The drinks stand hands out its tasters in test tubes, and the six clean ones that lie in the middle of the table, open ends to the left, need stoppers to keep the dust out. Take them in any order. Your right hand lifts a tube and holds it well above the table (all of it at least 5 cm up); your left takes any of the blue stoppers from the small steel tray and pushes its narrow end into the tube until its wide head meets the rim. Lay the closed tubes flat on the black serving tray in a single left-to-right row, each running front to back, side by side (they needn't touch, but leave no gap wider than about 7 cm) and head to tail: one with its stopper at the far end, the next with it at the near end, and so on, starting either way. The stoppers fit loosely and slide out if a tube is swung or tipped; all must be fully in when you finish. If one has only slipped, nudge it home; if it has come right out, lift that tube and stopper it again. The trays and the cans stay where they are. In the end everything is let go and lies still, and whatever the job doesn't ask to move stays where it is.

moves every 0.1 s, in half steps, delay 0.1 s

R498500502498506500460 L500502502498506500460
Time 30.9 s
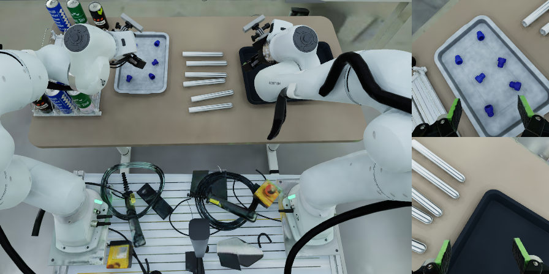C566 R547721430480586547579486559083e594614309 L436720431517584551581518444083e390613304

R494502504496510498460 L498504506496512502460
R488502507494520496460 L497508514490522502460
R483502511490528494462 L497510518486530503469
R479504513490530494471 L497512522482534503479
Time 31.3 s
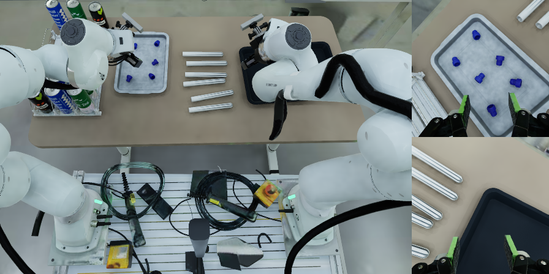C566 R545722431487588545586487549056e591614310 L435722432522588543572516432051e389613308

R477502517488532493479 L495514526484534505489
R477504517488532495488 L495514528484534507500
R475504517488532495500 L495516528486534507500
R473502517488532497500 L495514526486534507500
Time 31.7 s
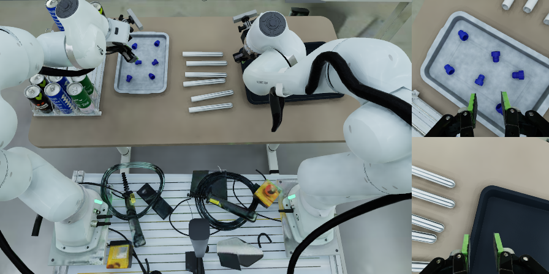C566 R539723434501593538596488526034e587615318 L433725438525593525548510413040e391614318

R475504515488534497500 L495514526486534507500
R475502519488534499500 L495514526486534509500
R475504517488532499500 L495512528485534511500
R473504517488534499500 L495518520488530509500
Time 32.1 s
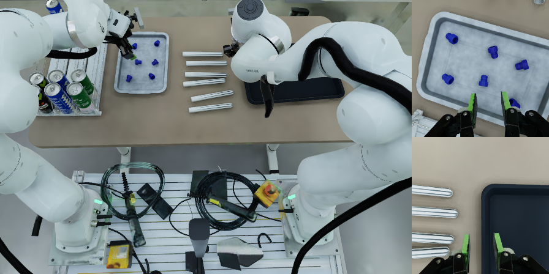C566 R534724436508595529599490506034e586616327 L432728442523597511527504404040e396616327

R473504517488536499500 L495522516490524510500
R471502517488536501500 L496528510496514504500
R471504517486534503500 L498530506
R471502517486534505500 L498526502
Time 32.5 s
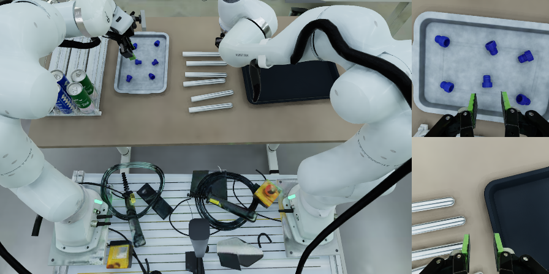C566 R529725439513598518598491481034e585619339 L432734444520598504516500401040e401619334

R469502515488536505500 L500522500
R471502515490536506500 L504510502
R471504513488536505500 L502506502
R471504515488536507500
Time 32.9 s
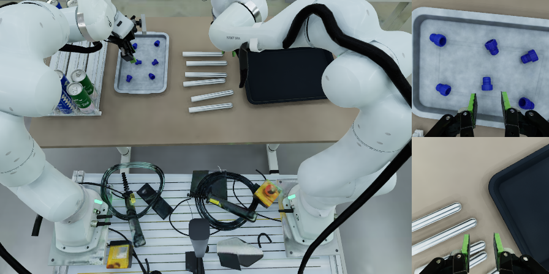C566 R522726442512599506590492456034e583624348 L432737444520598504516501401040e402619335

R471502517490536510500
R471502515492534510500
R471502513492534510500
R471504515492536510500
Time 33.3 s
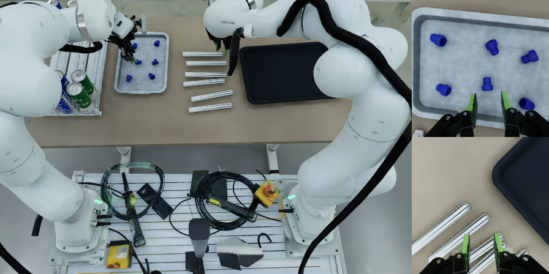C566 R517727444505600497575494435034e582629356 L432737444521598504516501401040e402619335

R469504517491536512500
R471504515493534512500
R471502515493534512500
R471504515495536512500
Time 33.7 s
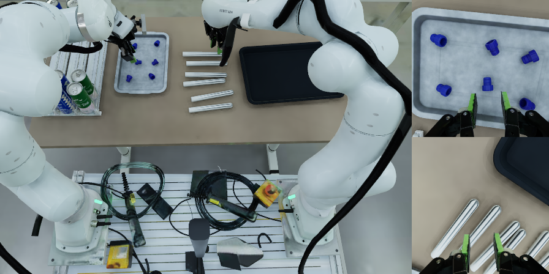C566 R510728448493599491553496415034e581632361 L432737444521598504516501401040e402619335

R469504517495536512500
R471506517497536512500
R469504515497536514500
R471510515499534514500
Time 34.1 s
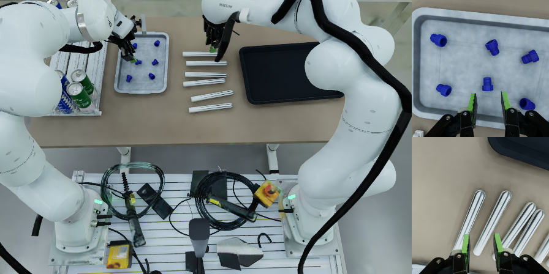C566 R504729450483598492532498405034e580634362 L432737444521598504516501401040e402619335

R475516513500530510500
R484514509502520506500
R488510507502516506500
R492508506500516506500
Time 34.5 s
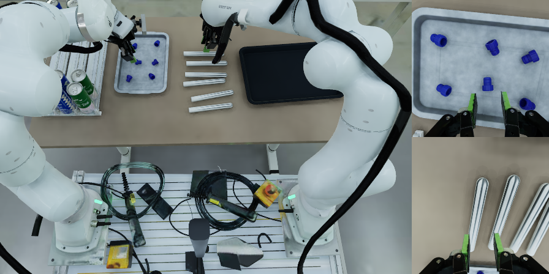C566 R500732452476597495515499401034e580634363 L432737444521598504516501401040e402619335

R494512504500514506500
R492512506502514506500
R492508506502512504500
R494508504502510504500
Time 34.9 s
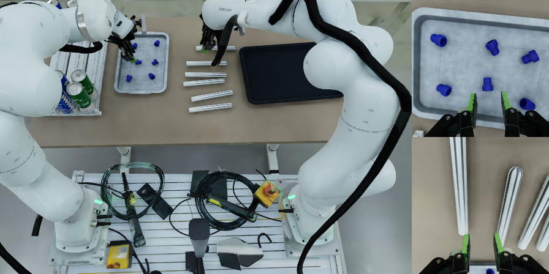C566 R499734453472596498506500400034e580634363 L432737444521598504516501401040e402619335

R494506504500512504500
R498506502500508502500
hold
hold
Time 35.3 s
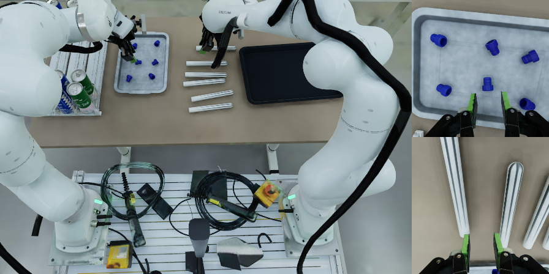C566 R498735453471596499501500400034e580634363 L432737444521598504516501401040e402620335

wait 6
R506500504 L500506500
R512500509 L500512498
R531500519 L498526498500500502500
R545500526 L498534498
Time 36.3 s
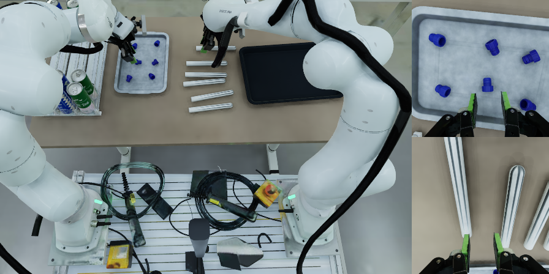C566 R500735455471596500500500400034e581634363 L432739444520598504516501401040e403620336

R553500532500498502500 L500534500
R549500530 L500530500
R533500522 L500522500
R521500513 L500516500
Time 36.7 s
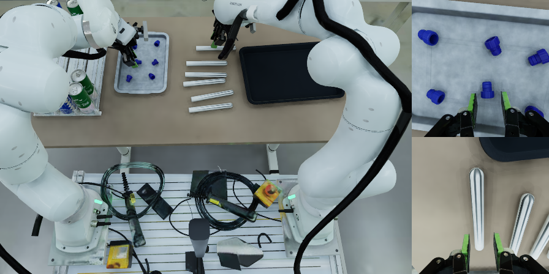C566 R511735461471596500501500400034e584635364 L431746443520598504516501401040e404621339

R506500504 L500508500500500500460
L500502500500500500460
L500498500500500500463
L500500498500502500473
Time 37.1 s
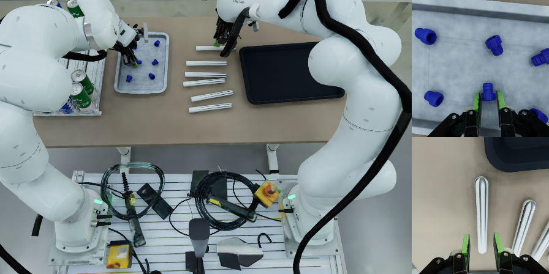C566 R512735462471596500501500400034e584635364 L431746444520598504516501401020e405622339

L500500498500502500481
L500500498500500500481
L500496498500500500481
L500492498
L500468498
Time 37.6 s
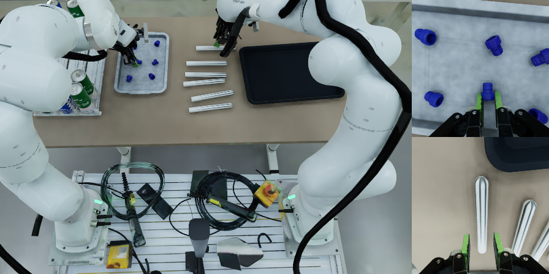C566 R512735462471596500501500400034e584635364 L432746444520598504516501401020e404621338

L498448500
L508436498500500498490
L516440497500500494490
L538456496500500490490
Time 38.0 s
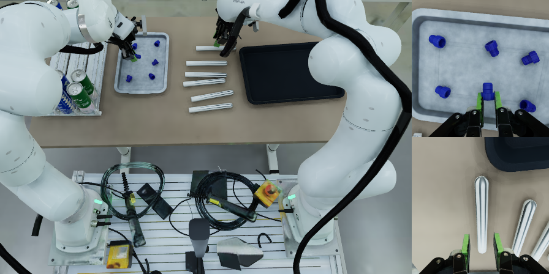C566 R512735462471596500501500400034e584635365 L434734443523597504516501401020e401619334

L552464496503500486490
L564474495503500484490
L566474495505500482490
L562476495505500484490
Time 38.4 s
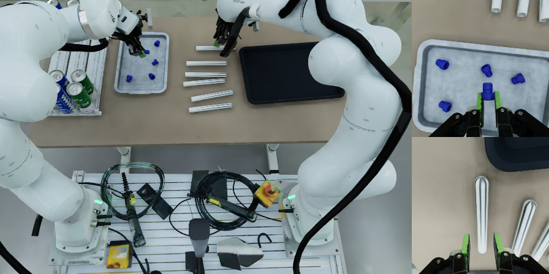C566 R512735462471596500501500400034e584635365 L446729442533594506516500401020e401618332

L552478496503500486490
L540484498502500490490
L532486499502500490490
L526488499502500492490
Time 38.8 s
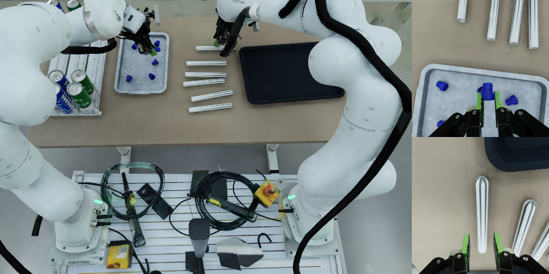C566 R512735462471596500501500400034e584635365 L455725442541591507516500401020e401618331

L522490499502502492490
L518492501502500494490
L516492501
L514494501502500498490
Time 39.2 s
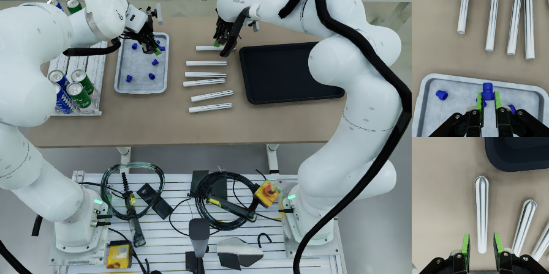C566 R512735462471596500501500400034e584635365 L459724441544589508516500401020e401618331

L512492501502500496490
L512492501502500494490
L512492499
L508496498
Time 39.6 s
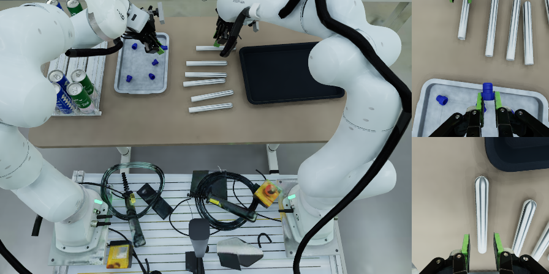C566 R512735462471596500501500400034e584635365 L461723441547588508516500401020e402618330

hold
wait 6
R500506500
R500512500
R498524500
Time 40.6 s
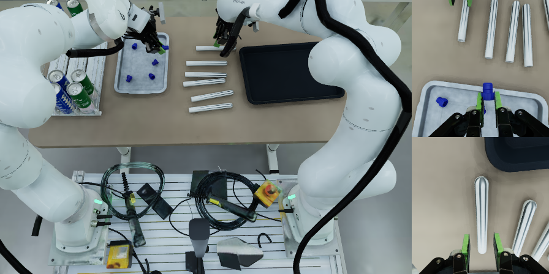C566 R512737462470596499501500400034e584636365 L462722441547588509516501401020e402618330

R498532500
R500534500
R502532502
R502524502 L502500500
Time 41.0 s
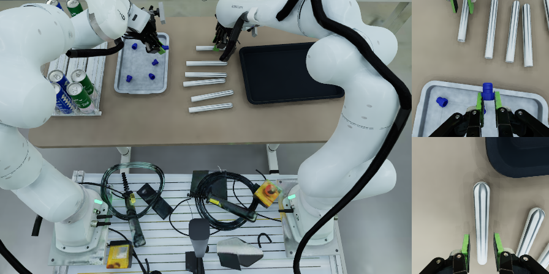C566 R512743462470595499501500400034e584637367 L462722441547588509516501401020e402618330

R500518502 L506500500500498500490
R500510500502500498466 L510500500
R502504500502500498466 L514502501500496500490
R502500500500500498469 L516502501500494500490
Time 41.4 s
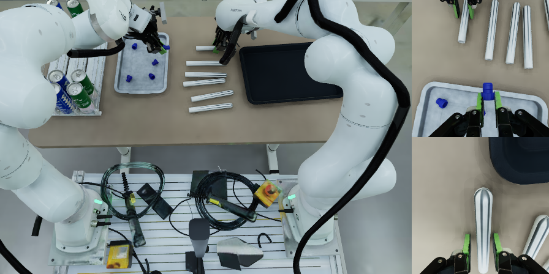C566 R511745462470596500501500400023e584638368 L463722441547588509518501402020e402618330

R502498500500500500478 L518504501
R502498500500500500482 L518504501500496500490
R500500498500500500482 L516504503500496498490
R500500498500500500482 L518502503500496498490
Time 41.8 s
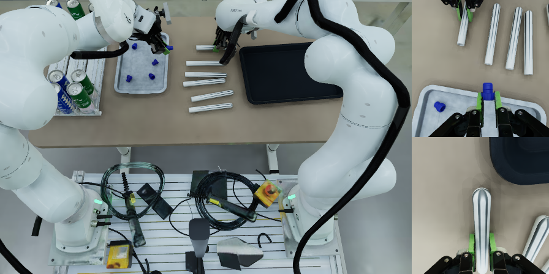C566 R512745462471596500501500400019e583638368 L466723441546588511521501402020e403618330

L518502503500494500490
R500486500 L518504503
R500474500 L518504503500496500490
R500452496 L516504503
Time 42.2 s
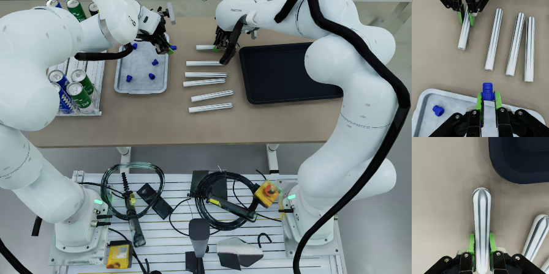C566 R512743462470596500501501400019e584637366 L470723441546588512524501403020e404618330

R500440494 L518502503500496498490
R497446480 L520502503500494500490
R493460468 L520502503
R490474450 L518504501500496500490
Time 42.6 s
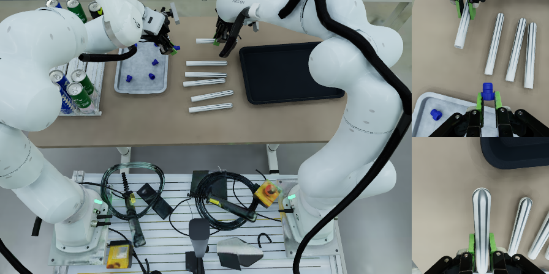C566 R511732459471596500501500400019e584632361 L473723441546588514527501404020e405618330

R489476441 L514502503500496500490
R494486462 L510502502
R495486470 L510502502500498500490
R495486476 L508504502
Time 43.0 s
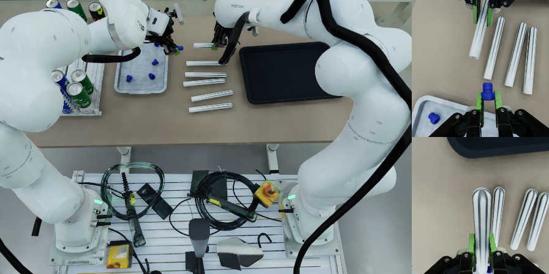C566 R509728450471596500501500400019e584627353 L475723441546588515529501404020e406618330

R494478466 L510502502500496500490
R495482476 L508502502
R499488484 L506502502
R498492490 L504504502
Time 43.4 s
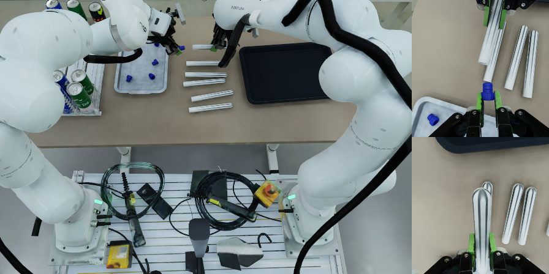C566 R508725445471596500501501400019e584624349 L477723441545588516531502405020e406619331

R497486488 L506502502
R497486486 L506502502
R499488488 L506502502500498500490
R498492490 L504502504
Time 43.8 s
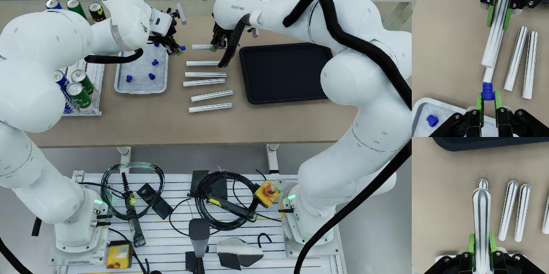C566 R508722443470596500501501400019e584623347 L477723441545588516531501405020e406619331

R498490492 L506502502
R498490494 L506502502500498500490
R500494496 L504502502
L502502502
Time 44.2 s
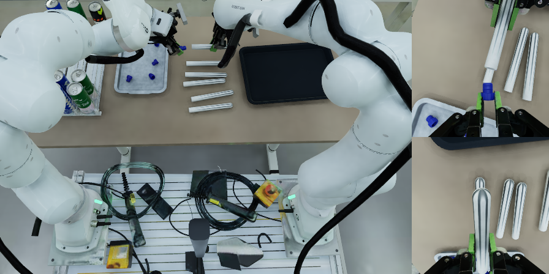C566 R508720442470596500501501400019e584622346 L478723441545588517532502405020e407619331

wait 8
L504498500
L508496500
L510496500
L512498501
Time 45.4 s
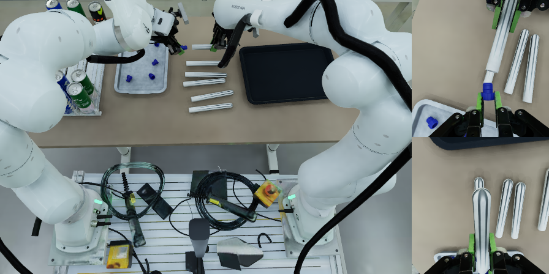C566 R508720442470596500501500400019e584622345 L479723441545588517532502405020e407619331

L512498503
L514496503
L514496501
L514498499
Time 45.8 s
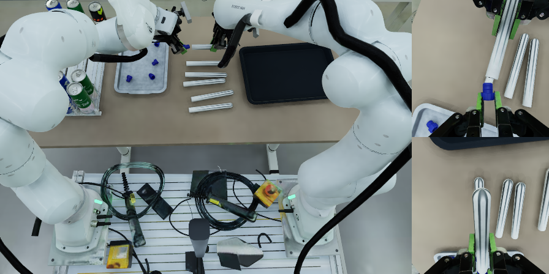C566 R508720442470596500501500400019e584622345 L482722442545588517532502405020e408619332

L510500498
L508502500
L504500498498502500490
L504500496498504500490
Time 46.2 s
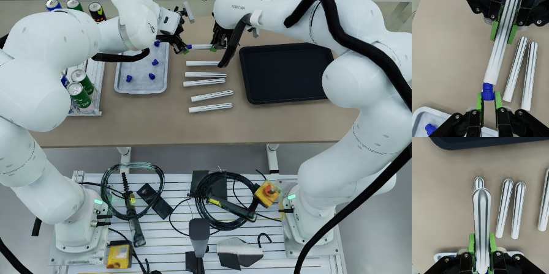C566 R508720442470596500501500400019e584622346 L484723441545588516531501405020e409620332

L502500496500512500490
L502500498500518500490
L504500502498526498490
L508498506498534498490
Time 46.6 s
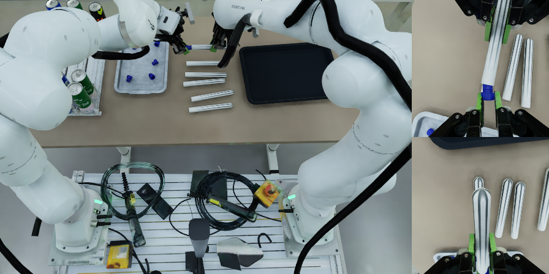C566 R508720442470596500501500400019e584622346 L484723441546588511520502402020e409621334

L512498509498530498490
L514498507498522500490
L514500503500512498490
L510500500
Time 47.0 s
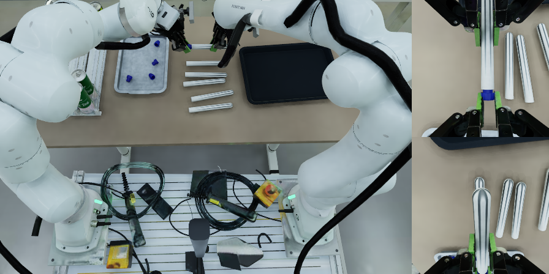C566 R508720442470596500501500400019e584622346 L486723443548588502503501400020e411623338

L508500500
L508498500
L504498500
hold
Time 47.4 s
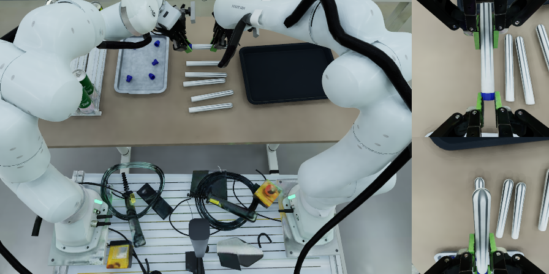C566 R508720442470596500501500400019e584622346 L487723443548588502503501400020e411623339

hold
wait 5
L502498500500500500521
L502500500500500500521
L500500500500500500521
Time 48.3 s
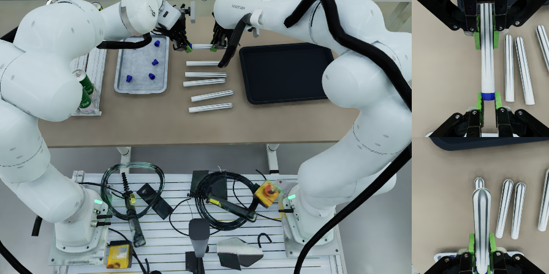C566 R508720442471596500502500400019e584622346 L488722443549587502503501400028e411623338

L494502500500500502513
R510500504 L486502501
R512500503 L482500499
R528500499500504500490 L464498494500488502500
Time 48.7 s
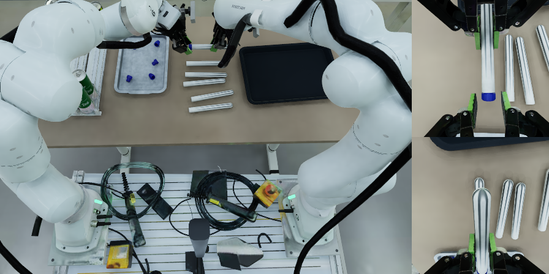C566 R509720442471596500501500400019e585622344 L485722443548588503505501400040e410622337

R542500498500508500490 L450498492500480504500
R560502495500518500490 L449498488500470506500
R564504491500524500490 L457502486500464506500
R569508489502528500490 L469506487500462506500
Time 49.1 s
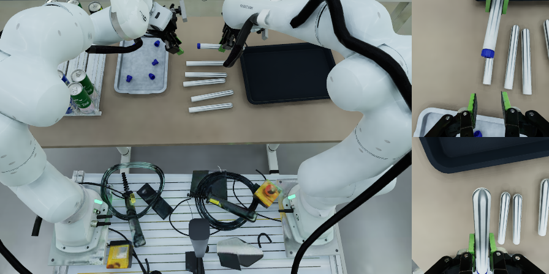C566 R519721442471596503489500401019e587620340 L477722442545589512524501403040e407619332

R569508487502528500490 L477508485500462506500
R569510489502530500490 L481506487498462508500
R571508489500530500490 L478506489498462508500
R569508489500530500490 L477506487498462506500
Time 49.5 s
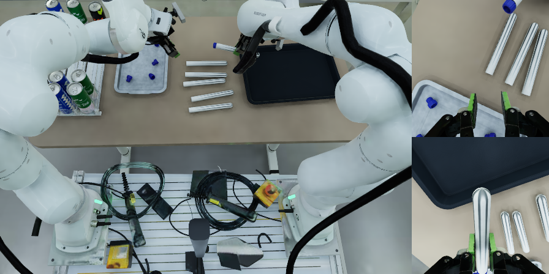C566 R534723440472596510468500405019e589617331 L472723439536591521550500414040e404617327

R571508487500530500490 L477506487498462506500
R569508489502530500490 L479506485498462506500
R569508489500530498490 L481504487496462506500
R569508489500530498490 L478506489496462506500
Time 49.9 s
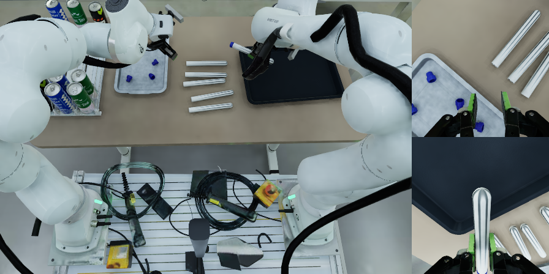C566 R548725438475596516447500415019e590615324 L468724436526592528573500431040e401616324

R571508489500530500490 L478506489496462506500
R573510489502530500490 L479506487496460506500
R571508487500528500490 L479506487496460504500
R569508489500528498490 L477504487496462504500
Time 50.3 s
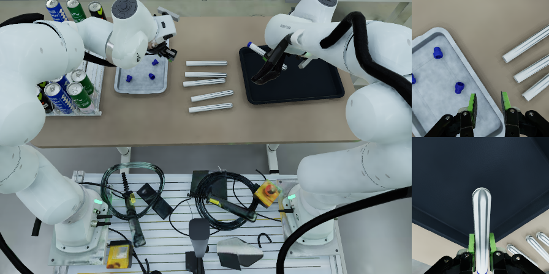C566 R562726436479596521430500429019e591614319 L464725434515594531589500455040e400615322

R569508489500530498490 L477504487496462504500
R571508489502530498490 L477504487496462504500
R569508487500530500490 L479504487496462504500
R571508489500530500490 L479506487494462504500
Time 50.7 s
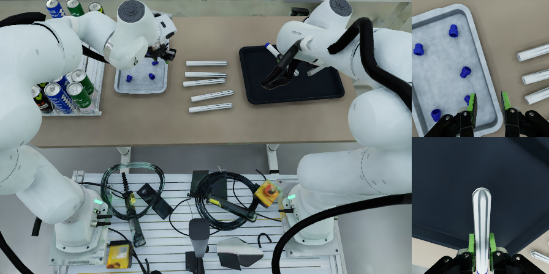C566 R577728434484596525416500446019e592614315 L460726431506595530598500482040e399615321

R571508489500528498490 L479506487494462504500
R571508489500530498490 L480504489494462502500
R571508489500530498490 L478504489496462502500
R570508491500528498490 L478508489496462502500
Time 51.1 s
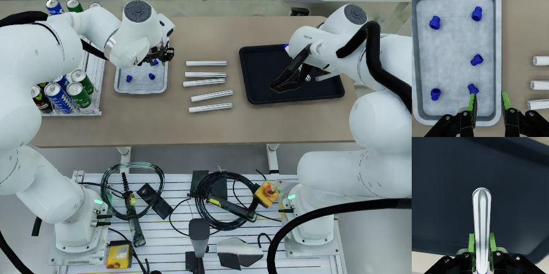C566 R591730432490596528406500466019e592614313 L456728428497596526599500510040e399615321

R571512489500530498490 L478512489496460502500
R565518489500530500490 L480526489494462500500
R556524491500526500490 L482532491494464500500
R532518495500516498490 L490524496496478500500
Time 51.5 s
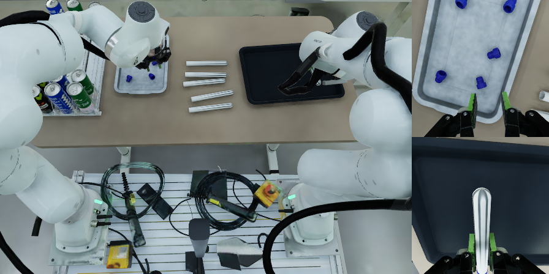C566 R604733430496596529401500487019e592614313 L452732426491597521593501538040e400615322

R520524499500510498490 L494516498498482500500
R512528499500508500490 L492514498498480500500
R516534499500508500490 L490520496498482500500
R510520502e491502520 L496512500498490500500
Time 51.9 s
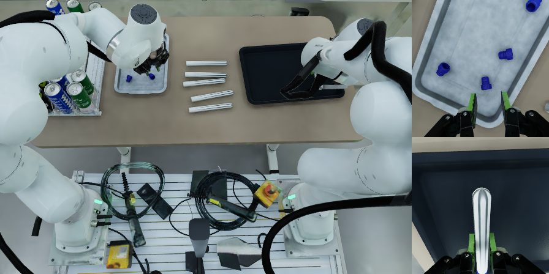C566 R608739429498596529400500494019e593614316 L450736425489598518587501550040e401616324

R502512502e489502514 L500504500
R498512500 L498502500500498500500
R500516500 L498504500500496500500
R502518502 L498504500
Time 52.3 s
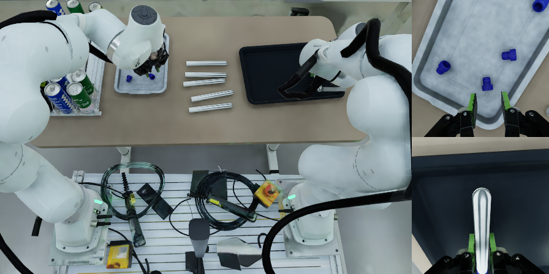C566 R608742429499596529400500495019e593614320 L450736424489598517586501552040e402616324

R500512502
R500510504
R500510506
R500508506
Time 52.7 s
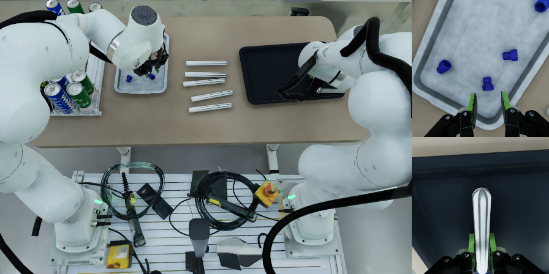C566 R608744430498596529400500495019e594614322 L450736425489598517585501552040e402616324

R500504506
hold
hold
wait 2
R500500504 L500506500500498500500
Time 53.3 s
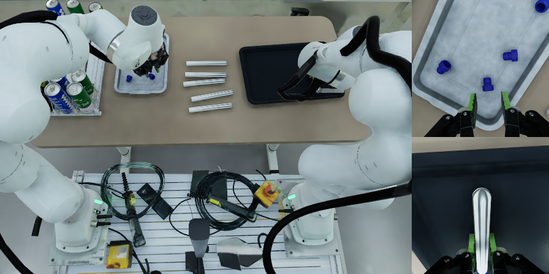C566 R608744431499596530400500494019e594615323 L450737425489598517585501552040e402616325

R500500504 L502512500498494500500
R500500506500500500516 L504526500498494502500
R500500506500500500516 L506532500500494500500
R500500508500500500516 L504534498
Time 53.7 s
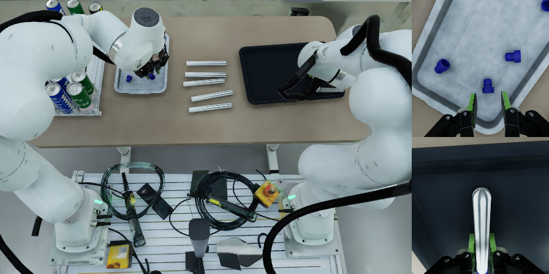C566 R608745432498596529400500494026e594615324 L451741425487598516583502556040e404617327

R502498506500500500508 L500530498
R502486504 L498522500
R500476500 L500516502
R496454498 L498508500500500500460
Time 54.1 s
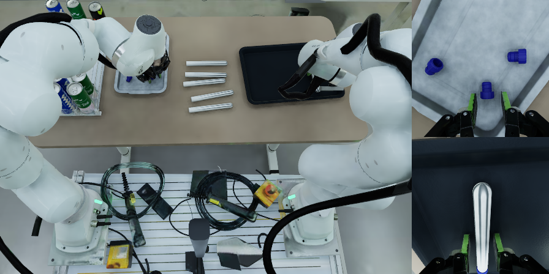C566 R608743433498596530400500494034e594615323 L451746424488598516583501556040e406618329

R494442498500498500500 L498502500500500500460
R478452499500488500500e466498462 L498500500500500500463
R462470502500480500500e473500479 L498500498500500500473
R444492503500476500500 L498500498500500502481
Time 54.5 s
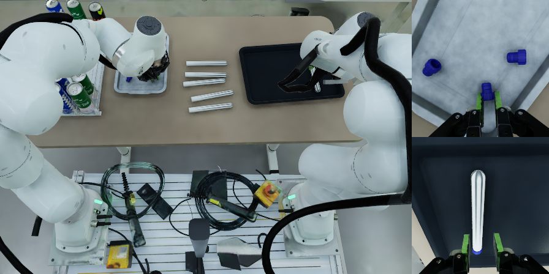C566 R604734433496596529401501486034e590614317 L451746425488598517583501556020e406618330

R438496507500474500500 L498500498500500502481
R432500505500474502500 L498498498500500500481
R430500509500474502500 L498496498
R430502507500474500500 L500478498
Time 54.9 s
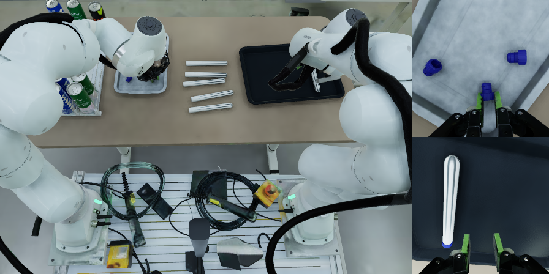C566 R590734434491596528405501467034e588614317 L451746425487598517583501556020e405618329

R430500507500474500500 L502460500
R432500507500474500500 L502442500500504502490
R434500509500474502500 L504438502500508502490
R432500509500474502500 L508454506502520502490
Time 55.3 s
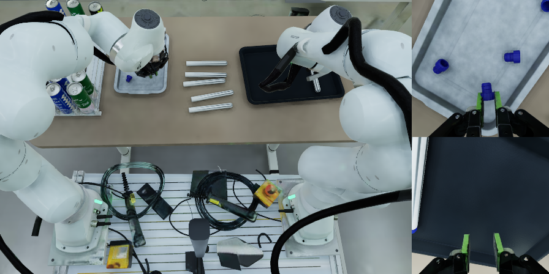C566 R574734435485596525415501448034e588614320 L451735425488598518586501552020e403616325

R432500507500474502500 L508468510504528502490
R430498507500474500500 L509484514506532502490
R430500509500474500500 L511486517508534502490
R432500509500474500500 L511488517508536502490
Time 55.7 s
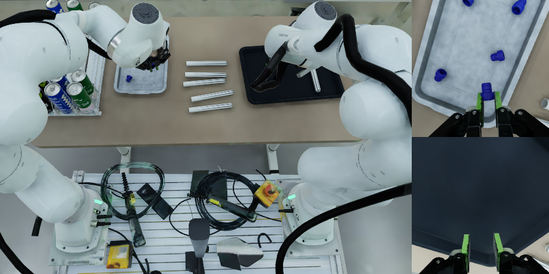C566 R561734436481596522425501434034e589615323 L453732428490597523594502533020e401616323

R432502509500474502500 L509486518508536502490
R432500507500474500500 L509486518508536500490
R432500507500472500500 L509486518508534500490
R432500507500472500500 L511486517508534498490
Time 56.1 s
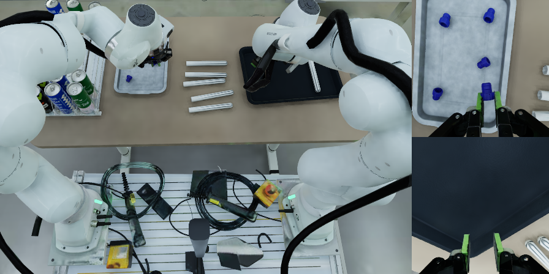C566 R547734437477596518440501420034e589616329 L455729431496595531600502507020e400615322

R434500509500474500500 L513486517508536498490
R432500509500474500500 L511486517508536498490
R432500507498474500500 L511488517508534498490
R432500507498474500500 L511486517508534496490
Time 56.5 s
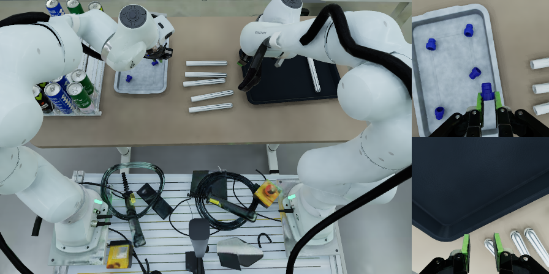C566 R533735439474596513456501410034e590618337 L458727435505593536598502481020e399615322

R434500509500474500500 L513486517508536496490
R432500509500474500500 L511486517506536496490
R432500507500474500500 L513486517506536496490
R436500509500476500500 L513488515506534494490
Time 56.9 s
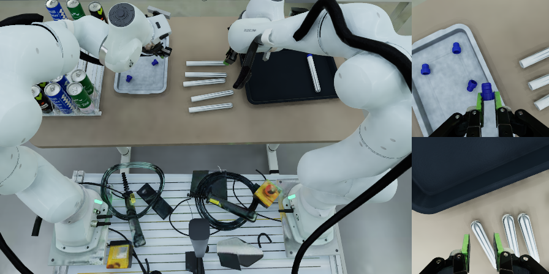C566 R519735440472596508474501403034e590621345 L460724438516591538590502456020e399615322

R446500508500478500500 L513490515506528494490
R460500506500482500500 L512494511504522496490
R468498505500486500500 L510492510502518496490
R474500503500488500500 L508492508502516496490
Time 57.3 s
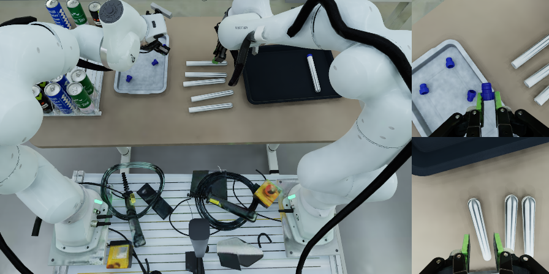C566 R509735441470595505488501401034e589625351 L462723440525589537581501442020e399615322

R476500501498490498500 L506494508502514498490
R482500503498490498500 L508496506502512498490
R484498503500492500500 L508496506502510498490
R488500501e490502502 L504498504500508498490
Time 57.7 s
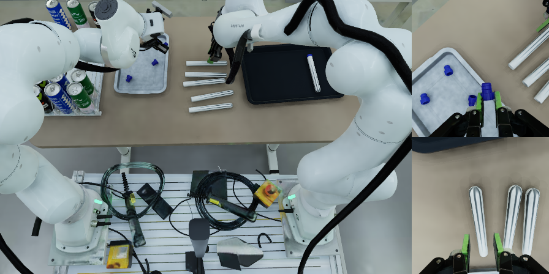C566 R505735442471596502494500400034e588627354 L462722442530588536576501435020e400615323

R488500499500494500500 L504498504500508498490
R486498499500492500500 L506496504502510498490
R488498501500492500500 L506496504502510498490
R496500502 L504498502
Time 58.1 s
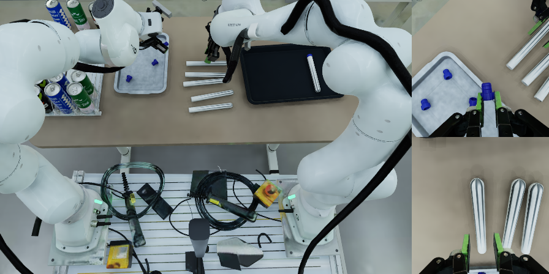C566 R503735442471596501499500400034e587627355 L463722442533588535572501430020e400616323

L504498504
L504498504
L504498502
hold
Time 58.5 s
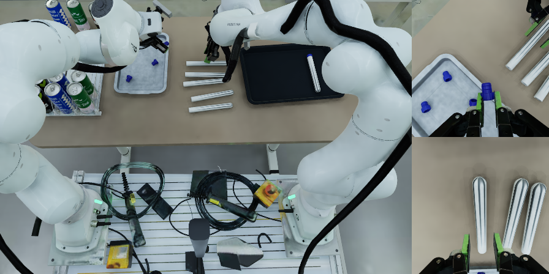C566 R502735442470596501499500400034e587628356 L463721442533588535571501430020e400616324

hold
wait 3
R500506502
R500512502
R500526504500498500500 L504500500500502500490
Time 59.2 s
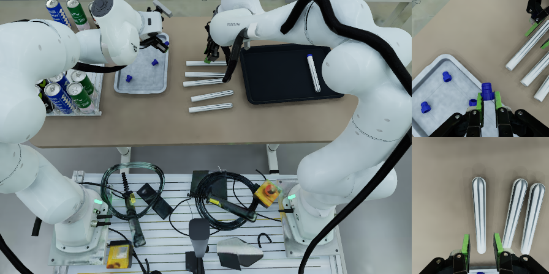C566 R503736442471596500500500400034e587628357 L463721442533588535571501430020e400616324

R498534506500496500500 L506500500500506500490
R498538506 L510500500500510500490
R498532504 L514502501500514500490
R498524502 L518502501500514500490
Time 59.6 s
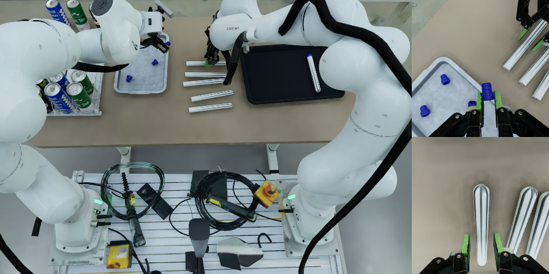C566 R503743442471596500501500400034e587630359 L465721442535588533566501425020e401616324

R500518502 L518502501500514500490
R500510502500500500466 L516502501500514500490
R500506502500500500466 L516502501500514500490
R498500502500500500469 L518502501500514500490
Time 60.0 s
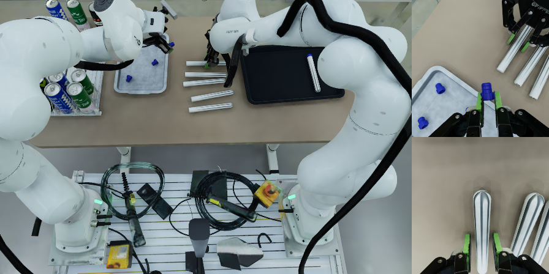C566 R503745442471596500501500400022e586631361 L468721442539588529558501418020e402616326

R498500502500500500478 L518502501500514500490
R498500502500500500482 L518502503500514498490
R498500502500500500482 L516502503500514500490
R498500502500500500482 L516504501500514500490
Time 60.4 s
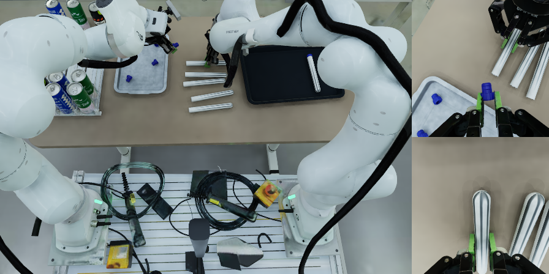C566 R503745442471596500502500400019e586631361 L472722442542587525548501413020e404617327

R500498500 L518502501498514500490
R500484500 L516502501498514500490
R500468500 L516502503500514500490
R502444498 L516502503500514500490
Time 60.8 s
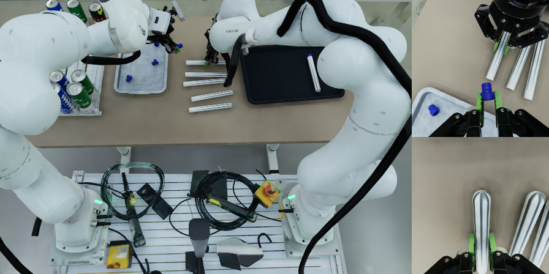C566 R502742443471596500502500400019e586630359 L476722442544588520539501408020e405618329

R504434496 L516502501500514500490
R512434495 L512502503500512500490
R514448495 L510502502500508500490
R514460495 L508502500500506500490
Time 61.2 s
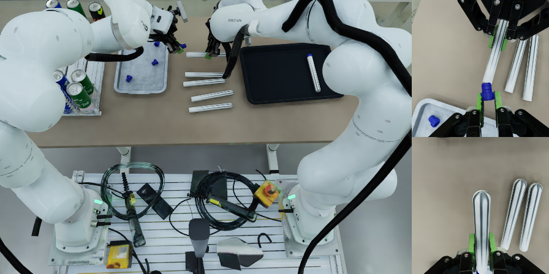C566 R504730443472596500501500400019e587627354 L479722442546588516531501405020e406619331

R510470496 L508502502500506500490
R508474496 L506502500500506500490
R508478496 L504502502
R506482496 L502500502500504500490
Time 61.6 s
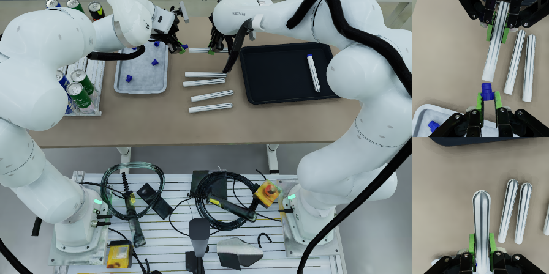C566 R506724442471596500501500400019e588624351 L480722442546588514527501404020e407619332

R504484496 L502502500
R504486496 L502502500
R504490496
R502490496 L504502502500504500490
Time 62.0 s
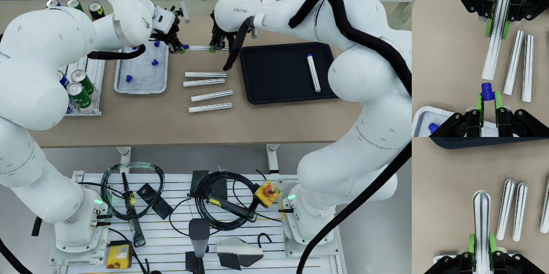C566 R507722442471596500501500400019e588624349 L481722441547588513525501403020e407619332

R502488498 L502502502
R502488498
R502494498
hold
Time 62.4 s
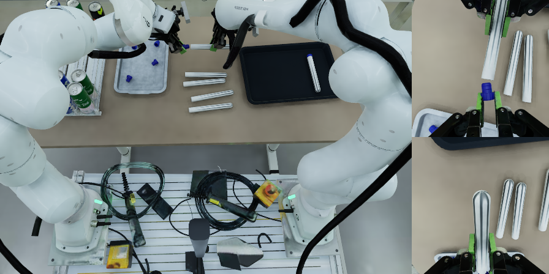C566 R508720442471596500501500400019e588623348 L481722442547588512524501403020e408620333

hold
hold
hold
hold
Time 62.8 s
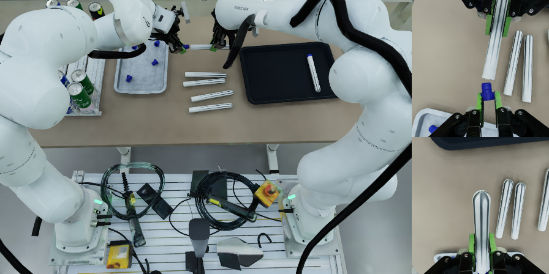C566 R508720442471596500502500400019e588623348 L481722442547588512524501403020e408620333

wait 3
L502504502
L504506502500500498490
L506504502
L508500502
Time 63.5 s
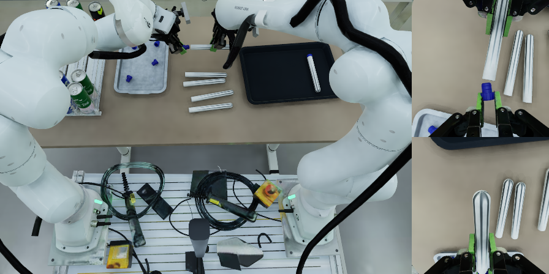C566 R508720442471596500502500400019e588623348 L481723442547587512524501403020e408620333

L508498500
L510498500
L508500500500502498490
L506500498500504498490
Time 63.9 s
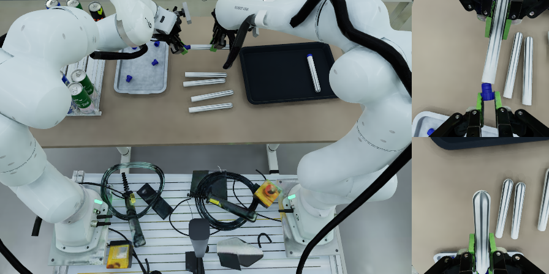C566 R508720442471596500502500400019e588623348 L483723442547587512523501403020e408620334

L504500498500512500490
L504500498500518500490
L504498504498526500490
L506500506498532498490
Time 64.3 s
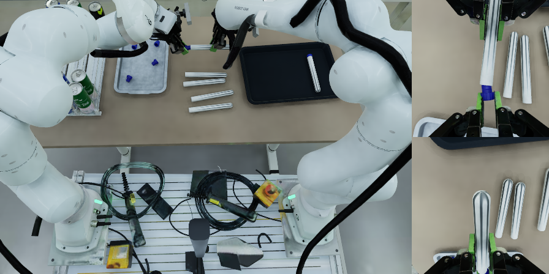C566 R508720442471596500502500400019e588623348 L483723441548587507512502401020e409621335

L510500508498528498490
L514500509500520498490
L516498505500510500490
L512498503
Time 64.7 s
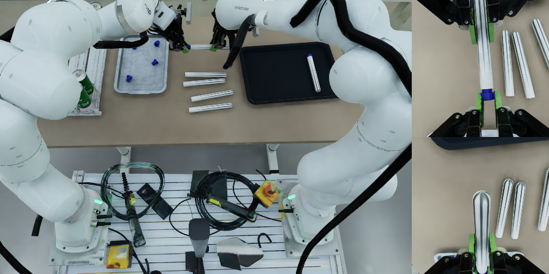C566 R508720442471596500501500400019e588623348 L485723443549587499497501400020e411623339

L508498500
L506498500
L504498500
L504498502
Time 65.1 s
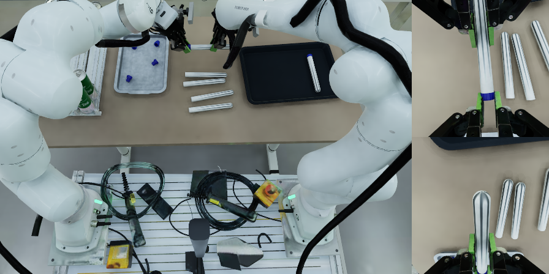C566 R508720442471596500502500400019e588623348 L486723443549587499496501400020e411624340

L504498502
L504498502
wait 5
L502500500500500500521
L500500500500500500521
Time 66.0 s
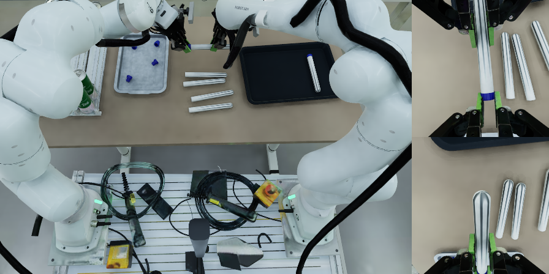C566 R508720442471596500502500400019e588623348 L486723443549587499496501400020e411624340

L500500500500500500521
L496502500500500500513
R510498504 L488502499
R510498500 L484498499
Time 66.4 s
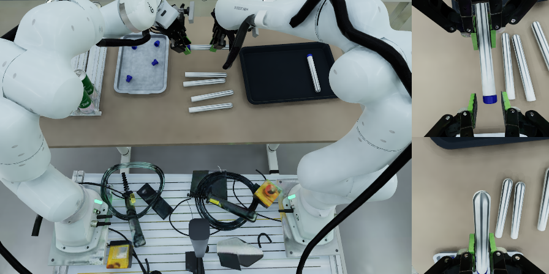C566 R508720442471596500502500400019e588623348 L486723443549587499496501400040e411623340

R522500499 L468496499500490500500
R536500498500496500490 L456494498500482500500
R546502496500490500490 L456496498500472502500
R546502496500484500490 L464498496500464502500
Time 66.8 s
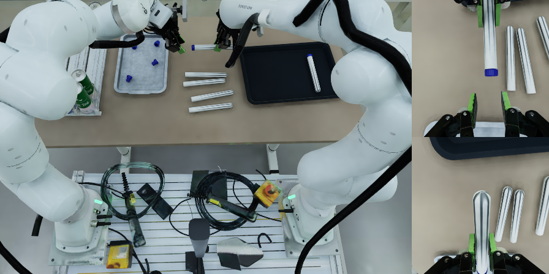C566 R514720442471596499505500400019e589622346 L478722444549587505509500400040e408622337

R542504494500482500490 L478502499502462504500
R540504494500482500490 L484504495500462506500
R538504494500480500490 L490502498498462506500
R536504494500480500490 L488502499500462504500
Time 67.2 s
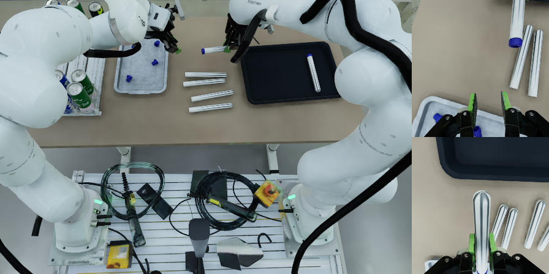C566 R523721441472596495519500402019e591621345 L475723444543589517537500407040e406619332

R536504494500482500490 L486502499500460504500
R538504494500482500490 L486504497500460504500
R538504492500480500490 L490502498500462504500
R538504494500480500490 L488502497498462504500
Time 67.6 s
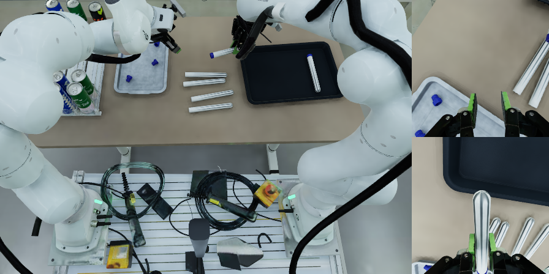C566 R530722440472596491533500406019e593621345 L473723445535589528562501422040e406618330

R538504494500482500490 L486504499498462504500
R538504494500482500490 L486500501498462504500
R538504494500480500490 L488502499498460504500
R538504494500480500490 L488502497498460504500
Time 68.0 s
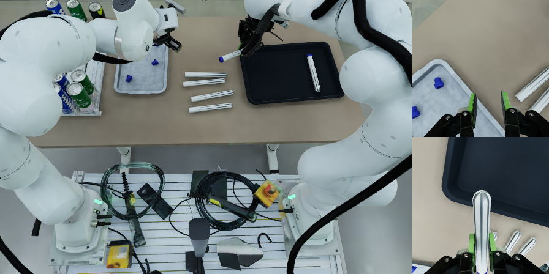C566 R538723440473596487546501411019e594621344 L471724445524591534582500443040e406618329

R540506494500482500490 L488502499498462504500
R540506494500482498490 L486502499498462504500
R540506494500480498490 L486502499498460504500
R538504496500480498490 L488502501498460504500
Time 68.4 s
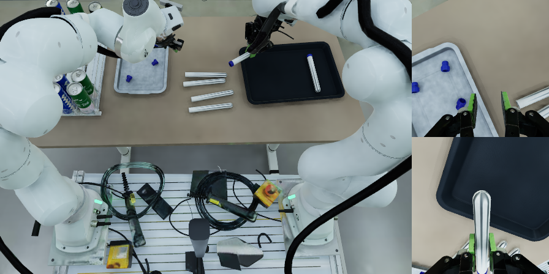C566 R545725439476596483558501419019e596621344 L469724445512592538595500469040e406618329

R540504496500482500490 L490504500498462502500
R540504496500482500490 L488504501498462502500
R540506496500480500490 L488502501496462502500
R538506496500480498490 L488502501496460502500
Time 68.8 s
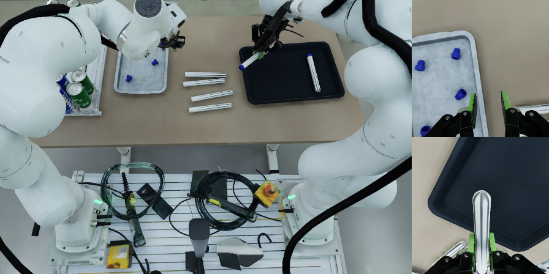C566 R553726438478595480569501428019e597621344 L467725445501593537600500497040e408619329

R538506496500482498490 L490502502498460502500
R538504496500482500490 L490504502498462502500
R540504496500480500490 L490502502496462502500
R542506496500480498490 L488502503496462502500
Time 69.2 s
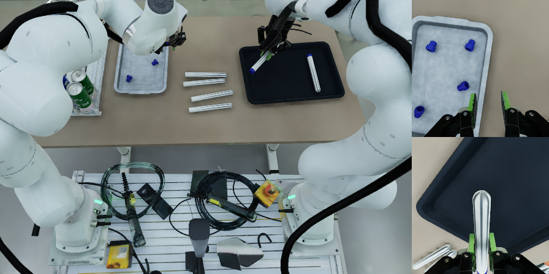C566 R561727437481595477579501438019e598621345 L465726445490594534597501526040e411620331

R538506496500480498490 L490502500496462500500
R538506496500480500490 L490502500498462500500
R540506496500482500490 L490502500498460500500
R540506496500482498490 L490502502496460500500
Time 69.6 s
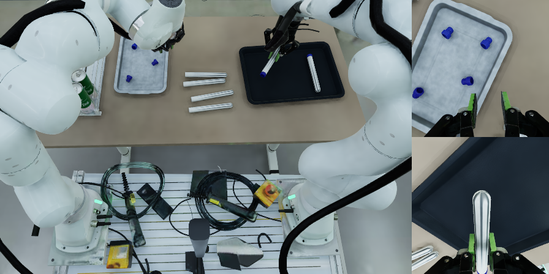C566 R569728437484596475587501450019e600621345 L463726445482594528585501552040e414621333

R538506496500480498490 L492504500496462498500
R538506496500480500490 L490502502496462498500
R540506496500482500490 L490502500498462498500
R540506496500482498490 L492502500496462500500
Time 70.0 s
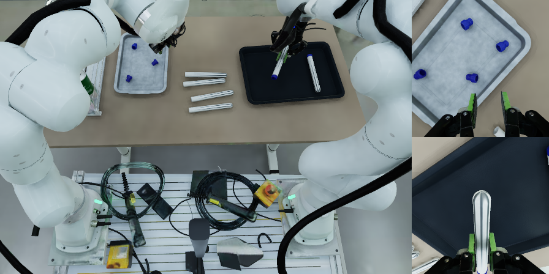C566 R576729436488596473593501463019e601621345 L461727445477595520567501575040e417624335

R538506494500480498490 L492504500496462500500
R538506494498480500490 L492502500496460498500
R542506494500482500490 L492500500498462498500
R540506496500482498490 L490502500498462498500
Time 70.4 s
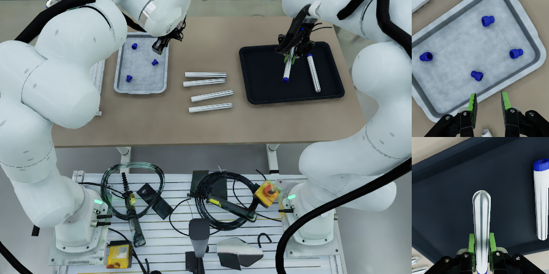C566 R584730435492595471597501477019e602621344 L459727445474596511543501590040e420626338

R538506496500480498490 L490502500498462498500
R538504496500480498490 L490504500498462496500
R540506496500482500490 L490502500498460496500
R542508494500480500490 L492502500498460498500
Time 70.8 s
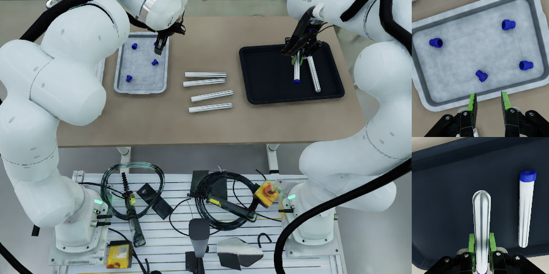C566 R593732435497596471600501493019e603621344 L457728445474597502511501599040e422628341

R536518494500480500490 L492502502498462498500
R532526497500482498490 L494502500500462498500
R522540499500488498490 L490504500500462496500
R516546501500492498490e499508516 L492506500500464496500
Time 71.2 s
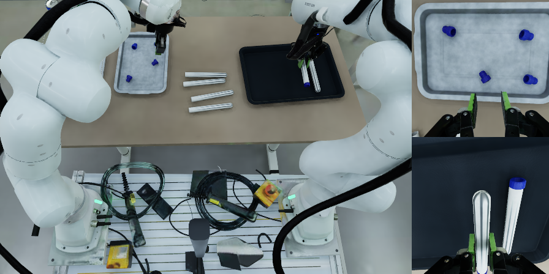C566 R598736434500595470600501503019e604622345 L456728445476597496486501599040e423630343

R508530500e496504510 L494506500498478498500
R502522500 L494514500498478498500
R500518500 L496518498500470498500
R506522498 L494518500500476498500
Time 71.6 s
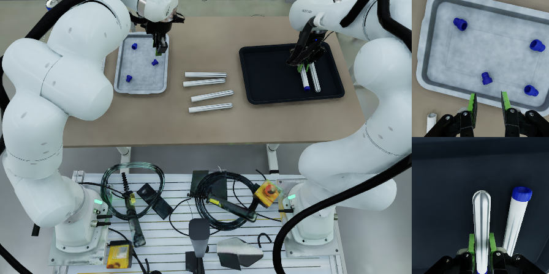C566 R598743434501595470600501505019e604623348 L455732445479597491465501594040e424631344

R504516498 L496514500500484498500
R502504498 L498512500500484498500
R502504498 L494516500500484498500
R502506496 L496518500500484498500
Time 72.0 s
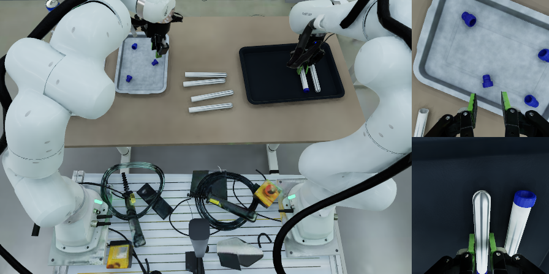C566 R598744434501595470600501505019e605623349 L454734445481598489455501589040e425632346

R502506496 L498512500500488500500
R502506494 L498510500500488500500
R502506494 L498510500502488498500
R502506494 L496508500500492498500
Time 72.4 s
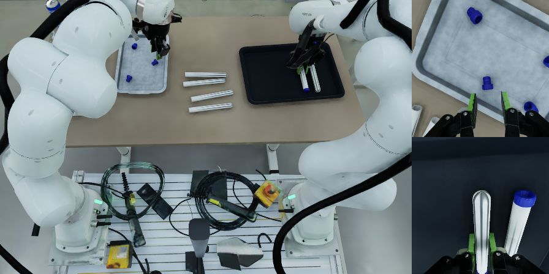C566 R598744434501596470600501505019e605623348 L454737445483598488447501585040e425633346

R502506494 L496504500
R502506494
R502506494
R502506496
R502506496
R502506496
R502506496
R502506494 L500506500
R502506492 L502512502500498500500
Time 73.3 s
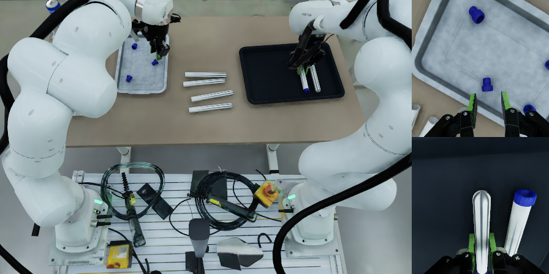C566 R598744433501596470600501505019e605623348 L454737445483598487446501584040e425634347

R503506488500500500516 L502526502
R503506486500500500516 L504534504502496500500
R503504488500500500516 L502536502
R500500494502500500508 L502534500
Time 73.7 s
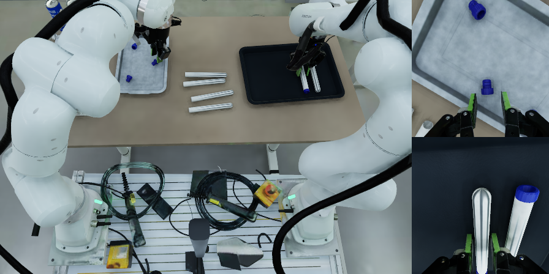C566 R599745432501595470600501505034e604622347 L454743445483598487444501583040e426635348

R502486496 L500524500
R500474496 L500518502
R498454496 L500506502500500500460
R494444496498504500500 L502502500500502500460
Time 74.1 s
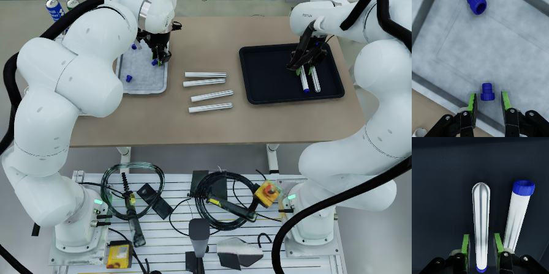C566 R598740431501596471600501505035e603621344 L454747445483598487444501583038e427636349

R478454493500514500500 L502500500500502500463
R464472488500522500500 L500500500500500500473
R445494481500526500500 L498502500500500500481
R437500479500528500500 L498500500500500500481
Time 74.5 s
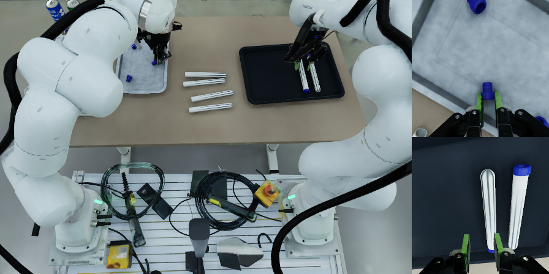C566 R592733429497596471600501491035e600619340 L454746445483598488444501583020e427636349

R431502479500528500500 L500498500500500500481
R433502477500528500500 L500496500
R433502479500528500500 L500476500
R435500481502528500500 L500456500e501490486
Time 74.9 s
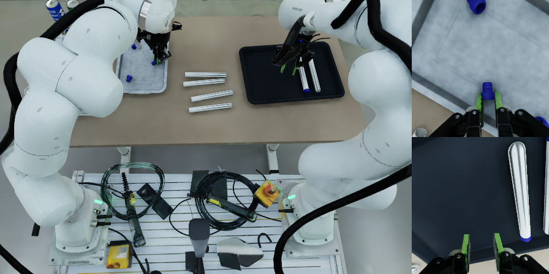C566 R577734425490595472596501471035e597618337 L454746445483598488444501583020e427635348

R435502479500528498500 L498438500500506500490e495484480
R433502479500530498500 L500440498500512500490
R433502479500530500500 L502458496500522500490
R435502481502528500500 L498472498500532500490
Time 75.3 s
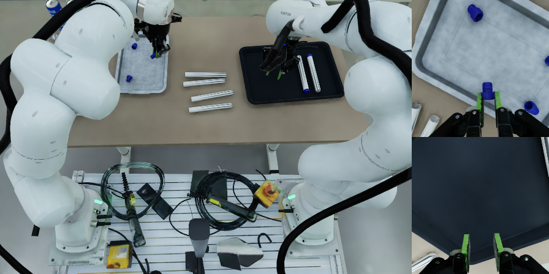C566 R561734420484595474586500449035e593617334 L454734445482598489455501589020e426633345

R435502479502528500500 L502484496500536500490
R433502479502528500500 L502488498502538500490
R435502479500530500500 L502488498502538500490
R435500479500530498500 L502488498500538500490
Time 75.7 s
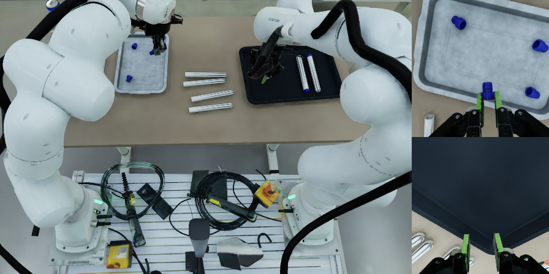C566 R549734416480595478575501434035e590616330 L455731445480598494478501598020e424630343

R433502481500528500500 L500486498500538500490
R433502481502528500500 L502486498502538500490
R437502481502528500500 L502488496502540500490
R435502479500528498500 L502488496500540500490
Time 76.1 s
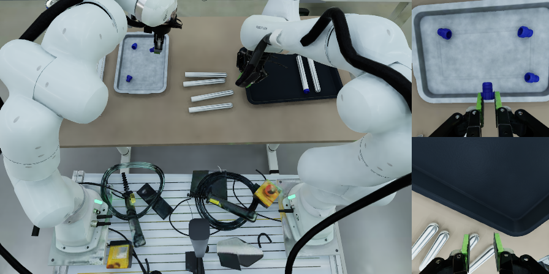C566 R535734412476595483559501420035e587616327 L456729445479598500507501600020e422628340

R433502479500530500500 L502488500500538500490
R435502481500530500500 L502486500500538500490
R439502481502528500500 L502488498502538500490
R443502483502524498500 L502490496502532498490
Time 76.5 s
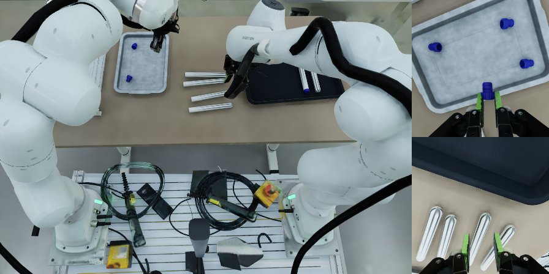C566 R520735408472595488541500409035e585616325 L456726445480598506535502594020e419626338

R461502488502518500500 L500494498500522498490
R472502491500516500500 L498492498500520500490
R476502495500516500500 L500492500500522500490
R472502493500514498500 L502492498502520500490
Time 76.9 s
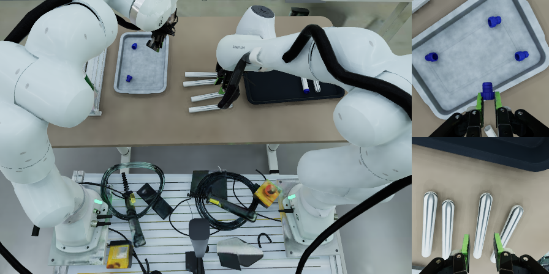C566 R513734406471595492529500404035e584616324 L457725444481598509551502586020e417624336

R474502493500510498500 L500494500502516500490
R490502498500506500500 L500498500502510500490
R492502500500506500500 L502496498500514500490
R490502498500508500500 L500492498500520500490
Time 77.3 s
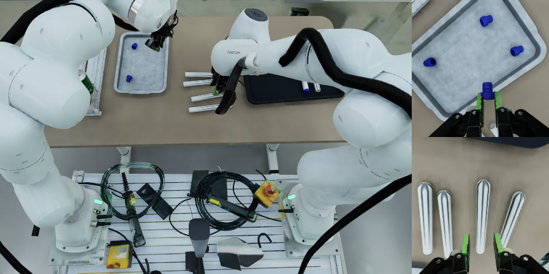C566 R509735405471595493523500403035e583616324 L457724444482598511559502581020e415623335

R486502495502508500500 L502490500500524498490
R490502496 L500494498500516498490
L500494500500522500490
L502492498500534500490
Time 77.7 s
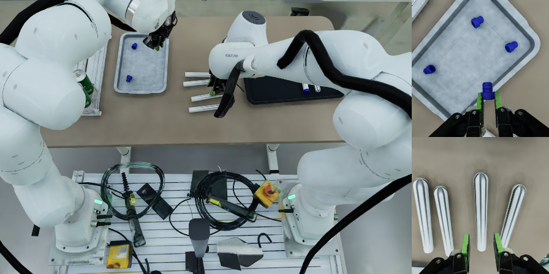C566 R507735404471595495520501402035e583616324 L457723444484598513571502570020e414622334

L502490498502528498490
L498494498502516498490
L500498500502508500490
hold
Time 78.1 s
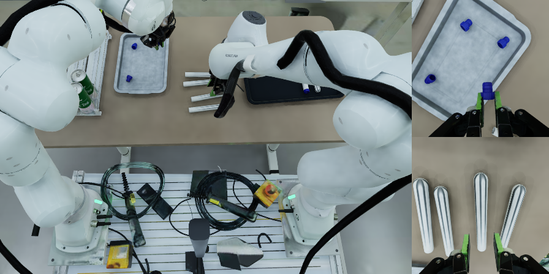C566 R507735404471595495520501402035e583616324 L458722444487598516581501559020e412621333

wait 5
R502506502
R502512502
R504526504
R504534504
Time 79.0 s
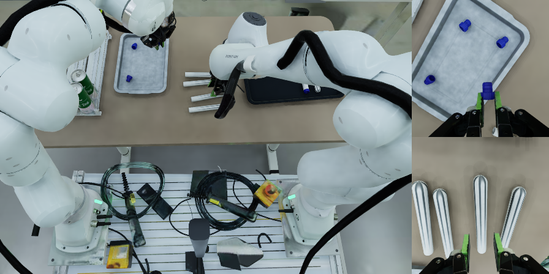C566 R508737404471595495520501402035e583616326 L458722444487598516581501559020e412621333

R502538504 L502500500500506500490
R500534502 L502500500500510502490
R498524502 L506500498502522502490
R498518500 L510500498504532502490
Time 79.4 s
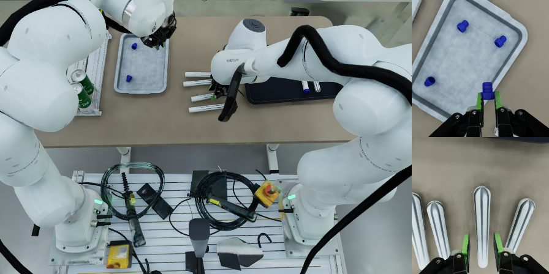C566 R508744405471595495520501402035e584617331 L458722444487598518586502552020e411620332

R498508500498500498466 L514502497506536500490
R498506500498500498466 L512502499506538502490
R498502502500498500469 L514502499506538502490
R498500502500498500478 L514500499506538502490
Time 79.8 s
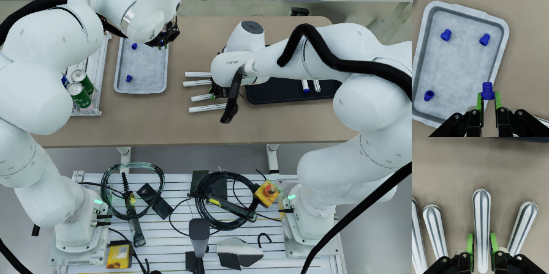C566 R508745405471596495520500402019e585618333 L462722444492596526597502523020e409619330

R500500500500500500482 L514500499506538500490
R500500500500500500482 L514502499506538500490
R500498500500500500482 L514502499506538498490
L516502499504538498490
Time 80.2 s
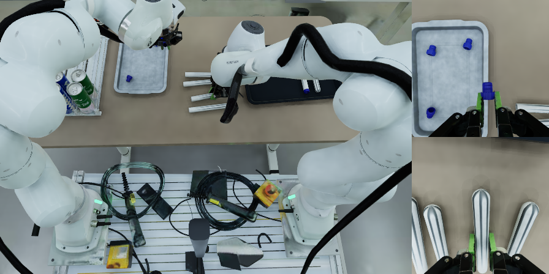C566 R508745405471596494520500402019e584617332 L465722443499595531600502498020e407618329

R500484500 L516502499504538498490
R500468500 L516502499504538498490
R500448504 L518502499506538496490
R500438506 L514502499504536496490
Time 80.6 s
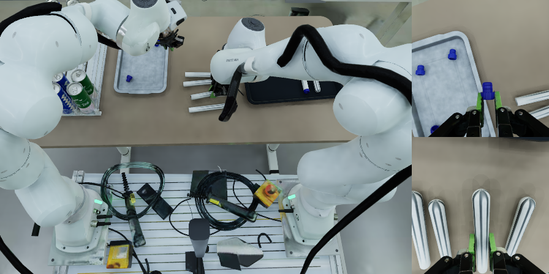C566 R508739405471596495520501402019e584617329 L469722443509594534595502470020e406618328

R501450522498504500490 L514500499504536496490
R502466536498506500490 L518500497504538496490
R501486556500508500490 L518500497504538496490
R501492568500510500490 L516502497504538496490
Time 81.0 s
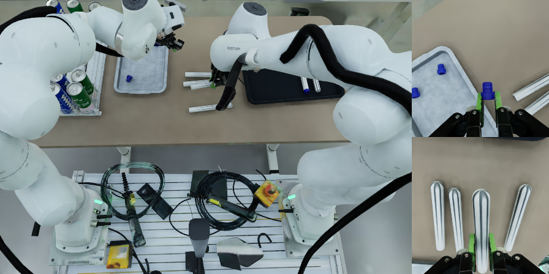C566 R508731412471596496516500401019e584617328 L472722443520592533584502445020e405617327

R499494572500510500490 L516502499504538494490
R499492570500508500490 L516502499504538494490
R499488568500508500490 L516504499502538494490
R499484566500508500490 L518502501502536494490
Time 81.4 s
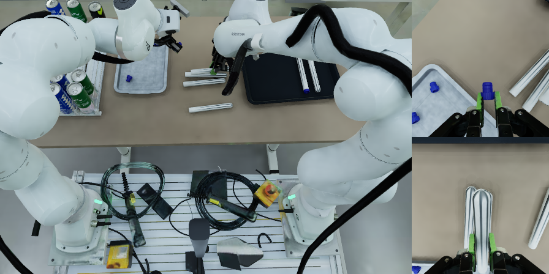C566 R508729426470595498509501400019e587619339 L475722442531590529565502424020e405618328

R498490540 L514502503500522496490
R499488532498504500490 L512500503500518496490
R499484530500506498490 L512500499500522496490
R498478538 L512500501500520494490
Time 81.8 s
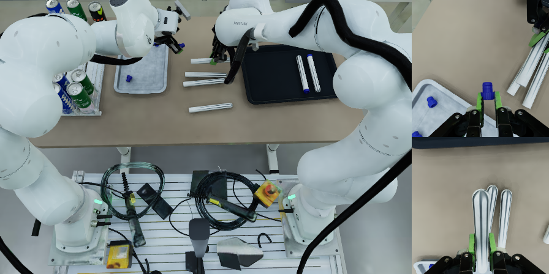C566 R508726435470596499505501400019e589622345 L477722442538589524551501414020e406618329

R499490524500502500490 L506502504500512498490
R497490516498502500490 L508502502500512498490
R499488514500504500490 L508502500500516498490
R499484516 L506500502500514496490
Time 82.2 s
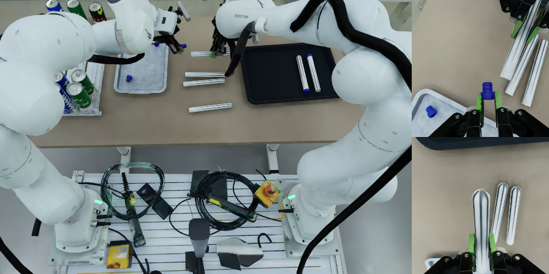C566 R508723439471596500503500400019e589623347 L478722442541589521542502409020e407618330

R501490512 L508500502500512496490
R502492510 L508500500500512498490
R498490510500502500490 L506502500500510498490
R500490508 L506502502500510498490
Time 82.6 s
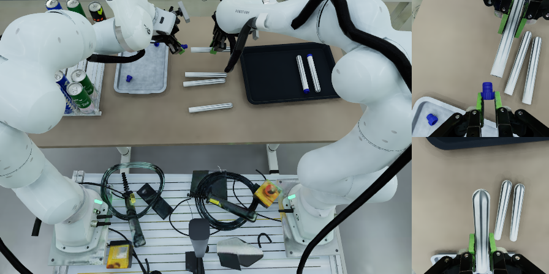C566 R508721441470596500502501400019e589623348 L479722441544588518535502406020e407619331

R500490506 L508500500500512496490
R500494504 L506500502498508498490
L504500502
L504502502
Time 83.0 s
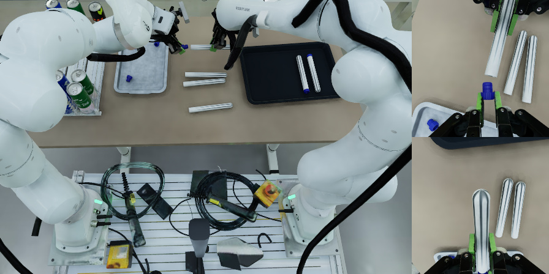C566 R508720442470596500501501400019e589623348 L480722441546588515530501405020e407619331

hold
hold
hold
hold
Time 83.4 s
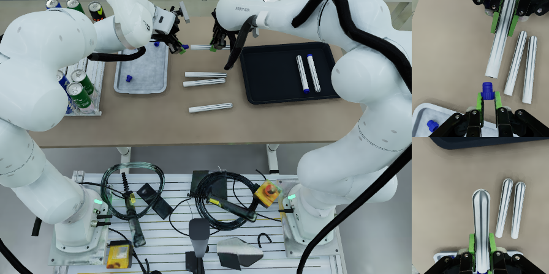C566 R508720442471596500501501400019e589623348 L480723442546588515530501405020e407619332

hold
L502502500
L506504498
L510504498
L512500499
L510500500
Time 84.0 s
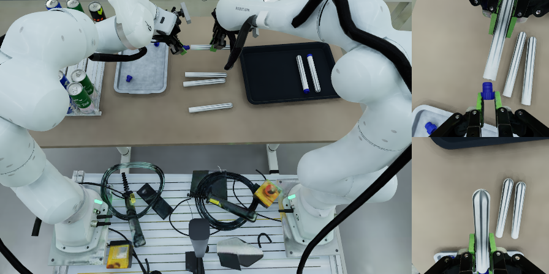C566 R508720442471596500501501400019e589623348 L482723441546588515530501405020e408620332

L508500500
L506500500502502498490
L504500498
L502500498502510498490
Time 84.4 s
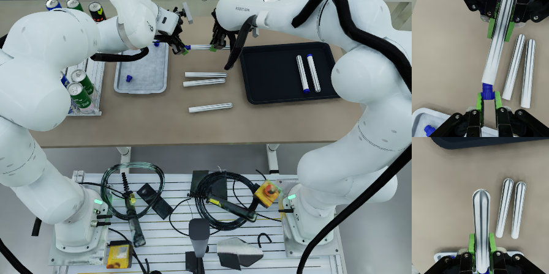C566 R508720442471596500501501400019e589623348 L483723441547587515528501404020e409620333

L500500498500518500490
L504500502498526500490
L508500506498532500490
L512500507500528500490
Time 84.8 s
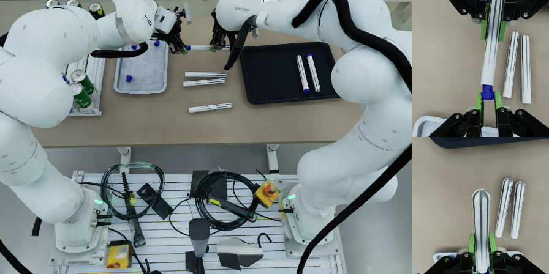C566 R508720442471596500501500400019e589623348 L483723442548587507512501401020e409621335

L512500505500522500490
L512500503500512500490
L510500500
L508500500
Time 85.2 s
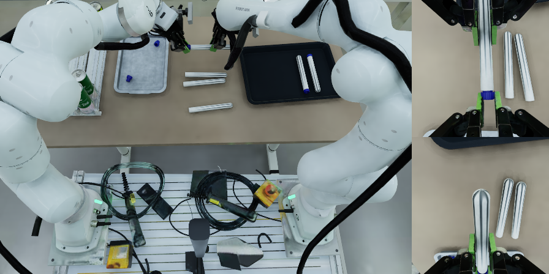C566 R508720442470596500501501400019e589623348 L486723443549587502502501400020e411623338

L506500500
L504500500
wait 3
L502500500500498500521
L502500500500498500521
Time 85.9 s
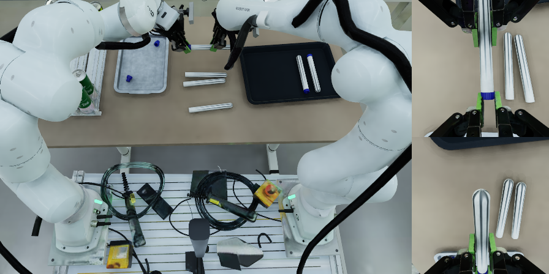C566 R508720442471596500501501400019e589623348 L486723443549587502502501400020e411623338

L500500500500500500521
L500500500500500500520
R510500502 L488500499500500500510
R514500503 L484500499
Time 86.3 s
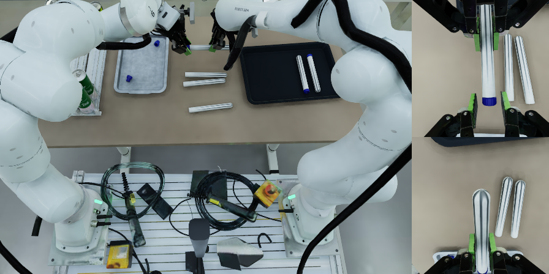C566 R508720442470596500501501400019e589623348 L486723443549587502503501400041e411623338

R526500499500504500490 L466496494500508500500
R534502498498508500490 L452494492500516500500
R554504494500518500490 L438496489498528502500
R560508493500526500490 L441498487500534504500
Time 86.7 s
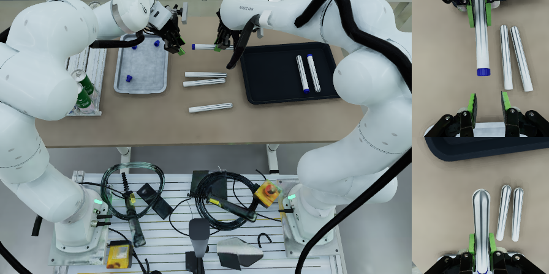C566 R514720442470595501494499400019e590621344 L477723442548588497491502400041e409622338

R567510487502534498490 L455502488500536504500
R565510483500536498490 L462504490500536502500
R567512485502536500490 L466506488500538502500
R569512485502536500490 L462504490500538504500
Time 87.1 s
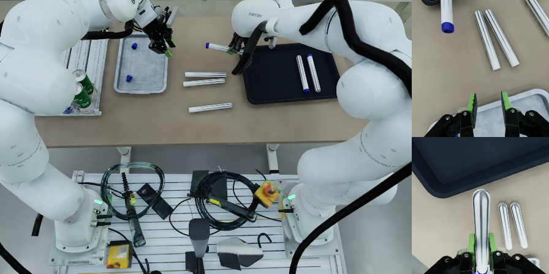C566 R527722439472596509469500405019e589617334 L469723439544588485465502406041e407623341

R567512485500536500490 L464502488500538504500
R565512483500534500490 L466504490500538504500
R567510487500536500490 L464506492500538502500
R569512485502536500490 L464504490502536502500
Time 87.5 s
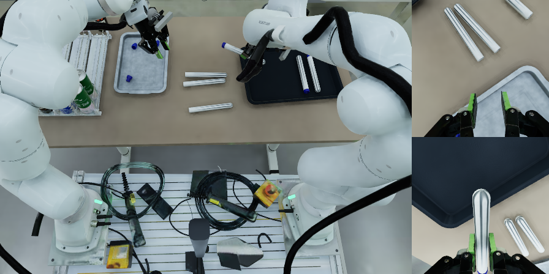C566 R541724437475596516444500417019e587615325 L462724437536590474440501420041e408625344

R565512485500536498490 L464504490502536502500
R565512485500536498490 L464504488502538504500
R567512485500536498490 L464506488500538504500
R567512485502536500490 L464504490502538502500
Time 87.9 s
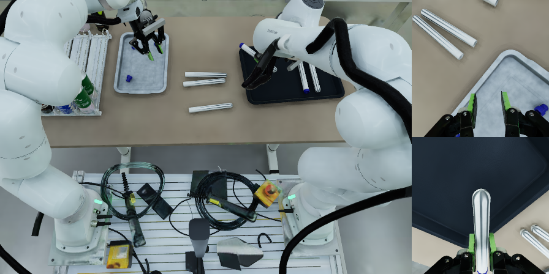C566 R554727434481596522424500435019e585615317 L455725435526591467421501439041e408626346

R567512483502536500490 L464504490502538502500
R567512485500536500490 L464504490502536502500
R567510487500536500490 L464504488502536502500
R567510487500536498490 L464504488502538502500
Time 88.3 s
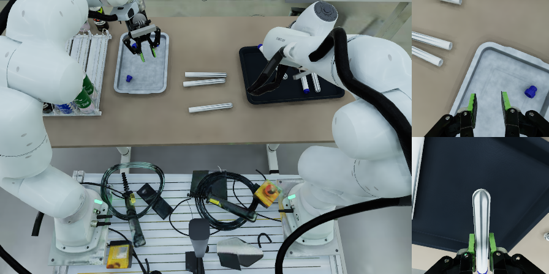C566 R568729432487596526410500457019e583615312 L448726433516592463407502463041e408627347

R567514485500536498490 L464504488502538502500
R565516483500536498490 L464502488502536502500
R559526487500534498490 L463502488502536500500
R551534488500532498490 L463502486502538500500
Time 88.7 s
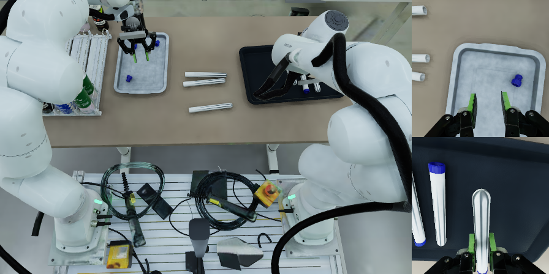C566 R582733429496596529401500486019e582615311 L440727430504592462400501494041e406626348

R534544494500522498490 L465508486504538500500e444490501
R522546497500514500490 L464514490504536500500
R508530500500506500490e487504525 L472512495504526500500e417498514
R504520502e479504517 L470516495504530500500e409504518
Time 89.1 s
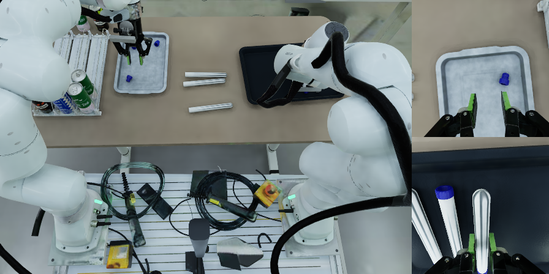C566 R586741428499596529400500495019e582615315 L436729429498593462400501509041e399626348

R498514502 L474518495506532498500e403510522
R498518500 L474522495504530498500e405514522
R504514502 L478516499504522498500e423514516
R502510502 L484510499504518498500e439514513
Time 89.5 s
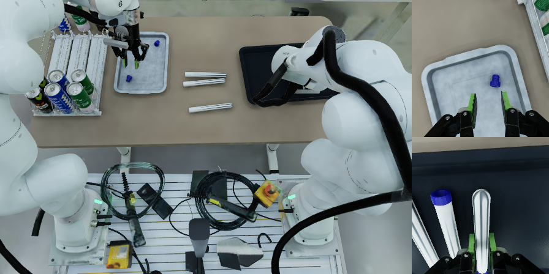C566 R586743428499596529400500495019e580616317 L431733428492593465403502526041e387627351

R500506502e478504505 L490512496502516500500
R500506502e474506505 L492516492502514502500
R502504502 L492516496502512500500
R500506498 L490512498500512500500e459518514
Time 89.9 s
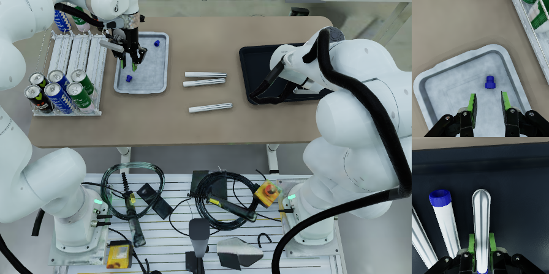C566 R586744429499596530400501495019e578616319 L430735428489594468407501536041e378630354

R500504500 L490510498500510500500e461520516
R500504502e486504505 L492510498500508500500
R500504502e486504505 L496504496
R500504498 L498502496e494504502
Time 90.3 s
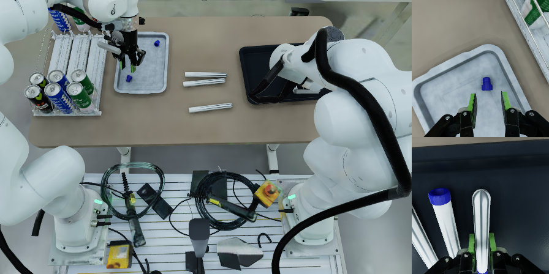C566 R586744430499595530400501495019e577616319 L429736427488594468409502541041e373632355

R500504496 Le494504502
R500504496 L496502498
R500504496 L496502498
R500504496
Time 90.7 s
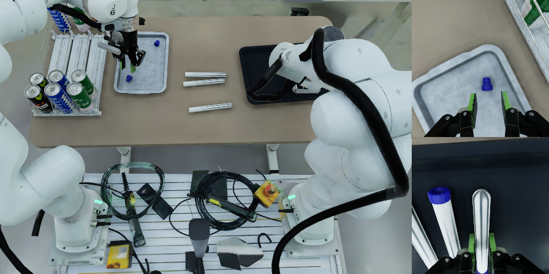C566 R586744430499595530400501495019e576617319 L428736427488594469409502541041e372633356

R500504496
R500504496
R500504496
R500504498 L500506498
R500504500 L500512498500498502500
R500504502498500500516 L500526498500496500500e471528521
R500504506500500500516e486504507 L502536502e463538528
R500504506500500500516e482506507 L502538502
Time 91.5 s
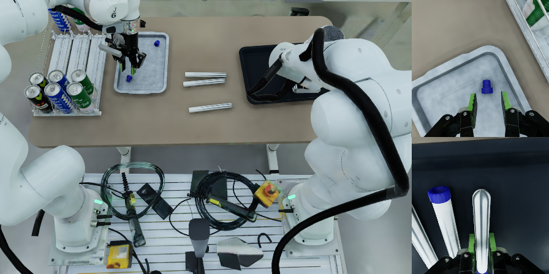C566 R586745430499596529400501495026e576617319 L429741427488594468408501540041e371635357

R500498510500500500508 L498534502
R500500500 L500500500500500500500
R500500500 L500500500
R500498496 L496498502
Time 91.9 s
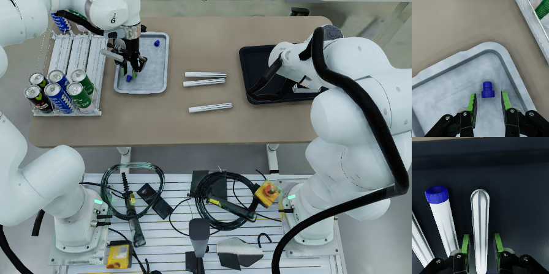C566 R586745429499596529400500495035e576617320 L428744427488594468408502539041e367639360

L500504498
L504502500
hold
hold
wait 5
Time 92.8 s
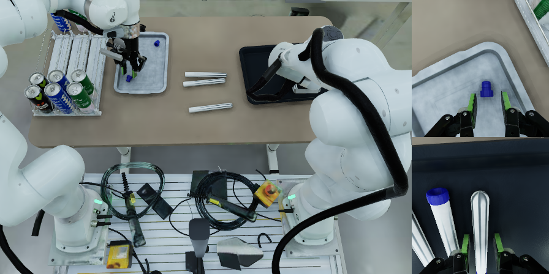C566 R586744429499596529400501495035e575617319 L428744427488594467408502539041e367639360

hold
R500492500 L500502498
R500482500 L500504498502500502500
R496460500 L502510498e477522511
R494446498498496500500e442516449 L502512500e469530515
R480452497498486500500e450516454 L500510500
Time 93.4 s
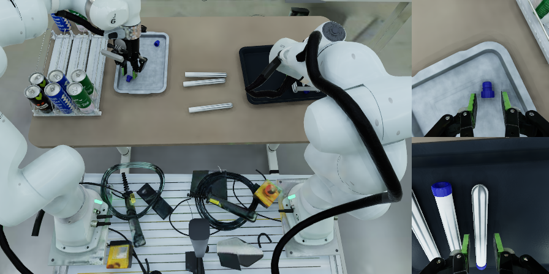C566 R585737430499596529400501493035e571618314 L429746427488594468408501539041e366640361

R468468495500480500500 L494506502
R450492494500474502500 L496498500502500502460
R442500491500468502500 L498498498502500502460e478520507
R432504493500466502500 L496498500502500502463e471528511
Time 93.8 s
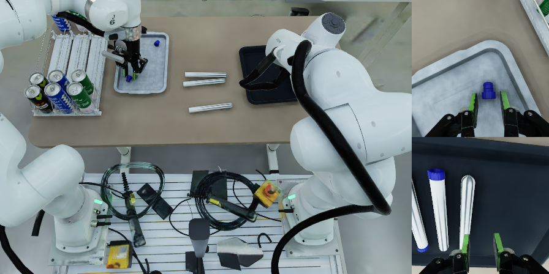C566 R574733428492596527404501471035e567619308 L429746427488594468408501539023e362644363

R434502495500468500500 L496500500500500500473
R434504493500468500500 L496500502500500500481
R434502493500468500500 L498500500502500502481
R434504493500468500500 L500494500502500502481e482520507
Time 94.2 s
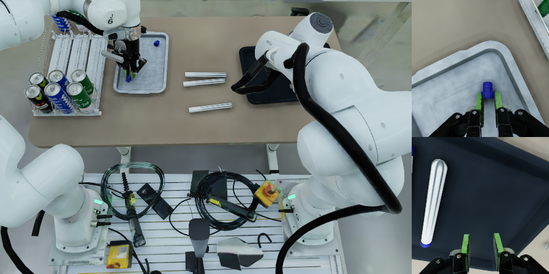C566 R562733426487596525413501451035e569618308 L428746427488594468408501539020e359647364

R432504495500468502500 L500488500e476526507
R432504495500468500500 L500466500
R434504495500466500500 L496446502
R434502495500466500500 L502434502500492500490
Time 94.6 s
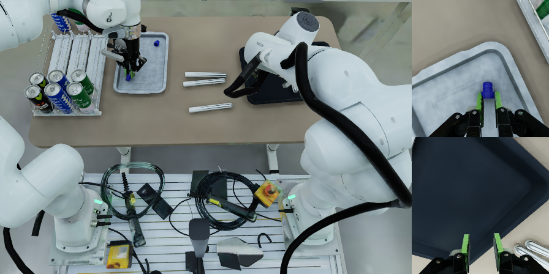C566 R547734424481596522428501431035e572617310 L429741427488594469408501539020e358648364

R434502495498468502500 L506438500500486500490
R434504495498468500500 L514460505498476498490e494506502
R432504495500468500500 L518472507498468500490e496510506
R432504495500468500500 L526478509498466500490
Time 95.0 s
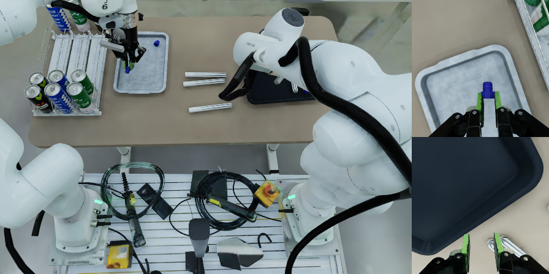C566 R531734422475596515449500414035e577616317 L432732428494594467402501520020e359646363

R434504495500468500500 L526480511498466500490
R434502497500468500500 L527476513500466500490
R434502497500468500500 L525478513500466498490
R434502497500468500500 L526478511500468498490
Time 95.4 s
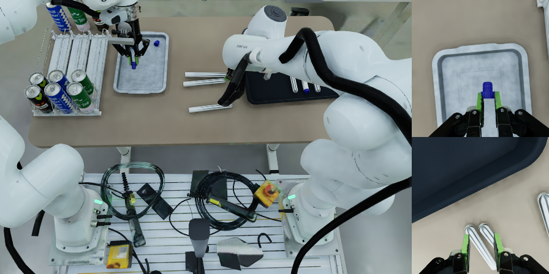C566 R519734421473596509469500405035e583617326 L437728431502594466400501498020e360646363

R432502497500468500500 L526480511500468500490
R438502499500470502500 L522480511500468500490
R446502498500476502500e523518557 L520482509500474500490
R460500498500480500500e500514534 L514484507498480500490
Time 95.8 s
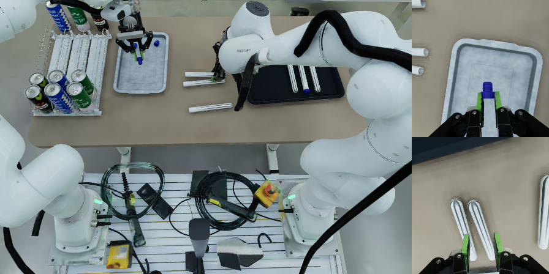C566 R507735420470595502490499400035e592619339 L442725433509594468403501476020e361645363

R466498498502482498500 L512488505498482500490
R472500499500486500500 L512490505500484500490e508488494
R480504503500488500500 L508492502500486500490e506488492
R482502501500490500500 L506492502500488500490
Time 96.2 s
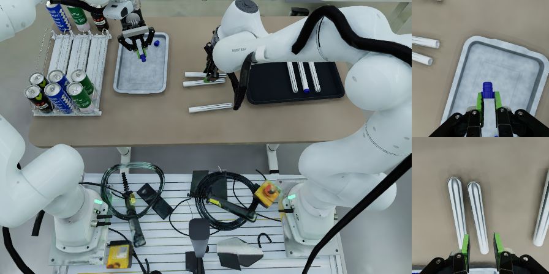C566 R501735419470596499502500400035e593621344 L444723434512594469406501465020e362644362

R482500501500492500500 L506492502500490500490
R486500501500494500500 L504494502500492498490
R488502503500492500500 L504494500500494500490
R486502501500490500500 L502492500500492500490
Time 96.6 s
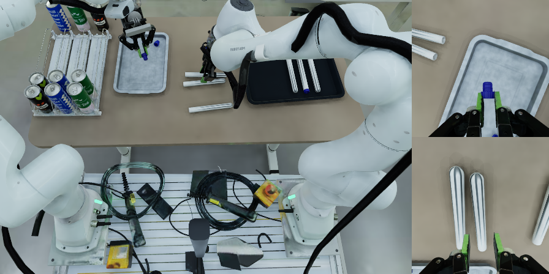C566 R498735419471596498508500400035e593622348 L445723435515594470409501459020e362642362

R486502499500492500500 L504494498500492500490
R494502502 L502494498
L500496496
L498496498
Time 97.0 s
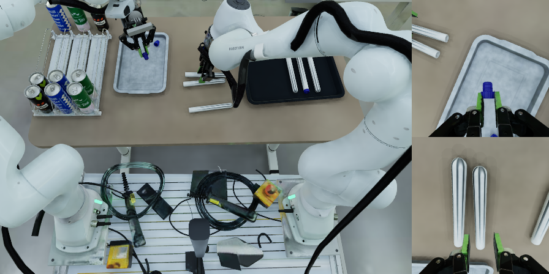C566 R497735419471596496512500401035e593623349 L446722435515594471410501456020e362642361

L498496498
L498496498
L500496498
hold
hold
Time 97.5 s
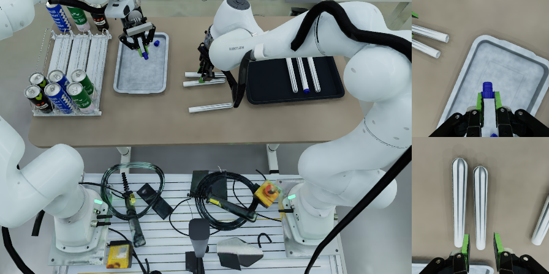C566 R497735419471596497511500401035e593624350 L446722435516594471410501456020e362642361

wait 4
R500506500
R502512500
R502524500500502502500
R502532502
R500536500
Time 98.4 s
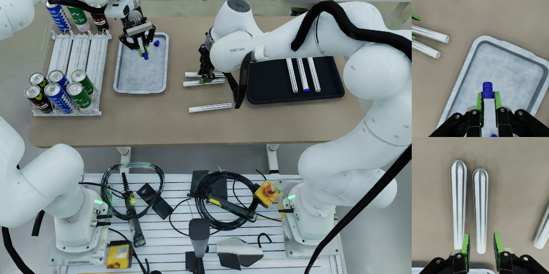C566 R497739419470595497511500401035e594625352 L446722435516594470410501456020e362642361

R500534500
R500524500 L502500502498496500490
R500518502 L506500502498494500490
R500508502500500500466 L518502503496488498490
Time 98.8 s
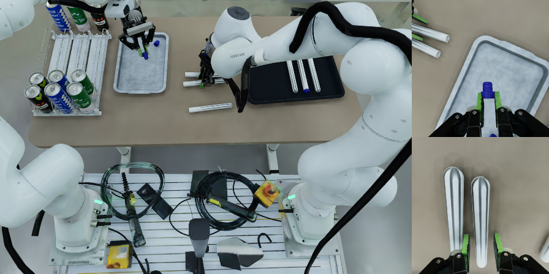C566 R497744419470595497511500401035e594627355 L446721435516594470411501454020e362642361

R500502500500500500466 L526502505494480496490
R500498500500500500469 L534502510492476494490
R502498500500500500478 L532502509492476496490
R502498500500500500482 L536502510494478496490
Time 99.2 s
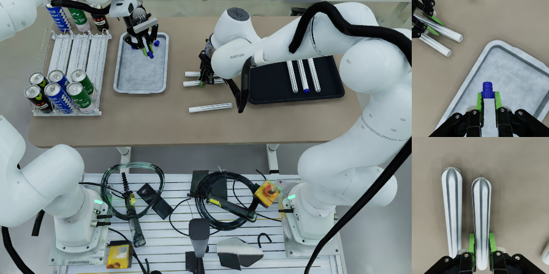C566 R497745419470595497511500401019e594627356 L451722436524592468419501441020e363644363

R502498500500500500482 L538500510494478496490
R500496498500500500482 L536500510494476494490
R500496498 L534502510494476494490
R502478500 L536502510496476494490
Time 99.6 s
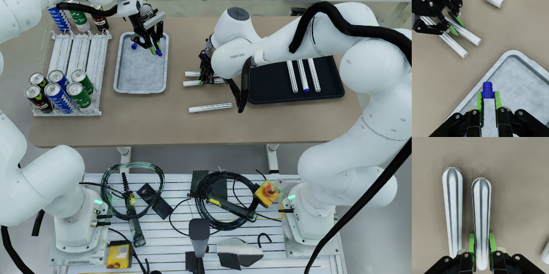C566 R497744419470595497511500401019e594626355 L459722438532590469430501428020e364645365

R502462500 L536502508494476494490
R504444506 L536502510494476494490
R504438510500502498490 L534504510496478494490
R509452528500504500490e493488478 L536502510496478494490
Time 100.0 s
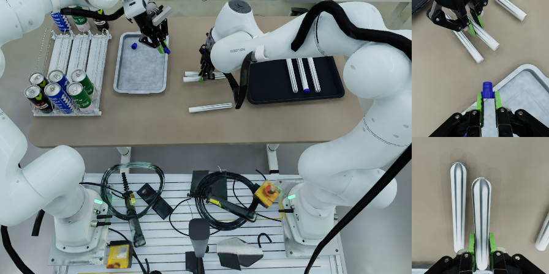C566 R498735420470595497510500400019e594624351 L466722440541587472443501418020e364646365

R514468543500506500490e496498496 L536502508496476494490
R517482555500506500490 L532502509496476492490e506490494
R519484561498506500490 L532504509498478492490
R510490539 L516502505500486496490
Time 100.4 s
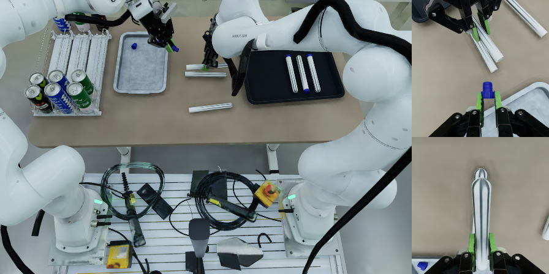C566 R502729431470595498505500400019e594624350 L473722442550584478458501409020e365645365

R507486530 L516500503500488498490
R507480528502504498490 L516500505498486498490
R510476537 L518502505498486496490
R509488522 L510502502500492498490
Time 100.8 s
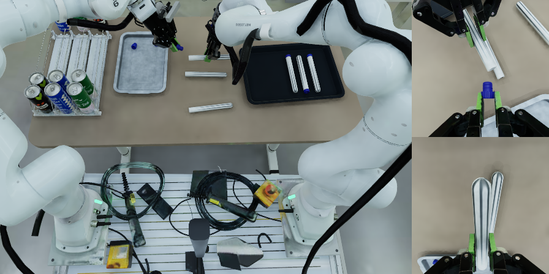C566 R504725437470596500503500400019e595625353 L477722443553582481466501406020e365645365

R501492514 L506500504500492498490
R501488514500502500490 L508500504500490498490
R503484516 L508502504500492498490
R503488512 L506502502500492498490
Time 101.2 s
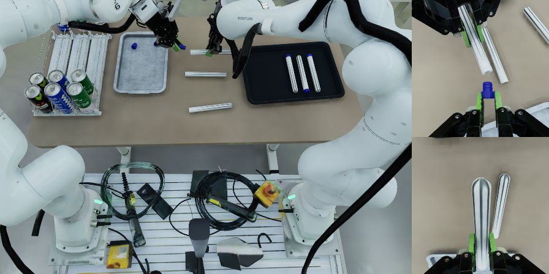C566 R504723440470596500502500400019e595625353 L478722443555582483470501405020e365645365

R502492510 L506500504498492498490
R501492512500502500490 L506502502500494498490
R502490510 L506502500500494498490
R502488506 L508500504500490498490
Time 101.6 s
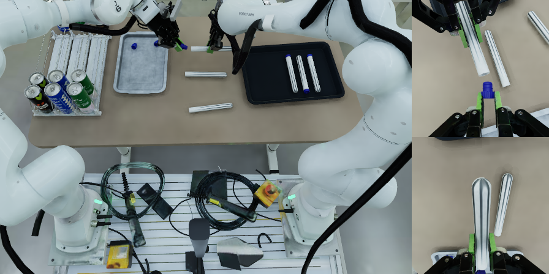C566 R505721442470595500501500400019e595626353 L480722444558580485475501403020e365644364

R500494504 L504500502500494500490
hold
hold
hold
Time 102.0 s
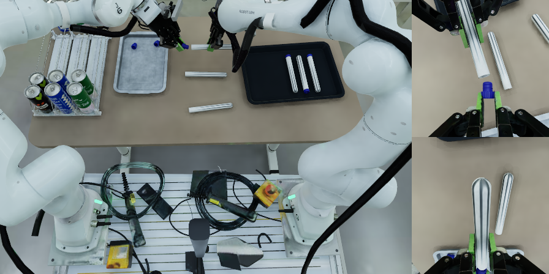C566 R505720442470596500501500400019e595626353 L480722444558580486476501403020e365644364

hold
L502502500
L506500498
L512502499
L514500501
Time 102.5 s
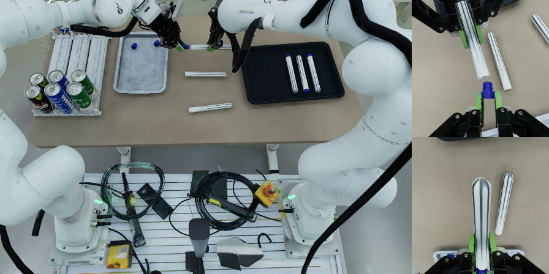C566 R505720442470596500501500400019e595626354 L481722443558580486476501403020e366644364

L512502503
L508500502
L504500504500498500490
L504500504500496500490
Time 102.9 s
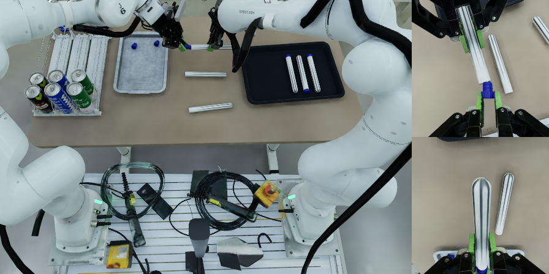C566 R505720442470596500501500400019e595626354 L483722444558581486476501403020e367644365

L504500504500488500490
L504500502500480500490
L506500494502472500490
L506500492502468500490
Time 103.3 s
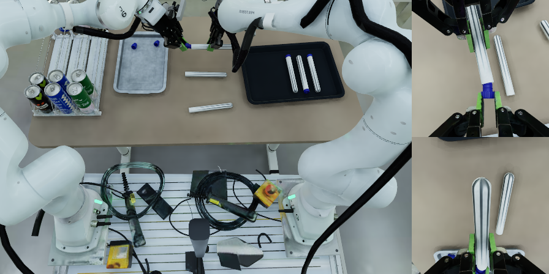C566 R505720442470596500501501400019e595626354 L484722444559581493489500401020e368641362

L510500490502470498490
L510500492502478498490
L510500496500488500490
L508500498
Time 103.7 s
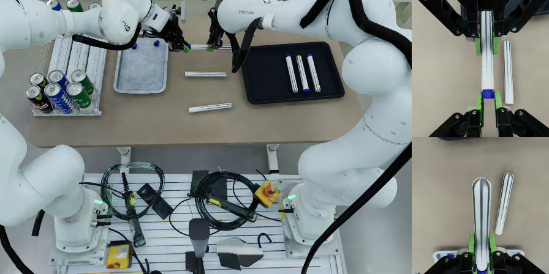C566 R505720442471596500501500400019e595626354 L486722443559581504505501400020e369636358

L508498500
L506500500
L504500498
hold
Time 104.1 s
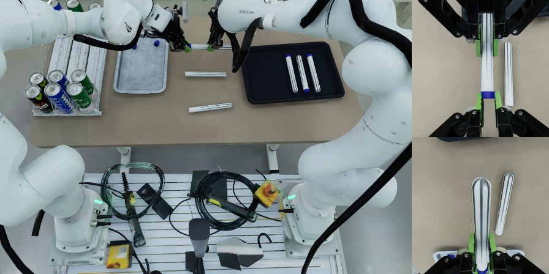C566 R505720442471596500501500400019e595626354 L486722443559581504505501400020e370636358

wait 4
L502500498500500500521
L502500498500500500521
L500500500500500500521
L496500502500500500512
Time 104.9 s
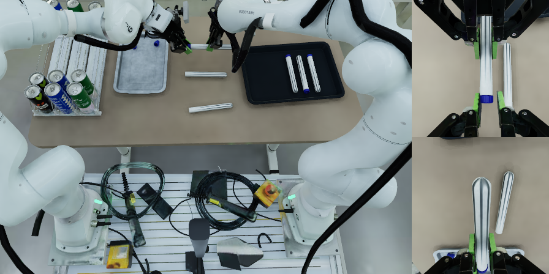C566 R504720442470595500501501400019e595626354 L487722442559581503505500400037e370636358

R508502500 L486500503
R512500501 L484498499
R524500497500496500490 L466496500500492502500
R536502496500494500490 L448496504500486504500
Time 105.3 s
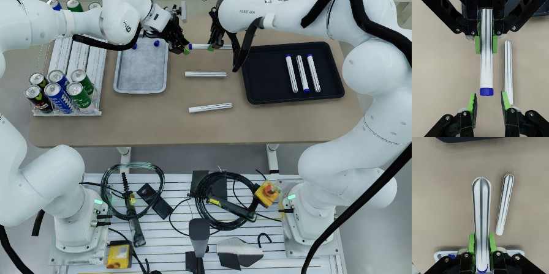C566 R507720442470596500502501400019e596625353 L484722443559581504507500400040e369634356

R548504492498482500490 L434500507500474508500
R554506490500470500490 L436502509500466510500
R559506489498466502490 L441504513499464512500
R559510489500464502490 L449506514497464512500
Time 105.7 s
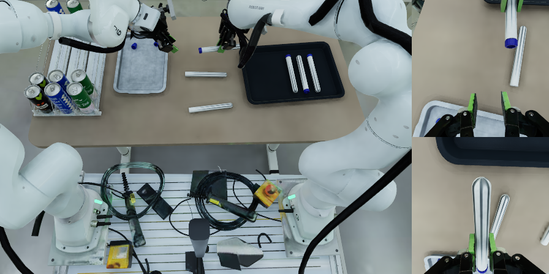C566 R518721441471595494520500402019e599624351 L470722446551585516529501404040e371628348

R557512485500462500490 L453508518496464510500
R555510485500462500490 L453510520496464510500
R559510485500462500490 L453510520496464510500
R559510489500462500490e508498494 L453508520496464510500
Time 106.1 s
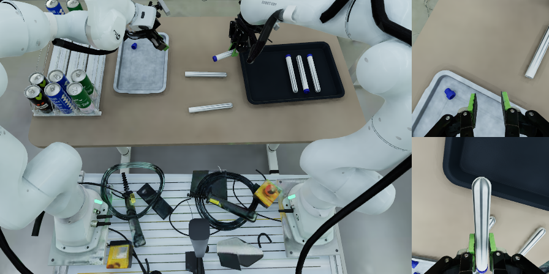C566 R532724438474595486550501413019e603624350 L459724450537589526556500417040e380622340

R559512489500462500490e506498496 L453508518494464510500
R557510487500462500490 L453510518494464510500
R559508487500462500490 L453510520492464510500
R561512487500462498490 L453508520492464510500
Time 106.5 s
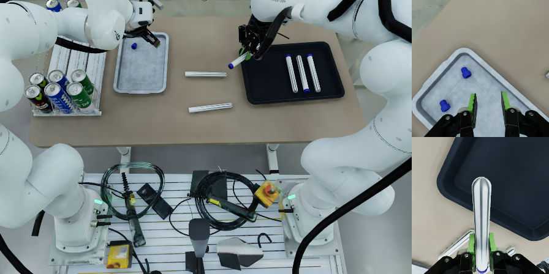C566 R542726436478595480570501428019e605624349 L450725453526592529574500433040e386620338

R557512487500462498490 L453508520492464508500
R555512487500462500490 L451508520492464508500
R559510489500462500490 L453510520490464508500
R561512489500462500490 L453508520490464508500
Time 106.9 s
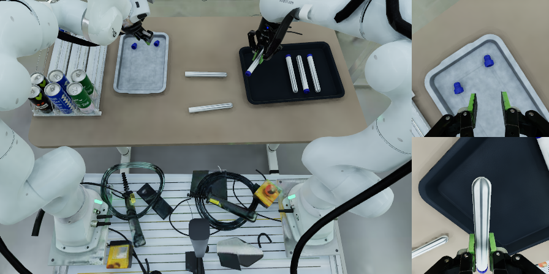C566 R556728433486596474589501454019e608624348 L439727457512595528591500459040e388620339

R559512489500462500490 L455508522490464506500
R557512487498462500490e496494492 L453510520490464506500
R559512487500462500490e494494490 L461514518490466504500
R559512489500462498490 L469516515490470504500
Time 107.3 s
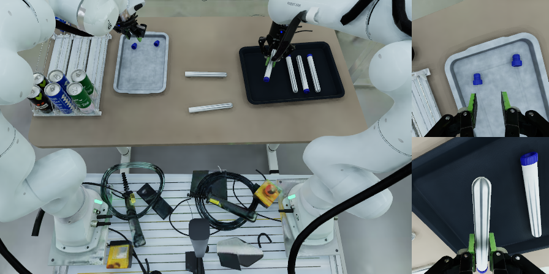C566 R568731431493595471598501481019e610623347 L430729461503597522599500483040e387622343

R555522488500464498490 L482526509494482502500
R547532490500466500490 L490528506496492502500
R526524495500480500490 L498522502
R514524499502490500490 L498518502
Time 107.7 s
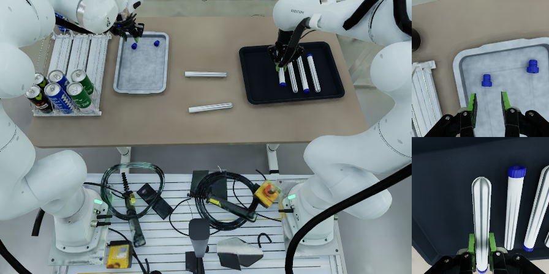C566 R576735429499595470600501500019e611623347 L429734461502598519599500489040e386624346

R508526500500492500490 L498514504
R508534500500492500490 L498518502
R506524502e502506510 L500514502
R502514502e496502504 L500508502
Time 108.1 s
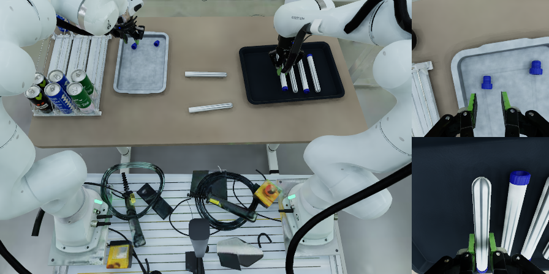C566 R577741429500595470600501504019e613624348 L429736461502598520599500489040e385625348

R500512500 L500504502
R500516498 L500506502
R502520500 L498506502
R502512502 L498506502
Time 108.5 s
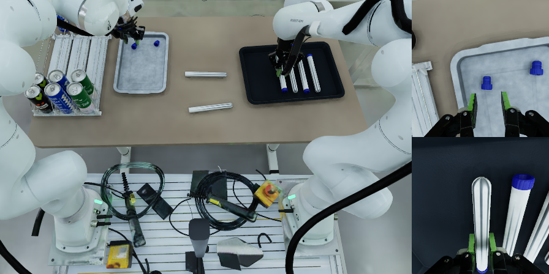C566 R577743429500595470600501504019e613625349 L429736461502598520599501489040e385625348

R500510500
R500510498
R500508496
R500506496
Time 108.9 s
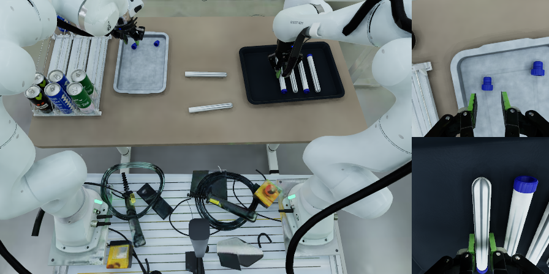C566 R577744429500595470600501504019e613625349 L428737462501598520599501489040e385625348

R500506496
R500506496
R500506496
R500506496
R500506496
R500506496
R500506496
R500506496
R500504494 L500506498500504500500
R500504490 L500512498502508500500
R501502488500498500516 L498526498502512500500
R501502488500498500516 L496534500500514500500
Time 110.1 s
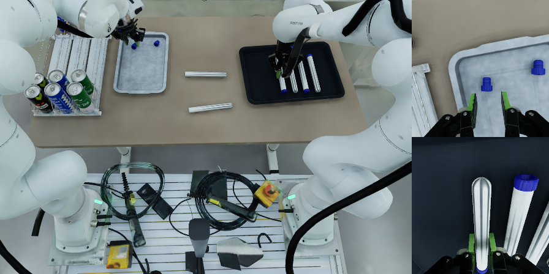C566 R577744428501595470600501505022e613625349 L428740461502598520599501483040e384626350

R500502492500500500516 L498534500500508498500
R500500494500500500508 L500530502
R502486498 L498520500
R500474498 L500514498
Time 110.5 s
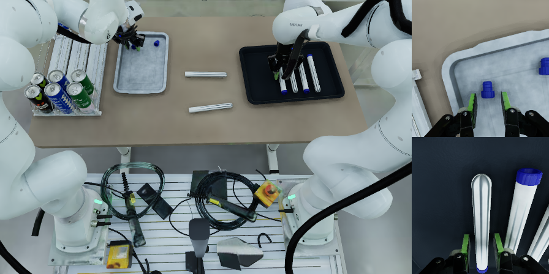C566 R577743427501595470600501505035e611623346 L428746461504598521598500481040e383628352

R498452500500502500500 L500506500500500500460
R494442498500506500500 L500502500500500502460
R478454499500518500500 L500500500500500500463
R464474498500528500500 L500500498498500500473
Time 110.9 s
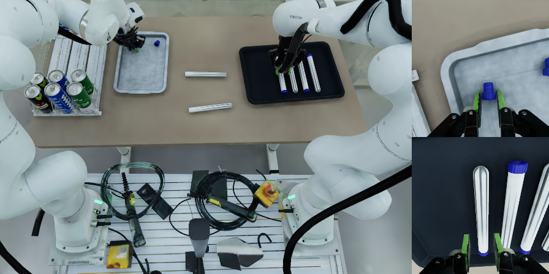C566 R574733427498596471600500495035e608621343 L429746461503598521598501481020e383628352

R444496499500534502500 L496500498498500500481
R438502503500538502500 L498500498498500500481
R432504503500538500500 L500496498500500500481
R432504503498538500500 L500494500
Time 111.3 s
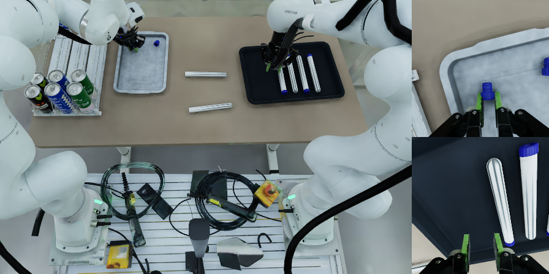C566 R563733427491596472596501472035e605621343 L428746461503598521598501481020e383628352

R432502505500540500500 L500472500
R434502505500540500500e480500503 L500452500
R434504503500538500500e476498501 L504436494502506500490
R434504501500538500500 L513438489502512500490
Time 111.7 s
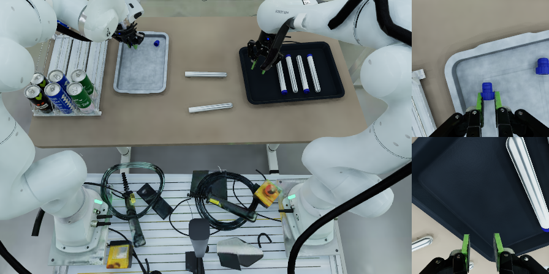C566 R549734427483595475583500445035e603621345 L429739462503598521598501479020e384626349

R434502503500540500500 L527456479506522498490
R436504503500540500500 L537468476508530496490
R434504503500538500500 L550478468512534495490
R432504503500538500500 L548478468512534495490e524478459
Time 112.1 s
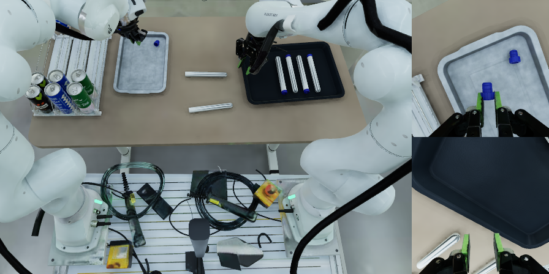C566 R533734427476595482561500421035e599621346 L438731457512596526590501457020e387621341

R434504505500540500500 L550478466510534494490
R434504505500540500500 L552478466510536492490
R432506503500538500500 L552480468510536492490
R432504503500538500500 L548482468510534492490
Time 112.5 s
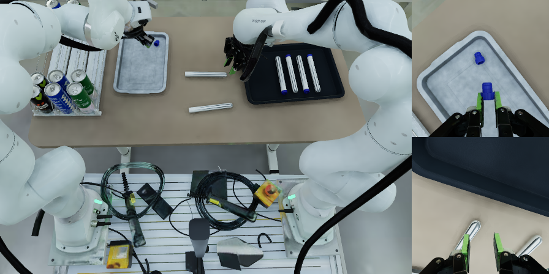C566 R520734428472595488539500408035e597622346 L447727451522593529578501437020e390619335

R440504505502536500500 L550482468508532492490
R450504504502530498500 L539482474506526492490
R462506502500524498500 L529486479506520494490
R468504505500520500500 L523490485504518496490
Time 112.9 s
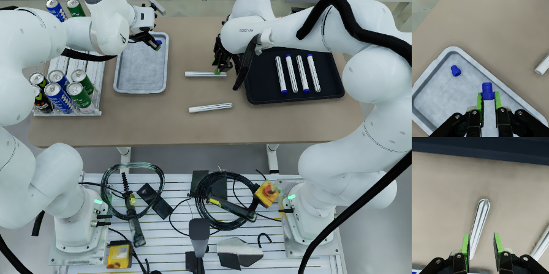C566 R509734428471596495517500401035e593622348 L456724446532590528564501423020e393617330

R476502507500518500500 L521492487504516496490
R480502503500516498500 L517494489502514496490e519498487
R482502501500512498500 L510494492502512496490e521498487
R484502503500510500500 L512494491502510498490
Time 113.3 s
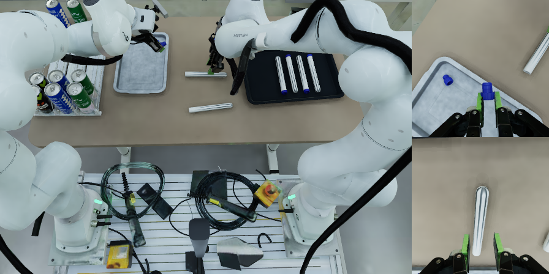C566 R504734428471596498505500400035e592623348 L460723443538589526555501417020e395616328

R490502504500508500500 L510494494502506498490
R490502504500508500500e488500497 L506496494502508498490
R486502503502510500500 L508496494502510498490
R488500501502510500500 L508496494500508498490
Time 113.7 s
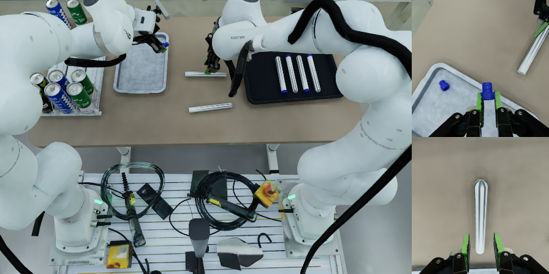C566 R502735429470595500498500400035e590623349 L462722442541588525550501413020e397616327

R494500500 L504498496
R504502500
hold
hold
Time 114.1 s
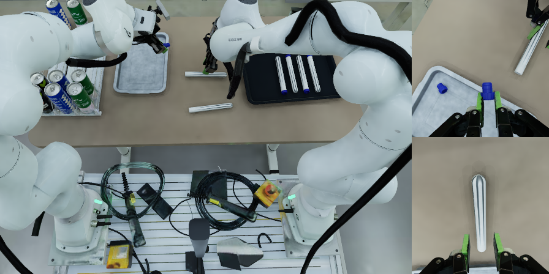C566 R501735428470595501496500400035e589623348 L463722442542588524549501413020e398616326

hold
R502506502
R502512502500498500500
R502526504
R502534504500496500500
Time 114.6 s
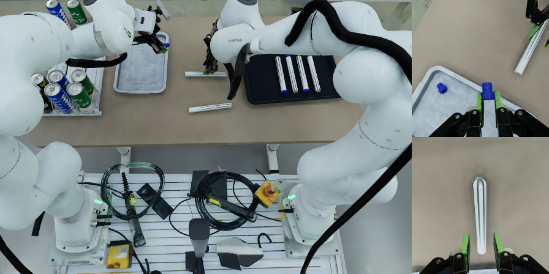C566 R502737429470595501497500400035e589624350 L463722442542588524549501413020e398616326

R500536504 L502500500
R498532502 L506500500
R498524502 L510500500500504500490
R500520500 L516500503500506500490
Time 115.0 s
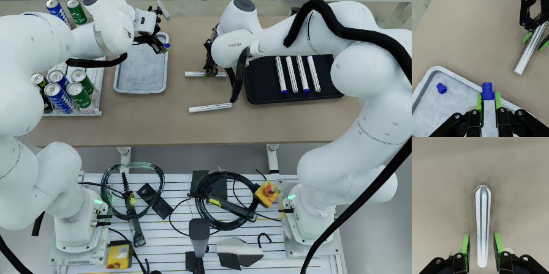C566 R502744429470596501498500400035e589626353 L464722441542588524547501412020e397616327

R500510502500502500466 L516500503500506500490
R498504500500502500466 L516502503500506500490
R498502500500500500469 L518502501
R500502500500500500478 L518500503500504498490
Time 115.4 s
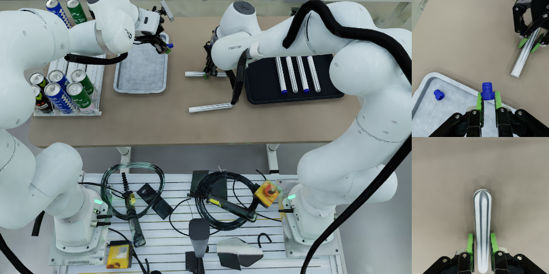C566 R502745429470596501498500400019e589626354 L467722441542588522544501410020e393617331

R500502502500500500482 L518500503502506498490
R500500500500500500482 L518502503502506500490
R500500500498500500482 L518502503500506500490
L518502503500506500490
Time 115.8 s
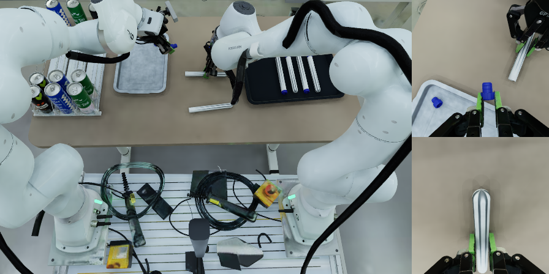C566 R502745429470596501498500400019e589626354 L471722441544588520540502408020e391618334

R500486500 L516502503
R500472500 L518504501500504500490
R502448502 L520502501500506500490
R504434502 L518502503500506500490
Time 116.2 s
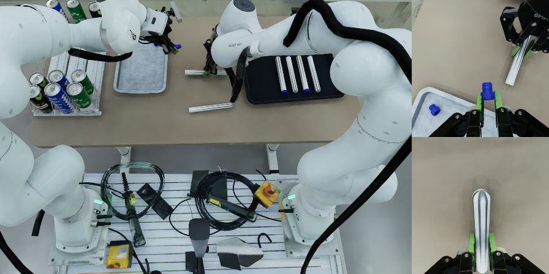C566 R502740430471596501497500400019e590625352 L474722441544588519536502407020e390619336

R509438516500498500490 L516502503498506500490
R515448527 L518502501500506500490
R516460535498496500490 L516502503
R515466533 L512504503500504500490
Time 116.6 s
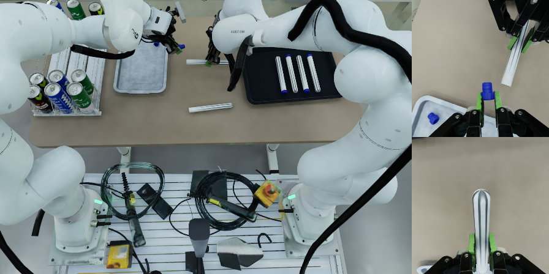C566 R505729435471596501499501400019e590623349 L477722441545588517533502405020e389620339

R511472527 L510502502
R507484516 L506502502
R506486510500498500490 L504502502
R502484508 L506502500500502500490
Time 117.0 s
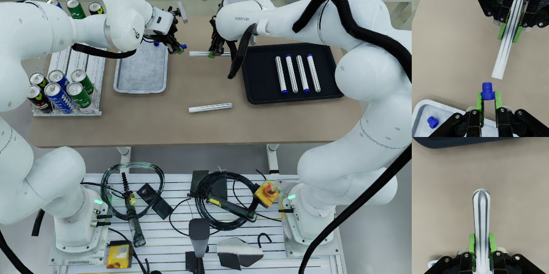C566 R506725439471596500500500400019e591624350 L479722441545588516531502405020e389621340

R504482510 L508502500
R506484508 L506502502
R504486508 L506502502498502500490
R504486506500498500490 L504502502
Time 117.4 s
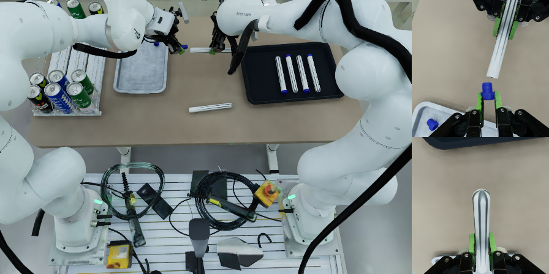C566 R507722441471596500500500400019e591624350 L480722441546588515530501405020e389621341

R502486504 L504504502
R502486502 L504504502500502500490
R500490500 L506502500
R500494498
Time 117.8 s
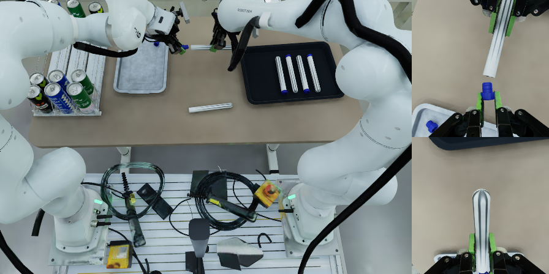C566 R508720442471596500500500400019e592624350 L480722441546588515529501404020e388622342

hold
hold
L502504502
L504504502
L506504502
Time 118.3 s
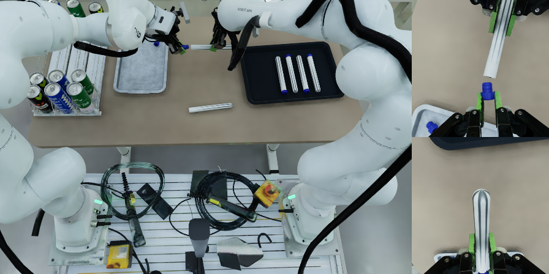C566 R508720442471596500501500400019e592624350 L480723442546588515529501404020e388622342

L508504504
L508504502
L508502502
L506500500
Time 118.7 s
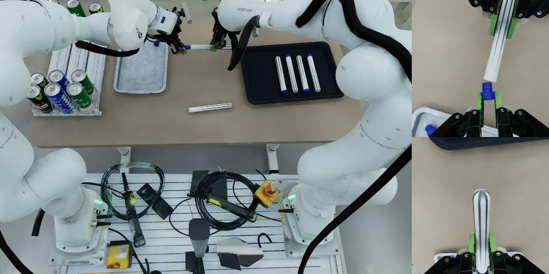C566 R508720442471596500501500400019e592624350 L482724442546588514529501404020e388623344

L508500502
L506502498502502498490
L504500498
L502500496500512498490
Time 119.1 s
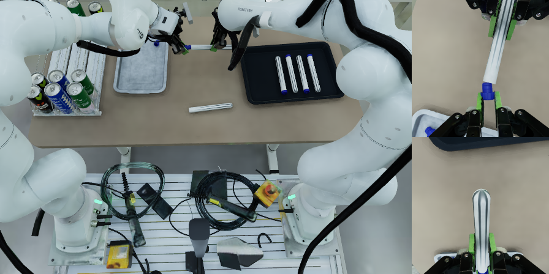C566 R508720442471596500501500400019e592624350 L483724442546587515528502404020e388623345

L504500496500520500490
L506500502498528500490
L506500510500534500490
L510500510498530500490
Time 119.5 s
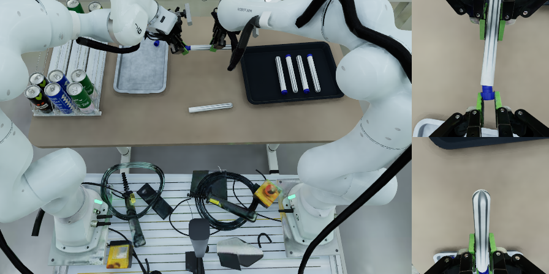C566 R508720442471596500501500400019e592624350 L484724442548587504506501400020e385626350

L512500511498524500490
L512500505500512500490
L512498503
L508500502
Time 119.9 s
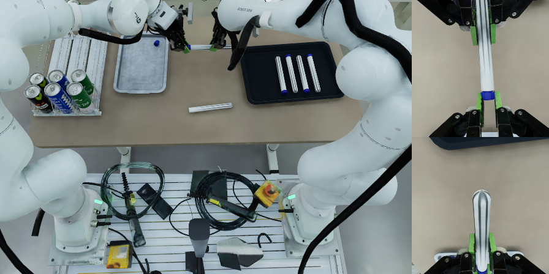C566 R508720442471596500500500400019e592624350 L485724443549587500498501400020e383630354

L508500502
L504498502
hold
hold
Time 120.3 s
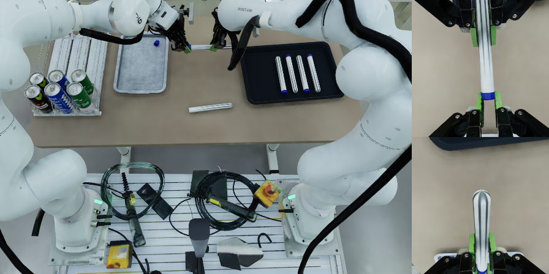C566 R508720442471596500501500400019e592624350 L486724443549587500498501400020e384630354

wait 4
L502498500500500500521
L500498500500500500521
L500500500500500500521
L496504498500500500512
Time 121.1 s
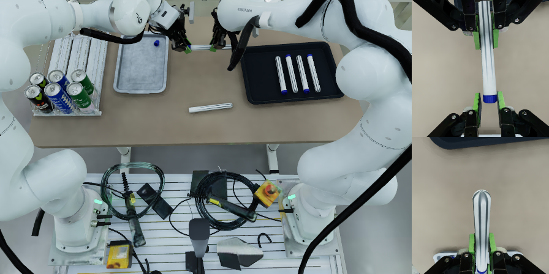C566 R507720441471596500501500400019e592624350 L487723444549587501499501400037e384630354

R510500504 L488504497
R512500505 L484500499
R524500501500504500490 L466496502500492502500
R536502498500508500490 L452496506500482504500
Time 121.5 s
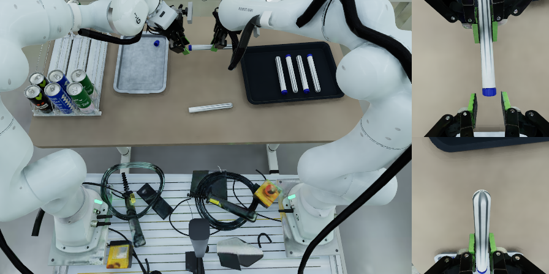C566 R510720442471596500500500400019e592623348 L483724444549587501501501400040e383628352

R548504492500520500490 L445498512500472508500
R551506488500530500490 L453502512500466508500
R553510484502536500490 L465504516500462508500
R553510482502538500490 L469508519498462508500
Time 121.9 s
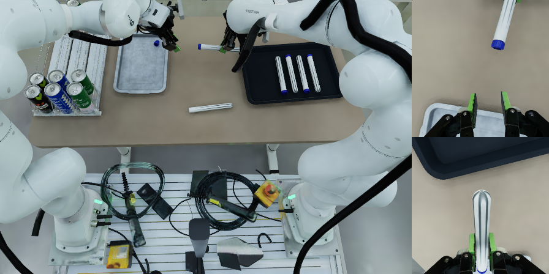C566 R520721441471596505480499402019e591620341 L473723448542590512525501403040e386624347

R551512482502540500490 L473508521498462508500
R551512484502540500490 L475508523498462508500
R549512484502538500490 L473510523498462508500
R551512482500538498490 L473510521496462508500
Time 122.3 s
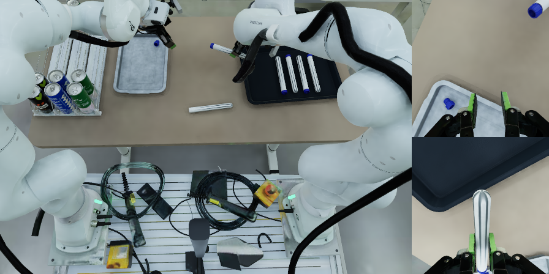C566 R530724437474595514453500412019e588616329 L468725452534592520551500414040e390623344

R551510484500538498490 L471508523496462508500
R551510484500540500490 L471506523496462510500
R551512484502540500490 L473506521494462508500
R551512484502538498490 L473506521494462508500
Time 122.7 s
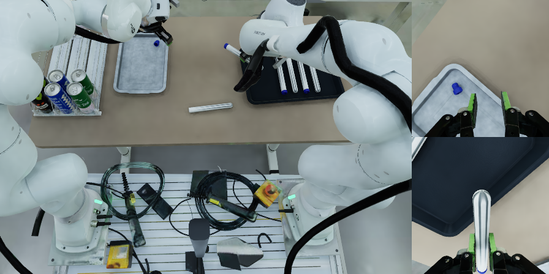C566 R540726434479596520429499429019e584615321 L463726456523594525573500432040e393623344

R549510484502538498490 L473508523494462506500
R551510484500538500490 L475510525494462506500
R551510484500538500490 L475508525494464506500
R551510484500538500490 L473506523492462506500
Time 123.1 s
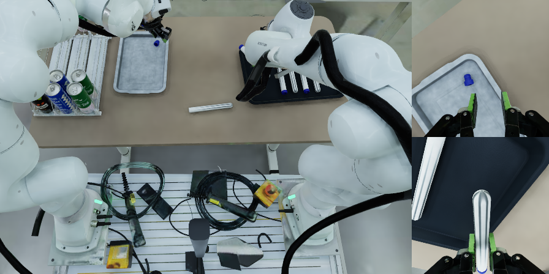C566 R550729431486596525412499452019e581615314 L457728461512596525589500455040e395625347

R549512484502540498490 L475506521492462506500
R551514484502540498490 L475508521492462504500
R547522484500538498490 L479514519494468504500
R543528486500536500490e429520481 L483518513494476502500
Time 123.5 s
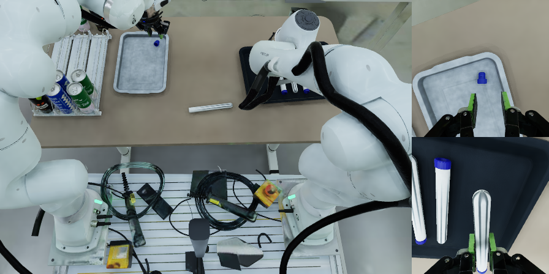C566 R560732428494596528402500479019e576616309 L452729465504597522598501480040e396627351

R522520493500520498490 L496512506496486502500
R510522496502510498490 L498514502
R504526498500510500490 L496518500
R514534501500510500490e479506521 L496524500
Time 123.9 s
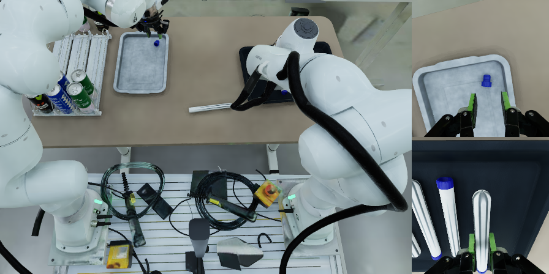C566 R563737427498596529400500492019e568619308 L452733465502598520599501486040e396629353

R508520500 L498516504
R500512502 L498508502
R500514500 L500506500
R502518502e474510509 L498510500
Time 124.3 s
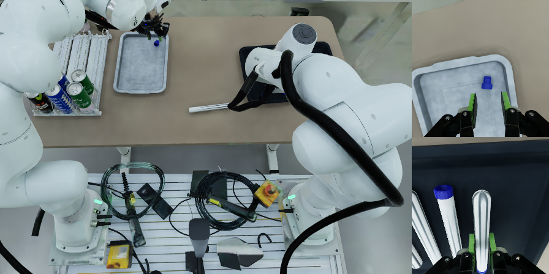C566 R564741427498596529400500494019e565620310 L451735465502598520599501486040e396629354

R502516502e464516504 L498510500
R500508502 L498506502
R498508502 L498504502
R502510506
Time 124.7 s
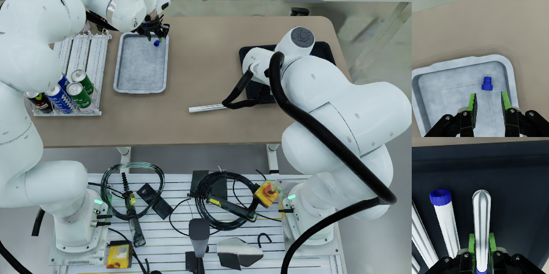C566 R564743427499596529400501494019e561622311 L451736466502598520599501486040e396630355

R502510506e470516503 Le508498496
R502504504e454522492
R500504496
R500504496
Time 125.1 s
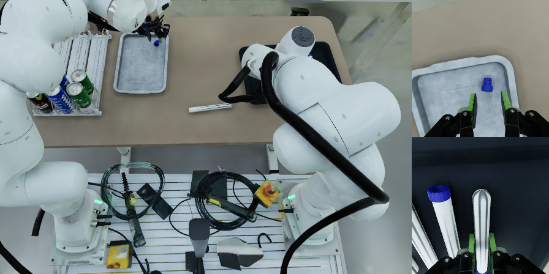C566 R564744428499596530400501494019e557623312 L451737466502598521599501486040e397630355

R502504496 L496500498
R502504498
R502504496
R502504496
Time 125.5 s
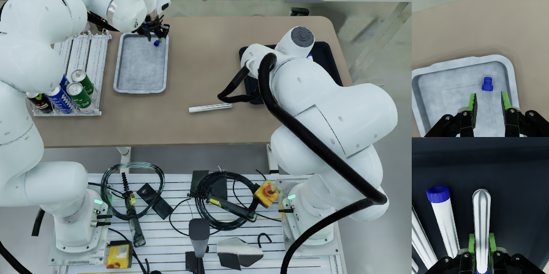C566 R564744428498596529400500494019e557624311 L451737466502598521599501486040e397630354

R502504496
R502504496
R502504496
R502504496
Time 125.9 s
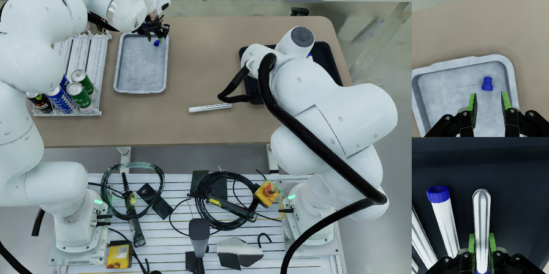C566 R564744428498596529400500494019e556624311 L451737465502598520599501486040e397630354

R502504496
R502504496
R502504496
R502504498 L500506500500504500500
R502502502 L500512500500510500500
R502500504500500500516e472516497 L500526502500518498500
R502500506500502500516e464522494 L500536502500522498500
R500500506500500500516 L500538502500514498500
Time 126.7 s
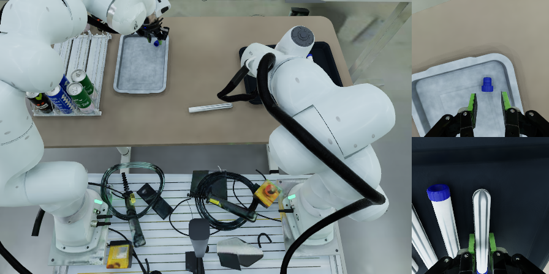C566 R565744429498596529400500494026e555625311 L451741465504598520597501475040e397630356

R496496508500500500508 L502532502
R498484508e480512489 L502520502
R502472506e471520477 L500516504
R496452502502496500500 L500508504
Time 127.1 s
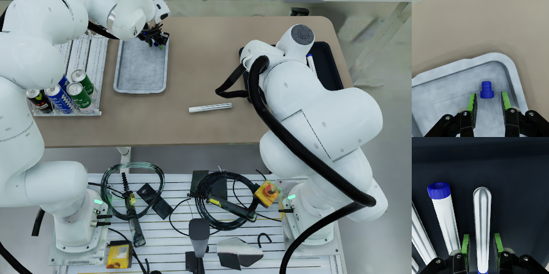C566 R565742430499596529400500495035e551627309 L451746465505598520596501473040e396632358

R490442498 L500504504
R483452487500484500500 L502502502500500500460
R475468483498472500500e500504464 L502500502500500500460
R457486474500466500500e508500466 L502500502500500500463
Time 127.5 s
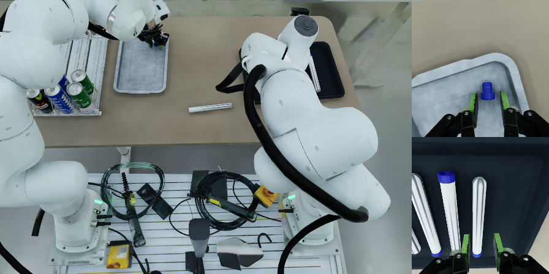C566 R561734427496596528402501482035e550629301 L451746465505598520596501473027e396632358

R451494470502462502500 L500500500500500500473
R444500465502460502500 L500502500500500500481
R445498467502462502500 L500502500500500500481
R447496472502462502500 L500498500500500500481
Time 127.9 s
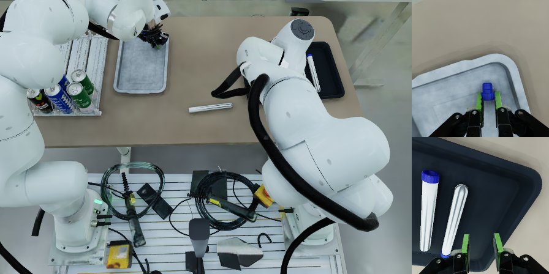C566 R550734420488596526411501455035e553628296 L451746466505598520596501473020e396632358

R443496467500462502500 L500496500
R445498467500462502500 L500476500
R447496470500462502500 L500456500
R445498469502462502500 L500436492502506500490
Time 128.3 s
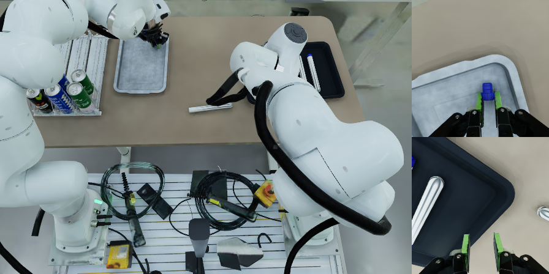C566 R539734413481596521427500432035e557626293 L451743466505598520596501473020e396631356

R445498467502460502500 L503434486504512500490
R445498469500460502500 L509452472506522496490
R445496469500462502500 L514468465510528494490
R445494471500462500500 L518476457512532493490
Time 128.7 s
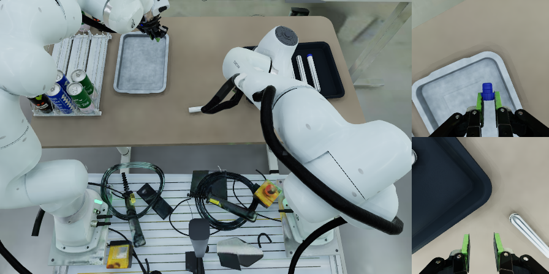C566 R528735406475596514450500413035e561624292 L453732462510597524591501459020e395626349

R445496467500462500500 L518476453512534493490
R445498467500462500500e525486513 L520474449512534491490
R445498469500462502500e525484519 L518476451512534491490
R449498474500464502500 L516480455510532490490
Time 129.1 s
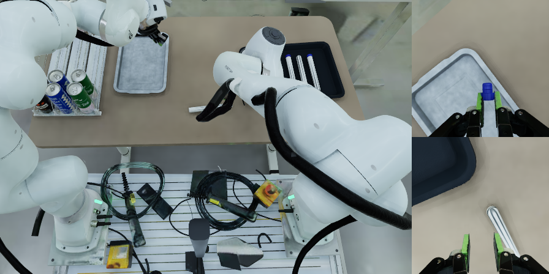C566 R517735398472596507477500403035e564622293 L458727453521593529578502437020e395620339

R459496478500470502500 L516480463508528490490
R467498482500476500500 L511482470506522492490
R482498493500488500500 L503492482504510496490
R484496495500488500500 L505492486504510496490
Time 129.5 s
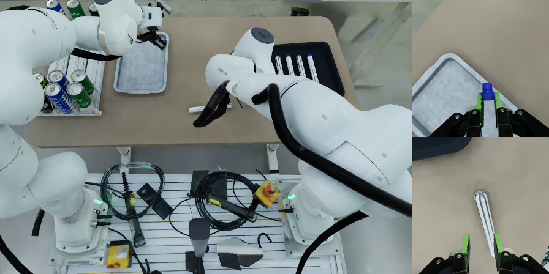C566 R511735394471596501495500400035e567620296 L461724447531591529567501426020e397617331

R484496493502486502500 L505492486504514496490
R478496491500486502500 L503492484504512494490
R484498493500488500500 L503492484502510496490
R484498495500488500500 L505494486502510498490
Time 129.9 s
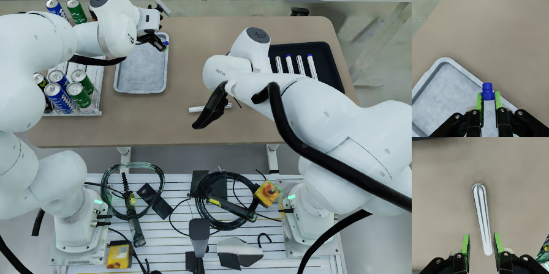C566 R508735392471596499504500400035e568620298 L462723444536589529561501421020e398617328

R488496497500492502500 L500494492502508498490
R490496498500492502500 L500494492502506498490
R488496495502490500500 L503494488502508496490
R488496497500492500500 L502494490502508498490
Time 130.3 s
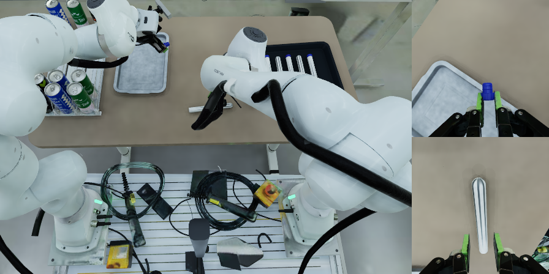C566 R506735391471596497511500401035e568619299 L463722443539588527556501417020e399616326

R492498500 L498496494
R500498504
R500496504
R498496502
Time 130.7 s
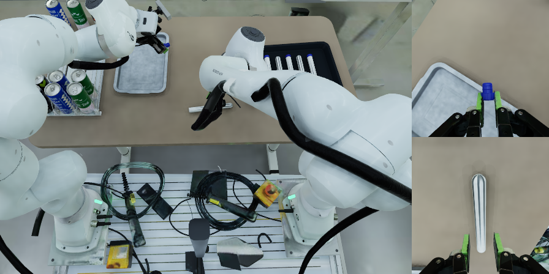C566 R505735391471596496512500401035e568619300 L463722442539588527555501416020e400616325

R498496502
hold
hold
hold
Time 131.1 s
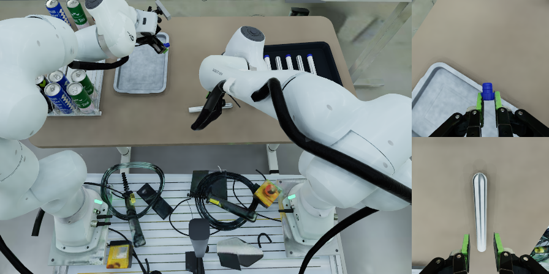C566 R505735391471596496512500401035e569619300 L463722442539588527555501416020e400616325

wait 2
R502506500
R504512502502498500500
R506524502
R506534504
R502538504
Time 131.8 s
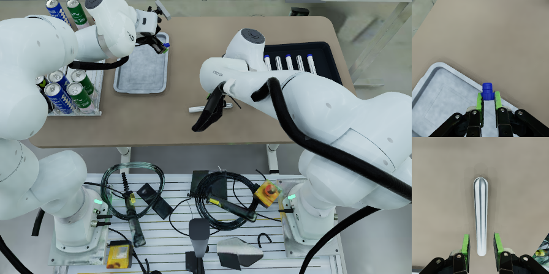C566 R506739391471596497513500401035e569619303 L463722442539588527555501416020e400616325

R500534504
R498526502
R500520500
R498512500500500500466
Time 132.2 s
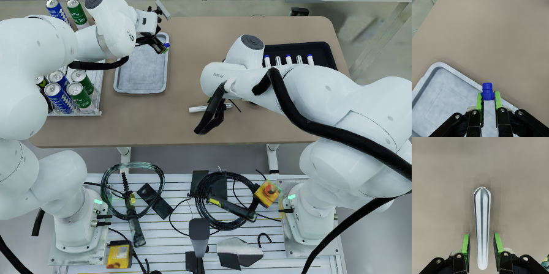C566 R507744391471596497513501401035e570618308 L463722442539588527555501416020e400616325

R498506502500500500466
R498502502500500500469
R498500502500500500478
R498500500500500500482
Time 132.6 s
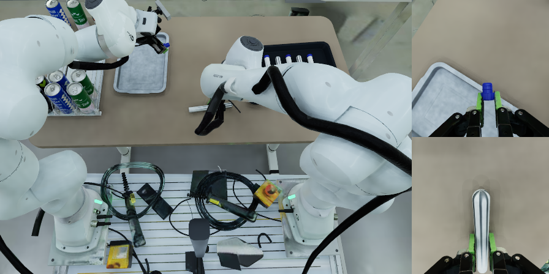C566 R506745391471596497513500401019e570618310 L463722442539588527555501416020e400616325

R500500500500500502482
R500500500500500502482 L504500500
R500498500 L508500500500504500490
R500484500 L512500501500506500490
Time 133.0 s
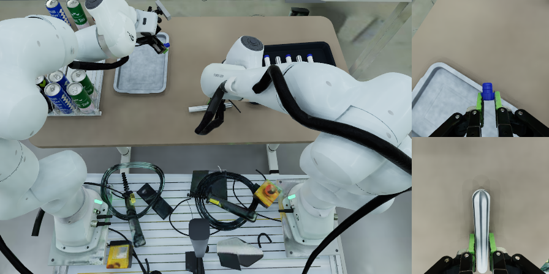C566 R506744392471596496513500401019e570618309 L463722442540588527554502416020e400616325

R500472500 L516502503500508498490
R500450502 L518502503500508500490
R500440504 L518502503500506500490
R501446522 L518500503500506500490
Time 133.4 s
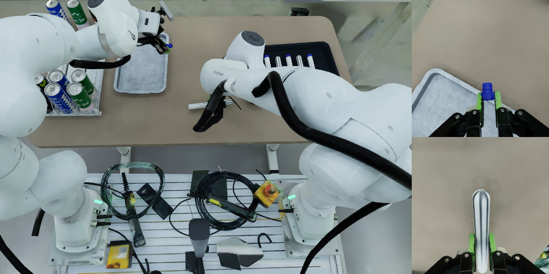C566 R506736392471596497513501401019e569618305 L466722442541588525549502413020e399616327

R502464534498502500490 L520502501500508500490
R504484554498504500490 L520504503498508500490
R503490564498504500490 L518502503498506500490
R499494570500504500490 L516500503500506500490
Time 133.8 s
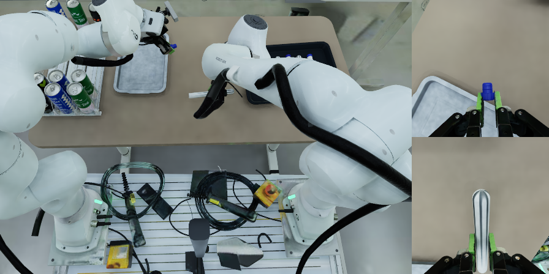C566 R507731402471596497511500401019e571618309 L470722442542588522545501411020e398617330

R501494568500504500490 L518502503500506500490
R499498556500504498490e548494584 L520502501500508500490
R500496540e528498553 L512502505
R498494546500502500490 L510502504500504500490
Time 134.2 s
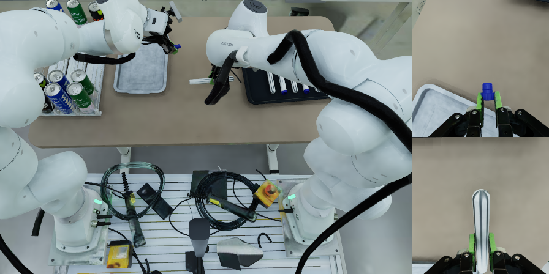C566 R507730414470596498508500400019e574618322 L473722442543588521541501409020e397618332

R501496558500504500490 L514502501500506500490
R499500568500504498490 L520502501500506500490
R495490566500504500490 L518502503500506500490
R499484564 L516502503500506500490
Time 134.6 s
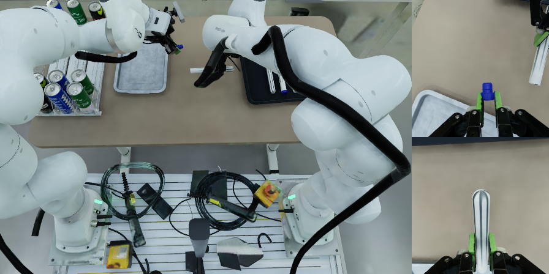C566 R507728428471596500505501400019e564622325 L476722441544588519536502407020e397618334

R502490538 L510502502
R501490532498502500490 L508502504500504500490
R495488530 L510502502
R500482538 L512502503498504500490
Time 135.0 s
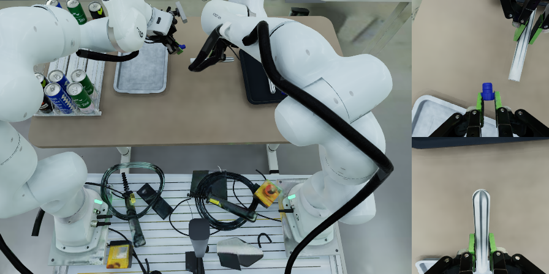C566 R507726435471596500503501400019e559625328 L478722441545588518534502406020e396619335

R501488524498502500490 L508502502
R499490514 L506502504500502500490
R497490512 L506502504500502500490
R499490514 L506502502500504500490
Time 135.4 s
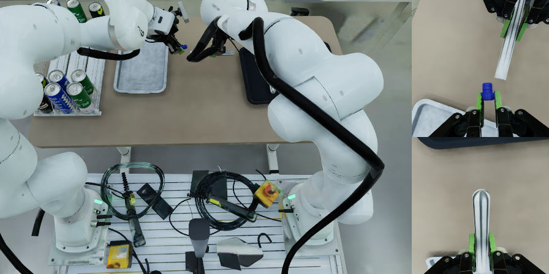C566 R507723439471596500503501400019e557626331 L479722441545588516532501405020e396619337

R501490512 L504502504
R502492510 L504502502
R500492510500502500490 L506502502
R500492508 L506502502500502500490
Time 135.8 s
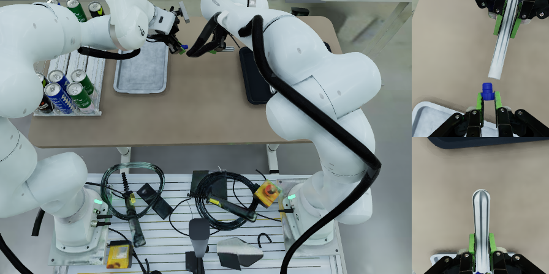C566 R508721441471596500502501400019e557627331 L480722441545588516531501405020e395620337

R500492504 L506502504
R500496502 L504502504
Re490506498 L502502502
hold
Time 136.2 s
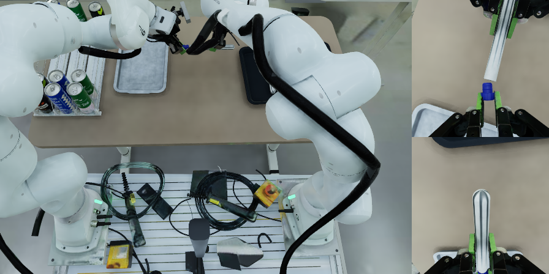C566 R507720442471596500502501400019e556627332 L481722441546588515530501405020e395620338

hold
hold
hold
hold
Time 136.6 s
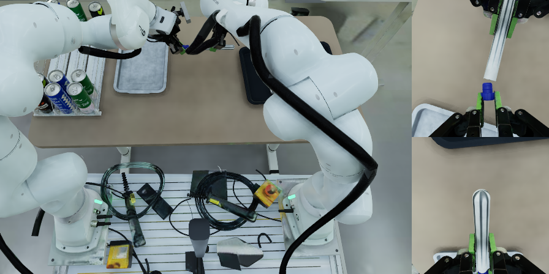C566 R507720442471596500502500400019e555628331 L481723441546588515530501405020e395620338

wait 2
L502502500
L502504500
L504504500
L506502500
L506500500
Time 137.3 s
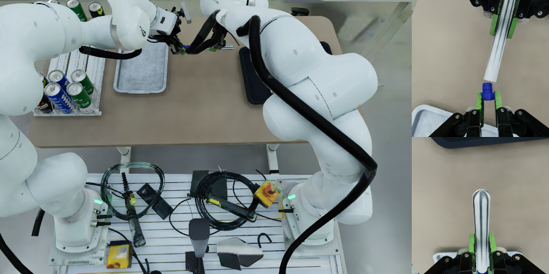C566 R507720442471596500502500400019e555628331 L481723441546588515530501405020e395620339

L508498500
L504500498500502500490
L504500496500504500490
L502500496500512500490
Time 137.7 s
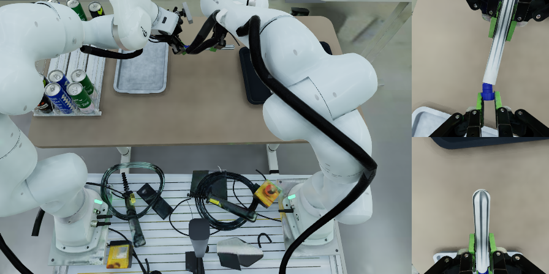C566 R508720442471596500502500400019e555628331 L482723441546588515529501404020e395621340

L502500496500518500490
L504498502500526500490
L504500506500532500490
L510500506498528500490
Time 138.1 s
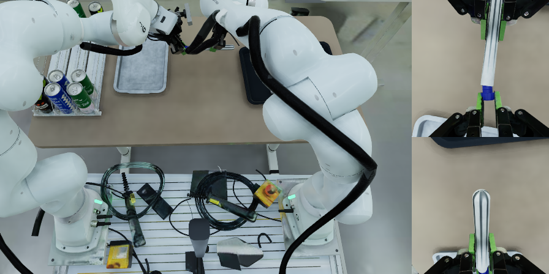C566 R507720442471596500502500400019e555628331 L483723442547588508512502401020e393622343

L510500506498522500490
L512498503500512500490
L510498500
L506498500
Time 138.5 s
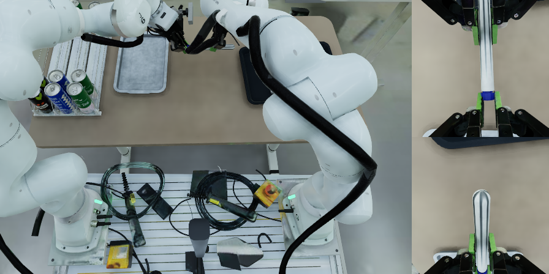C566 R507720442471596500502501400019e555628331 L485723443548588502502501400020e392625348

L506498500
L504498500
hold
hold
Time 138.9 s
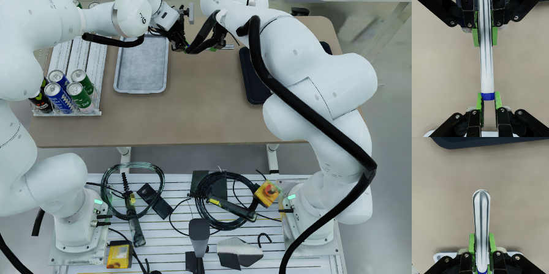C566 R508720442471596500502501400019e555628331 L485723443548588502502502400020e392625348

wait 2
L502500500500500500521
L502500500500500500521
L500500500500500500521
L500500500500500500520
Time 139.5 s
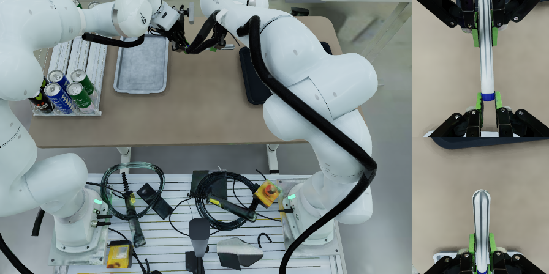C566 R507720441471596500502500400019e555628331 L486723443548588502502502400030e392625348

R510500502 L488500499500498500510
R514500503 L484500499
R524502501500496500490 L470496497
R532502499500492500490 L462492496
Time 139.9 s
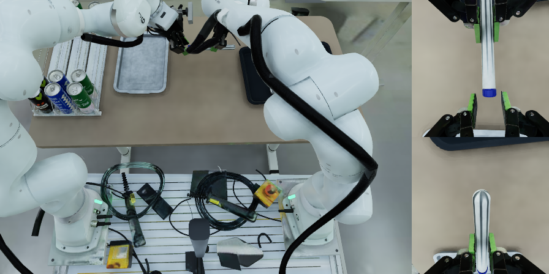C566 R509720442471596500503500400019e556627332 L484723443548588503503502400041e391624347

R542504496500482500490 L452490496
R544504492500472500490 L452488494
R542508492500464500490 L460486492
R540512492500462500490 L464484494
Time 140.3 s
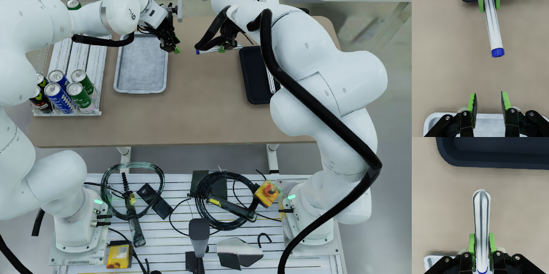C566 R518721441471596494522501402019e559626333 L474721443548588503503502400041e390622342

R539512490498462500490 L468484495
R537510490500462498490 L466484494
R537508490500462498490 L464484494
R537510490500464500490 L466484494
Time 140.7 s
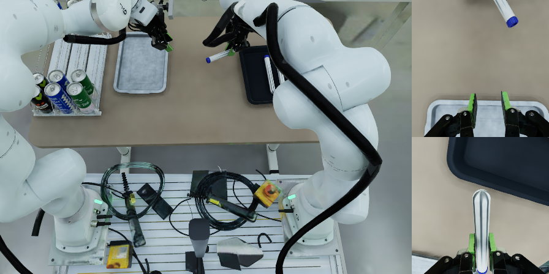C566 R527724438475596486551501414019e561626336 L467717443548588503503502400041e391620337

R537512490498462500490 L470486495
R538510492500462500490e493508512 L472488495
R536510492500462498490 L480492497
R536512492500462498490 L486494495
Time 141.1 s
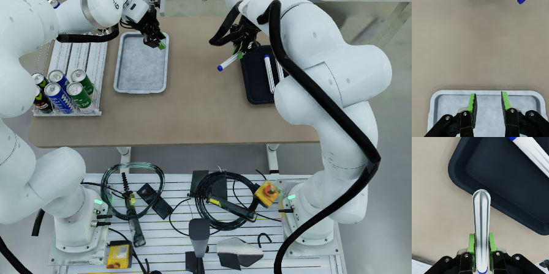C566 R533725437478596480571501429019e562626338 L462714443548588503503502400041e392618334

R539512490500462498490 L494498496
R540510492500464500490 L496498496
R539510490498464500490
R537512490498462500490
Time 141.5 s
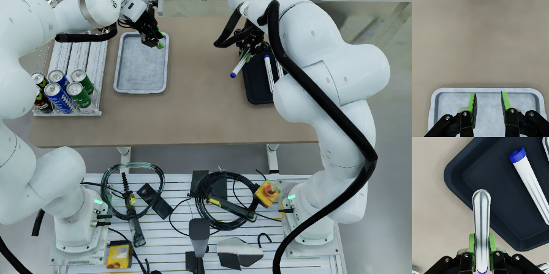C566 R541728435485596475587501451019e562627339 L462714442548588503503502400041e392618334

R539512490500462500490
R538512492500462498490
R539514488500462500490e498500498
R536514492500462500490
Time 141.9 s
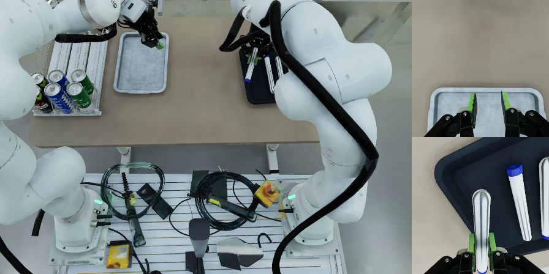C566 R549730433494595471598501482019e562627340 L462714442548588503503502400041e392618333

R536524492500464498490
R532532493500464498490
R520542495500476500490
R514538499500488500490
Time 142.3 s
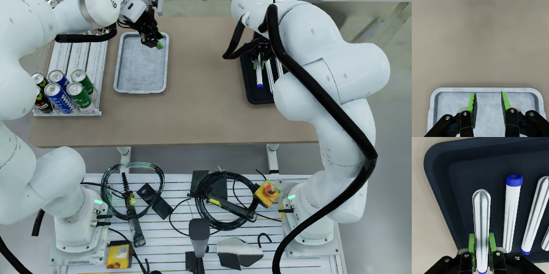C566 R554736431500595470600501502019e562627340 L462714442548588503503502400041e392618333

R508532502502492500490
R504518502
R502516500
R502514500
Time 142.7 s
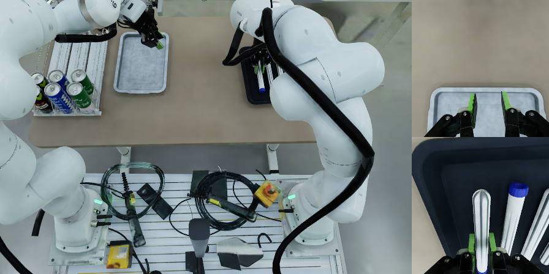C566 R555740431501596471600501506019e560629341 L462714442548588503503502400041e392618333

R500518502
R500518502
R502512502
R502510498
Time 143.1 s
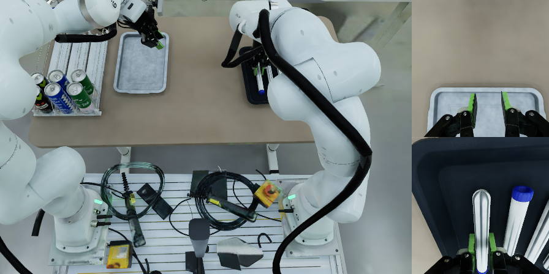C566 R555743431501596471600501506019e559629342 L462714442548588503503502400041e392618333

R502510498
R500510496
R502508496
R502508496
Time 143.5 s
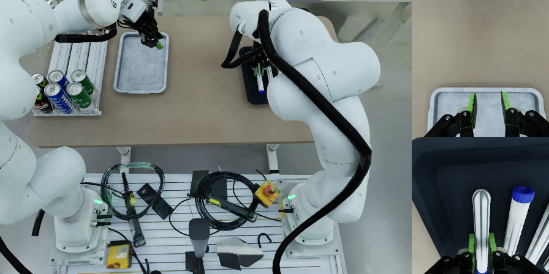C566 R555744431501596471600501505019e559629342 L462714442548588503503502400041e392618333

R502508496
R500508496
R502508496
R502508496
R502508496
R500508496
R500508496
R502506494
R502504492
R502502490498500498516
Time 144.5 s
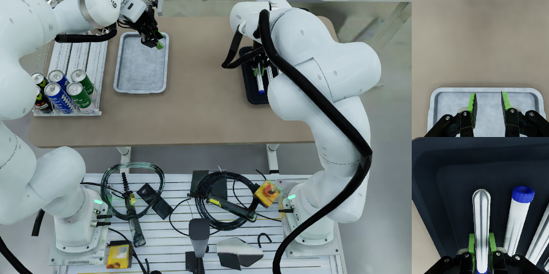C566 R555744431501596471600501506019e560629342 L462714442548588503503502400041e392618333

R502500490500500498516
R502500490500500498516
R502500492500500500508
R504490496
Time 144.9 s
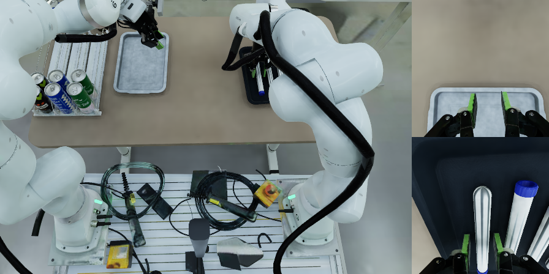C566 R555744429501596470600501506035e561628340 L462714442548588503503502400041e392618333

R504482500
R504460498
R504444498
R516442495504500498500
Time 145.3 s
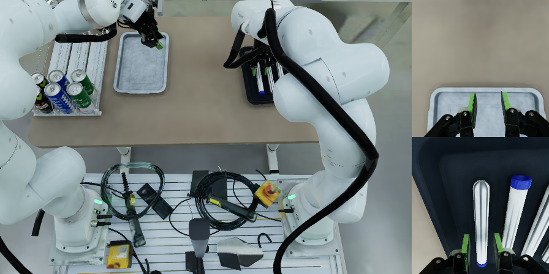C566 R555737429501596471600501506035e565625338 L462714442548588503503502400041e392618333

R528450491508500498500
R547470482514500501500
R557482481516500501500
R559486479514500501500e685468478
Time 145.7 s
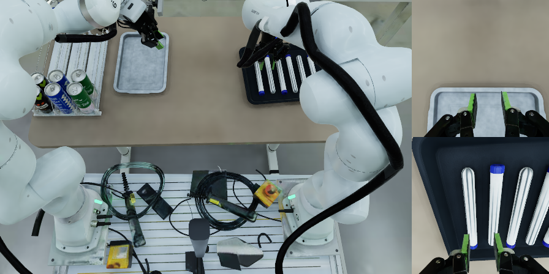C566 R564729426501598480600500506035e586619333 L462714442548588503503502400041e392618333

R537490486510500500500
R539488486510500500500
R553478488514500499500e626512470
R559470483516500499500
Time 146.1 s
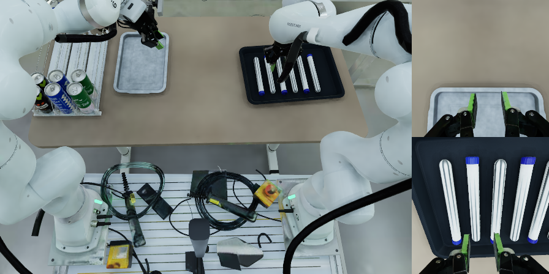C566 R572726424501599487600500506035e611618329 L462714442548588503503502400041e392618333

R535482488508502500500
R533480489508500498500
R533470489510500496500
R545456486514500501500
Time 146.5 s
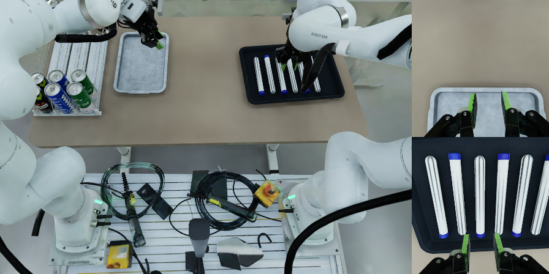C566 R579720422501600494600500506035e626620321 L462714442548588503503502400041e392618333

R545458482510500502500
R522476491506500500500
R506486496
hold
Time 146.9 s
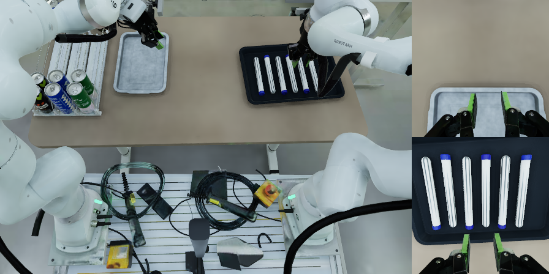C566 R585714420499600500600501506035e634623314 L462714442548588503503502400041e392618333

hold
hold
hold
hold
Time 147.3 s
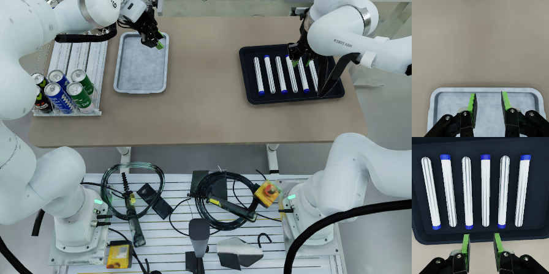C566 R585713419499600499600501506035e634623314 L462714442548588503503502400041e392618333

hold
hold
hold
hold
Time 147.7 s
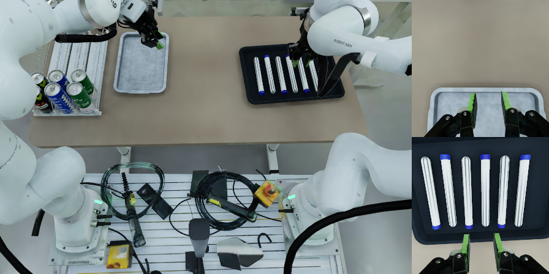C566 R585713419499600499600501506035e634623314 L462714442548588503503502400041e392618333

hold
hold
hold
hold
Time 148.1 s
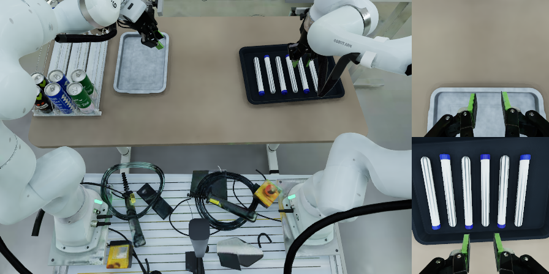C566 R585713419499600499600501506035e634623314 L462714442548588503503502400041e392618333

hold
hold
hold
hold
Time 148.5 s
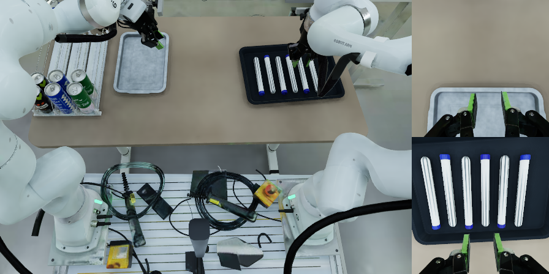C566 R585713419499600499600501506035e634623314 L462714442548588503503502400041e392618333

done
